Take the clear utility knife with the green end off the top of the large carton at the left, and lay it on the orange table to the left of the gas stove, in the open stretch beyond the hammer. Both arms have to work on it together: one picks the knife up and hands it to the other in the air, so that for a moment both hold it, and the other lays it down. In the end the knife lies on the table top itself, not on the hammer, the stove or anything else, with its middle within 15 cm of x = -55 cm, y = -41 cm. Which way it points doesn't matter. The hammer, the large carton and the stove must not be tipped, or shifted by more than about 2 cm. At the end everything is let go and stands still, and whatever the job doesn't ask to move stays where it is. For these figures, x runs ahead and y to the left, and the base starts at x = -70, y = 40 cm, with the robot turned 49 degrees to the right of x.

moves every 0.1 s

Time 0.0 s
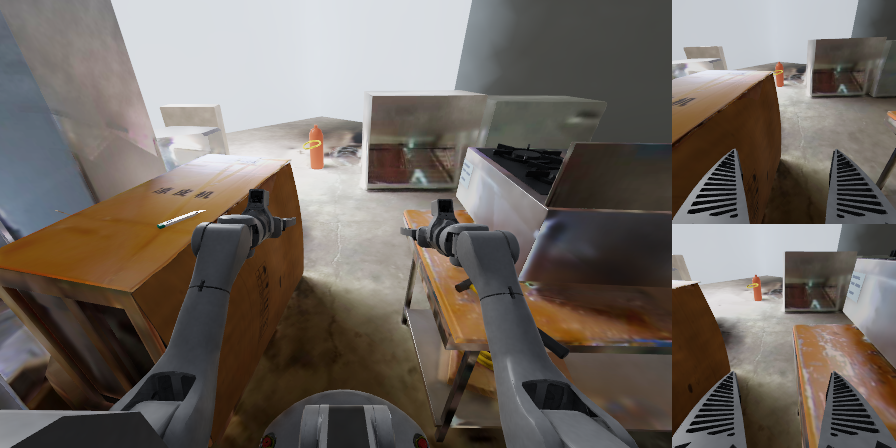C530 R567617440505546589600498496119e550593284 L447609444500541591600502498119e434592287 E500530

B505502497
B509504497
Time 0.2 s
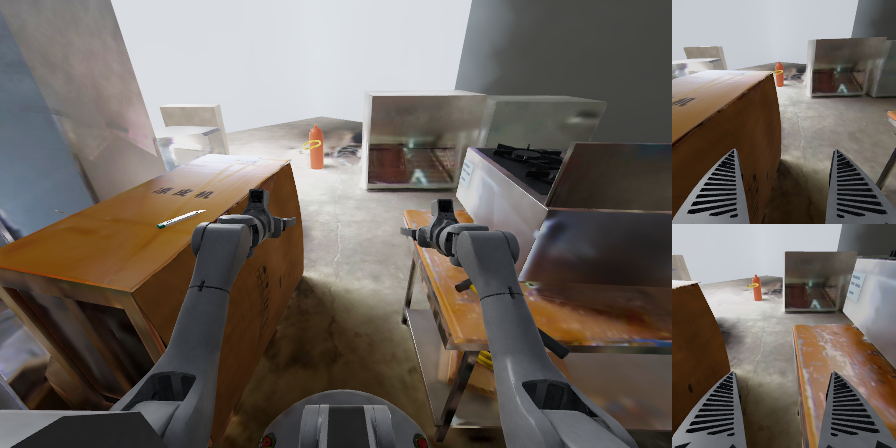C530 R567617440505546589600498496120e550593284 L447609444500541591600502498119e434592287 E500530

B514506497
B517508496
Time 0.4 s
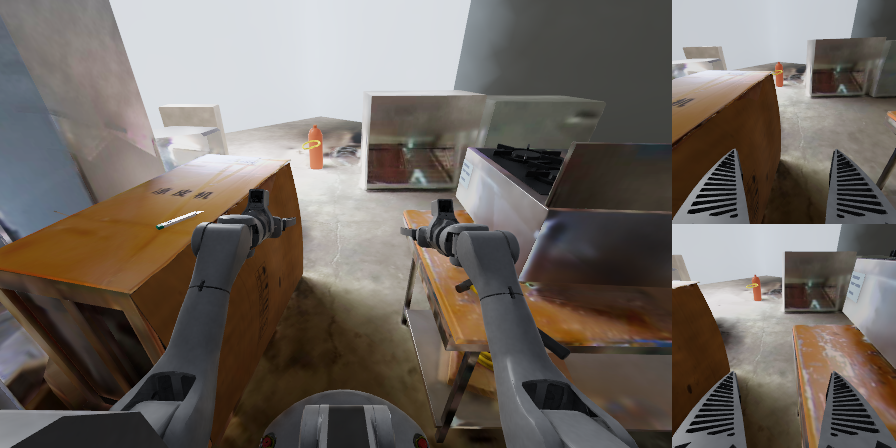C530 R571619438504546589600498496119e555595282 L451611441500541591600502499119e439594284 E500530

B519509496
B520509496
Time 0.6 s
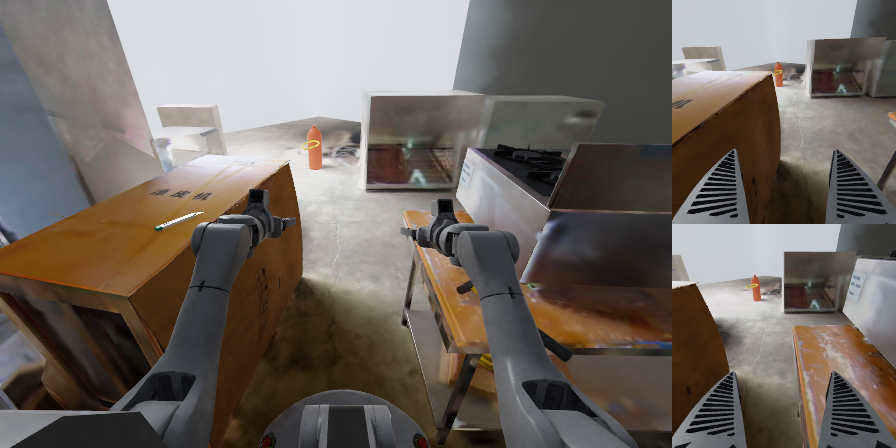C530 R569616439503546589600498498119e555592283 L449608441499541591600502501119e439591284 E500530

B520509495
B520510495
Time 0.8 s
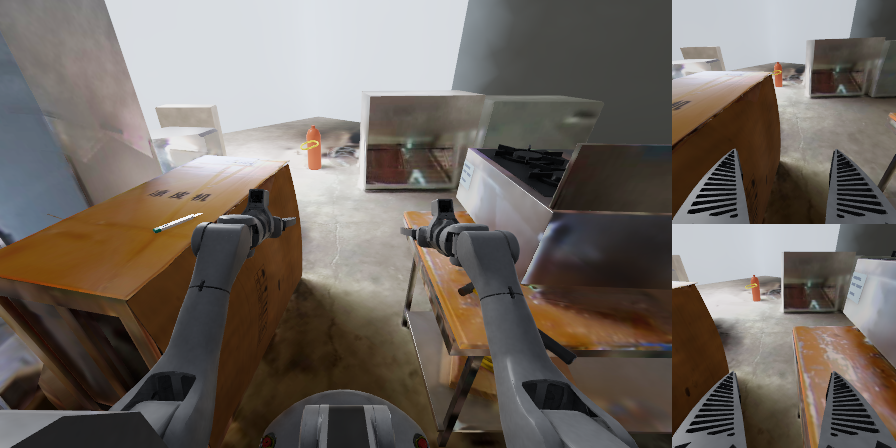C529 R570615442504546589600498497119e554591285 L450607444500541591600502499119e438590287 E500530

B520510495
B520510496
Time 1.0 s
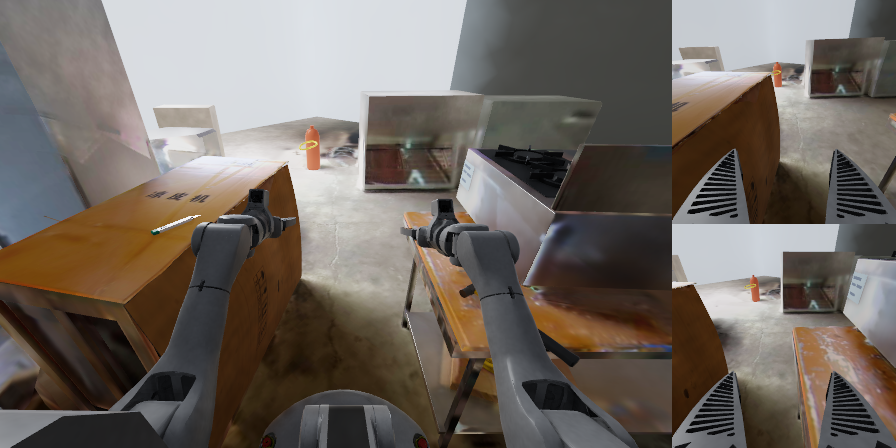C530 R567613437505546589600498496119e550589280 L447605440500541591600502499119e434588283 E500530

B520510496
B520510496
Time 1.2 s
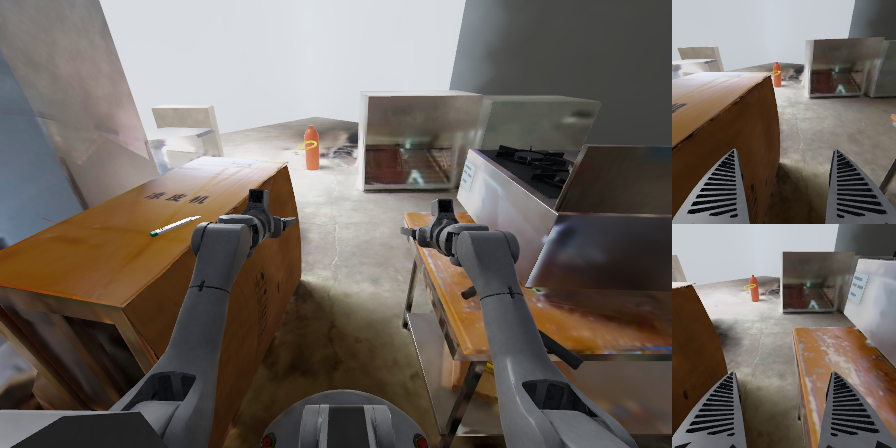C530 R571615441504546589600498496119e555591285 L451607445500541591600502499119e439590287 E500530

B520510496
B520510495
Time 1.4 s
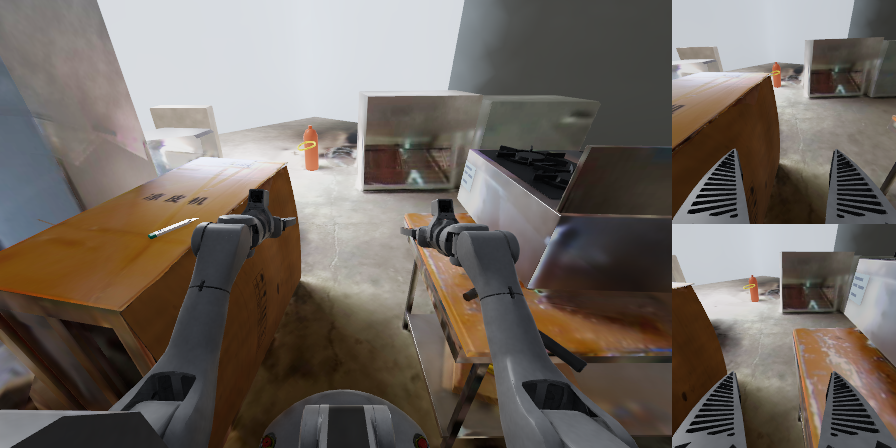C530 R570614441504546589600498497119e554590284 L450606444500541591600502499119e439589287 E500530

B520510495
B520510496
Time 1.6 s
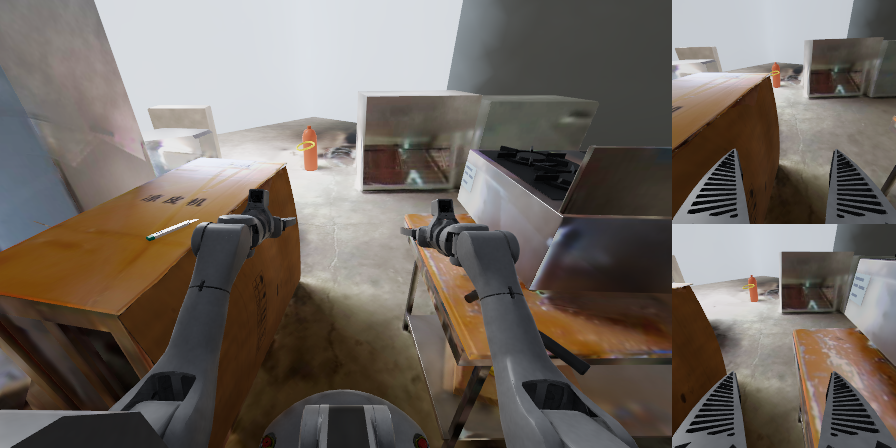C530 R569619442504546589600498497119e553594285 L449610445500541591600502499119e437594288 E500530

B520510496
B520509496
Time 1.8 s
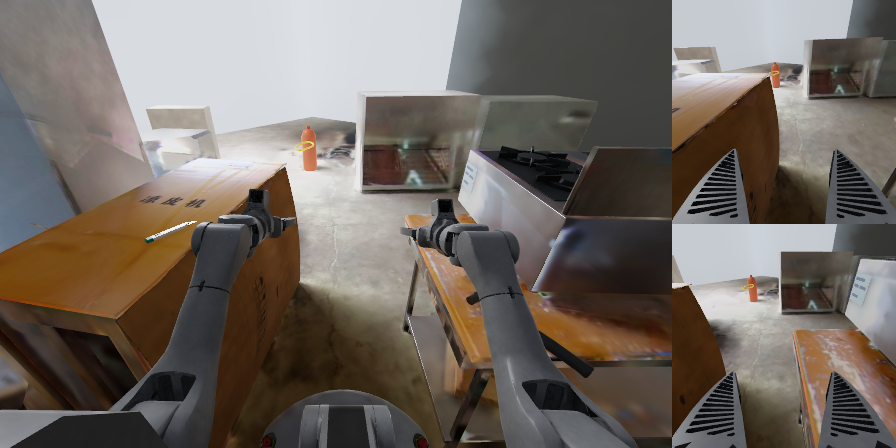C531 R571621441504546589600498496119e554596284 L451612444500541591600502499119e439595287 E500530

B520509495
B520509495
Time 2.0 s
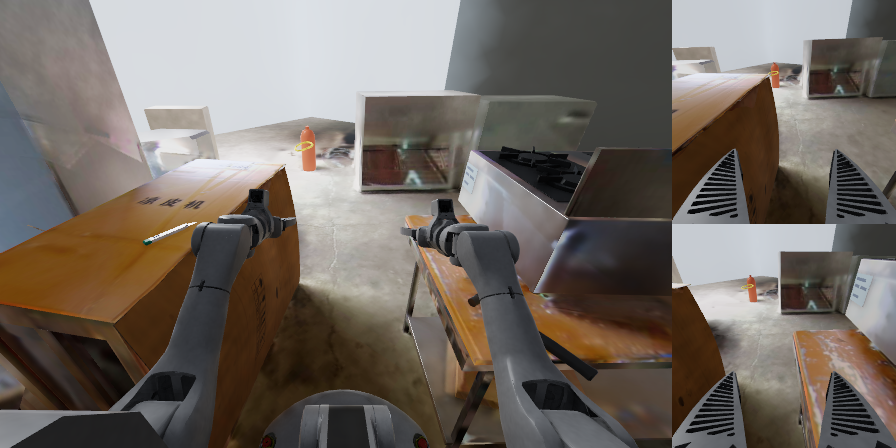C530 R569615447504546589600498497119e553590290 L449606449499541591600502500119e437589292 E500530

B520510496
B520510496
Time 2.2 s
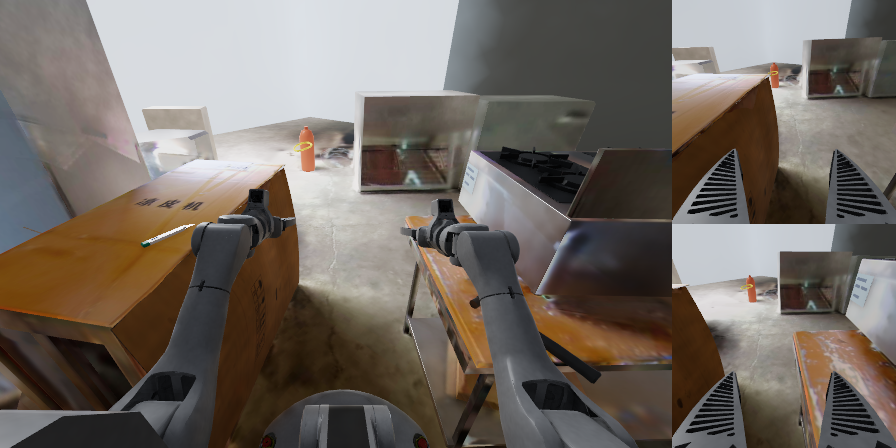C530 R570616441504546589600498497119e554592284 L450608444500541591600502499119e439591286 E500530

B520510496
B520510495
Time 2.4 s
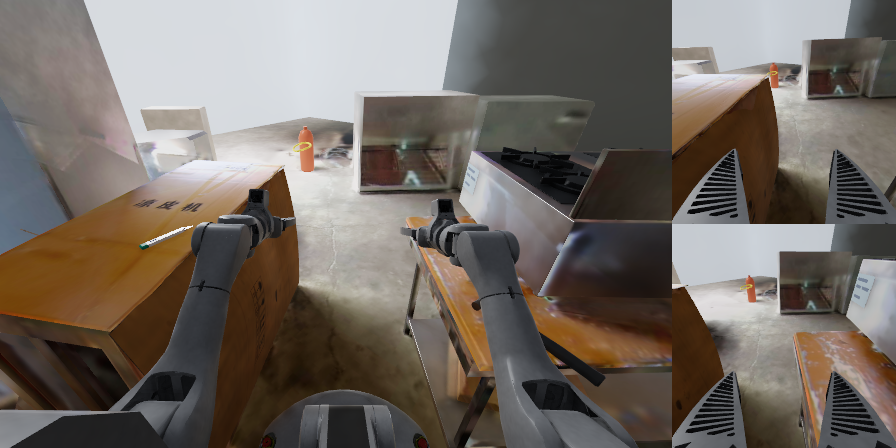C530 R570614442504546589600498497119e555590285 L451606445500541591600502499119e439589287 E500530

B520510495
B520510495
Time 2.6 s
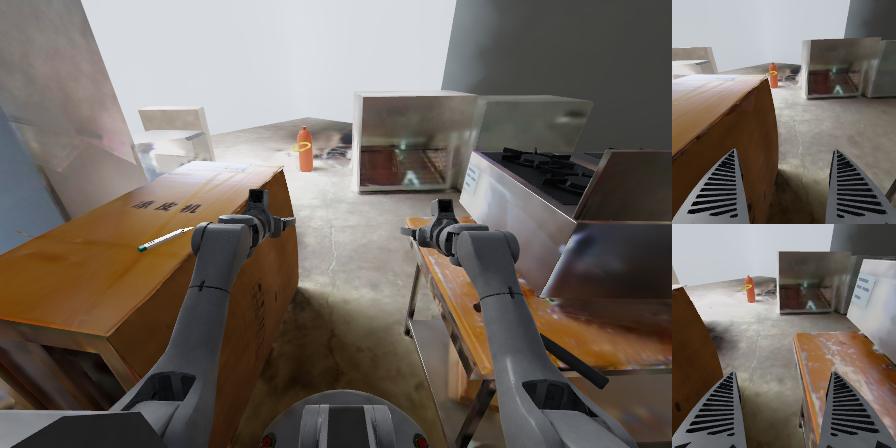C530 R567622438503546589600498497119e552598281 L448614440499541591600502500119e437597283 E500530

B520510496
B520510496
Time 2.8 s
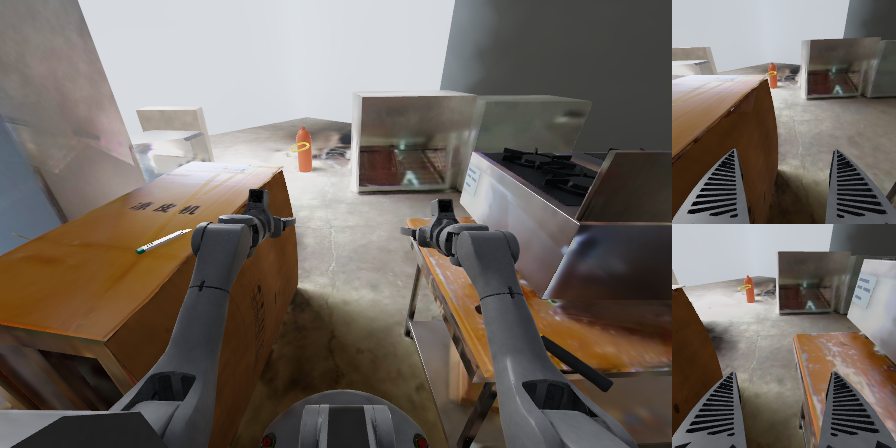C530 R565616436504546589600498496119e549592279 L446608439500541591600502499119e433591282 E500530

B520510496
B520510496
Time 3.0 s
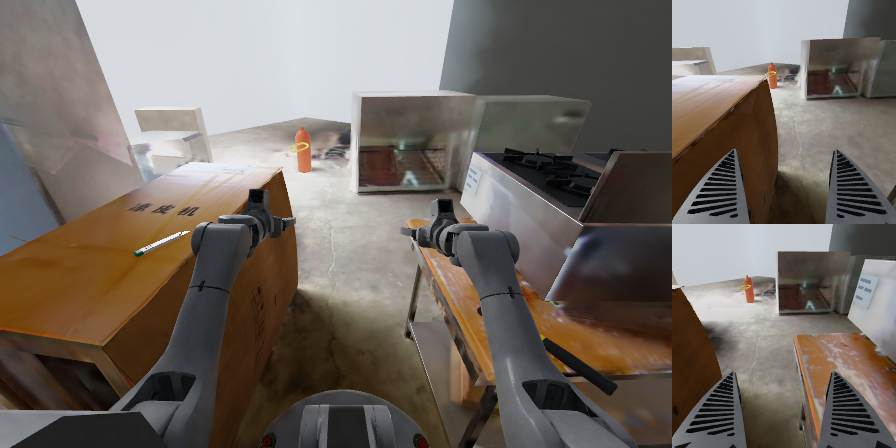C530 R568615446504546589600498496119e551591290 L448607449500541591600502499119e435590292 E500530

B520510495
B520510495
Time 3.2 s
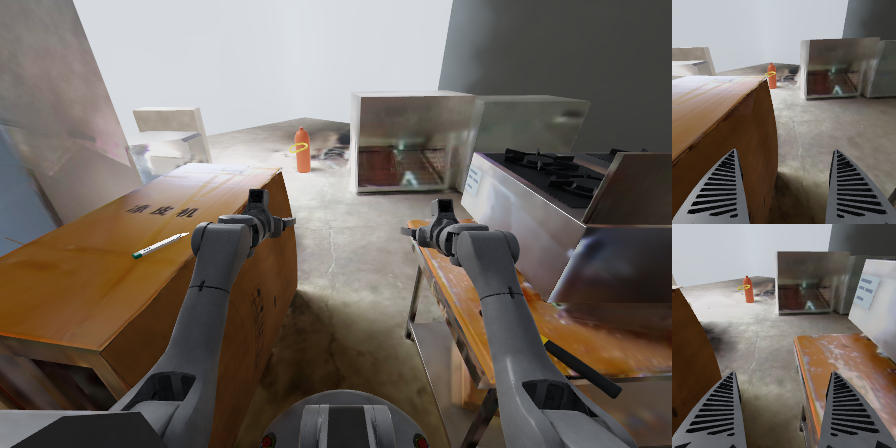C530 R570614439504546589600498497119e555590282 L450606441499541591600502500119e439589284 E500530

B520510495
B520510496
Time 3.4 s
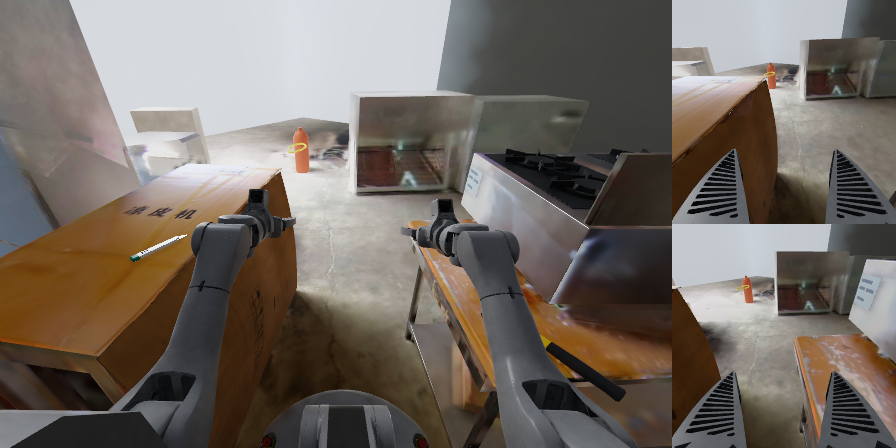C531 R568619441503546589600498497119e554595285 L449611443499541591600502500119e438594286 E500530

B520510496
B520510496
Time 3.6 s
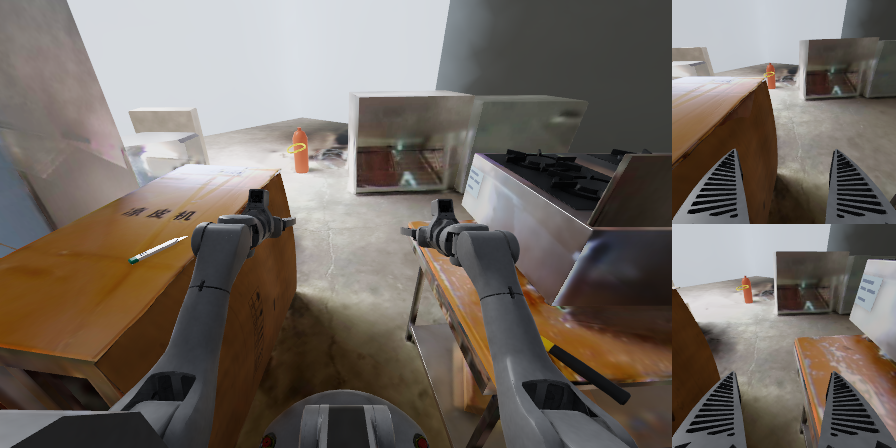C531 R566617437504546589600498496119e549593280 L446609440500541591600502499119e434592283 E500530

B520510496
B520509495
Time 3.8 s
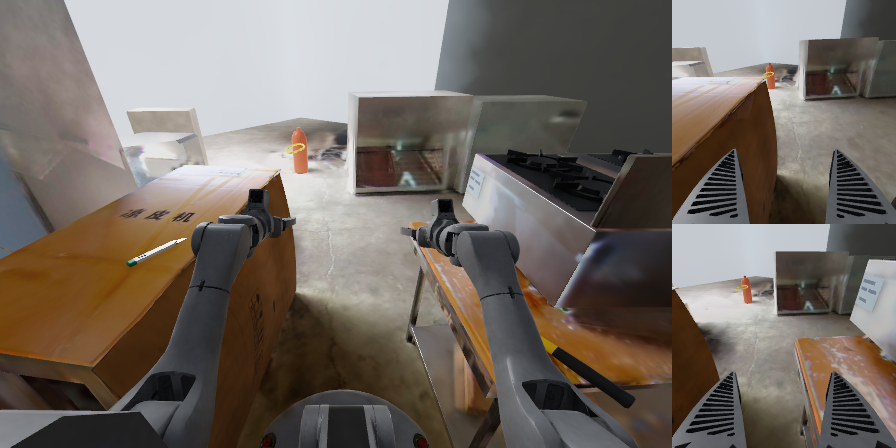C531 R566617437504546589600498496119e549593280 L446609440500541591600502499119e434592283 E500530

B520509495
B520510495
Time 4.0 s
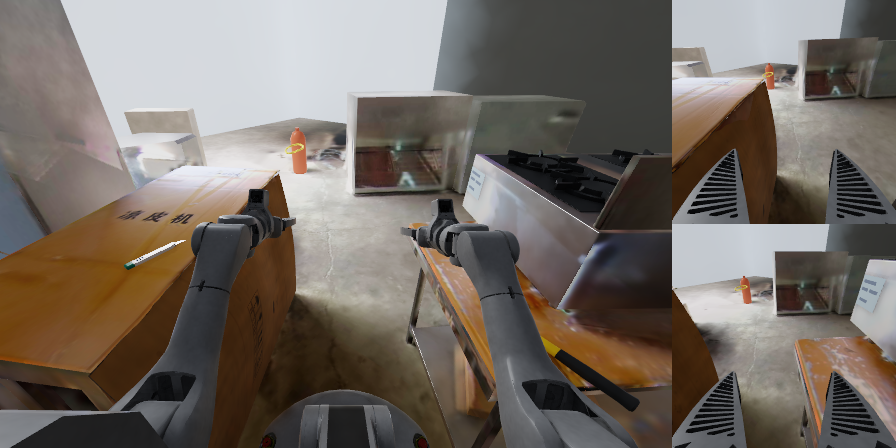C531 R570617438504546589600498496119e554593281 L451609441500541591600502499119e439592283 E500530

B519510496
B519510496
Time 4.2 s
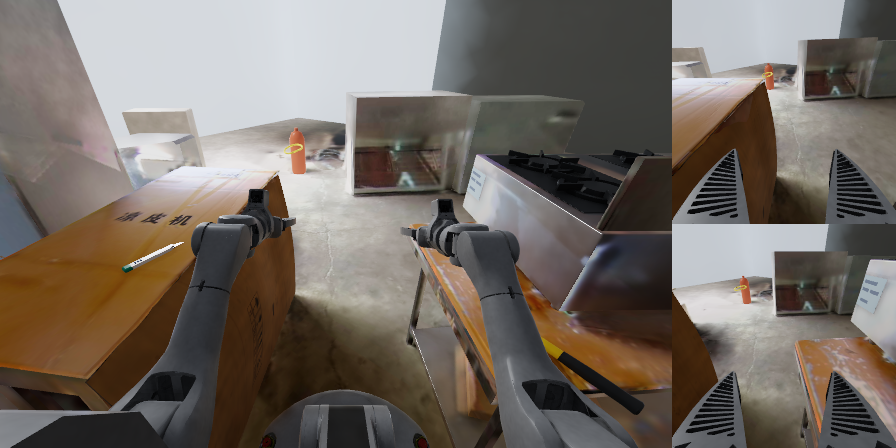C530 R568619440504546589600498496119e552594283 L448610443500541591600502499119e436593286 E500530

B519510496
B520510496
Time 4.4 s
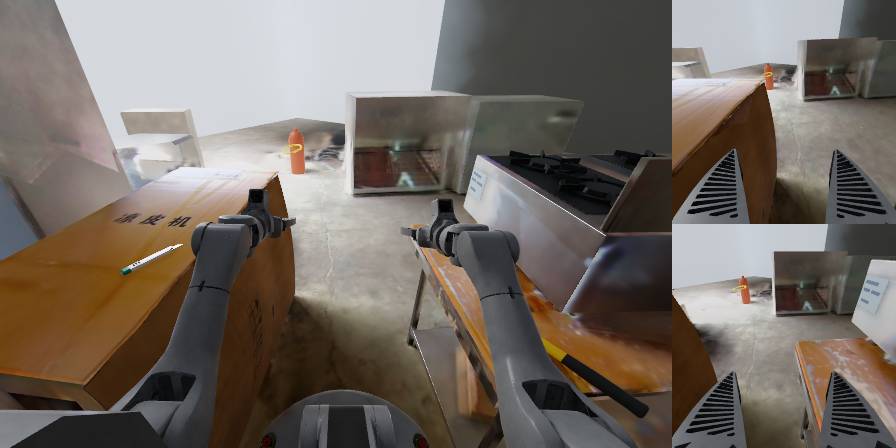C530 R567616439504546589600498497119e552592283 L447608442499541591600502500119e436591285 E500530

B520510495
B520510495
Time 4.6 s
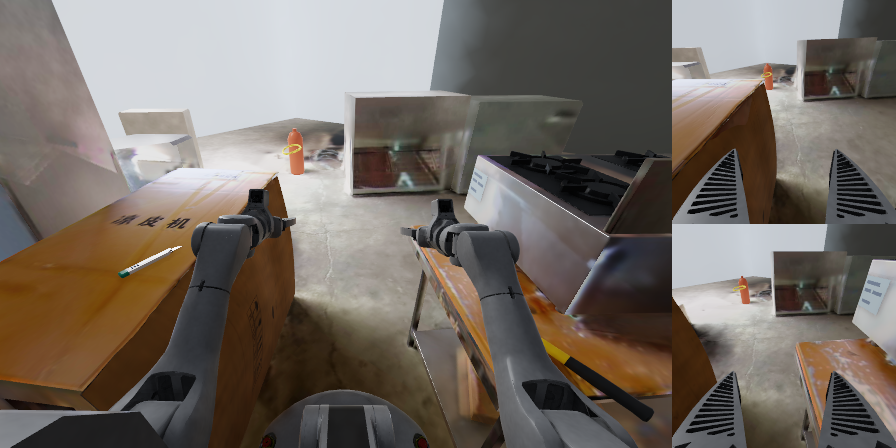C531 R570618442504546589600498497119e554593285 L450609444500541591600502499119e438593287 E500530

B520510495
B520510496
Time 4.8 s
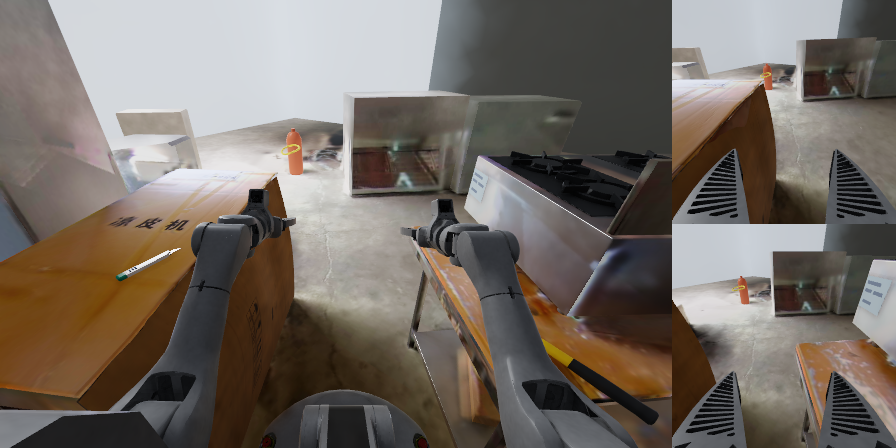C530 R568617436504546589600498496119e552592279 L449608439500541591600502499119e437592282 E500530

B520510496
B520510496
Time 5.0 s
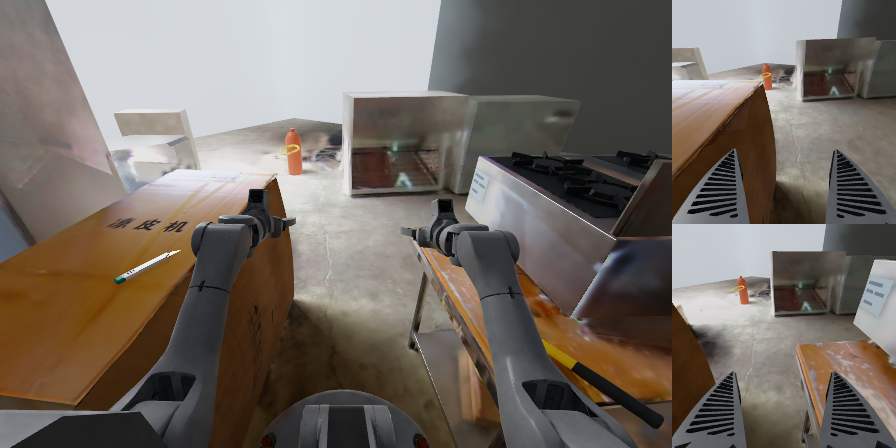C530 R566616437504546589600498497119e551591280 L447607440499541591600502500119e435591282 E500530

B520510496
B520510495
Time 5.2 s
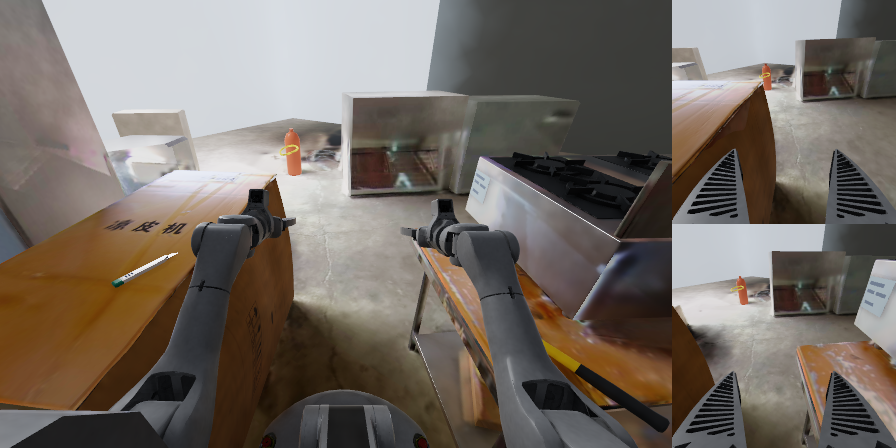C530 R574619443504546589600498497119e559595286 L454611445499541591600502500119e443594288 E500530

B520510495
B520510496
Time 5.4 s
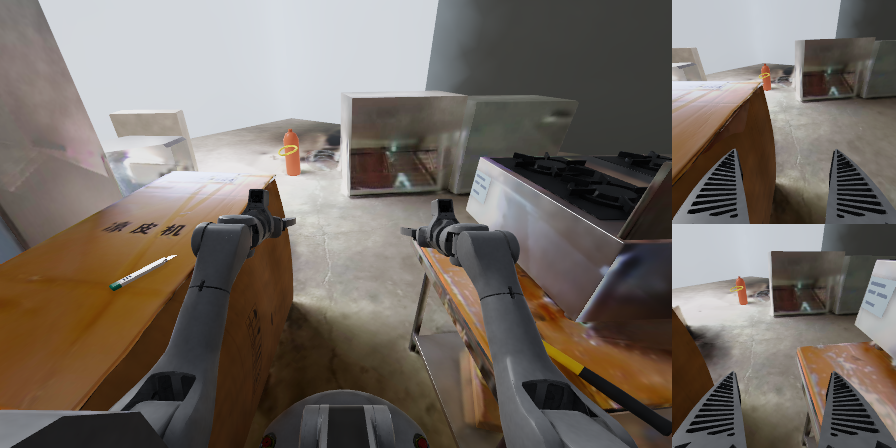C530 R570618440504546589600498496119e553594283 L450610443500541591600502499119e437593286 E500530

B520510496
B520510496
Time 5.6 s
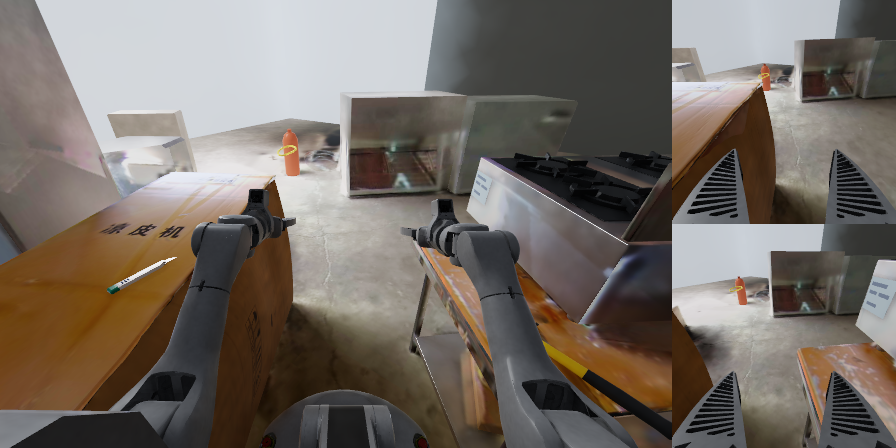C530 R571620436504546589600498496119e554595279 L451611439500541591600502499119e438594282 E500530

B520510496
B520510495
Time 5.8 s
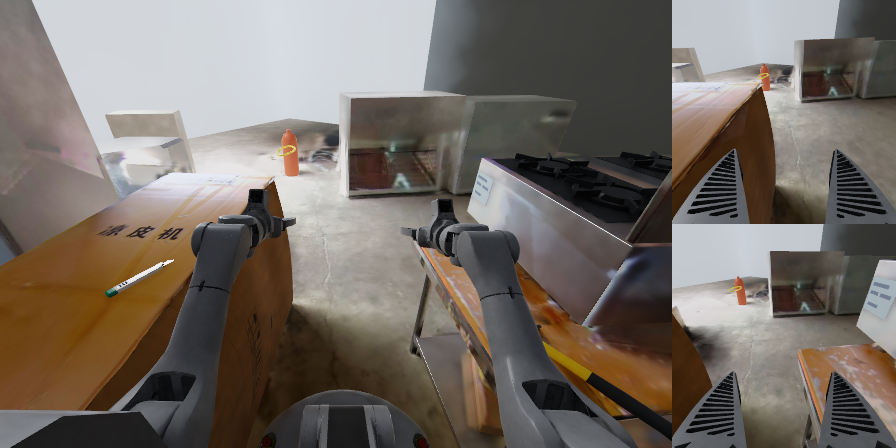C530 R568615439505546589600498495119e550591283 L448607444501541591600502498119e435590287 E500530

B520510495
B519510495
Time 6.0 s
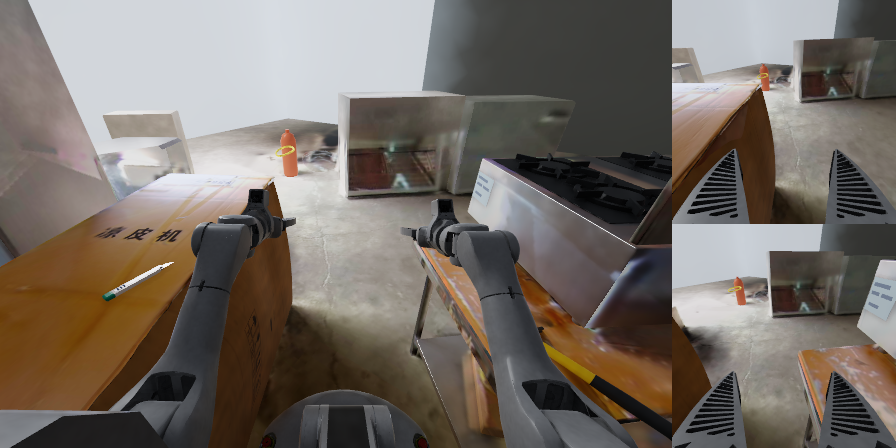C530 R568616441504546589600498496119e552592284 L448608444500541591600502499119e436591286 E500530

B519510496
B519510496
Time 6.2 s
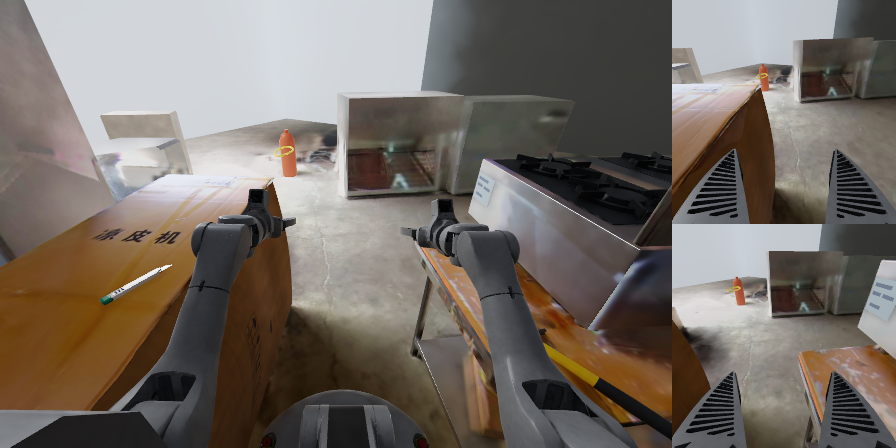C530 R569618439504546589600498496119e552594282 L449610442500541591600502499119e437593285 E500530

B520509496
B520509496
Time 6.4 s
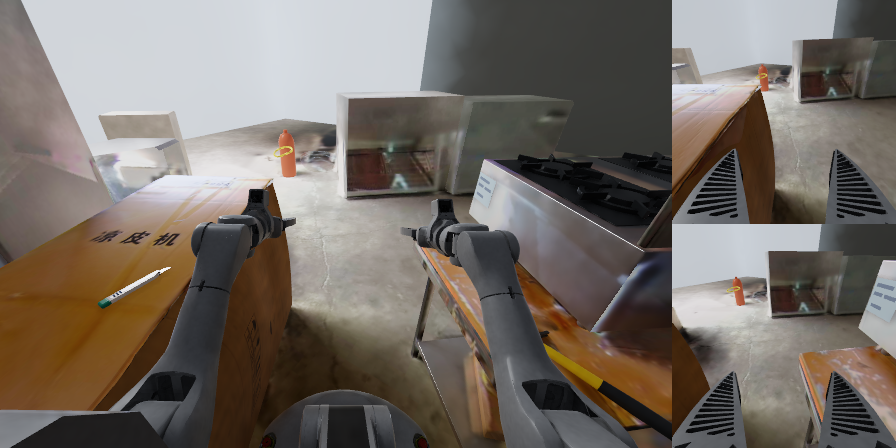C530 R573617445504546589600498497119e557592288 L453608447499541591600502500119e442591290 E500530

B516508497
B511506498
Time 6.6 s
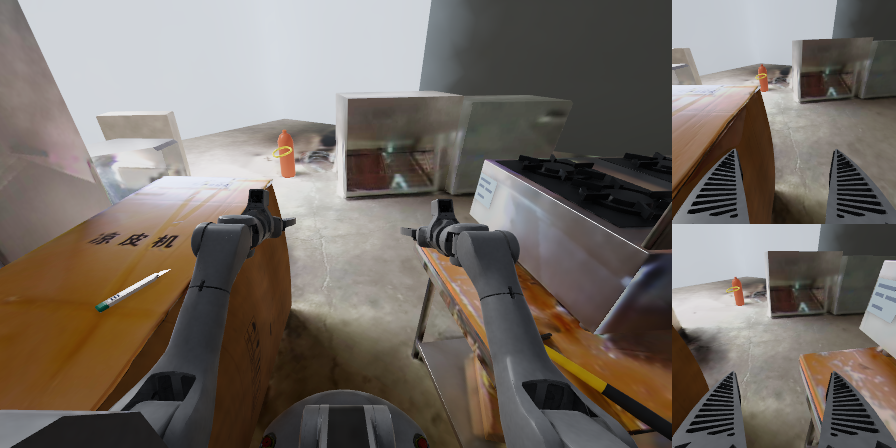C530 R571617441504546589600498497119e555593285 L452609444500541591600502499119e440592287 E500530

B506504499
hold
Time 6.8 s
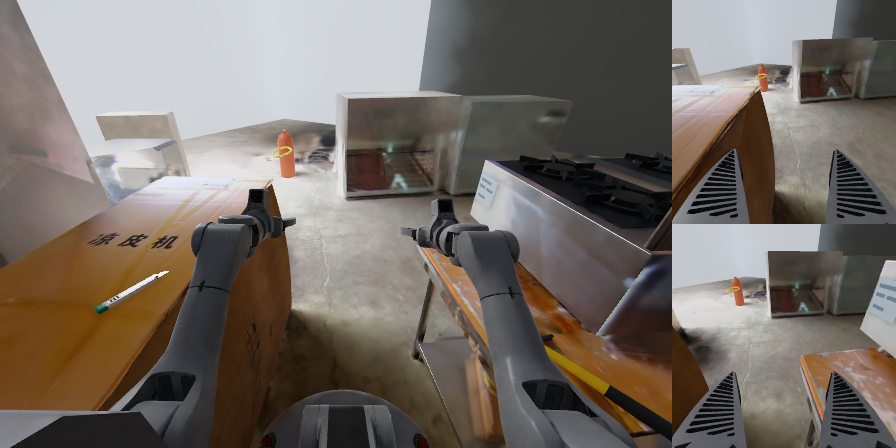C530 R570616439505546589600498496119e553591283 L451607443501541591600502498119e437590286 E500530

hold
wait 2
L492496492499502500494
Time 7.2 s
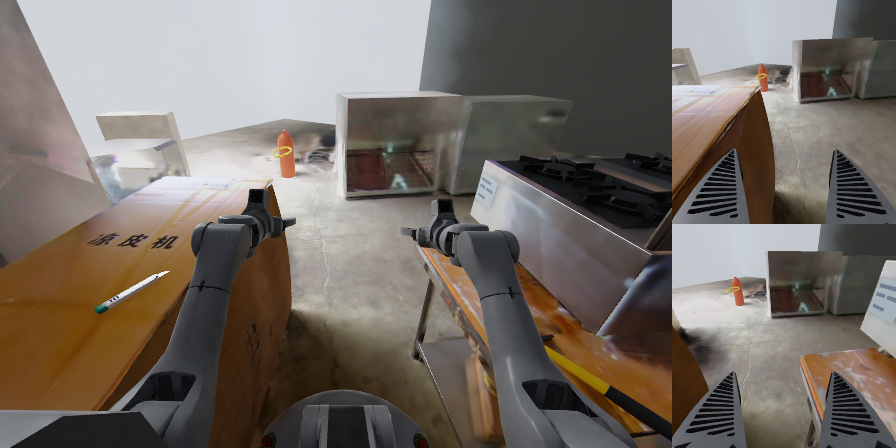C530 R570616439505546589600498496119e553591283 L451607443501541591600502498117e436590286 E500530

L484491485497503501494
L474489479496504502491
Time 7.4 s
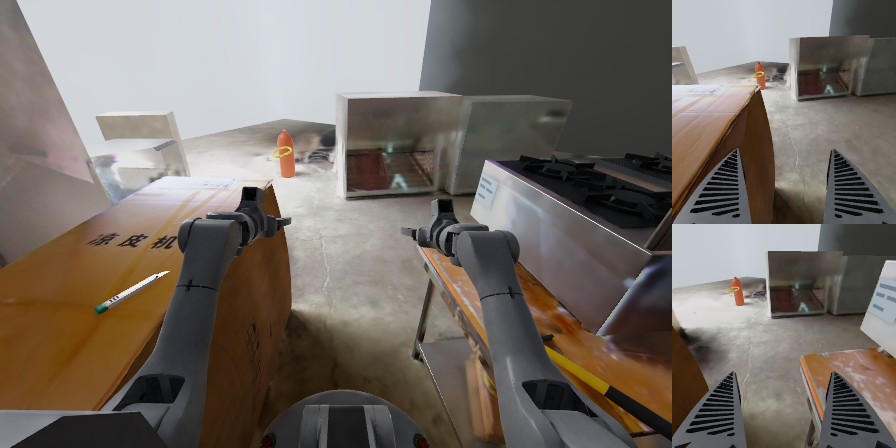C530 R570616439505546589600498496119e553591283 L447605439503543590600503495111e433590285 E500530

L472488477496504501495
L470488475496504501500
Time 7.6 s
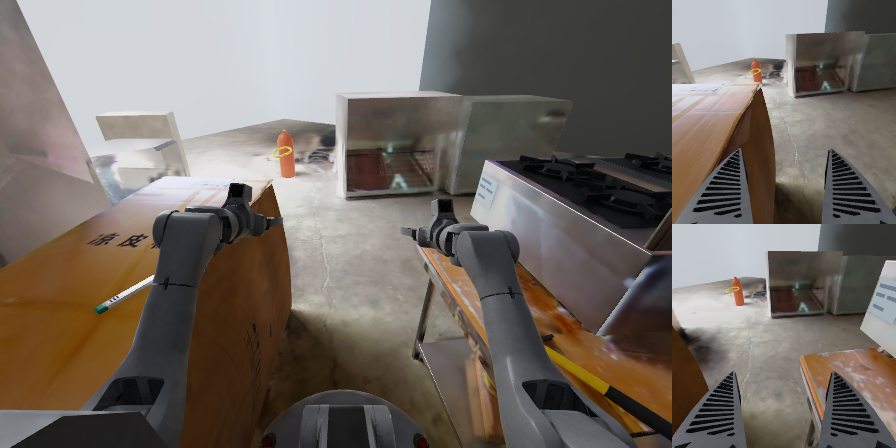C530 R570616439505546589600498496119e553591283 L442602435506545589600502492107e428589284 E500530

L482493485498503501500
L481494485498503502494
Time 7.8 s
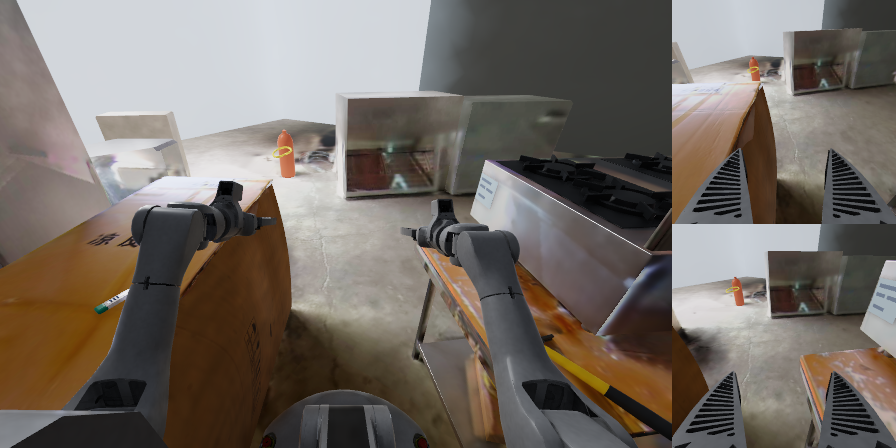C530 R570616439505546589600498496119e553591283 L439601432508547588599503490106e423588283 E500530

L478493479496504501494
L470490475496504502500
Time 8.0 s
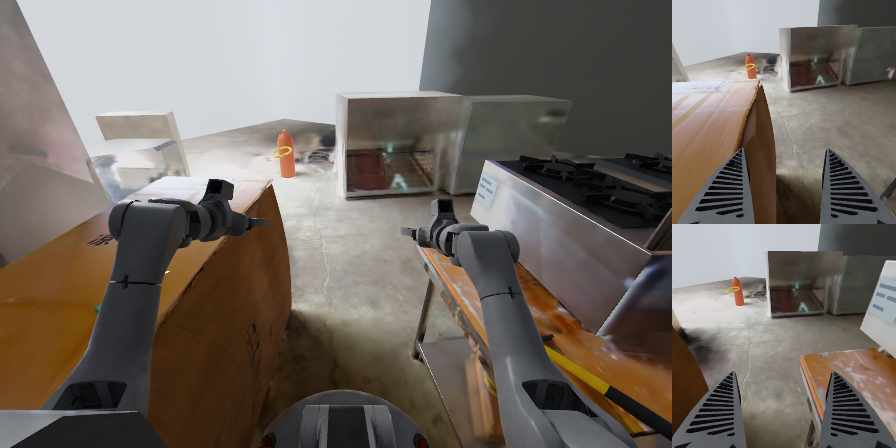C530 R570616439505546589600498496119e553591283 L434599427510549587599503486101e418587281 E500530

L481494485497502502500
L480496485497503502495
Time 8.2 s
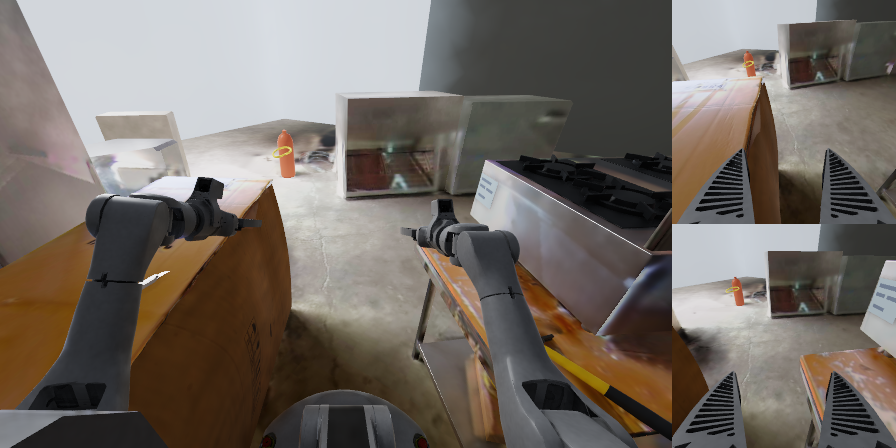C530 R570616439505546589600498496119e553591283 L431598424512551585599504485100e414585280 E500530

L478494480497504501494
L468492475496504502500
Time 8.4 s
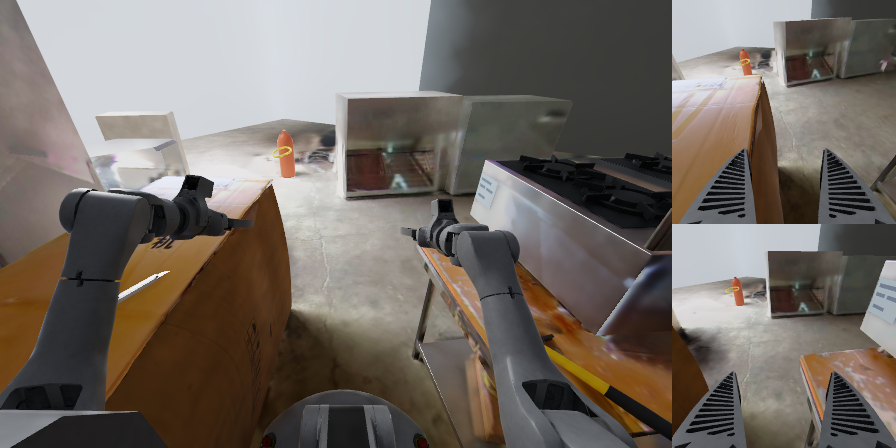C530 R570616439505546589600498496119e553591283 L426597420514553584598503481095e409582278 E500530

L482497484497503501500
L480497484497502502494
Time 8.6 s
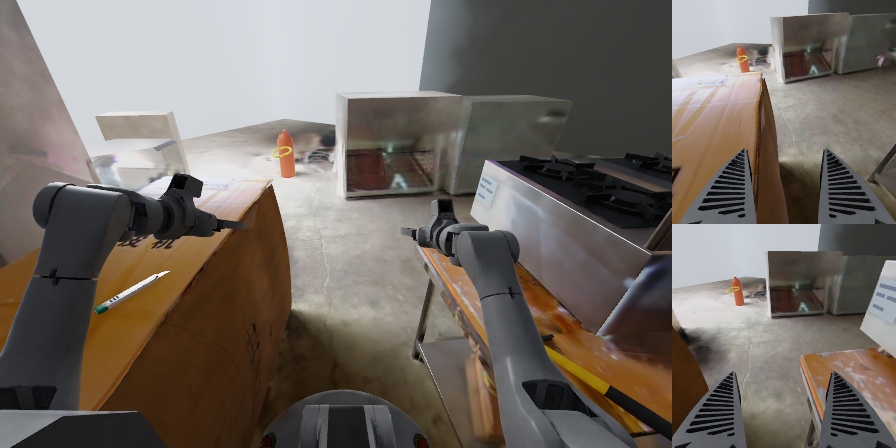C530 R570616439505546589600498496119e553591283 L423596417515555582598504479094e404580276 E500530

L478497478497504501494
L469496474496504502500
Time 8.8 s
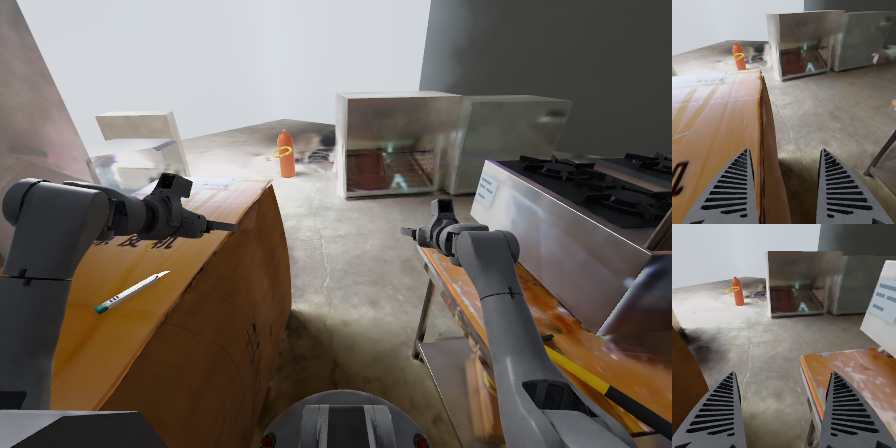C530 R570616439505546589600498496119e553591283 L418595412518556581597503476089e399577273 E500530

L481499484497503502500
L480500484497503502495
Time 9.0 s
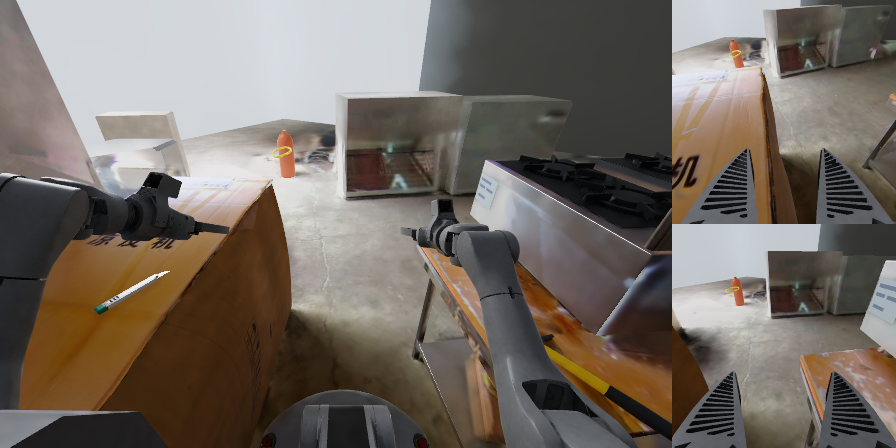C530 R570616439505546589600498496119e553591283 L414595409519558579597504474088e395574270 E500530

L477500479496504501495
L470499475496504502500
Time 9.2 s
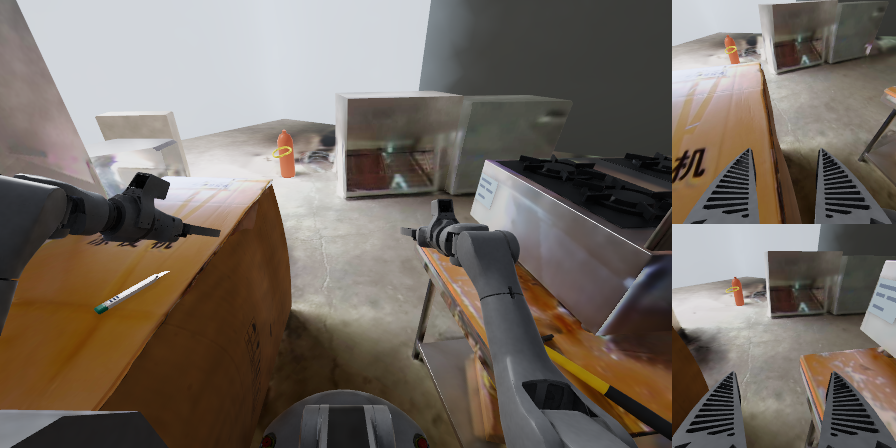C530 R570616439505546589600498496119e553591283 L410594405521560577596503472084e391570266 E500530

L481500485498503502500e482479482
L481502485498503502494e483478481
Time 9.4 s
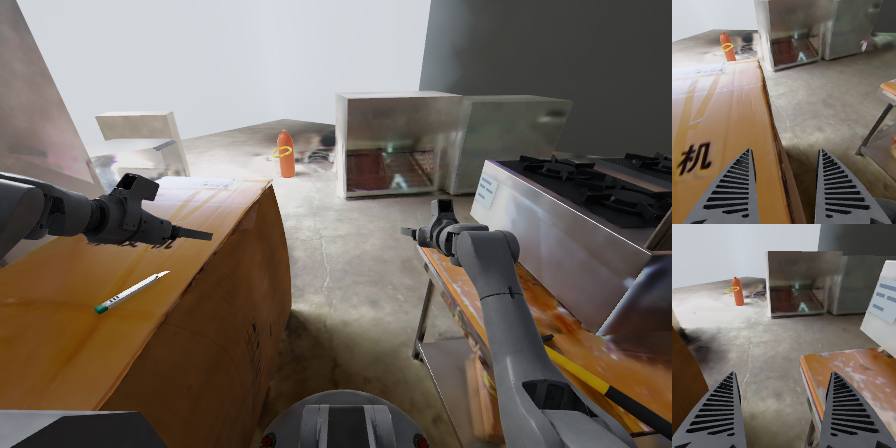C530 R570616439505546589600498496119e553591283 L407594402522562576595503469082e387566262 E500530

L473502479497504502494
L470503474495505502500
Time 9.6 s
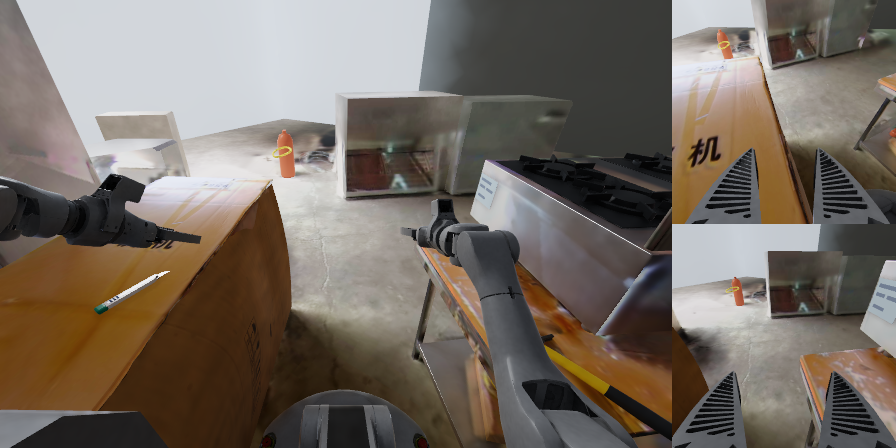C530 R570616439505546589600498496119e553591283 L401594397524563573594503466077e384561258 E500530

L482503484497503502500
L482503485497503502495
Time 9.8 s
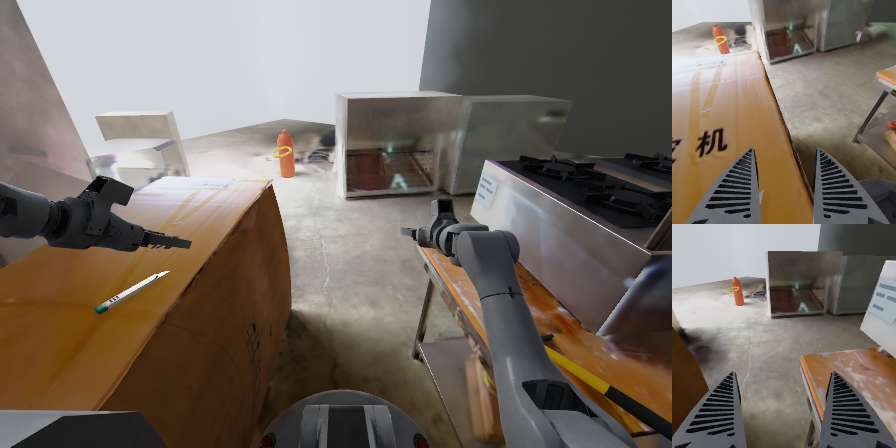C530 R570616439505546589600498496119e553591283 L398595394525565572593503465076e382558255 E500530

L479503479497504501495
L472505475496505501500
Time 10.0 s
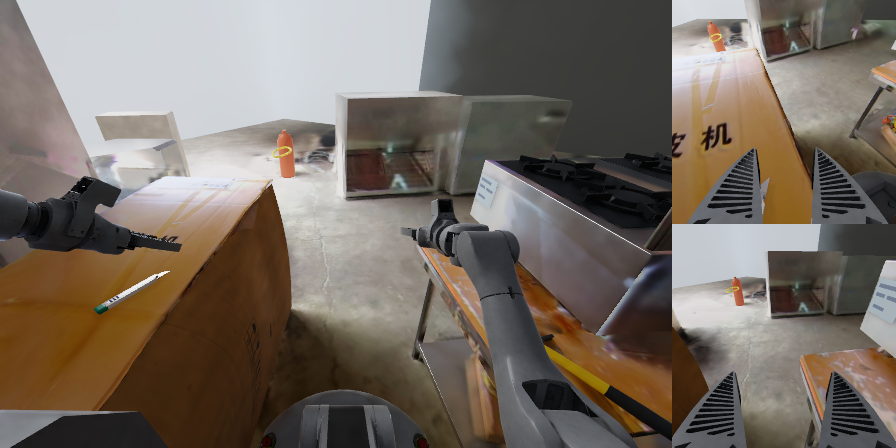C530 R570616439505546589600498496119e553591283 L393595390527567569592503462072e380554252 E500530

L483506484497503501500e493480487
L480506484497503502494e494480488
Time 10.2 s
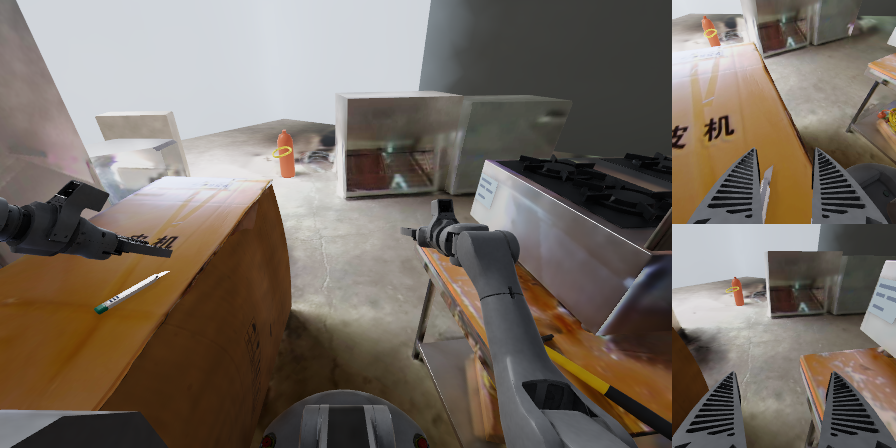C530 R570616439505546589600498496119e553591283 L390596386528568567591502460071e379550250 E500530

L476507479497504502494
L471509475496505502500
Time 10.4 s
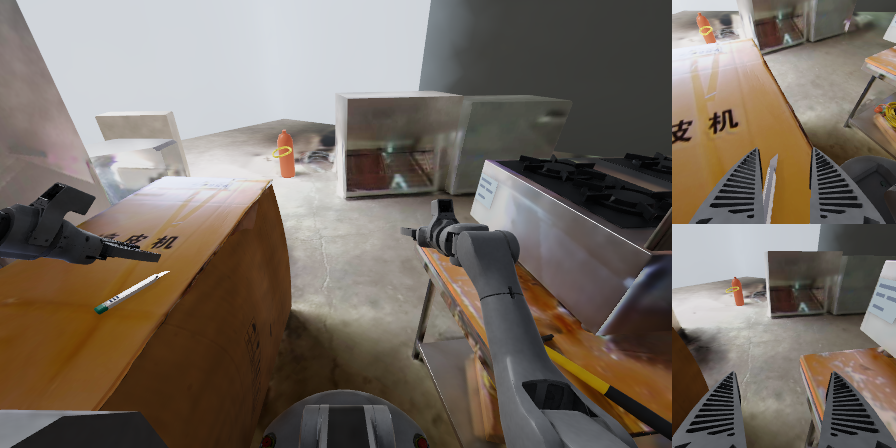C530 R570616439505546589600498496119e553591283 L385597382530570565590502457066e378547247 E500530

L483507484497503502500
L482507485497503502494
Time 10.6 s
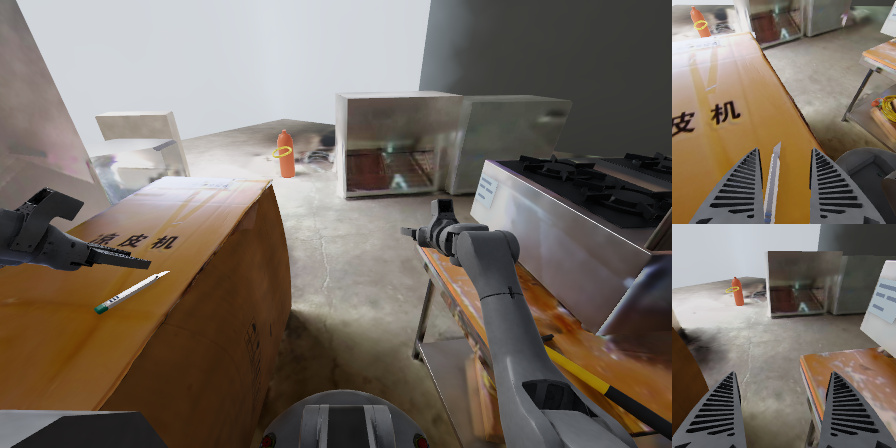C530 R570616439505546589600498496119e553591283 L382599379531571563589501455065e377545246 E500530

L480507481497504502494e496480493
L477508481497504502500e496478494
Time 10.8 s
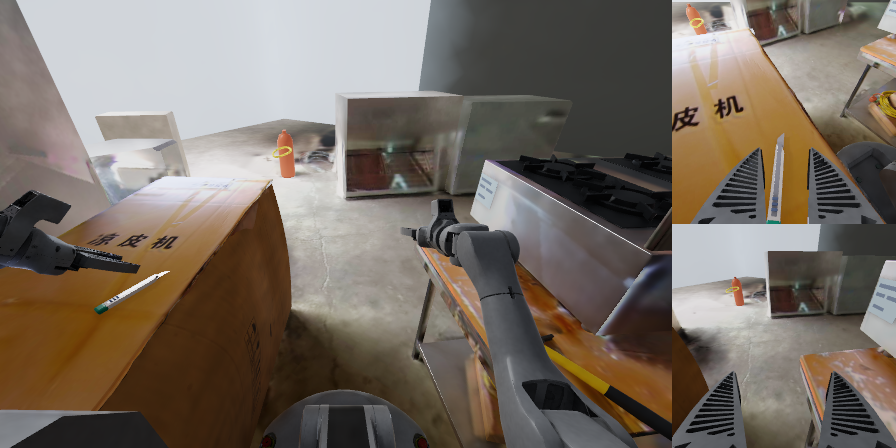C530 R570616439505546589600498496119e553591283 L377600375531573561588502453060e377542244 E500530

L483510483496504501500
L491505491498502500500
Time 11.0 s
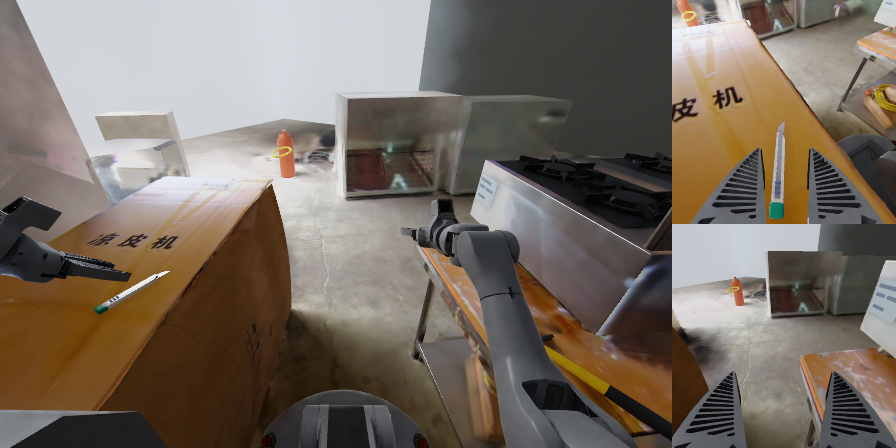C530 R570616439505546589600498496119e553591283 L375602372533574559587500451060e376539244 E500530

L492502494499502501494
L491503493499502501494
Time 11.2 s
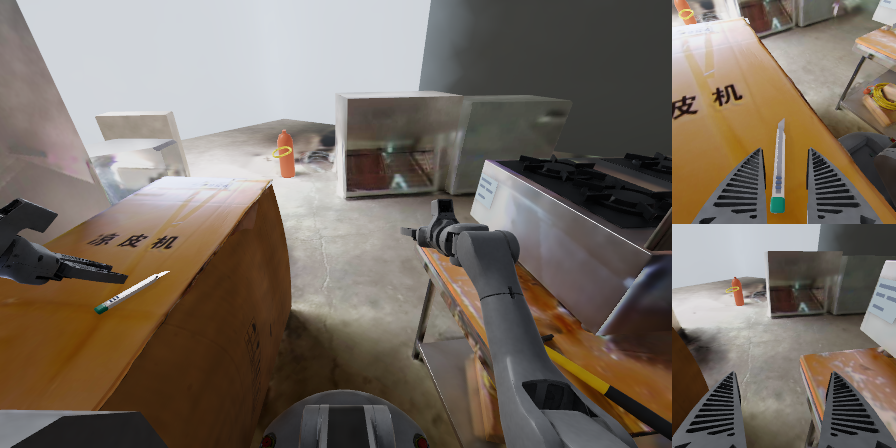C530 R570616439505546589600498496119e553591283 L373602371533575558587500450055e376538244 E500530

L490502493e499486498
L491501494499502501500e498485498
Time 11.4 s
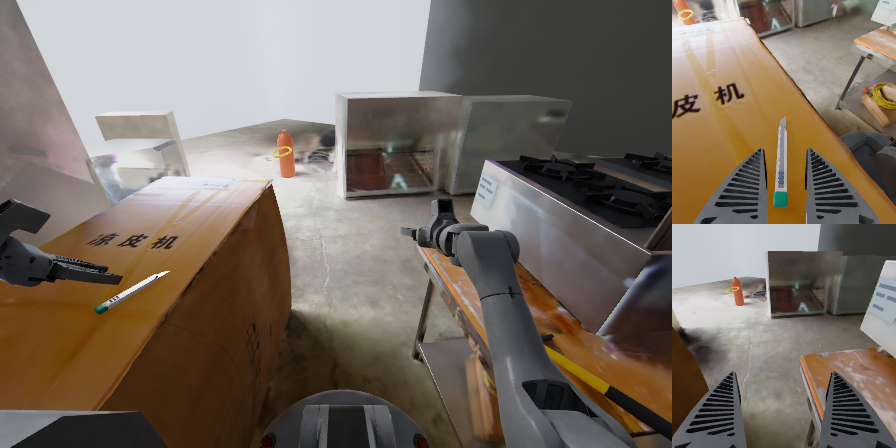C530 R570616439505546589600498496119e553591283 L371602370534575557586500450054e376536243 E500530

L493505493498502502500
L495503495
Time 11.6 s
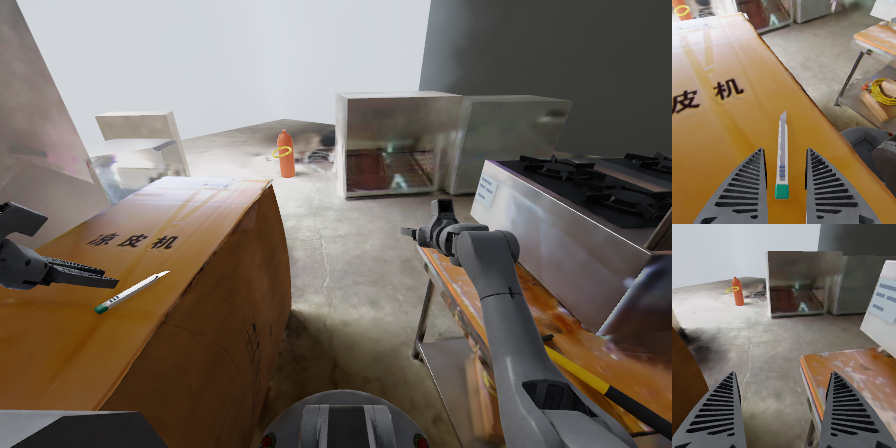C530 R570616439505546589600498496119e553591283 L370603368534576556586500449054e376535243 E500530

L494502496
L494502496499501501500e499490501
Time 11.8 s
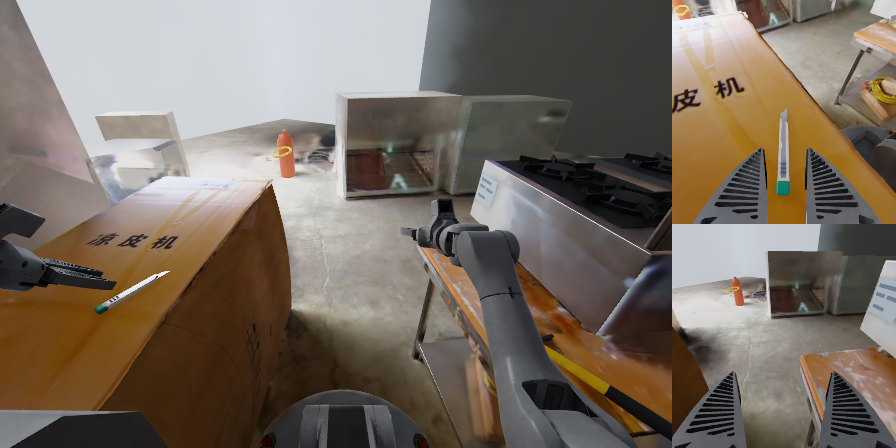C530 R570616439505546589600498496119e553591283 L369604367534576556586500449054e376534243 E500530

L495502496e499489501
L497501498
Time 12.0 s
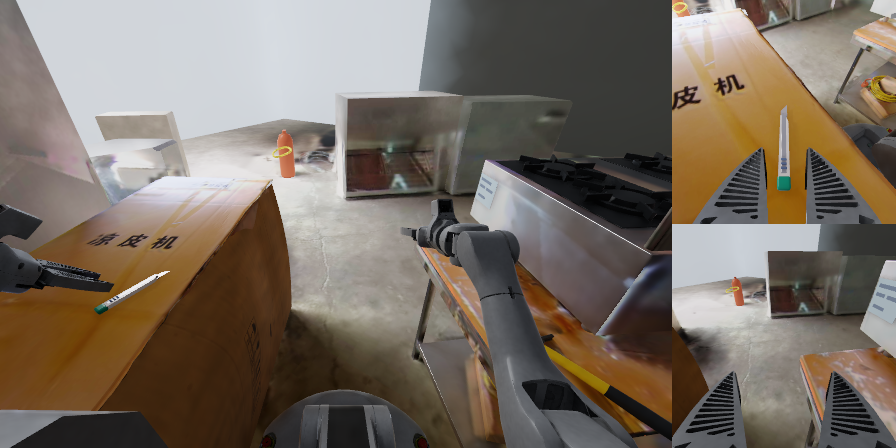C530 R570616439505546589600498496119e553591283 L369604366533577555586500448054e376532243 E500530

hold
L499498502
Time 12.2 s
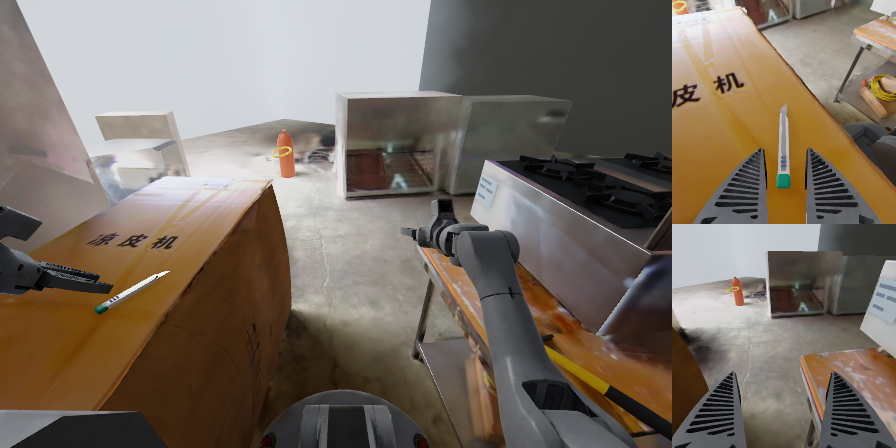C530 R570616439505546589600498496119e553591283 L368605366533577555586500448054e376532243 E500530

L500498503
L500498502
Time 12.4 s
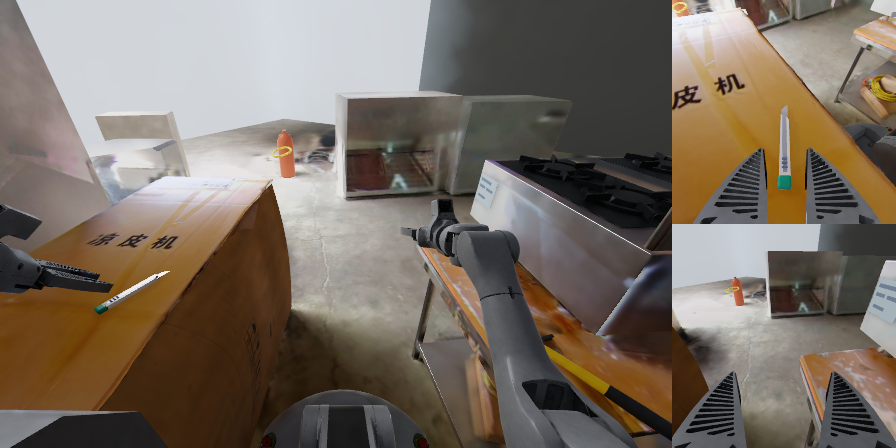C530 R570616439505546589600498496119e553591283 L368604367533577555586500448054e376532243 E500530

hold
hold
L501511503
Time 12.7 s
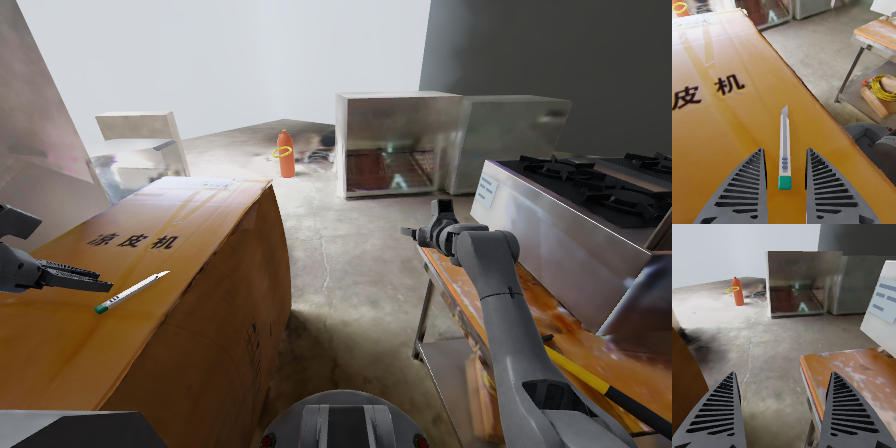C530 R570616439505546589600498496119e553591283 L368605367533577555585500448054e376532243 E500530

L502520504
L502520504
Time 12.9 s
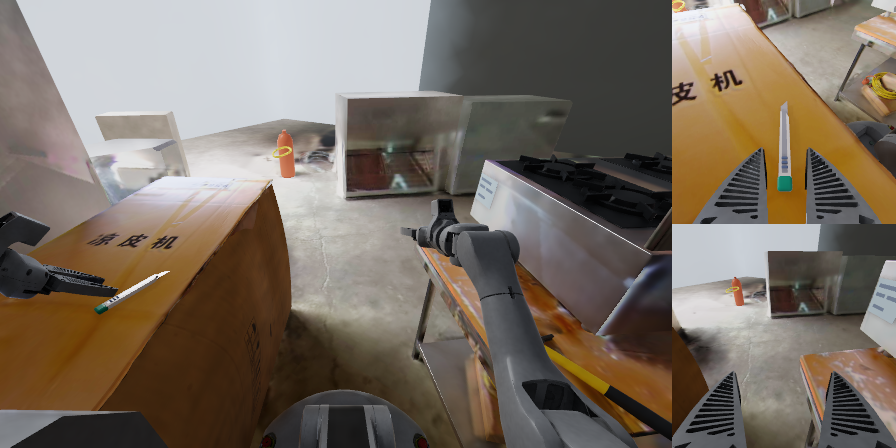C530 R570616439505546589600498496119e553591283 L369609368533577555585501448054e376533244 E500530

L501515504
L501514503
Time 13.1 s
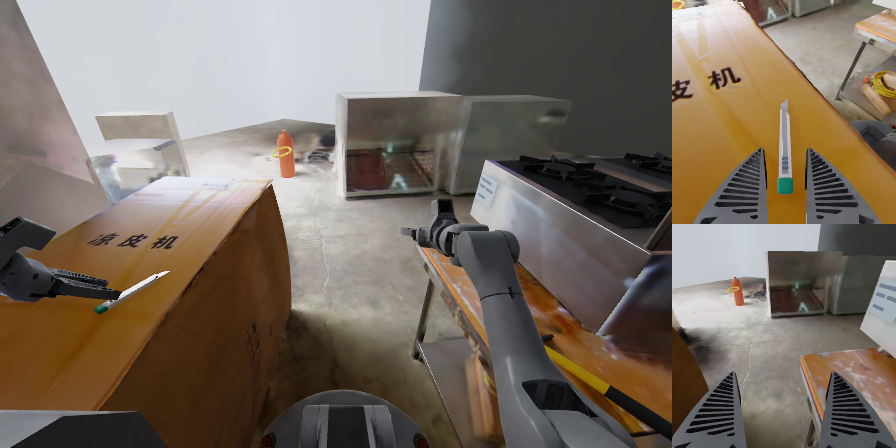C530 R570616439505546589600498496119e553591283 L369612368533577555585501447054e376533245 E500530

L501511502
L501507501
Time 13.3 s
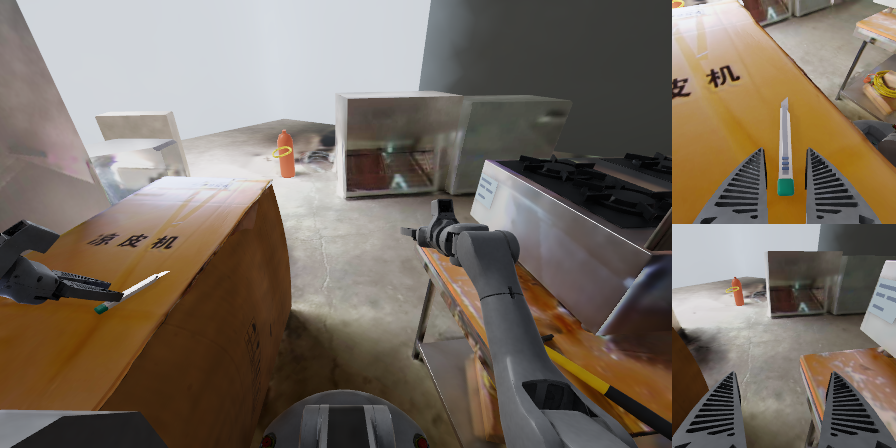C530 R570616439505546589600498496119e553591283 L369613369533577555585501448054e376534245 E500530

L500507500
L500508500
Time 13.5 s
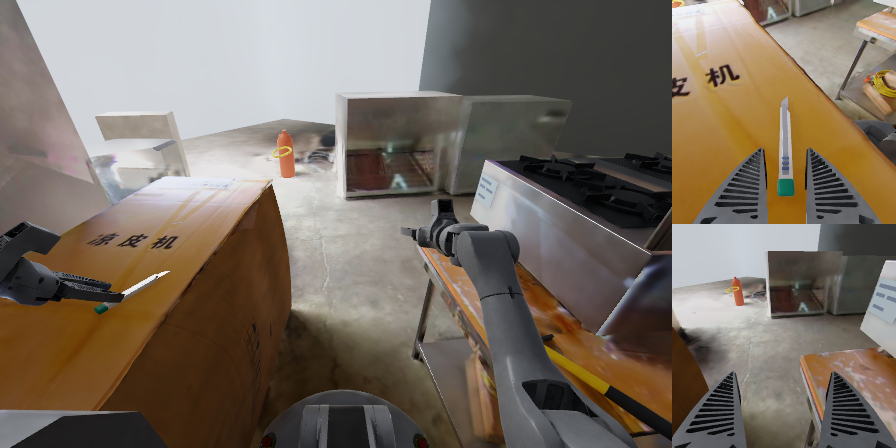C530 R570616439505546589600498496119e553591283 L369614369533577555585501448054e376534245 E500530

L500509500
L500509500
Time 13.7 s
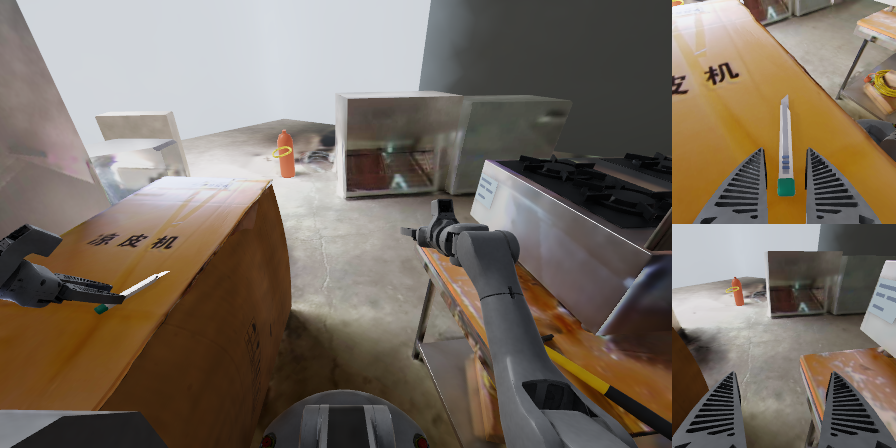C530 R570616439505546589600498496119e553591283 L369616369533577555585501448054e376535246 E500530

L500509500
L501506500
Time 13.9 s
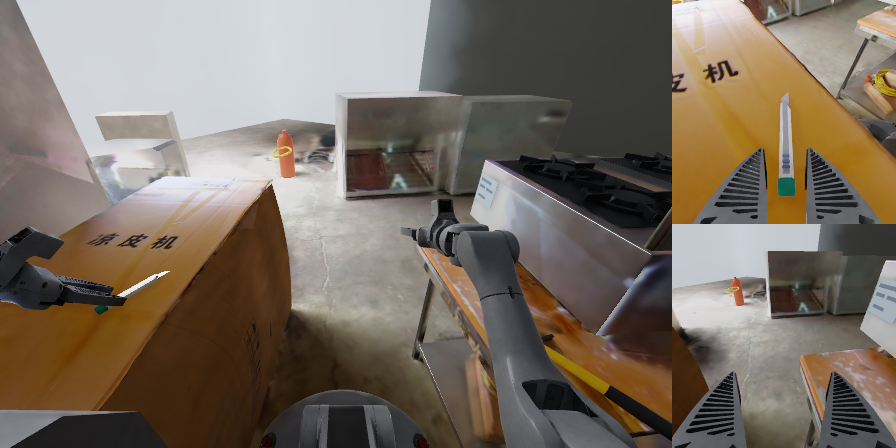C530 R570616439505546589600498496119e553591283 L369617369533577555585501448054e376535246 E500530

L501503500
L501502499
L501502499
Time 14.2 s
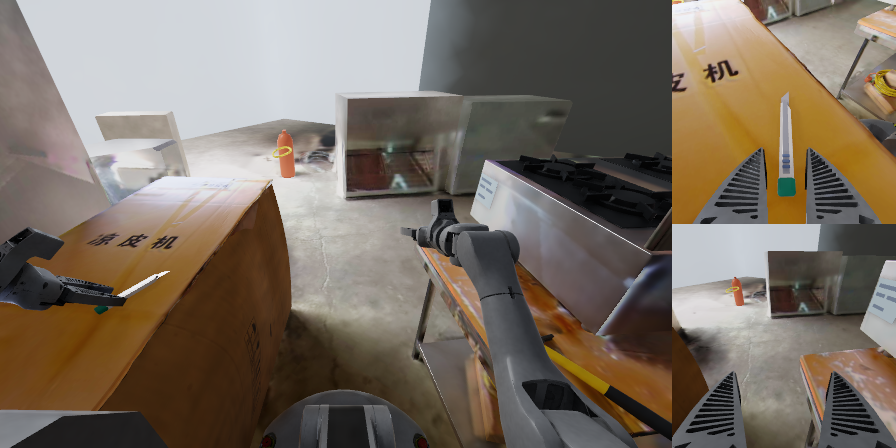C530 R570616439505546589600498496119e553591283 L369617369533577555585501448054e376535246 E500530

L501502499
hold
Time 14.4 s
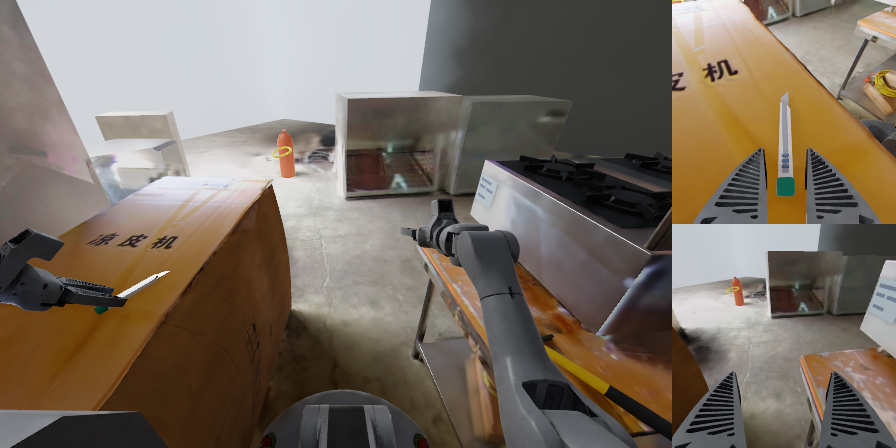C530 R570616439505546589600498496119e553591283 L369618369533577555585500448054e376535246 E500530

hold
hold
hold
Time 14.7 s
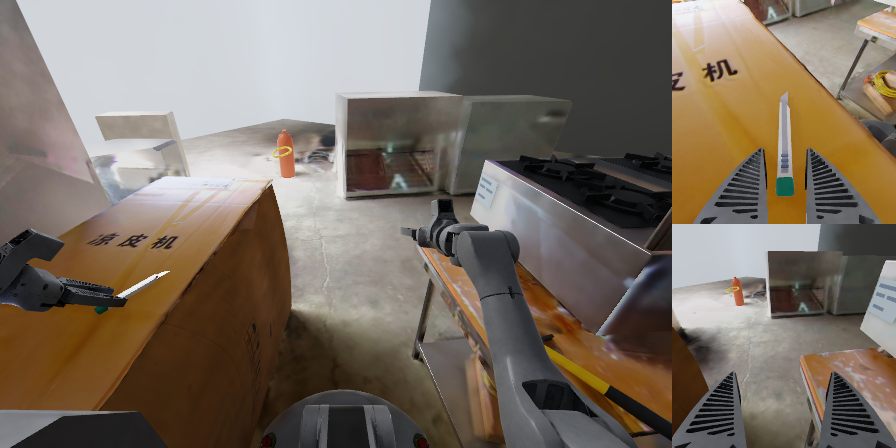C530 R570616439505546589600498496119e553591283 L370618369533577555585500448054e376536245 E500530

L499500500500500500460
L499500500500500500460
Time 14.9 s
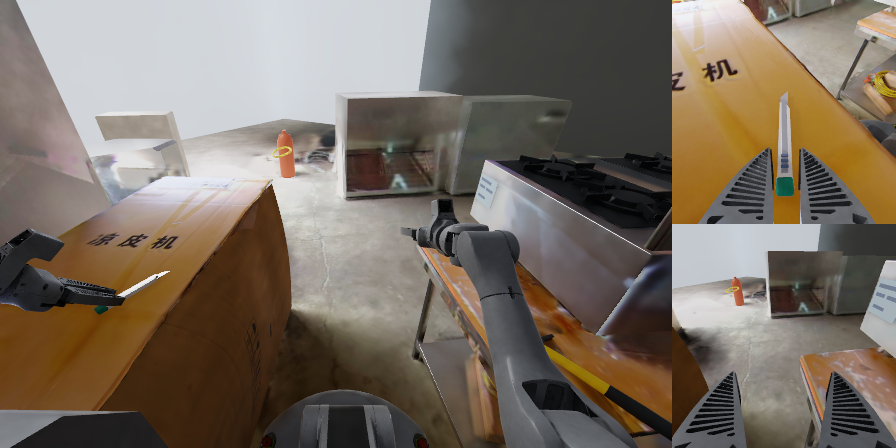C530 R570616439505546589600498496119e553591283 L370618369533577555585500448027e376536245 E500530

L499500500500500500465
L500500500500500500483
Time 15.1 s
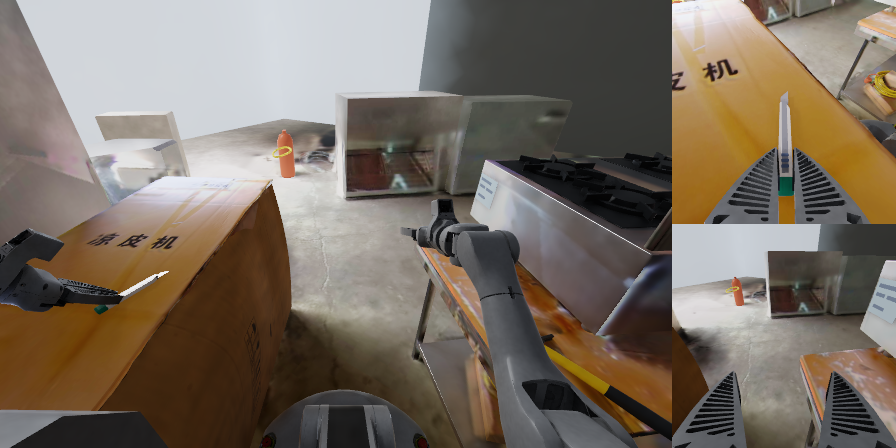C530 R570616439505546589600498496119e553591283 L369618369533577555585500448018e376536245 E500530

L500500500500500500483
L500500500500500500483
R494498497501497498500 L502488502
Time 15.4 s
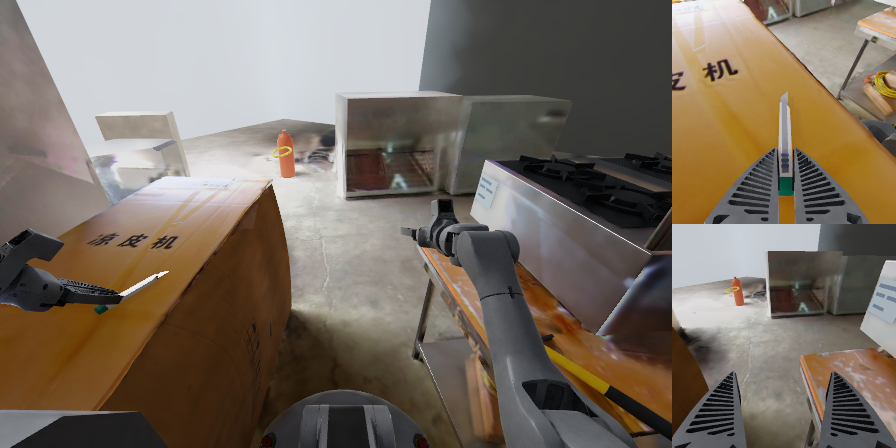C530 R570615439504546589600498496119e553591282 L369617369533576555585500448018e376535245 E500530

R488495494501493495500 L505476503
R485493491502491493490 L515473506502505501490
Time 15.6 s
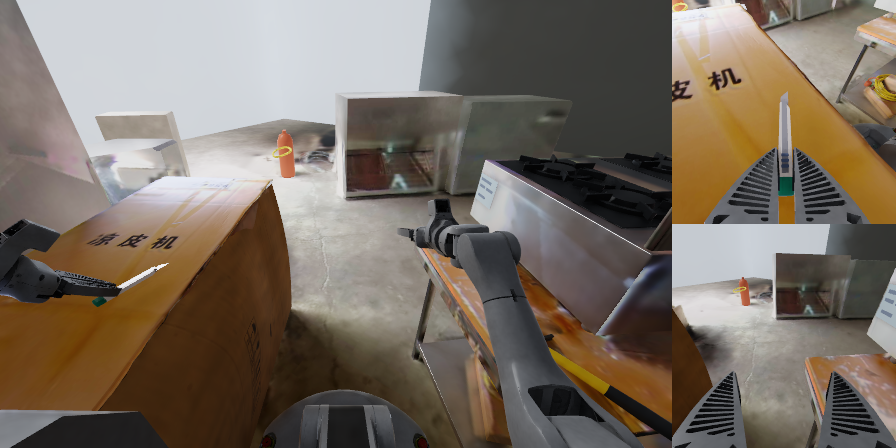C530 R566614438501544590600494502116e555593281 L371612370534576556585501448018e376534245 E500530

R487492490502490492490 L523476509504509503490
R485493490502490492500 L526476513506510504490
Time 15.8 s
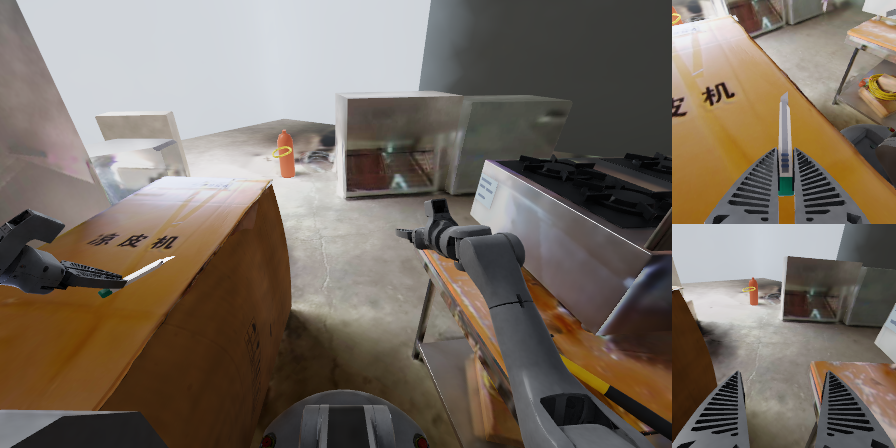C530 R563612436496543590599489509108e559594278 L376607372536574557582504443018e376534245 E500530

R493496494501494494500 L517485508504506503490
R492496494501494495496 L519491510504506503490
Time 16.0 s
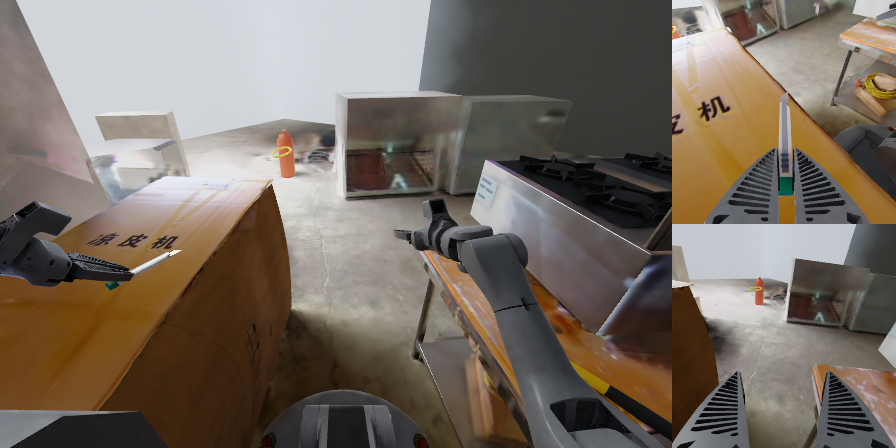C530 R561612434494543590598486513108e562595277 L379604374537573557579507440018e376534245 E500530

R487493493502492493500 L526493513505508503490
R485492491502491492500 L533491517506510503490
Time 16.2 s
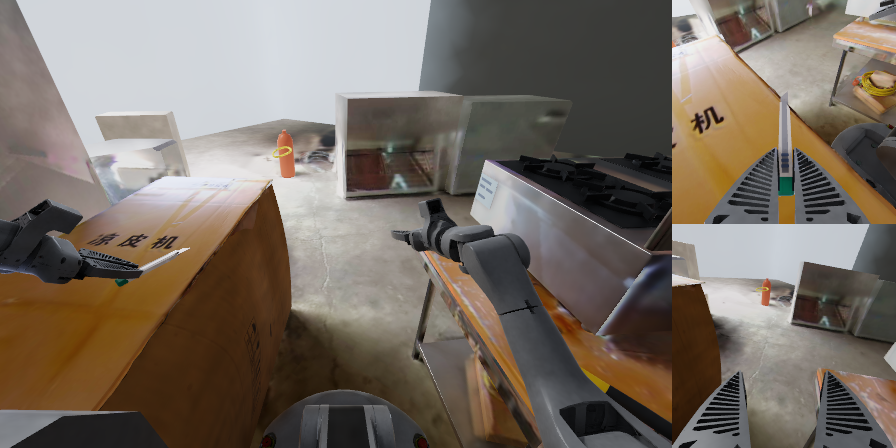C530 R557610433490542590596481519104e564595276 L384603376539572558576511436018e376534245 E500530

R492495494501494495500 L522492512504507502490
R492495494501494495495 L522493513505507503490
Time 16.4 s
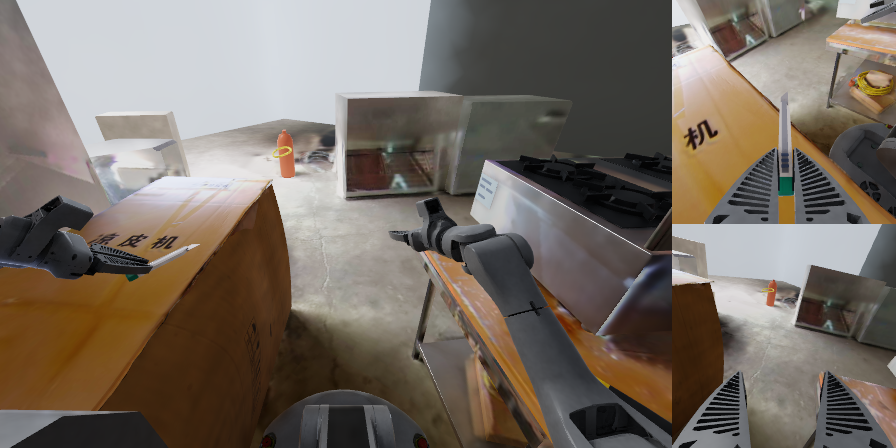C530 R555609432488542590595478523103e567595275 L389602379541571558573513433018e376534246 E500530

R486494492502491493495 L529495516506508504490
R483492491502490492500 L536493519507510504490
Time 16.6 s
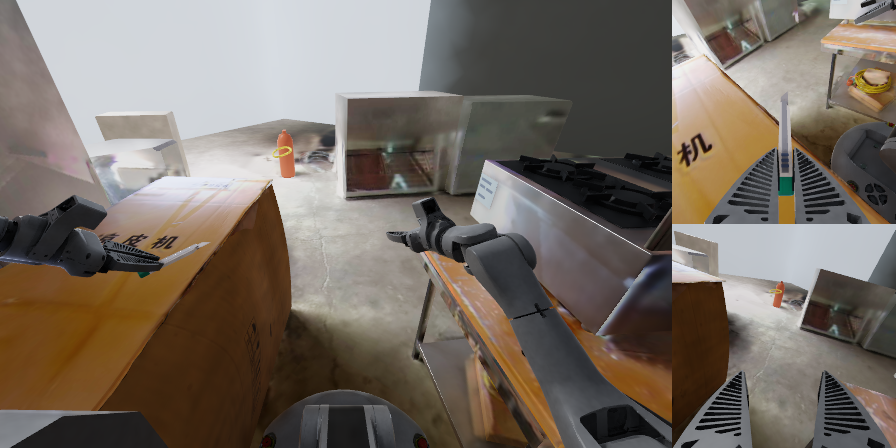C530 R552608430484542589592473529098e570595274 L395601381542569559568518429018e376534247 E500530

R491494495502494495500 L524493513504507502490
R491494495502494495495 L523494514504507503490e501506510
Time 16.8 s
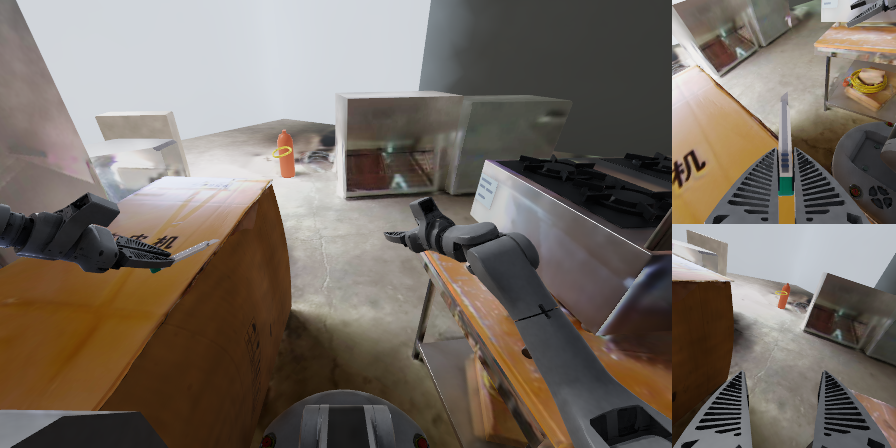C530 R549607429481541589590470533097e573595273 L399601384544569558565521427018e376534249 E500530

R486493493502492493495 L528496517506508504490e501510512
R483492492502490492500 L535491521508510503490
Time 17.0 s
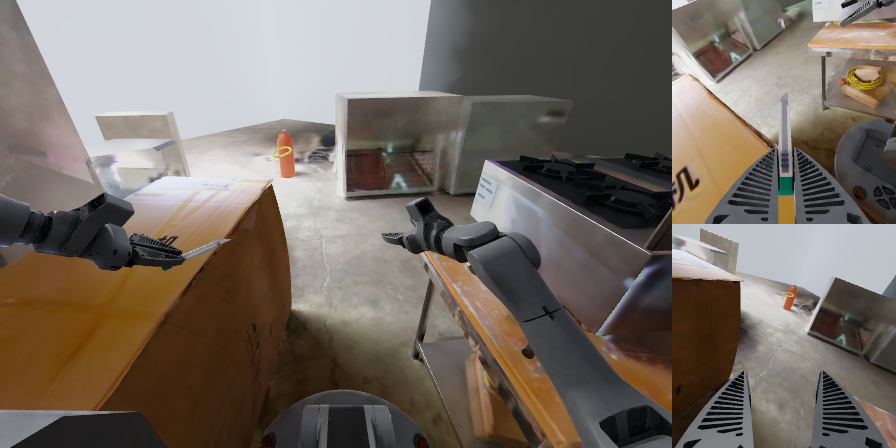C530 R546606427478542588586466538093e576595273 L406601387546567558560525424018e376536252 E500530

R491493496502494495500 L522494514506506502490
R491491496502494495495 L521493514506506502490
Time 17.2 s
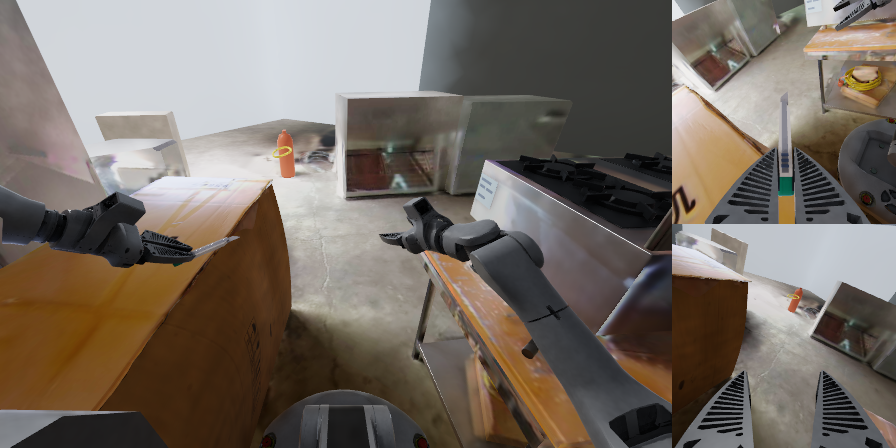C530 R544605426475542587583463541091e579594273 L410601389548566558556528422018e377536254 E500530

R485491494502491493495 L528497516506508503490
R483489493503490492500 L533496519507510504490e503514518
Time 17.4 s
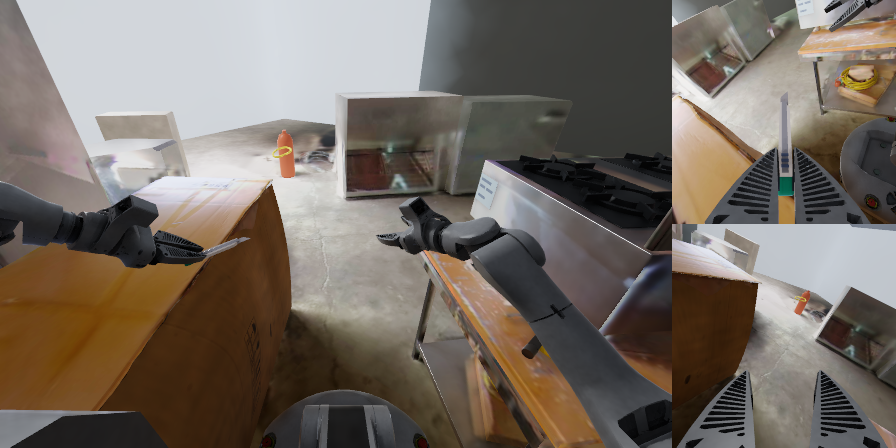C530 R540604424471542586578459547087e581593273 L416602392550565558551532420018e377537256 E500530

R491491497502494495500 L521490515506507503490e503516512
R490492496502493495495 L525489516506506501490
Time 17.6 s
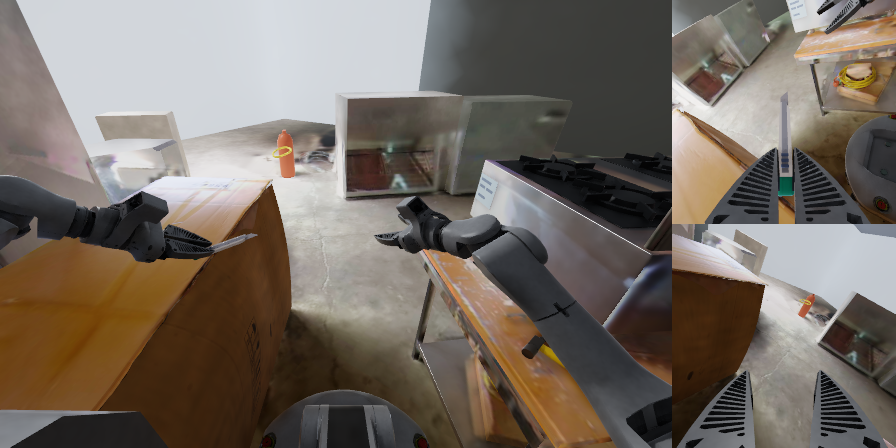C530 R538603423469543585575456550086e584593273 L420601394551564558547536419018e378540259 E500530

R485491494502491494495 L530497516506508502490
R483490493503490492500 L534496520507509503490
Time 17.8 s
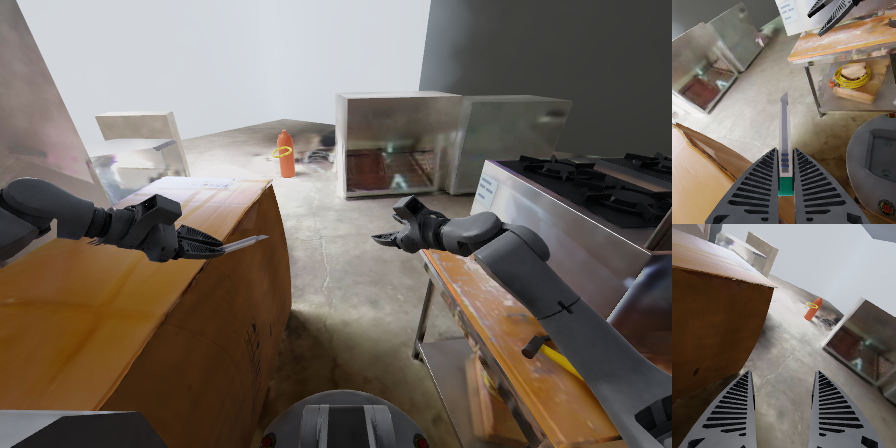C530 R534602421465543583569452554081e587591274 L427602397554563556541539417018e378542262 E500530

R490491497502494495500 L520492516506506502490e504511514
R490491497502494495495 L520491516506506502490e505513514
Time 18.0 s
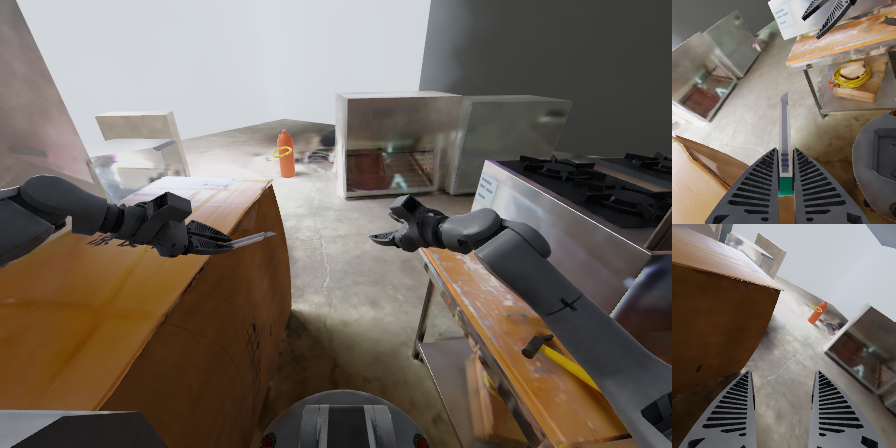C530 R532601420463544582565449556080e589590275 L431601400555562557537543418018e379544265 E500530

R484491495503491493495 L529498516506508502490
R482490494503490492500 L535497519507509502490
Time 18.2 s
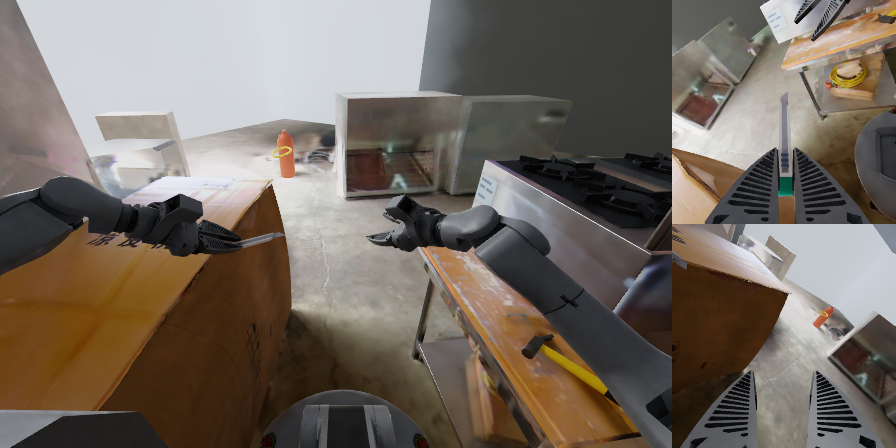C530 R528600418460545580559446560076e591589276 L437602402557561555531546417018e381546269 E500530

R490492498502494495500 L522493514505506501490
R489491498502494495495 L522494514505506501490
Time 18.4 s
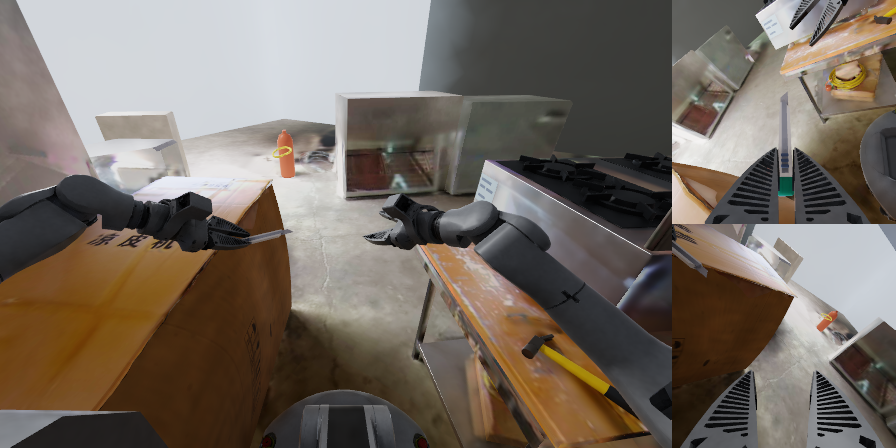C530 R526599418458545578554443562075e592587277 L442601405559559555527549417018e382548272 E500530

R484492495502491494495 L528499516506508503490
R482489495503490493500 L535497518507510503490
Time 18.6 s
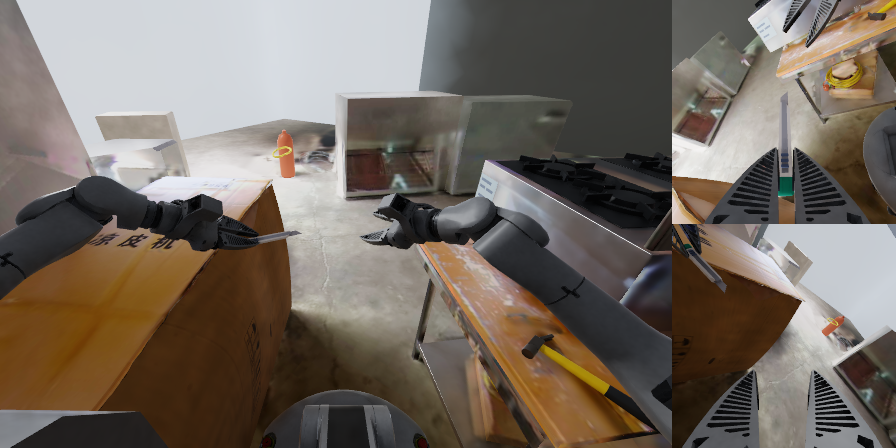C530 R522598416455547576548441565070e594586279 L448602408561559554521553418018e384550276 E500530

R490492498503494495500 L523494513505506501490
R489493498503494495495 L523494514505506501490
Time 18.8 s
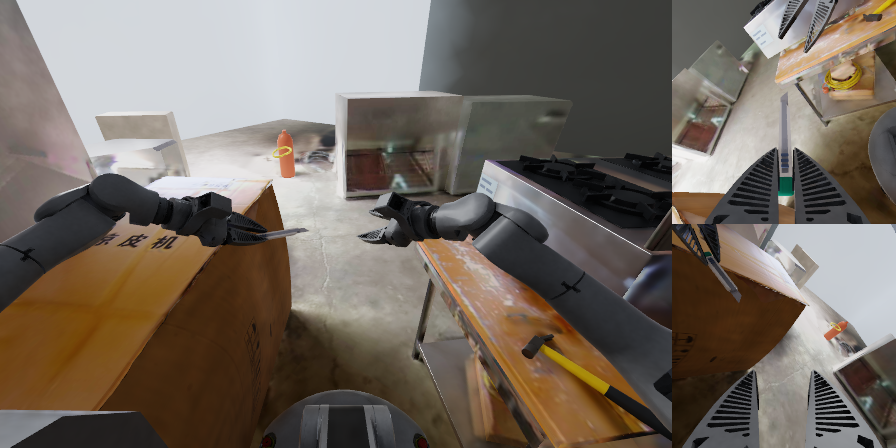C530 R520597415453547575543438566069e595584280 L452601410563557553517556419018e386551280 E500530

R483494496502491493495 L528500516506508503490
R481491496503490492500 L535497518507510503490
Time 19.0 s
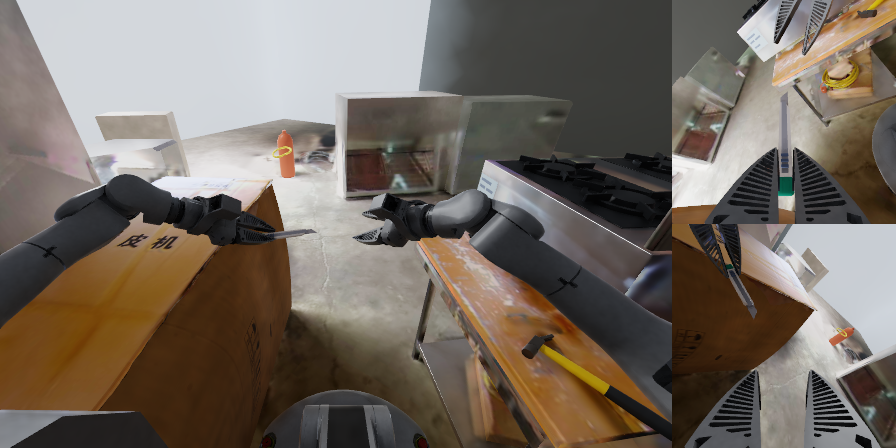C530 R516597414450549572535436568065e596583282 L458602413564557551511559420018e388552284 E500530

R490491501503494495500 L523495513505506501490
R489494501502494495496 L524494513505506501490
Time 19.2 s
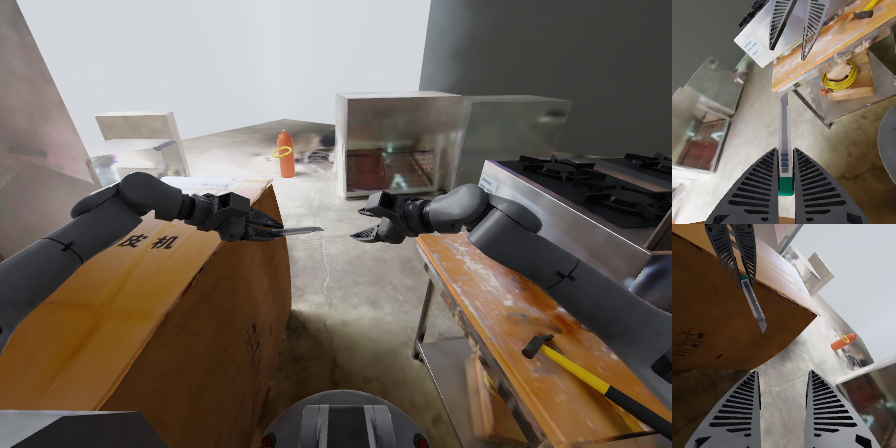C530 R514596413449550570530434569064e597581284 L463601416566556550507562422018e390553288 E500530

R485497500502492494500 L527499514505507502490
R484494501502492494500 L529496515506508502490
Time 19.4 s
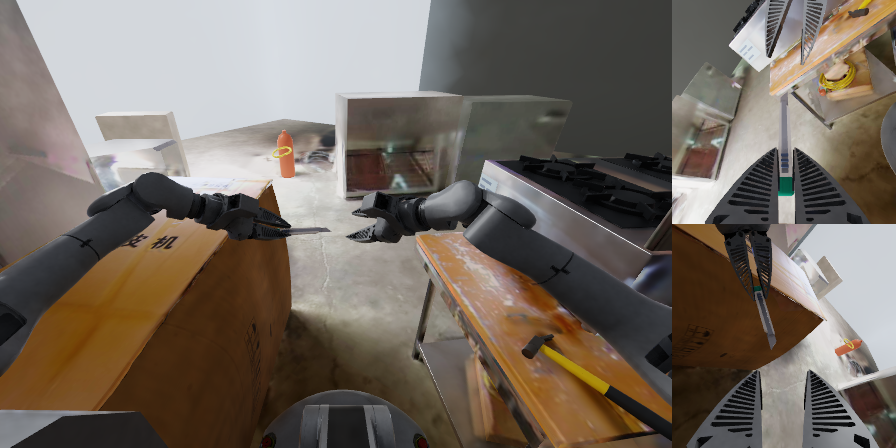C530 R510596413447551567523432570060e597580286 L468601418567555549502565424018e393553292 E500530

R488494501502493495500 L524495513505507502490e511494521
R494494502502496497500 L514496508503504501490e506494512
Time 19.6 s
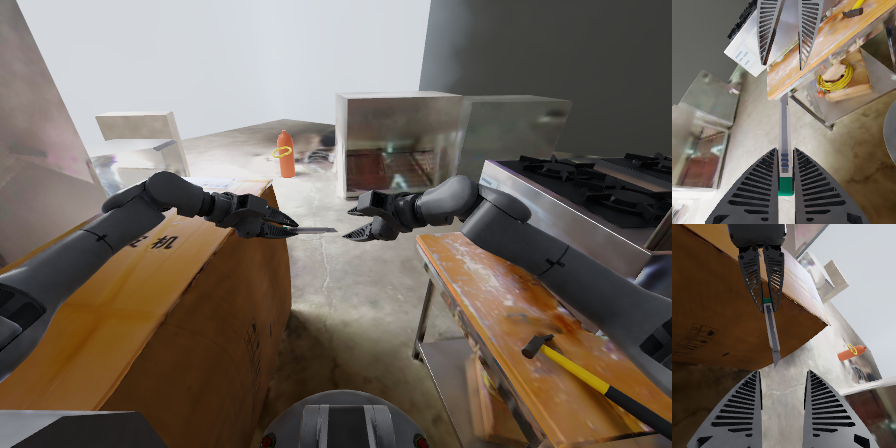C530 R508595413446552566519431570060e597578288 L472601420569555547498567425018e395552296 E500530

R495497503502497498494 L510494508503502501490
R494501503501497497494 L512498507503503501490
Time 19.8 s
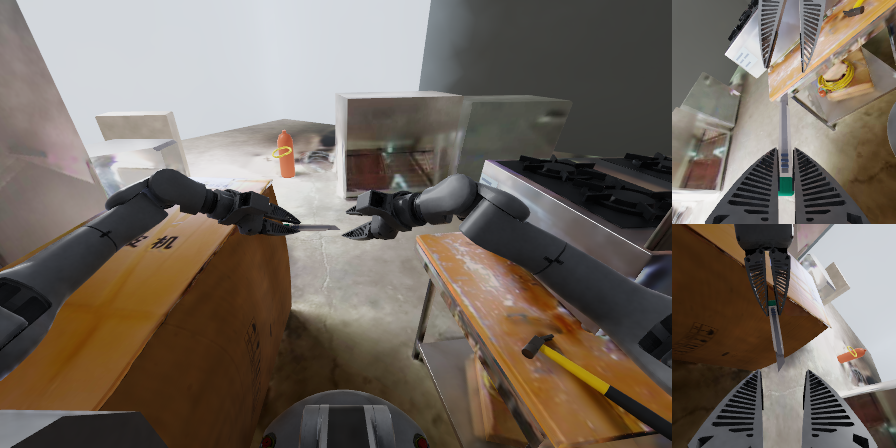C530 R507595413445553565516430570055e597578289 L474600421569555547497568427018e396552297 E500530

R494501504501497497500 L513500506502504501490
R495498504501497498500 L510499506502503500490
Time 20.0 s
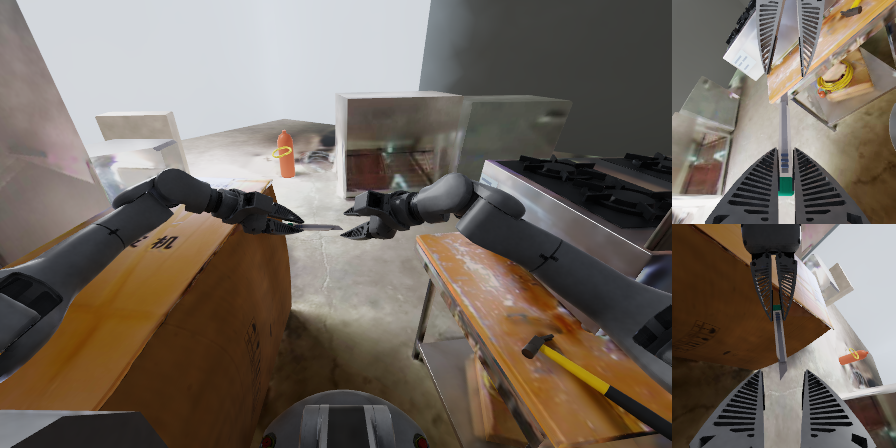C530 R506595414445553564514430570053e596577290 L476600422570554547495569428018e398552299 E500530

R496499503501497499500 L508499504
R496499502 L508500503502502501490
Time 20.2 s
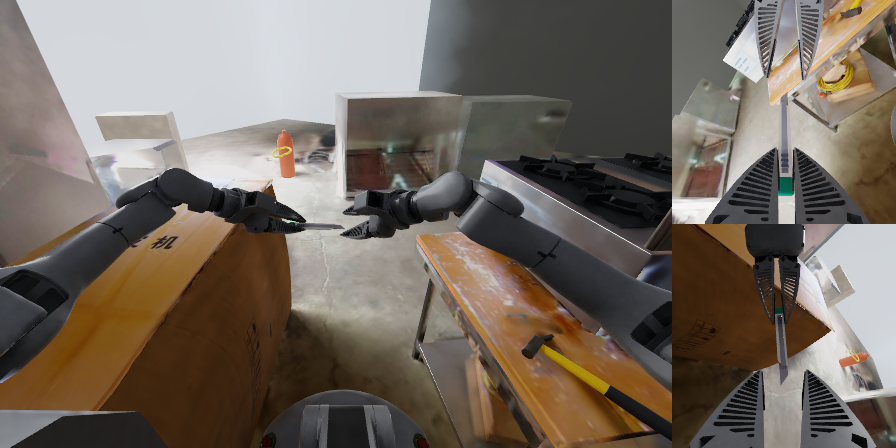C530 R506595414444553564512430570053e596577291 L477600423571554546494570428018e399551300 E500530

R495500502501498498500 L507500503
R495500502501498498500 L507500503501502501490
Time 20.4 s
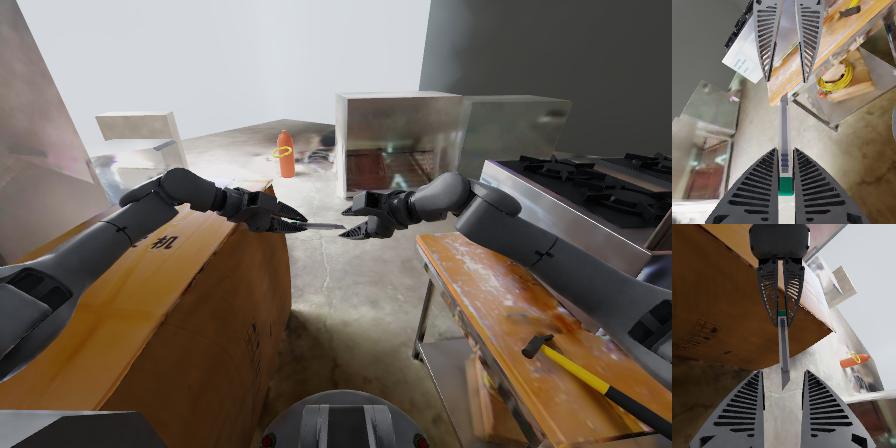C530 R505596414444554563510429570053e596576291 L479600423571554546493570429018e399551301 E500530

R496499502501498499500 L507500503
R498499501 L505500502501502500490
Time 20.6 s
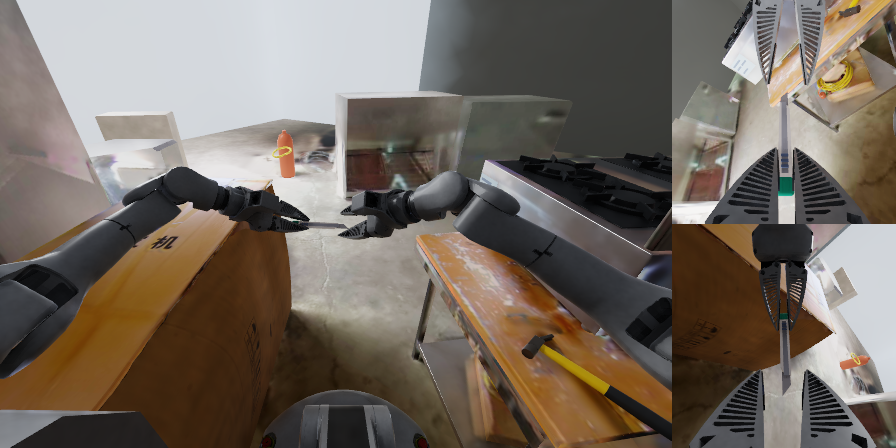C530 R504596414444554563510429570053e596576292 L480600424571553546492571430018e400551302 E500530

R498500501 L503501501
L501502500
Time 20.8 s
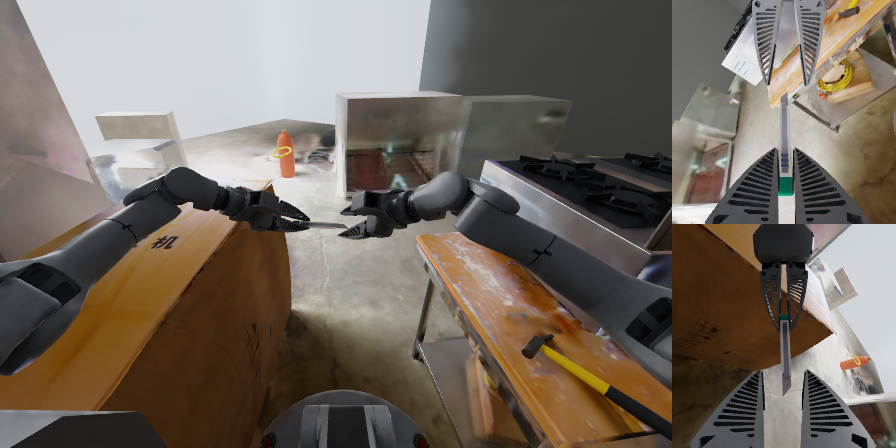C530 R504596414444554563509429570053e596576292 L480600424572553545492571430018e401551303 E500530

hold
L501502499
L501502499
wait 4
R495504506
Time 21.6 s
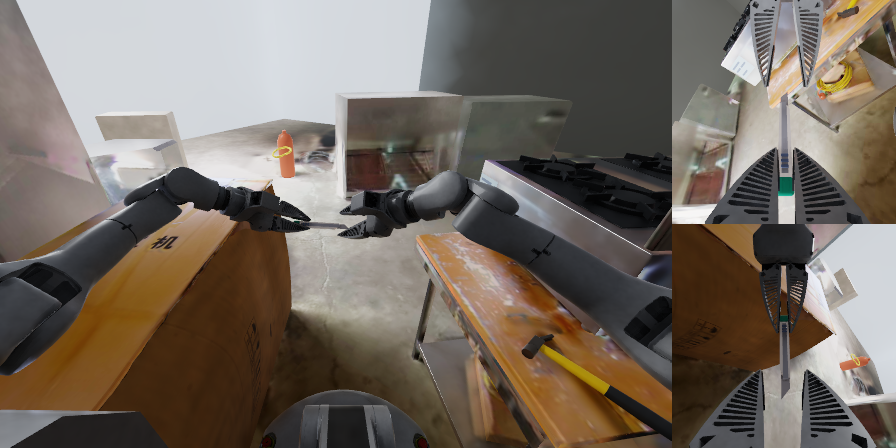C530 R503596415444554562509429570053e595576292 L480600424572553545491571430018e401551303 E500530

R491508511
R489506512500500499500
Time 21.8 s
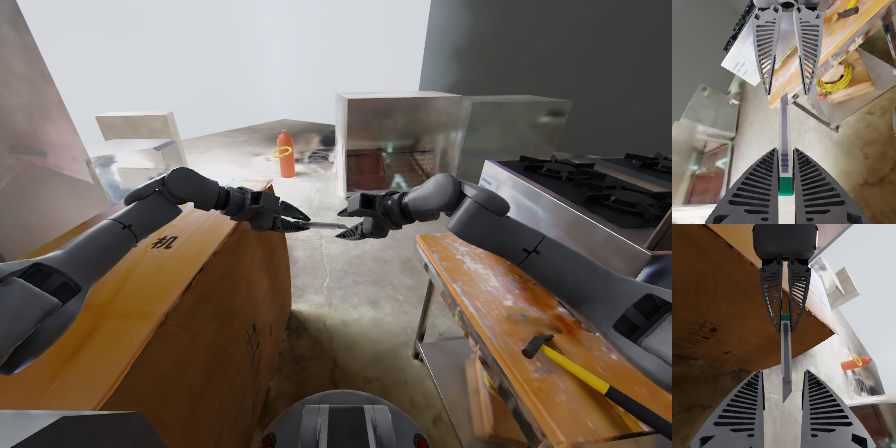C530 R502598417444554562508429570053e593576294 L480600424572553545491571430018e401551303 E500530

R491504511
R493502509
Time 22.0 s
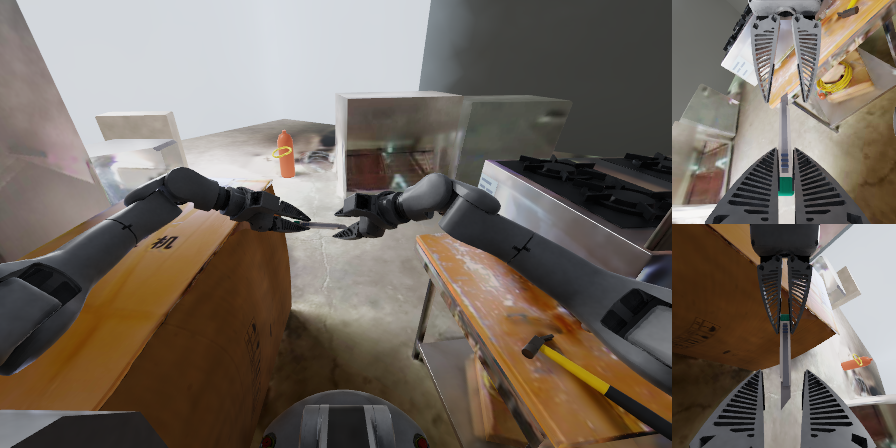C530 R500599419444555562508429570053e591576295 L480600424572553545491571430018e401551303 E500530

R495502507
R496502505
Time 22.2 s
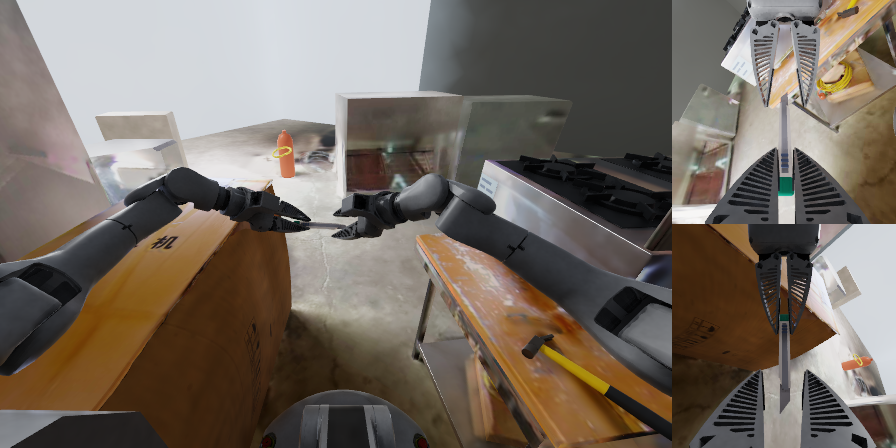C530 R499600420444555562508429570053e590576296 L480600424572553545491571430018e401551303 E500530

R496502505
R496502505
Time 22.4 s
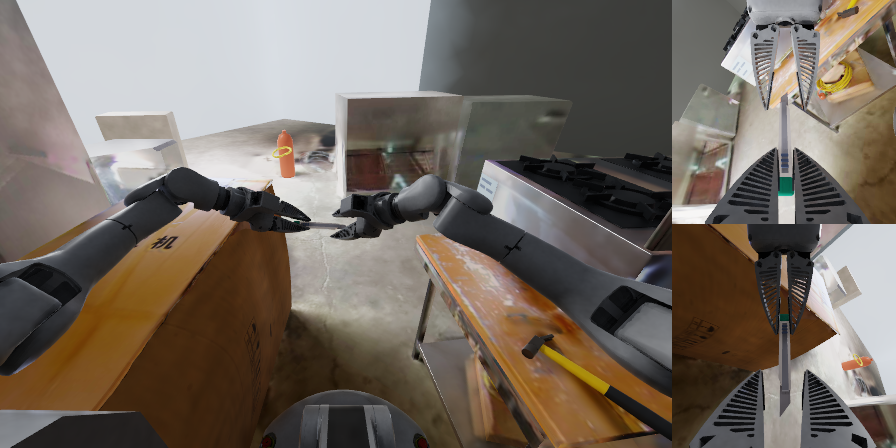C530 R498601421444555562508429570053e589576297 L480600424572553545491571430018e401551303 E500530

R496502505
R496502505
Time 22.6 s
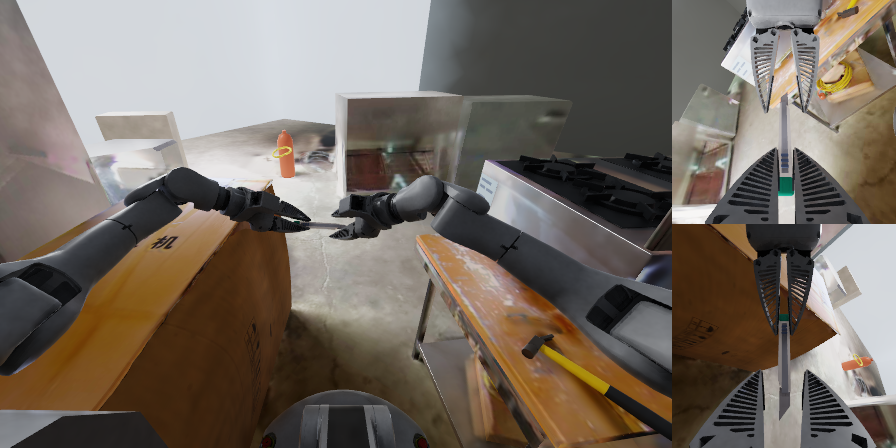C530 R498601421444555562508429570053e588576297 L480600424572553545491571430018e401551303 E500530

R497501504
R499499502500500500460
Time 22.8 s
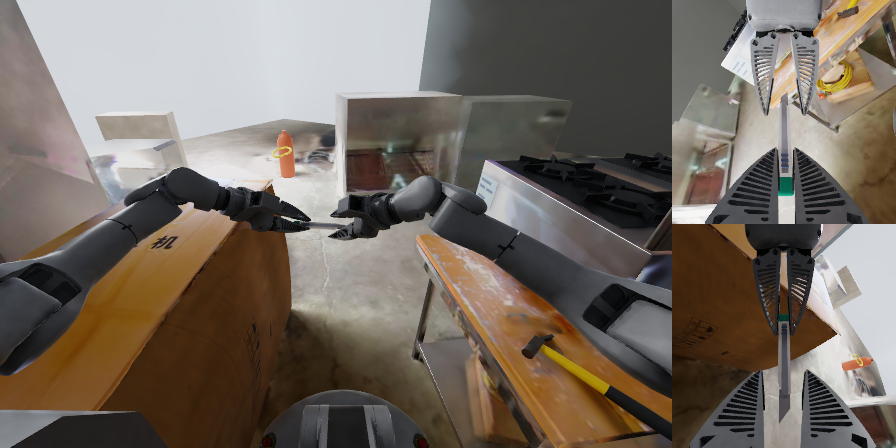C530 R497601422444555562508429570044e588576297 L480600424572553545491571430018e401551303 E500530

R500499501500500500460
R500500501500500500466
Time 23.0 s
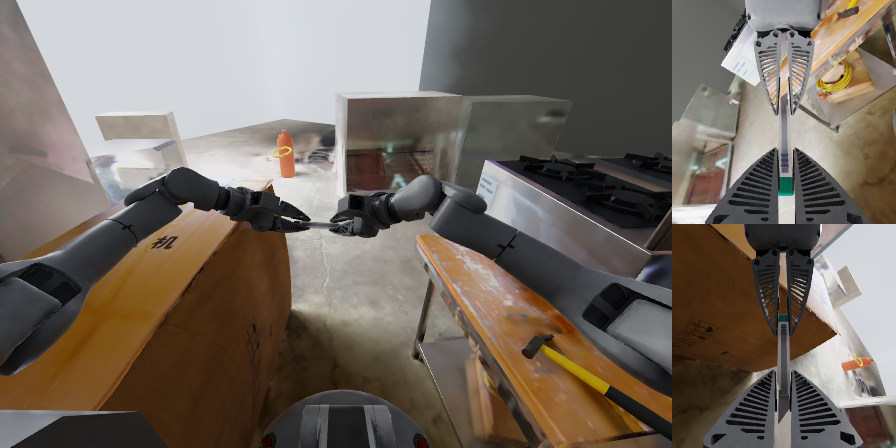C530 R497601422444555562508429570019e588576298 L480600424572553545491571430018e401551303 E500530

R500500501500500500483
R500500500500500500483
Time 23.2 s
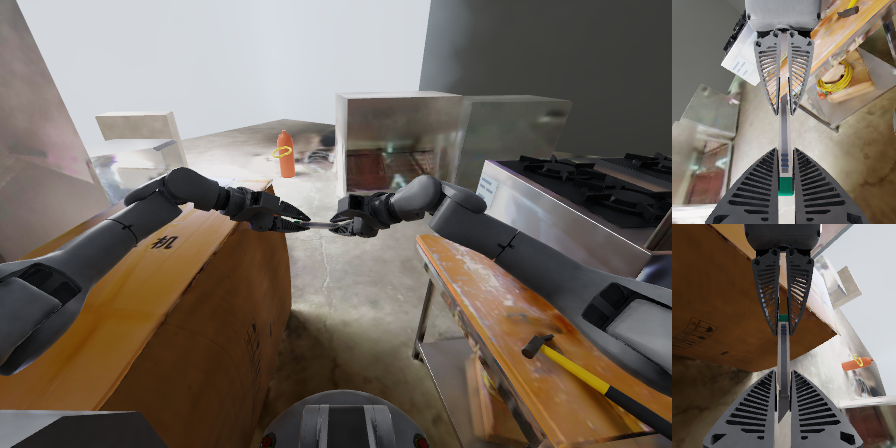C530 R497601422444555562508429570019e588576298 L480600424572553545491571430018e401551303 E500530

R501500500500500500483
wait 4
L500500500500499500537
L500500500500499500537
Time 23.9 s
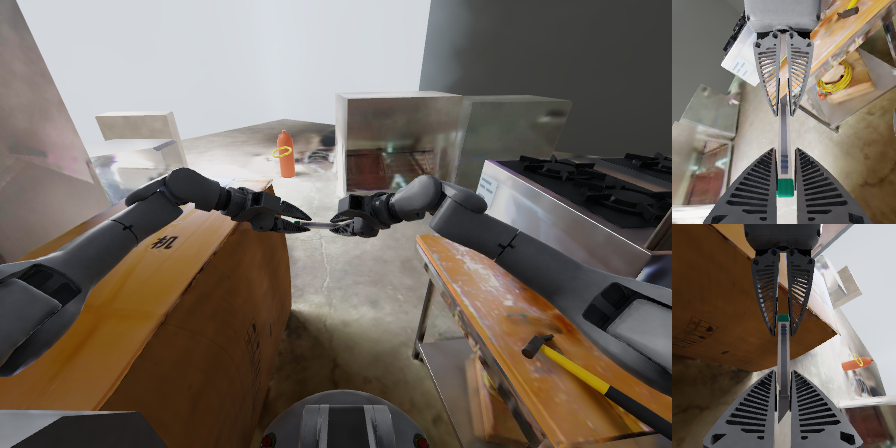C530 R497601422444555562508429570019e588576298 L481600424572553545491571430035e401551303 E500530

L498500501500500500530
L495499503500499500507
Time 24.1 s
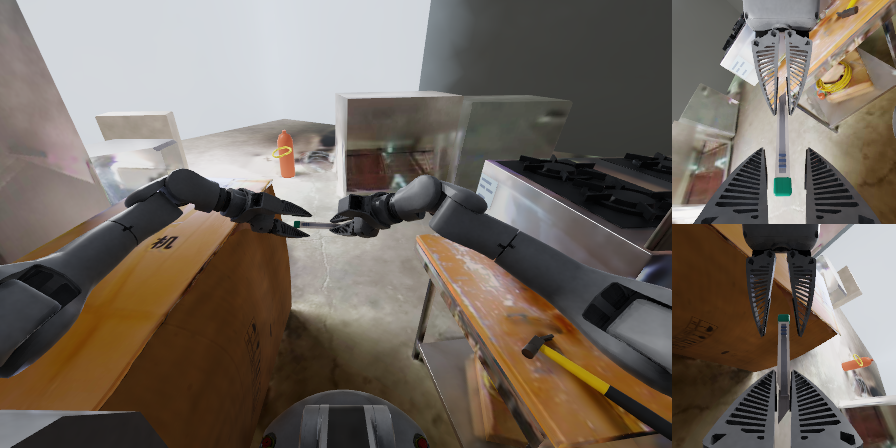C530 R497601422444555562508429570019e588576298 L480601424571553545491571430052e401551303 E500530

L499497502
hold
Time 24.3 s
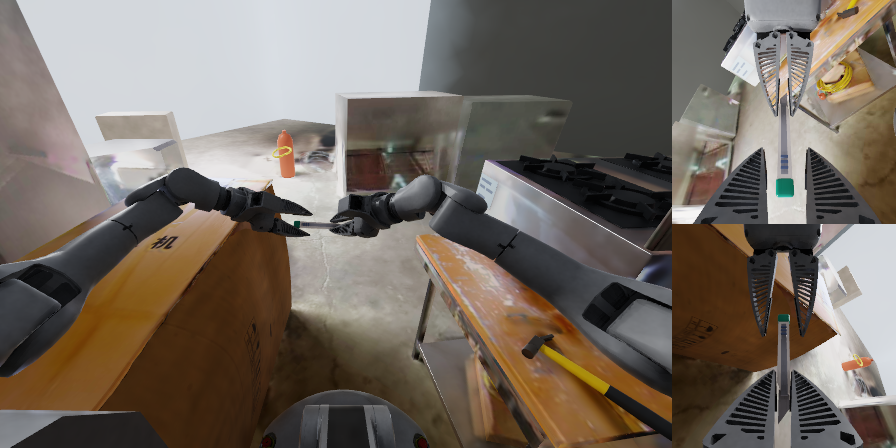C530 R497601422444555562508429570019e588576298 L481600424572553545491571430053e401551303 E500530

L498500501
R512501499 L493496497
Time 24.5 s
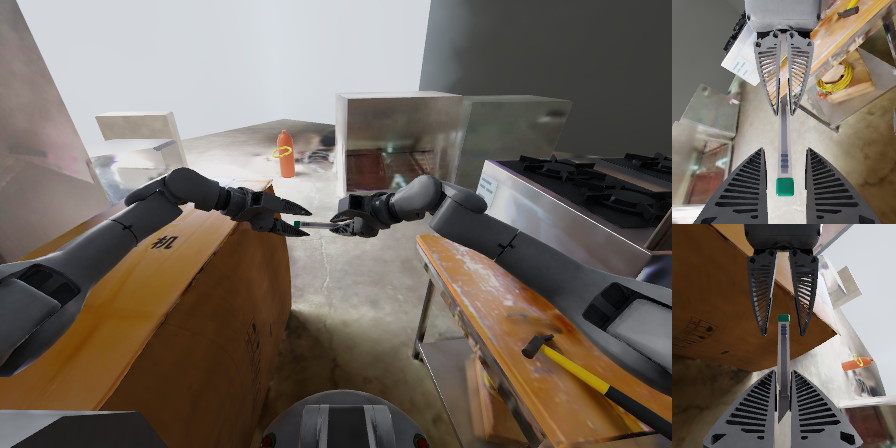C530 R498601422444555562508429570019e589576297 L480599424571553546492571430053e400551302 E500530

R524502498500501501490 L488492494
R535506498498506503490 L484492490
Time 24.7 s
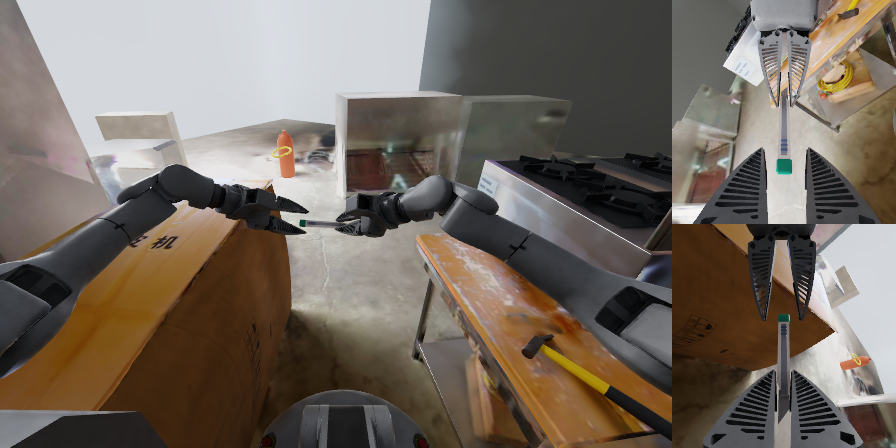C530 R503601422444554563510429569019e591576295 L478597423572553546492571430053e399550301 E500530

R537510497495509504490 L482492490
R539512496494511504490 L481492489
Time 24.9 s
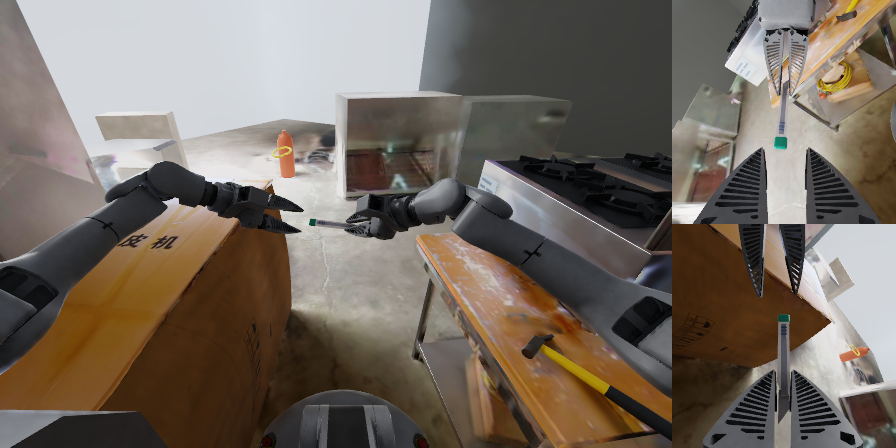C530 R511602422447554565517431571019e594577292 L474595421571553546492571430053e396550299 E500530

R524509497496507503490 L488496493
R524510497496507503490 L488497493
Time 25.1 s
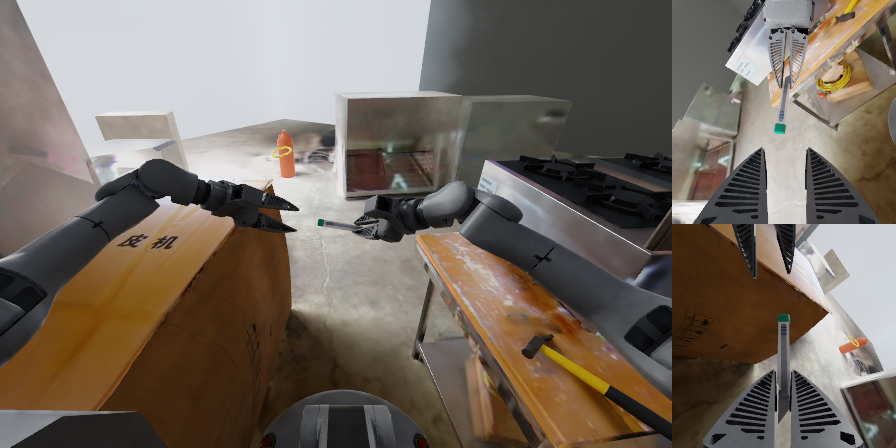C530 R515603421449554566522434571019e595578290 L471594420571553546492571430053e395549297 E500530

R531509499495509504490 L485494492
R538511499494511505490 L481492491e489487492
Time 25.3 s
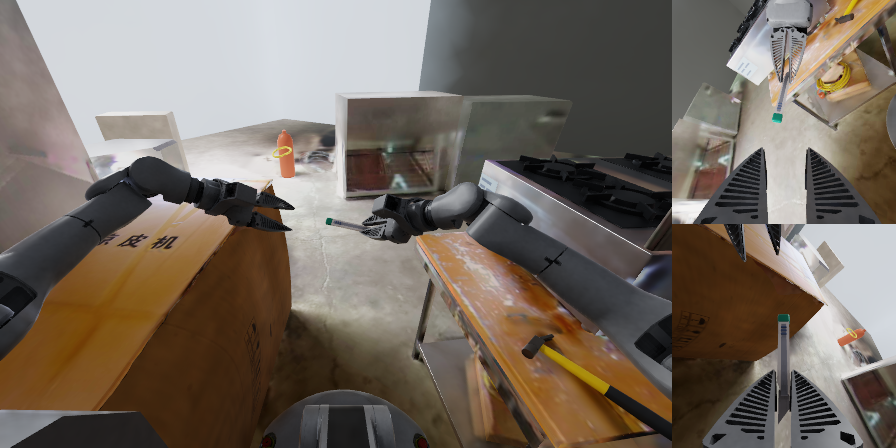C530 R522604421451555568529437572019e597579288 L468592418571553546492571430053e393548296 E500530

R524509498495506503490 L488496493e492488495
R524510498495506503490 L485493496
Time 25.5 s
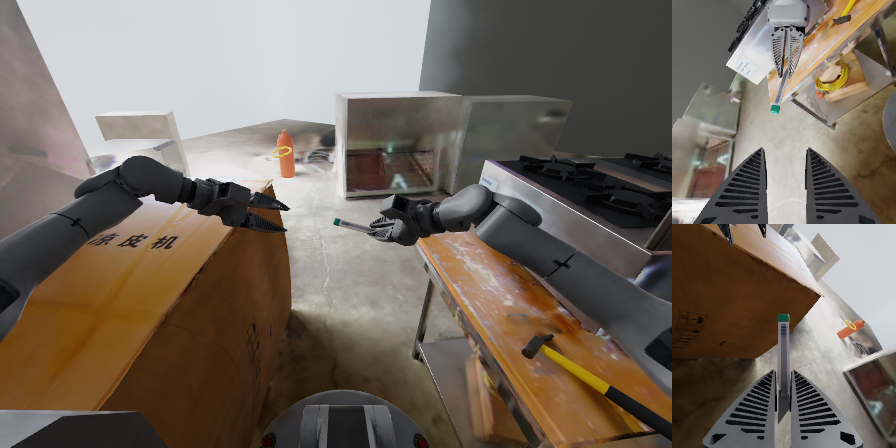C530 R527605421453556569534440572019e598579286 L465592417571553546492571430053e392545295 E500530

R531509499495509504490 L484491495
R538512499494511504490 L480491494
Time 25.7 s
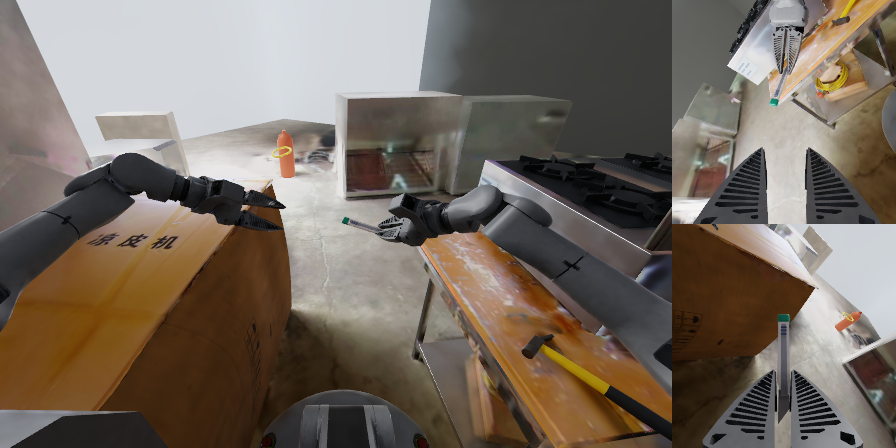C530 R534606421456556570541443571019e599580284 L462590416571553546492571430053e391544294 E500530

R523511497496507503490 L487495496
R524510499496507503490 L489497496
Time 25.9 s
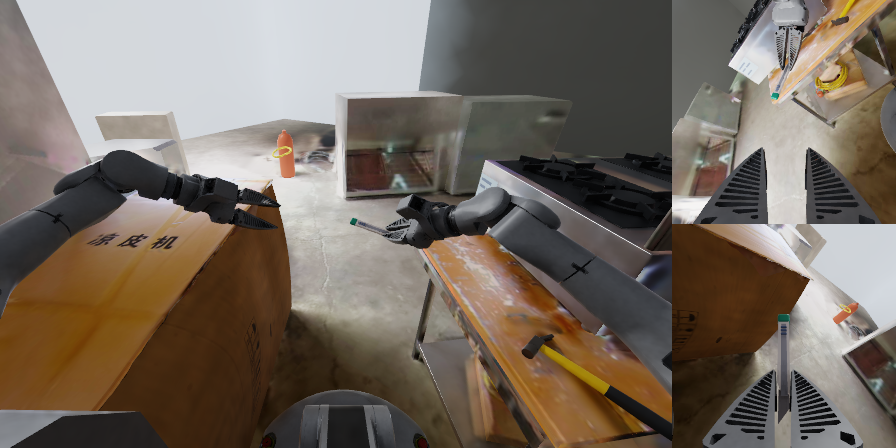C530 R538607421458557571545446571019e599580283 L459589416571553546492571430053e390543293 E500530

R530511499495509504490 L488496496e495489498
R538512500494511505490 L484496496e495487498
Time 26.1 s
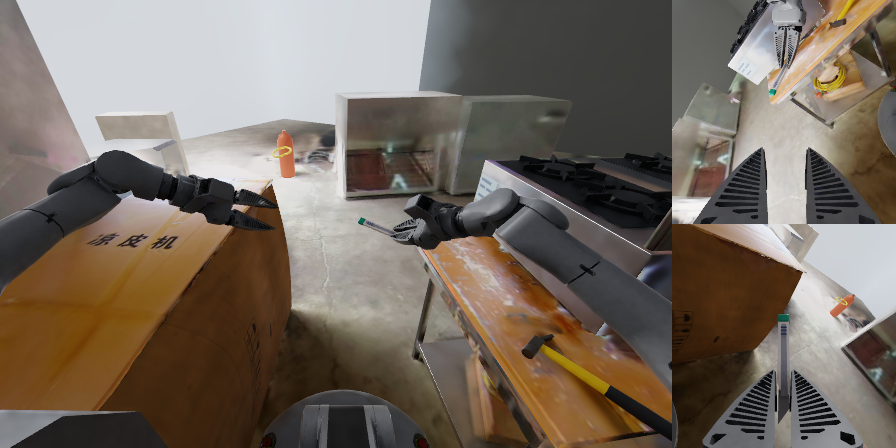C530 R545608421461558572552449569019e600581281 L457589415571553545492570429053e389542293 E500530

R523511498496507503490 L488494499
R523511499496507503490 L492496499
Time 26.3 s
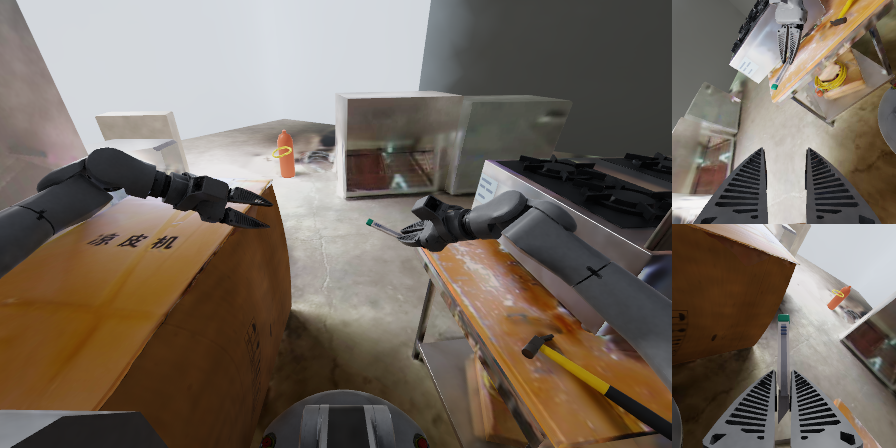C530 R550610421463559572556452567019e600581280 L455587415571553546492571430053e388540292 E500530

R530511500495509504490 L494498498
R537513501494511505490 L493498498
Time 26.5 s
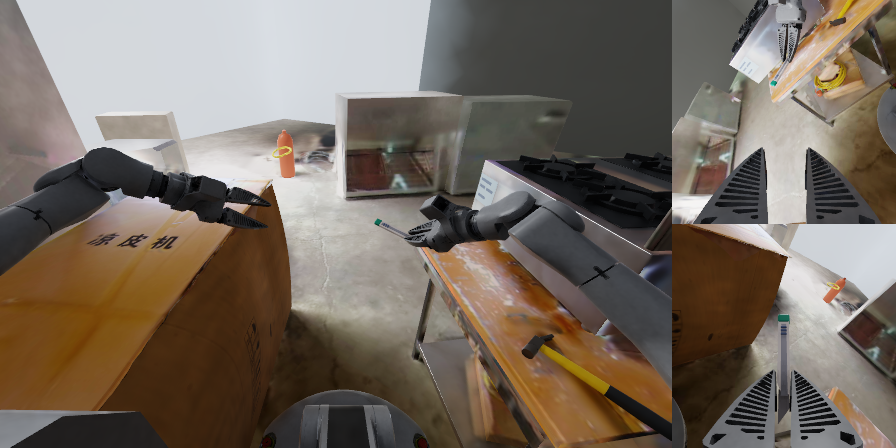C530 R556611421466560573562456565019e600581280 L453587414571553546492571430053e388540292 E500530

R522511499495506503490 L496498499
R522511499496506503490 L499498500e499492501
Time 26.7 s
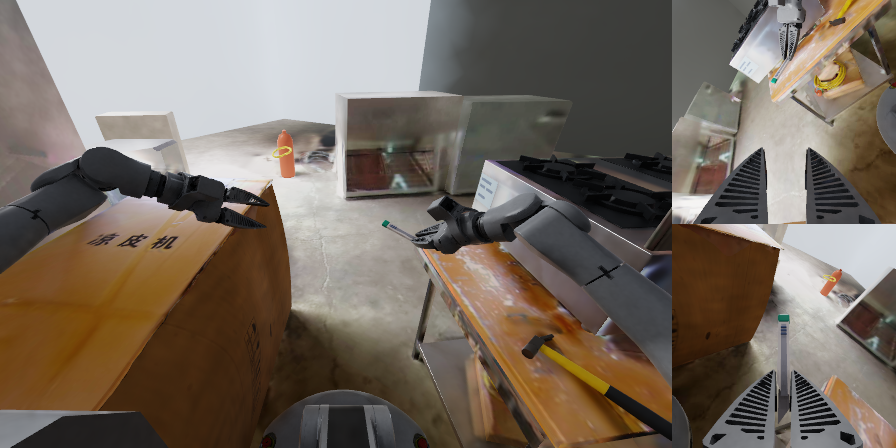C530 R561613421468561573566459563019e600582279 L453587414571554545492570430053e388539292 E500530

R529511500495509505490 Le499491501
R536514500494511506490 L498496501
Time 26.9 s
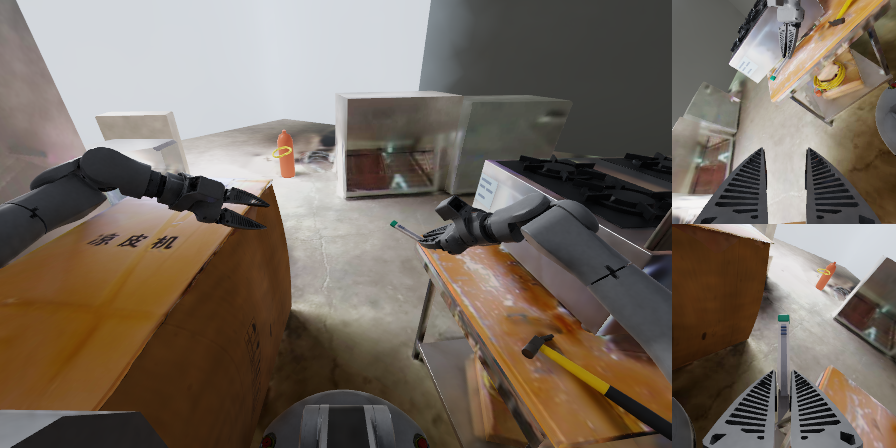C530 R568615422471562573571463560019e600582279 L452587414571554545492570430053e388538292 E500530

R521511499496507504490 L500497501
R522512499496507503490
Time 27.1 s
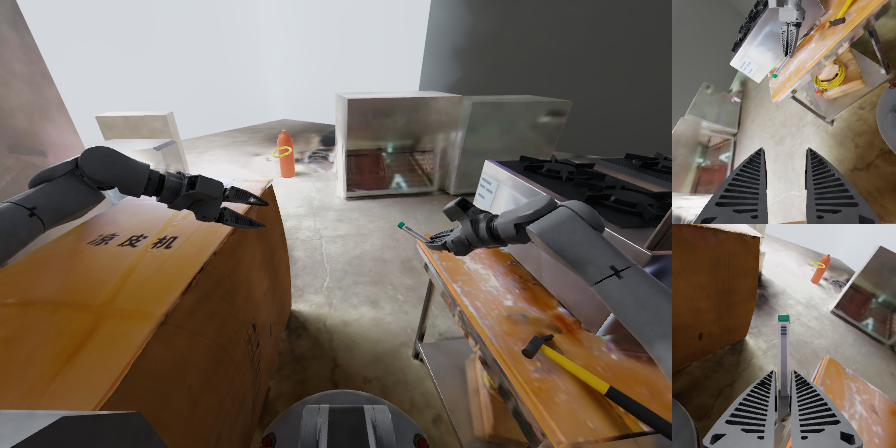C530 R572616422473563573575466557019e600582279 L452587414571553546492571430053e388537292 E500530

R528513500495509504490
R536515500494511505490
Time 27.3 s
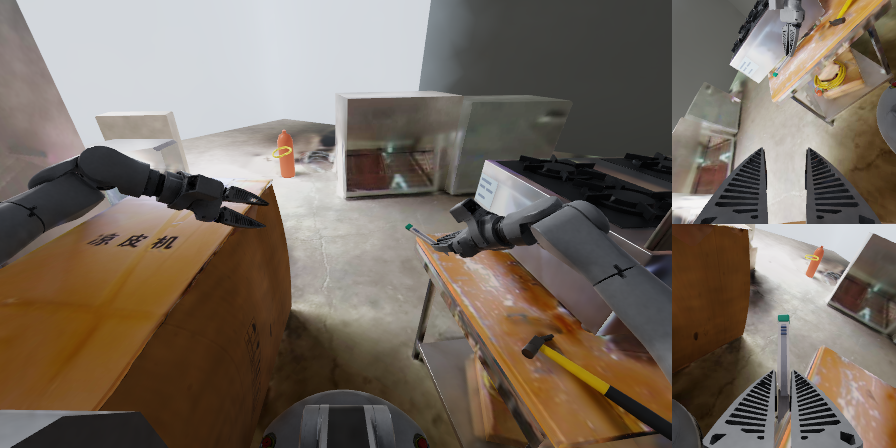C530 R579619422476565572580470553019e599582280 L452587414571553546492571430053e388537292 E500530

R521510500496507504490
R521510501496507504490
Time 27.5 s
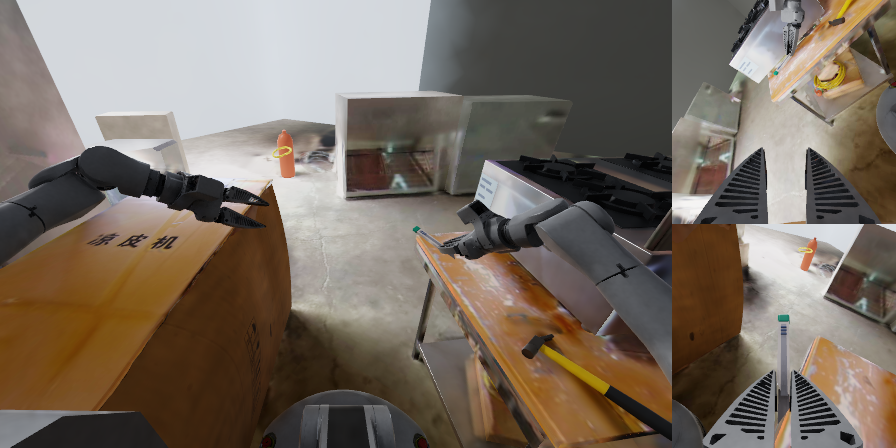C530 R583621421478566572583474549019e599582280 L452587414571554546492571430053e388537292 E500530

R527511501495509505490 Le499493501
R535513502495511505490 Le499492501
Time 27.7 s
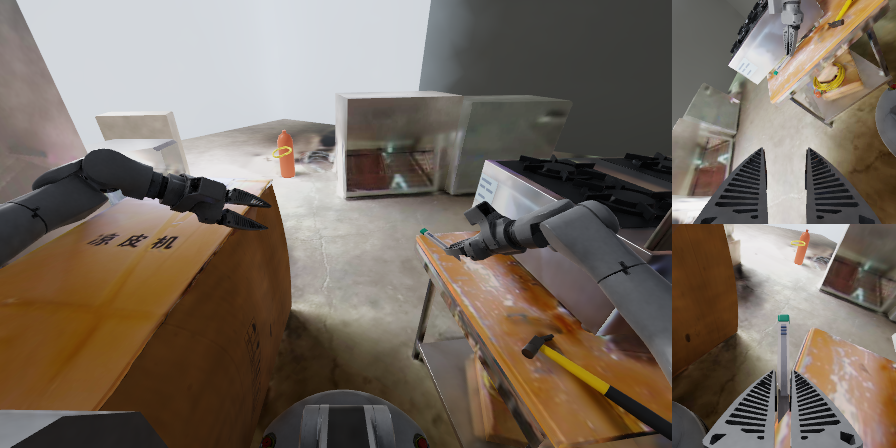C530 R590623422481568571587478544019e599582281 L453587414572553545492571430053e388537293 E500530

R520508501497506504490 L496495501
R519510501496506504490
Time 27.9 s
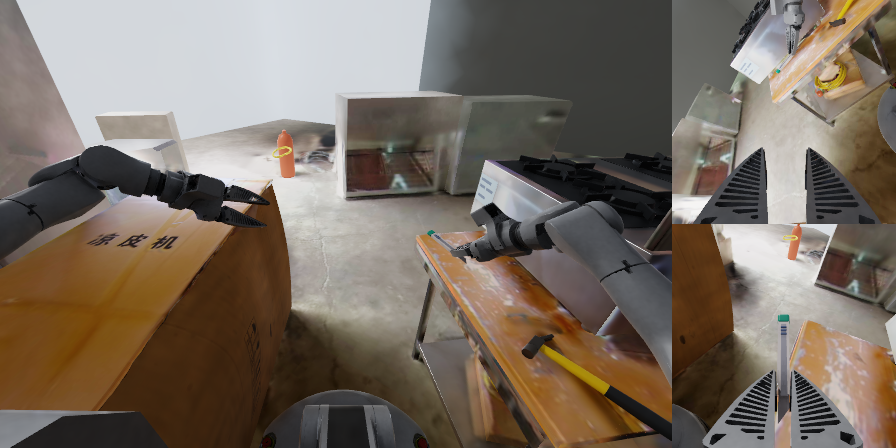C530 R594625422482569570589481541019e598581282 L453586414571553546492571430053e387536292 E500530

R526514501495509505490 L499502499
R533516502495511506490 L499503499
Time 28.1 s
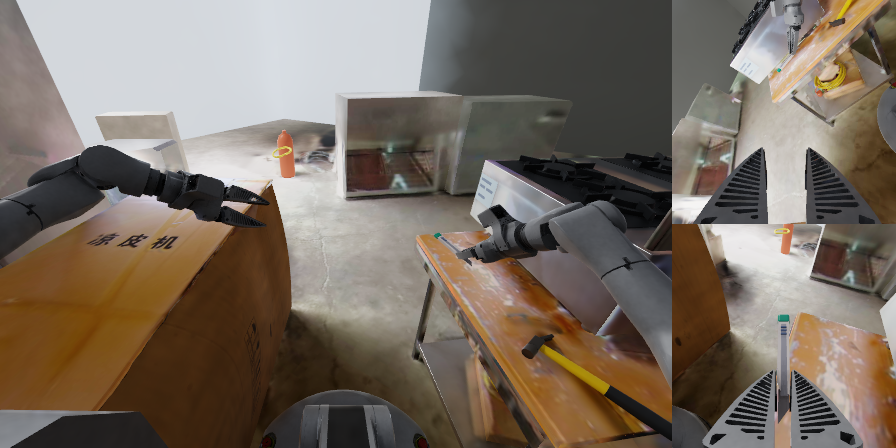C530 R600628422485571569592486535019e598581284 L453586414571553545491571430053e387536292 E500530

R519510501497507504490 L499502500
R518511501497507503490
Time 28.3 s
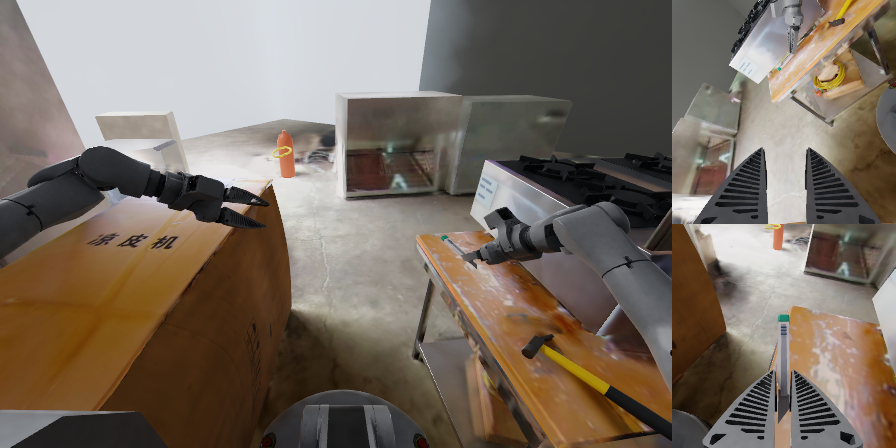C530 R604631422486572568594488531019e597580285 L453587414571553545492571430053e387535292 E500530

R523517501495509505490
R529521501494511506490
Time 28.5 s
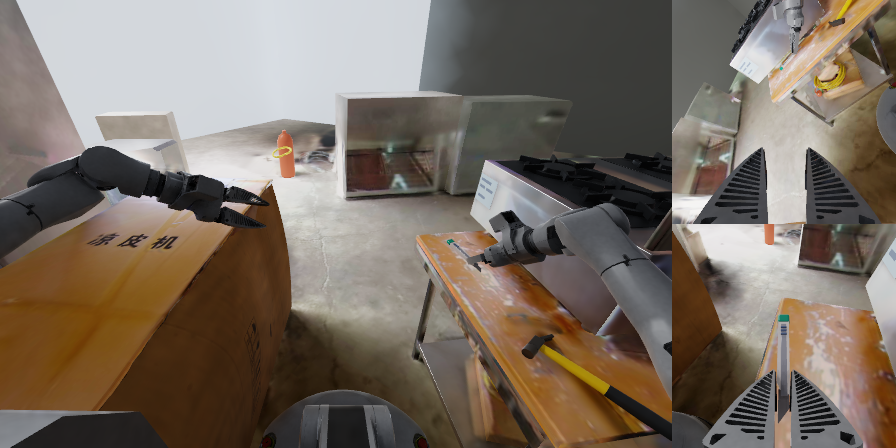C530 R610635422489574566597493525019e596579287 L453587414571553545492571430053e387535292 E500530

R518511502497507504490
R514514501498505503490
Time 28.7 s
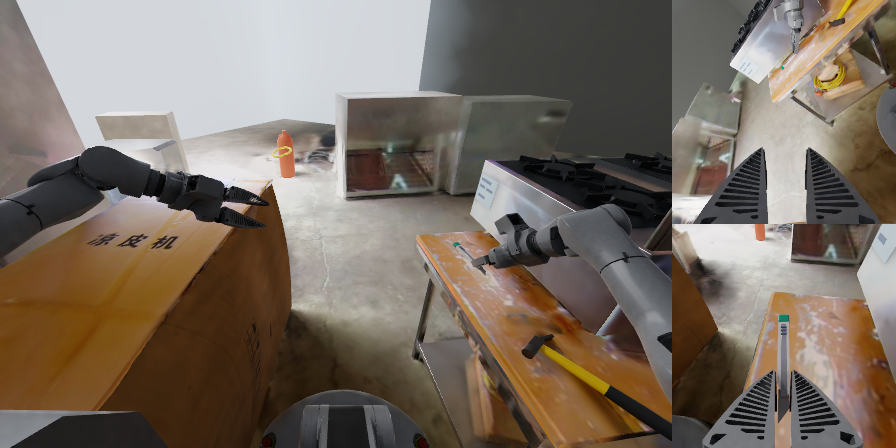C530 R614638422490575565598495520019e595578289 L453587414571553545492571430053e387535292 E500530

R516522501498505503490
R518525501497505503490
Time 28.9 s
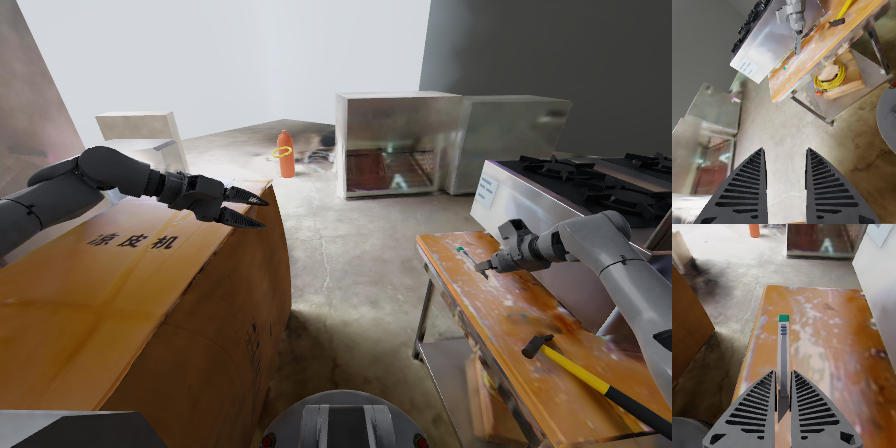C530 R618643421491576564599498517019e594578291 L453587414571553545492571430053e387535292 E500530

R513517502498504502490
R507514502 Le499494501
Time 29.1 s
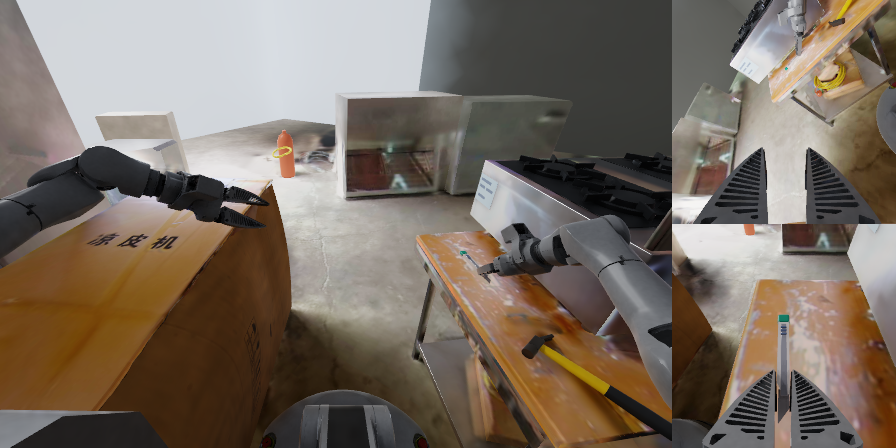C530 R620646421491577564599499514019e594577292 L453587414571553545492571430053e387535292 E500530

R504515501 Le499494501
R504515500 L499496501
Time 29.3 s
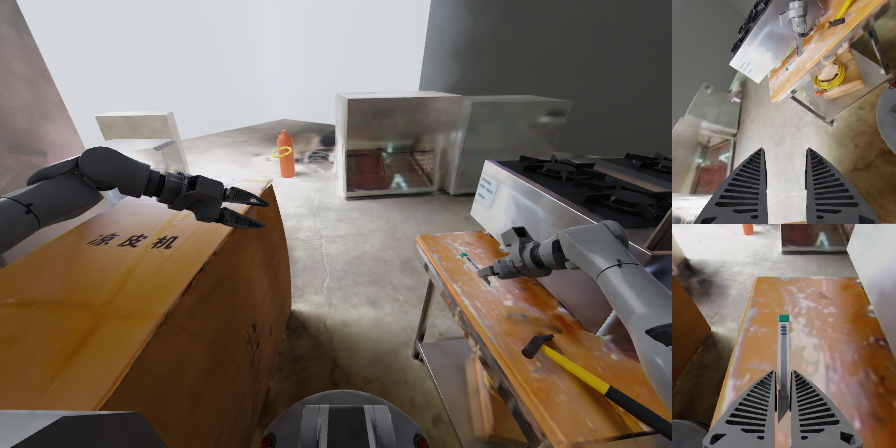C530 R621649421491577564599499514019e593577292 L452586414571553546492571430053e387534293 E500530

R503512500
R502510501 L501504499
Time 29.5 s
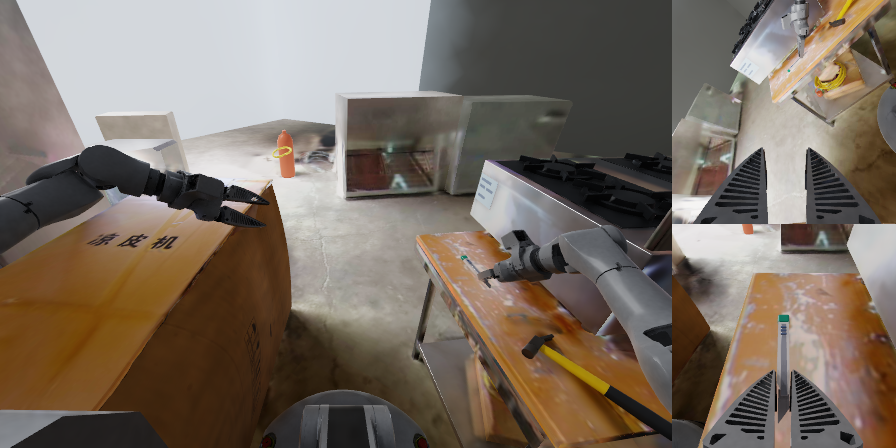C530 R622651421492577564599499514019e593577293 L453586414571553546492571430053e387534293 E500530

R500506501 L499503500
R500505501
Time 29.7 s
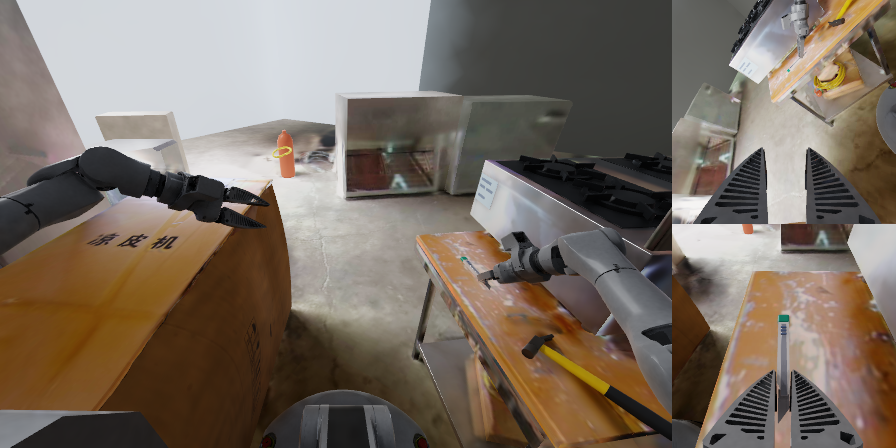C530 R622652421491577564599499514019e593577293 L453587414571553545492571430053e387534293 E500530

R500506501
R500507501
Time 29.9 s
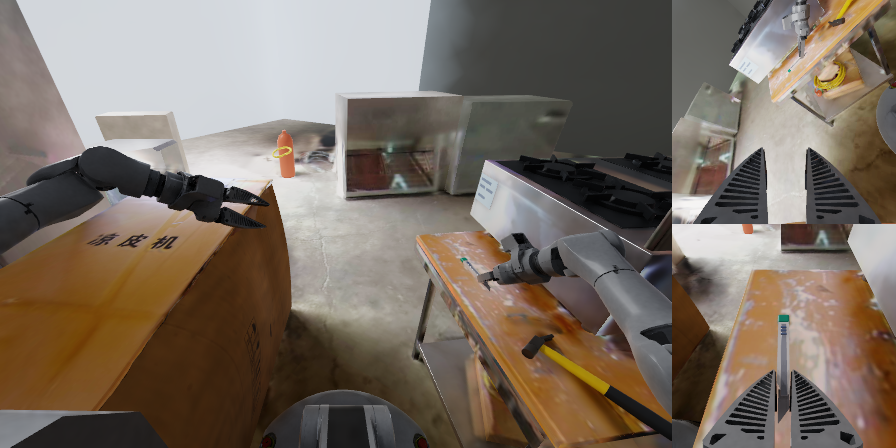C530 R622653421491577564599499514019e592577293 L453587414571553545492571430053e387534293 E500530

R499507501
R500505501
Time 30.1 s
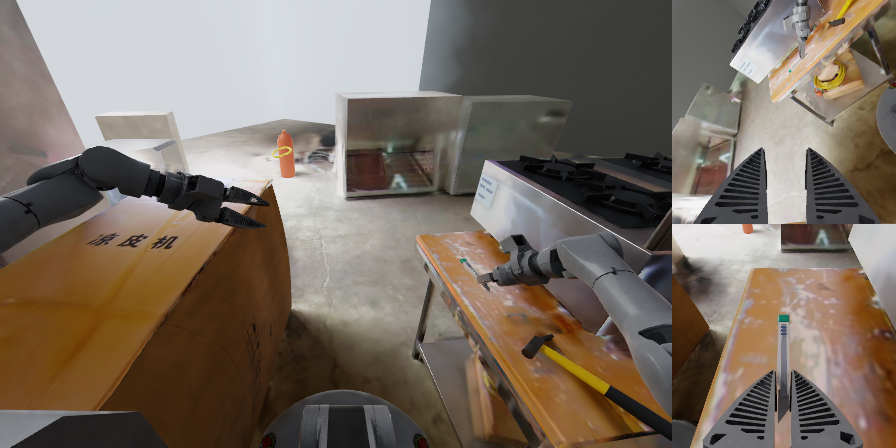C530 R622655421492577564599499514019e592577293 L453587414571553545492571430053e387534293 E500530

R499503500
hold
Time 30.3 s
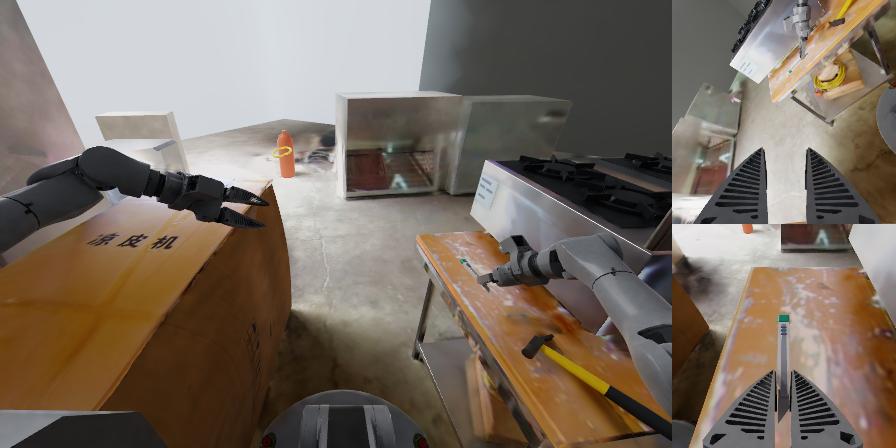C530 R622655422492576564599499514019e592577293 L453587414571553545492571430053e387534293 E500530

hold
hold
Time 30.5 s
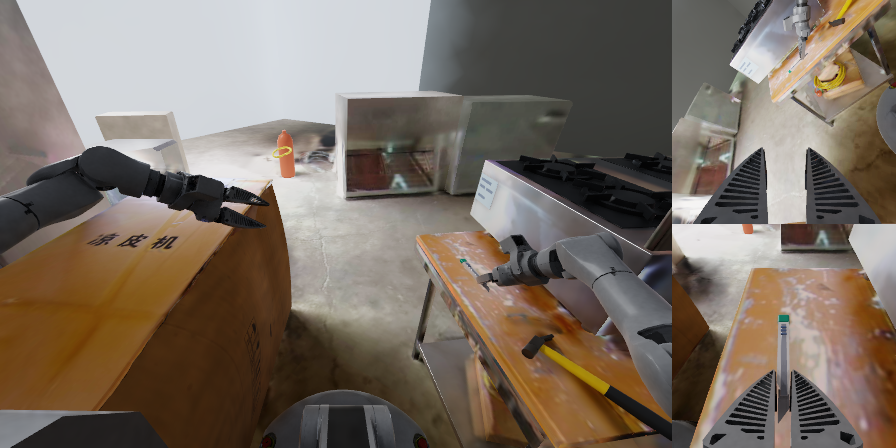C530 R622655422492576564599499514019e592577293 L453587414571553545492571430053e387534293 E500530

hold
R500501500500500500537
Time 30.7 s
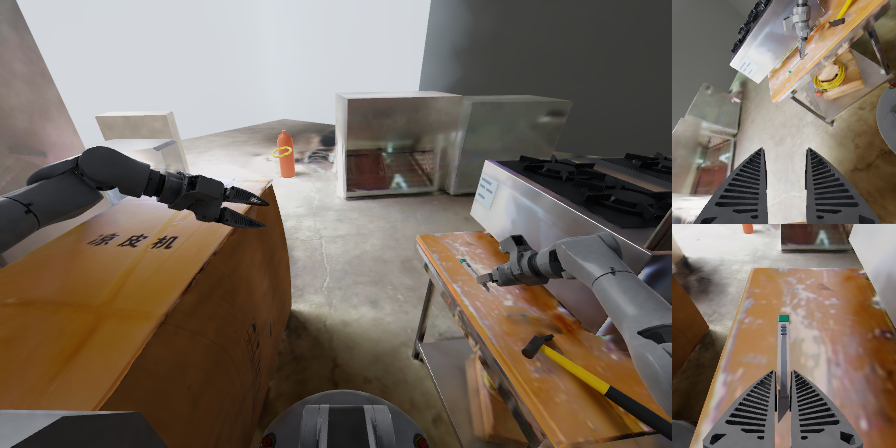C530 R622655422492576564599499514021e592577293 L453587414571553545492571430053e387534293 E500530

R500501500500500500537
R500501500500500500531
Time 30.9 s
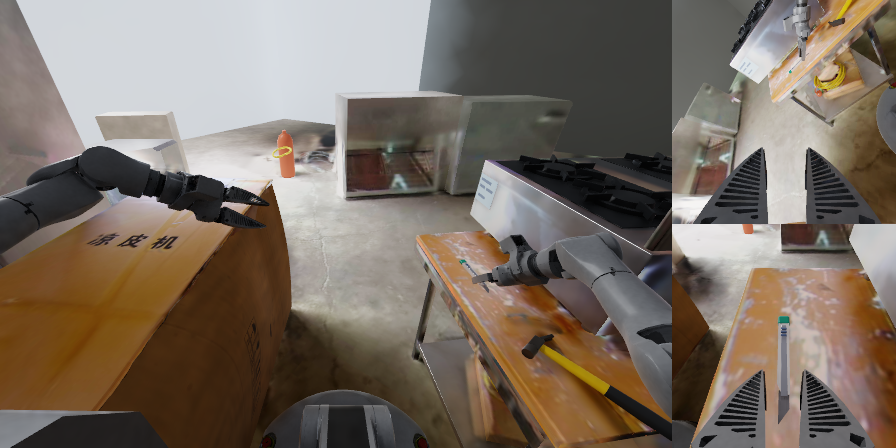C530 R622655422492576564599499514051e592577293 L453587414571553545492571430053e387534293 E500530

R500501500500500500506
hold
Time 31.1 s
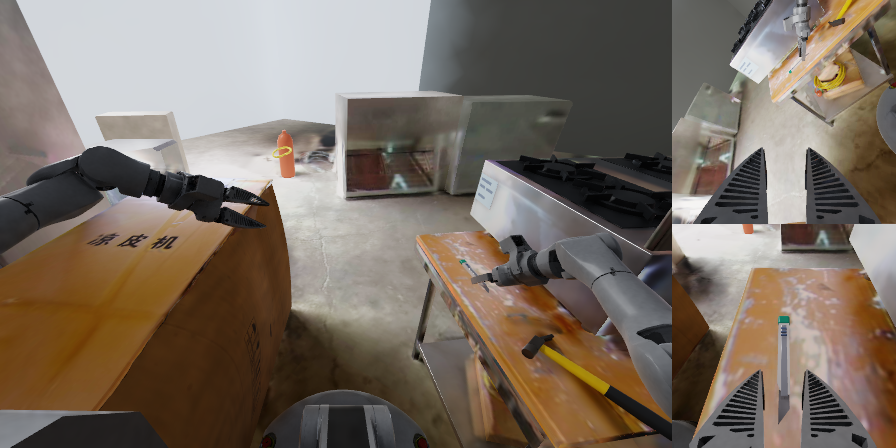C530 R622655422492576564599499514054e592577293 L453587414571553545492571430053e387534293 E500530

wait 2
R500489500
R500478500
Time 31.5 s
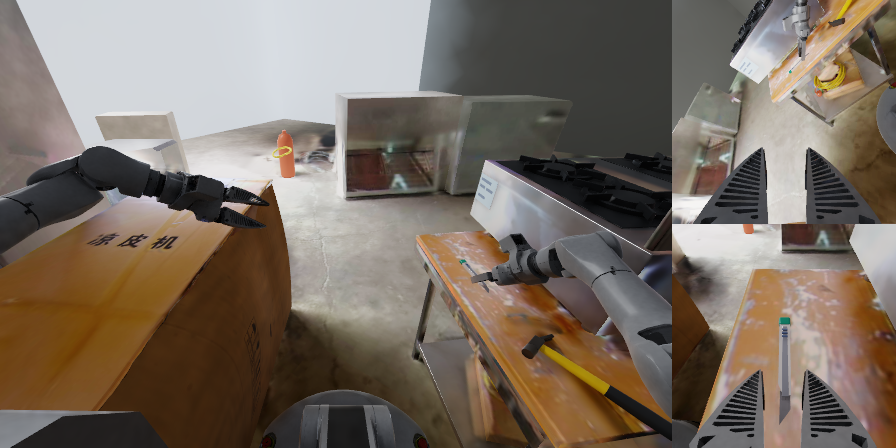C530 R621653422492576564599499514054e592577293 L453587414571553545492571430053e387534293 E500530

R502463500
R501454499
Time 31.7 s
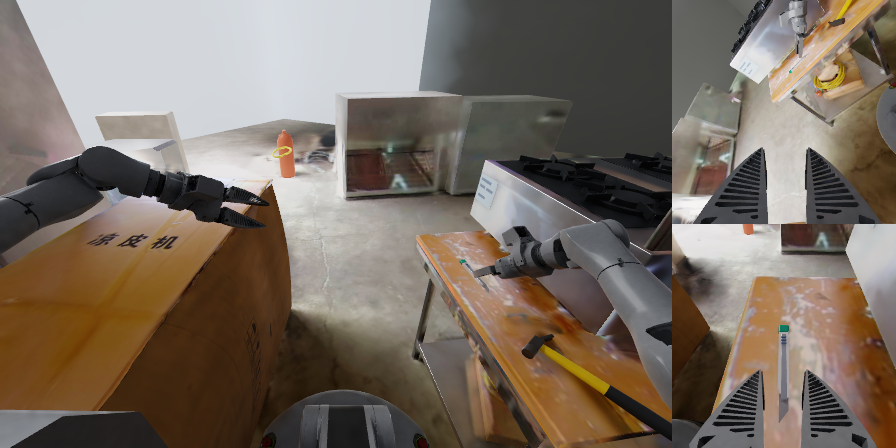C530 R622645421492577564599499514054e594576293 L453587414571553545492571430053e387534293 E500530

R500454500
R500457502
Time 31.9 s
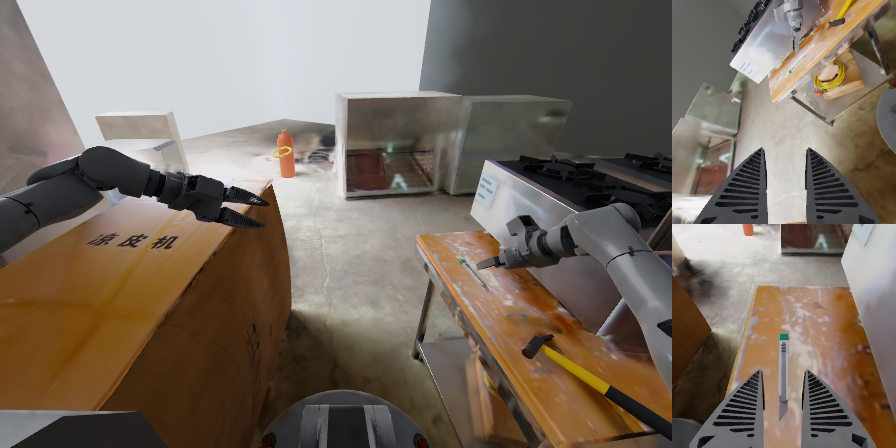C530 R622637421492577564599498514054e596575293 L453587414571553545492571430053e387534293 E500530

R500474502
R500488502
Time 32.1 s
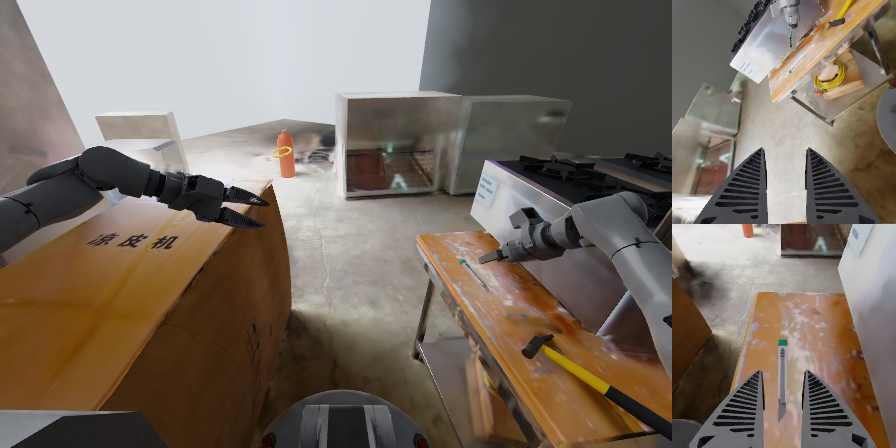C530 R622634421492577564599498514054e597574293 L453587414571553545492571430053e387534293 E500530

R498496501
R498496501
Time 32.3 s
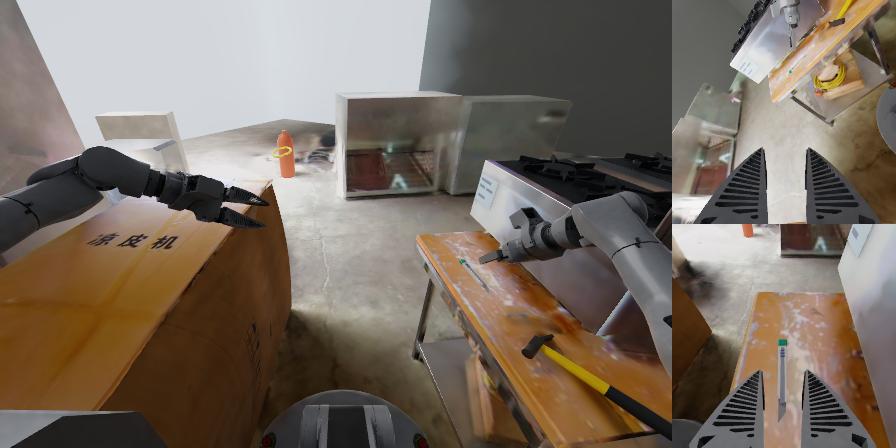C530 R622633421492577564599498514054e597574293 L453587414571553545492571430053e387534293 E500530

R498496501
R499497501
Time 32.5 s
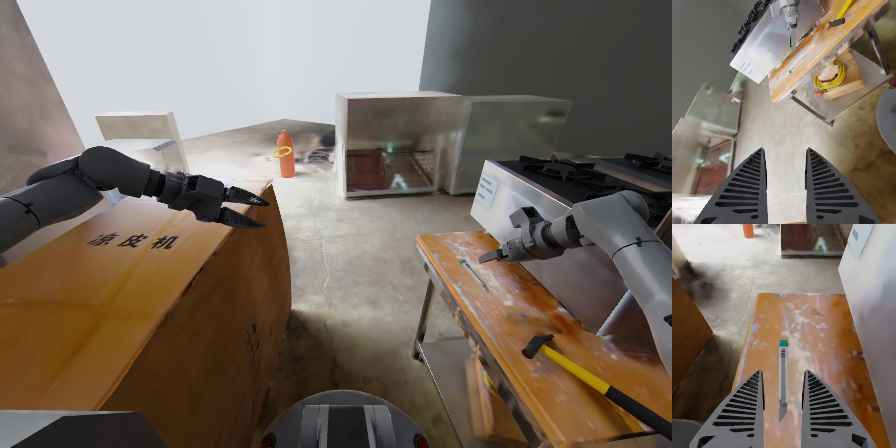C530 R622633421492577564599499514054e597574293 L453587414571553545492571430053e387534293 E500530

hold
hold
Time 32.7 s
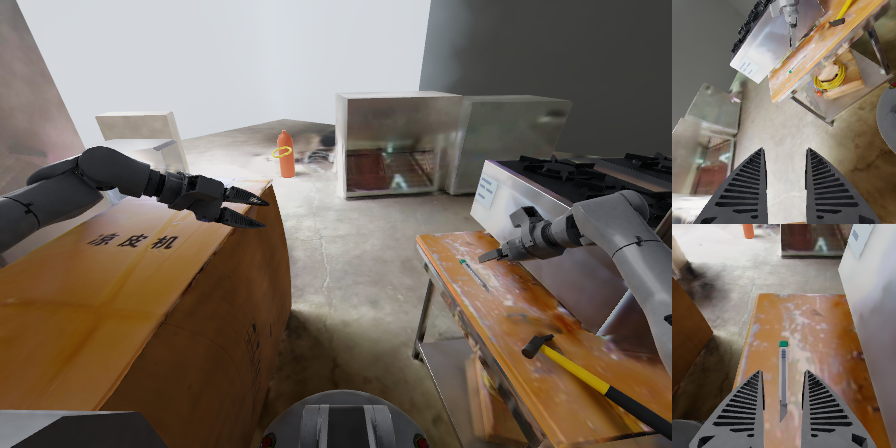C530 R622633422492576564599499514054e597574293 L453587414571553545492571430053e387534293 E500530

hold
hold
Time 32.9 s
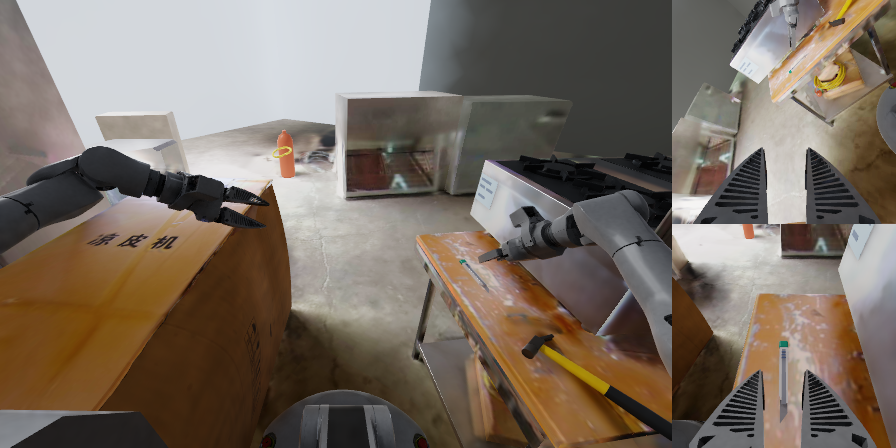C530 R622633422492576564599499514054e597574293 L453587414571553545492571430053e387534293 E500530

hold
hold
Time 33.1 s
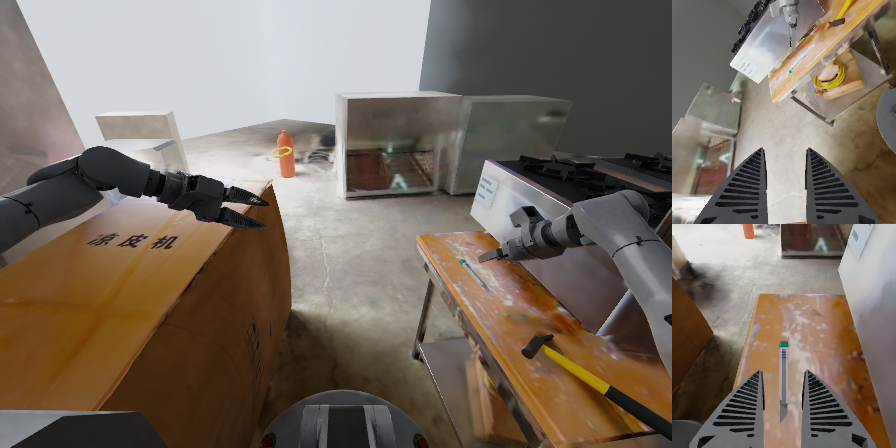C530 R622633422492576564599499514054e597574293 L453587414571553545492571430053e387534293 E500530

hold
hold
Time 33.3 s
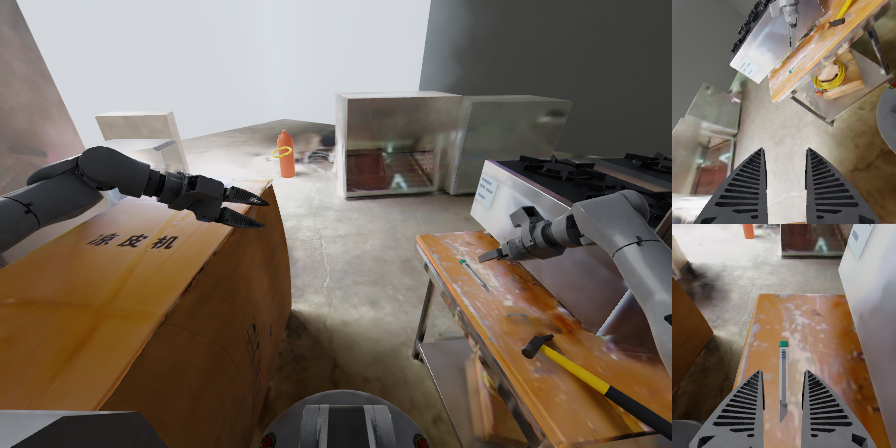C530 R622633422492576564599499514054e597574293 L453587414571553545492571430053e387534293 E500530

hold
hold
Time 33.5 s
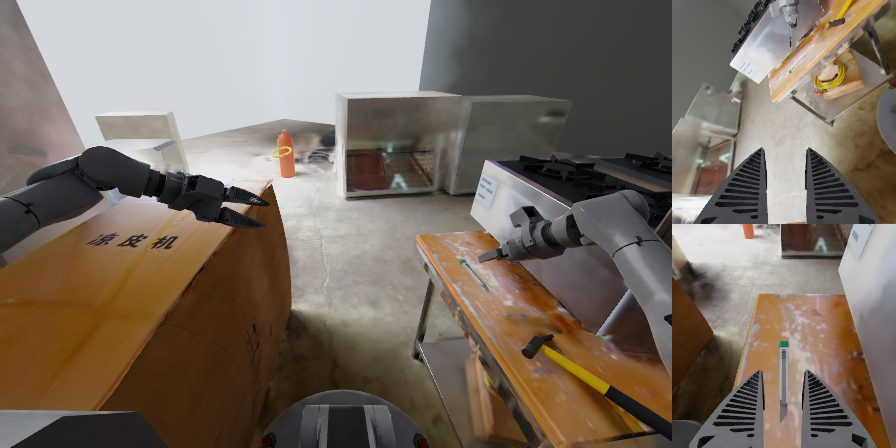C530 R622633422492576564599499514054e597574293 L453587414571553545492571430053e387534293 E500530

hold
hold
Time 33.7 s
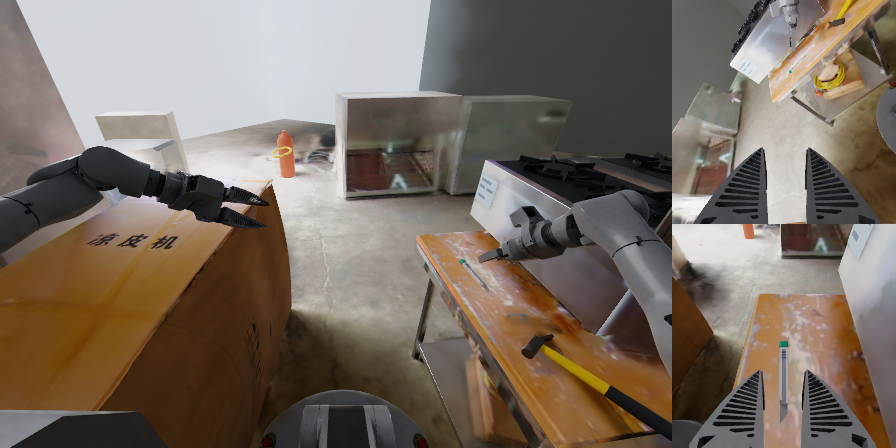C530 R622633422492576564599499514054e597574293 L453587414571553545492571430053e387534293 E500530

done
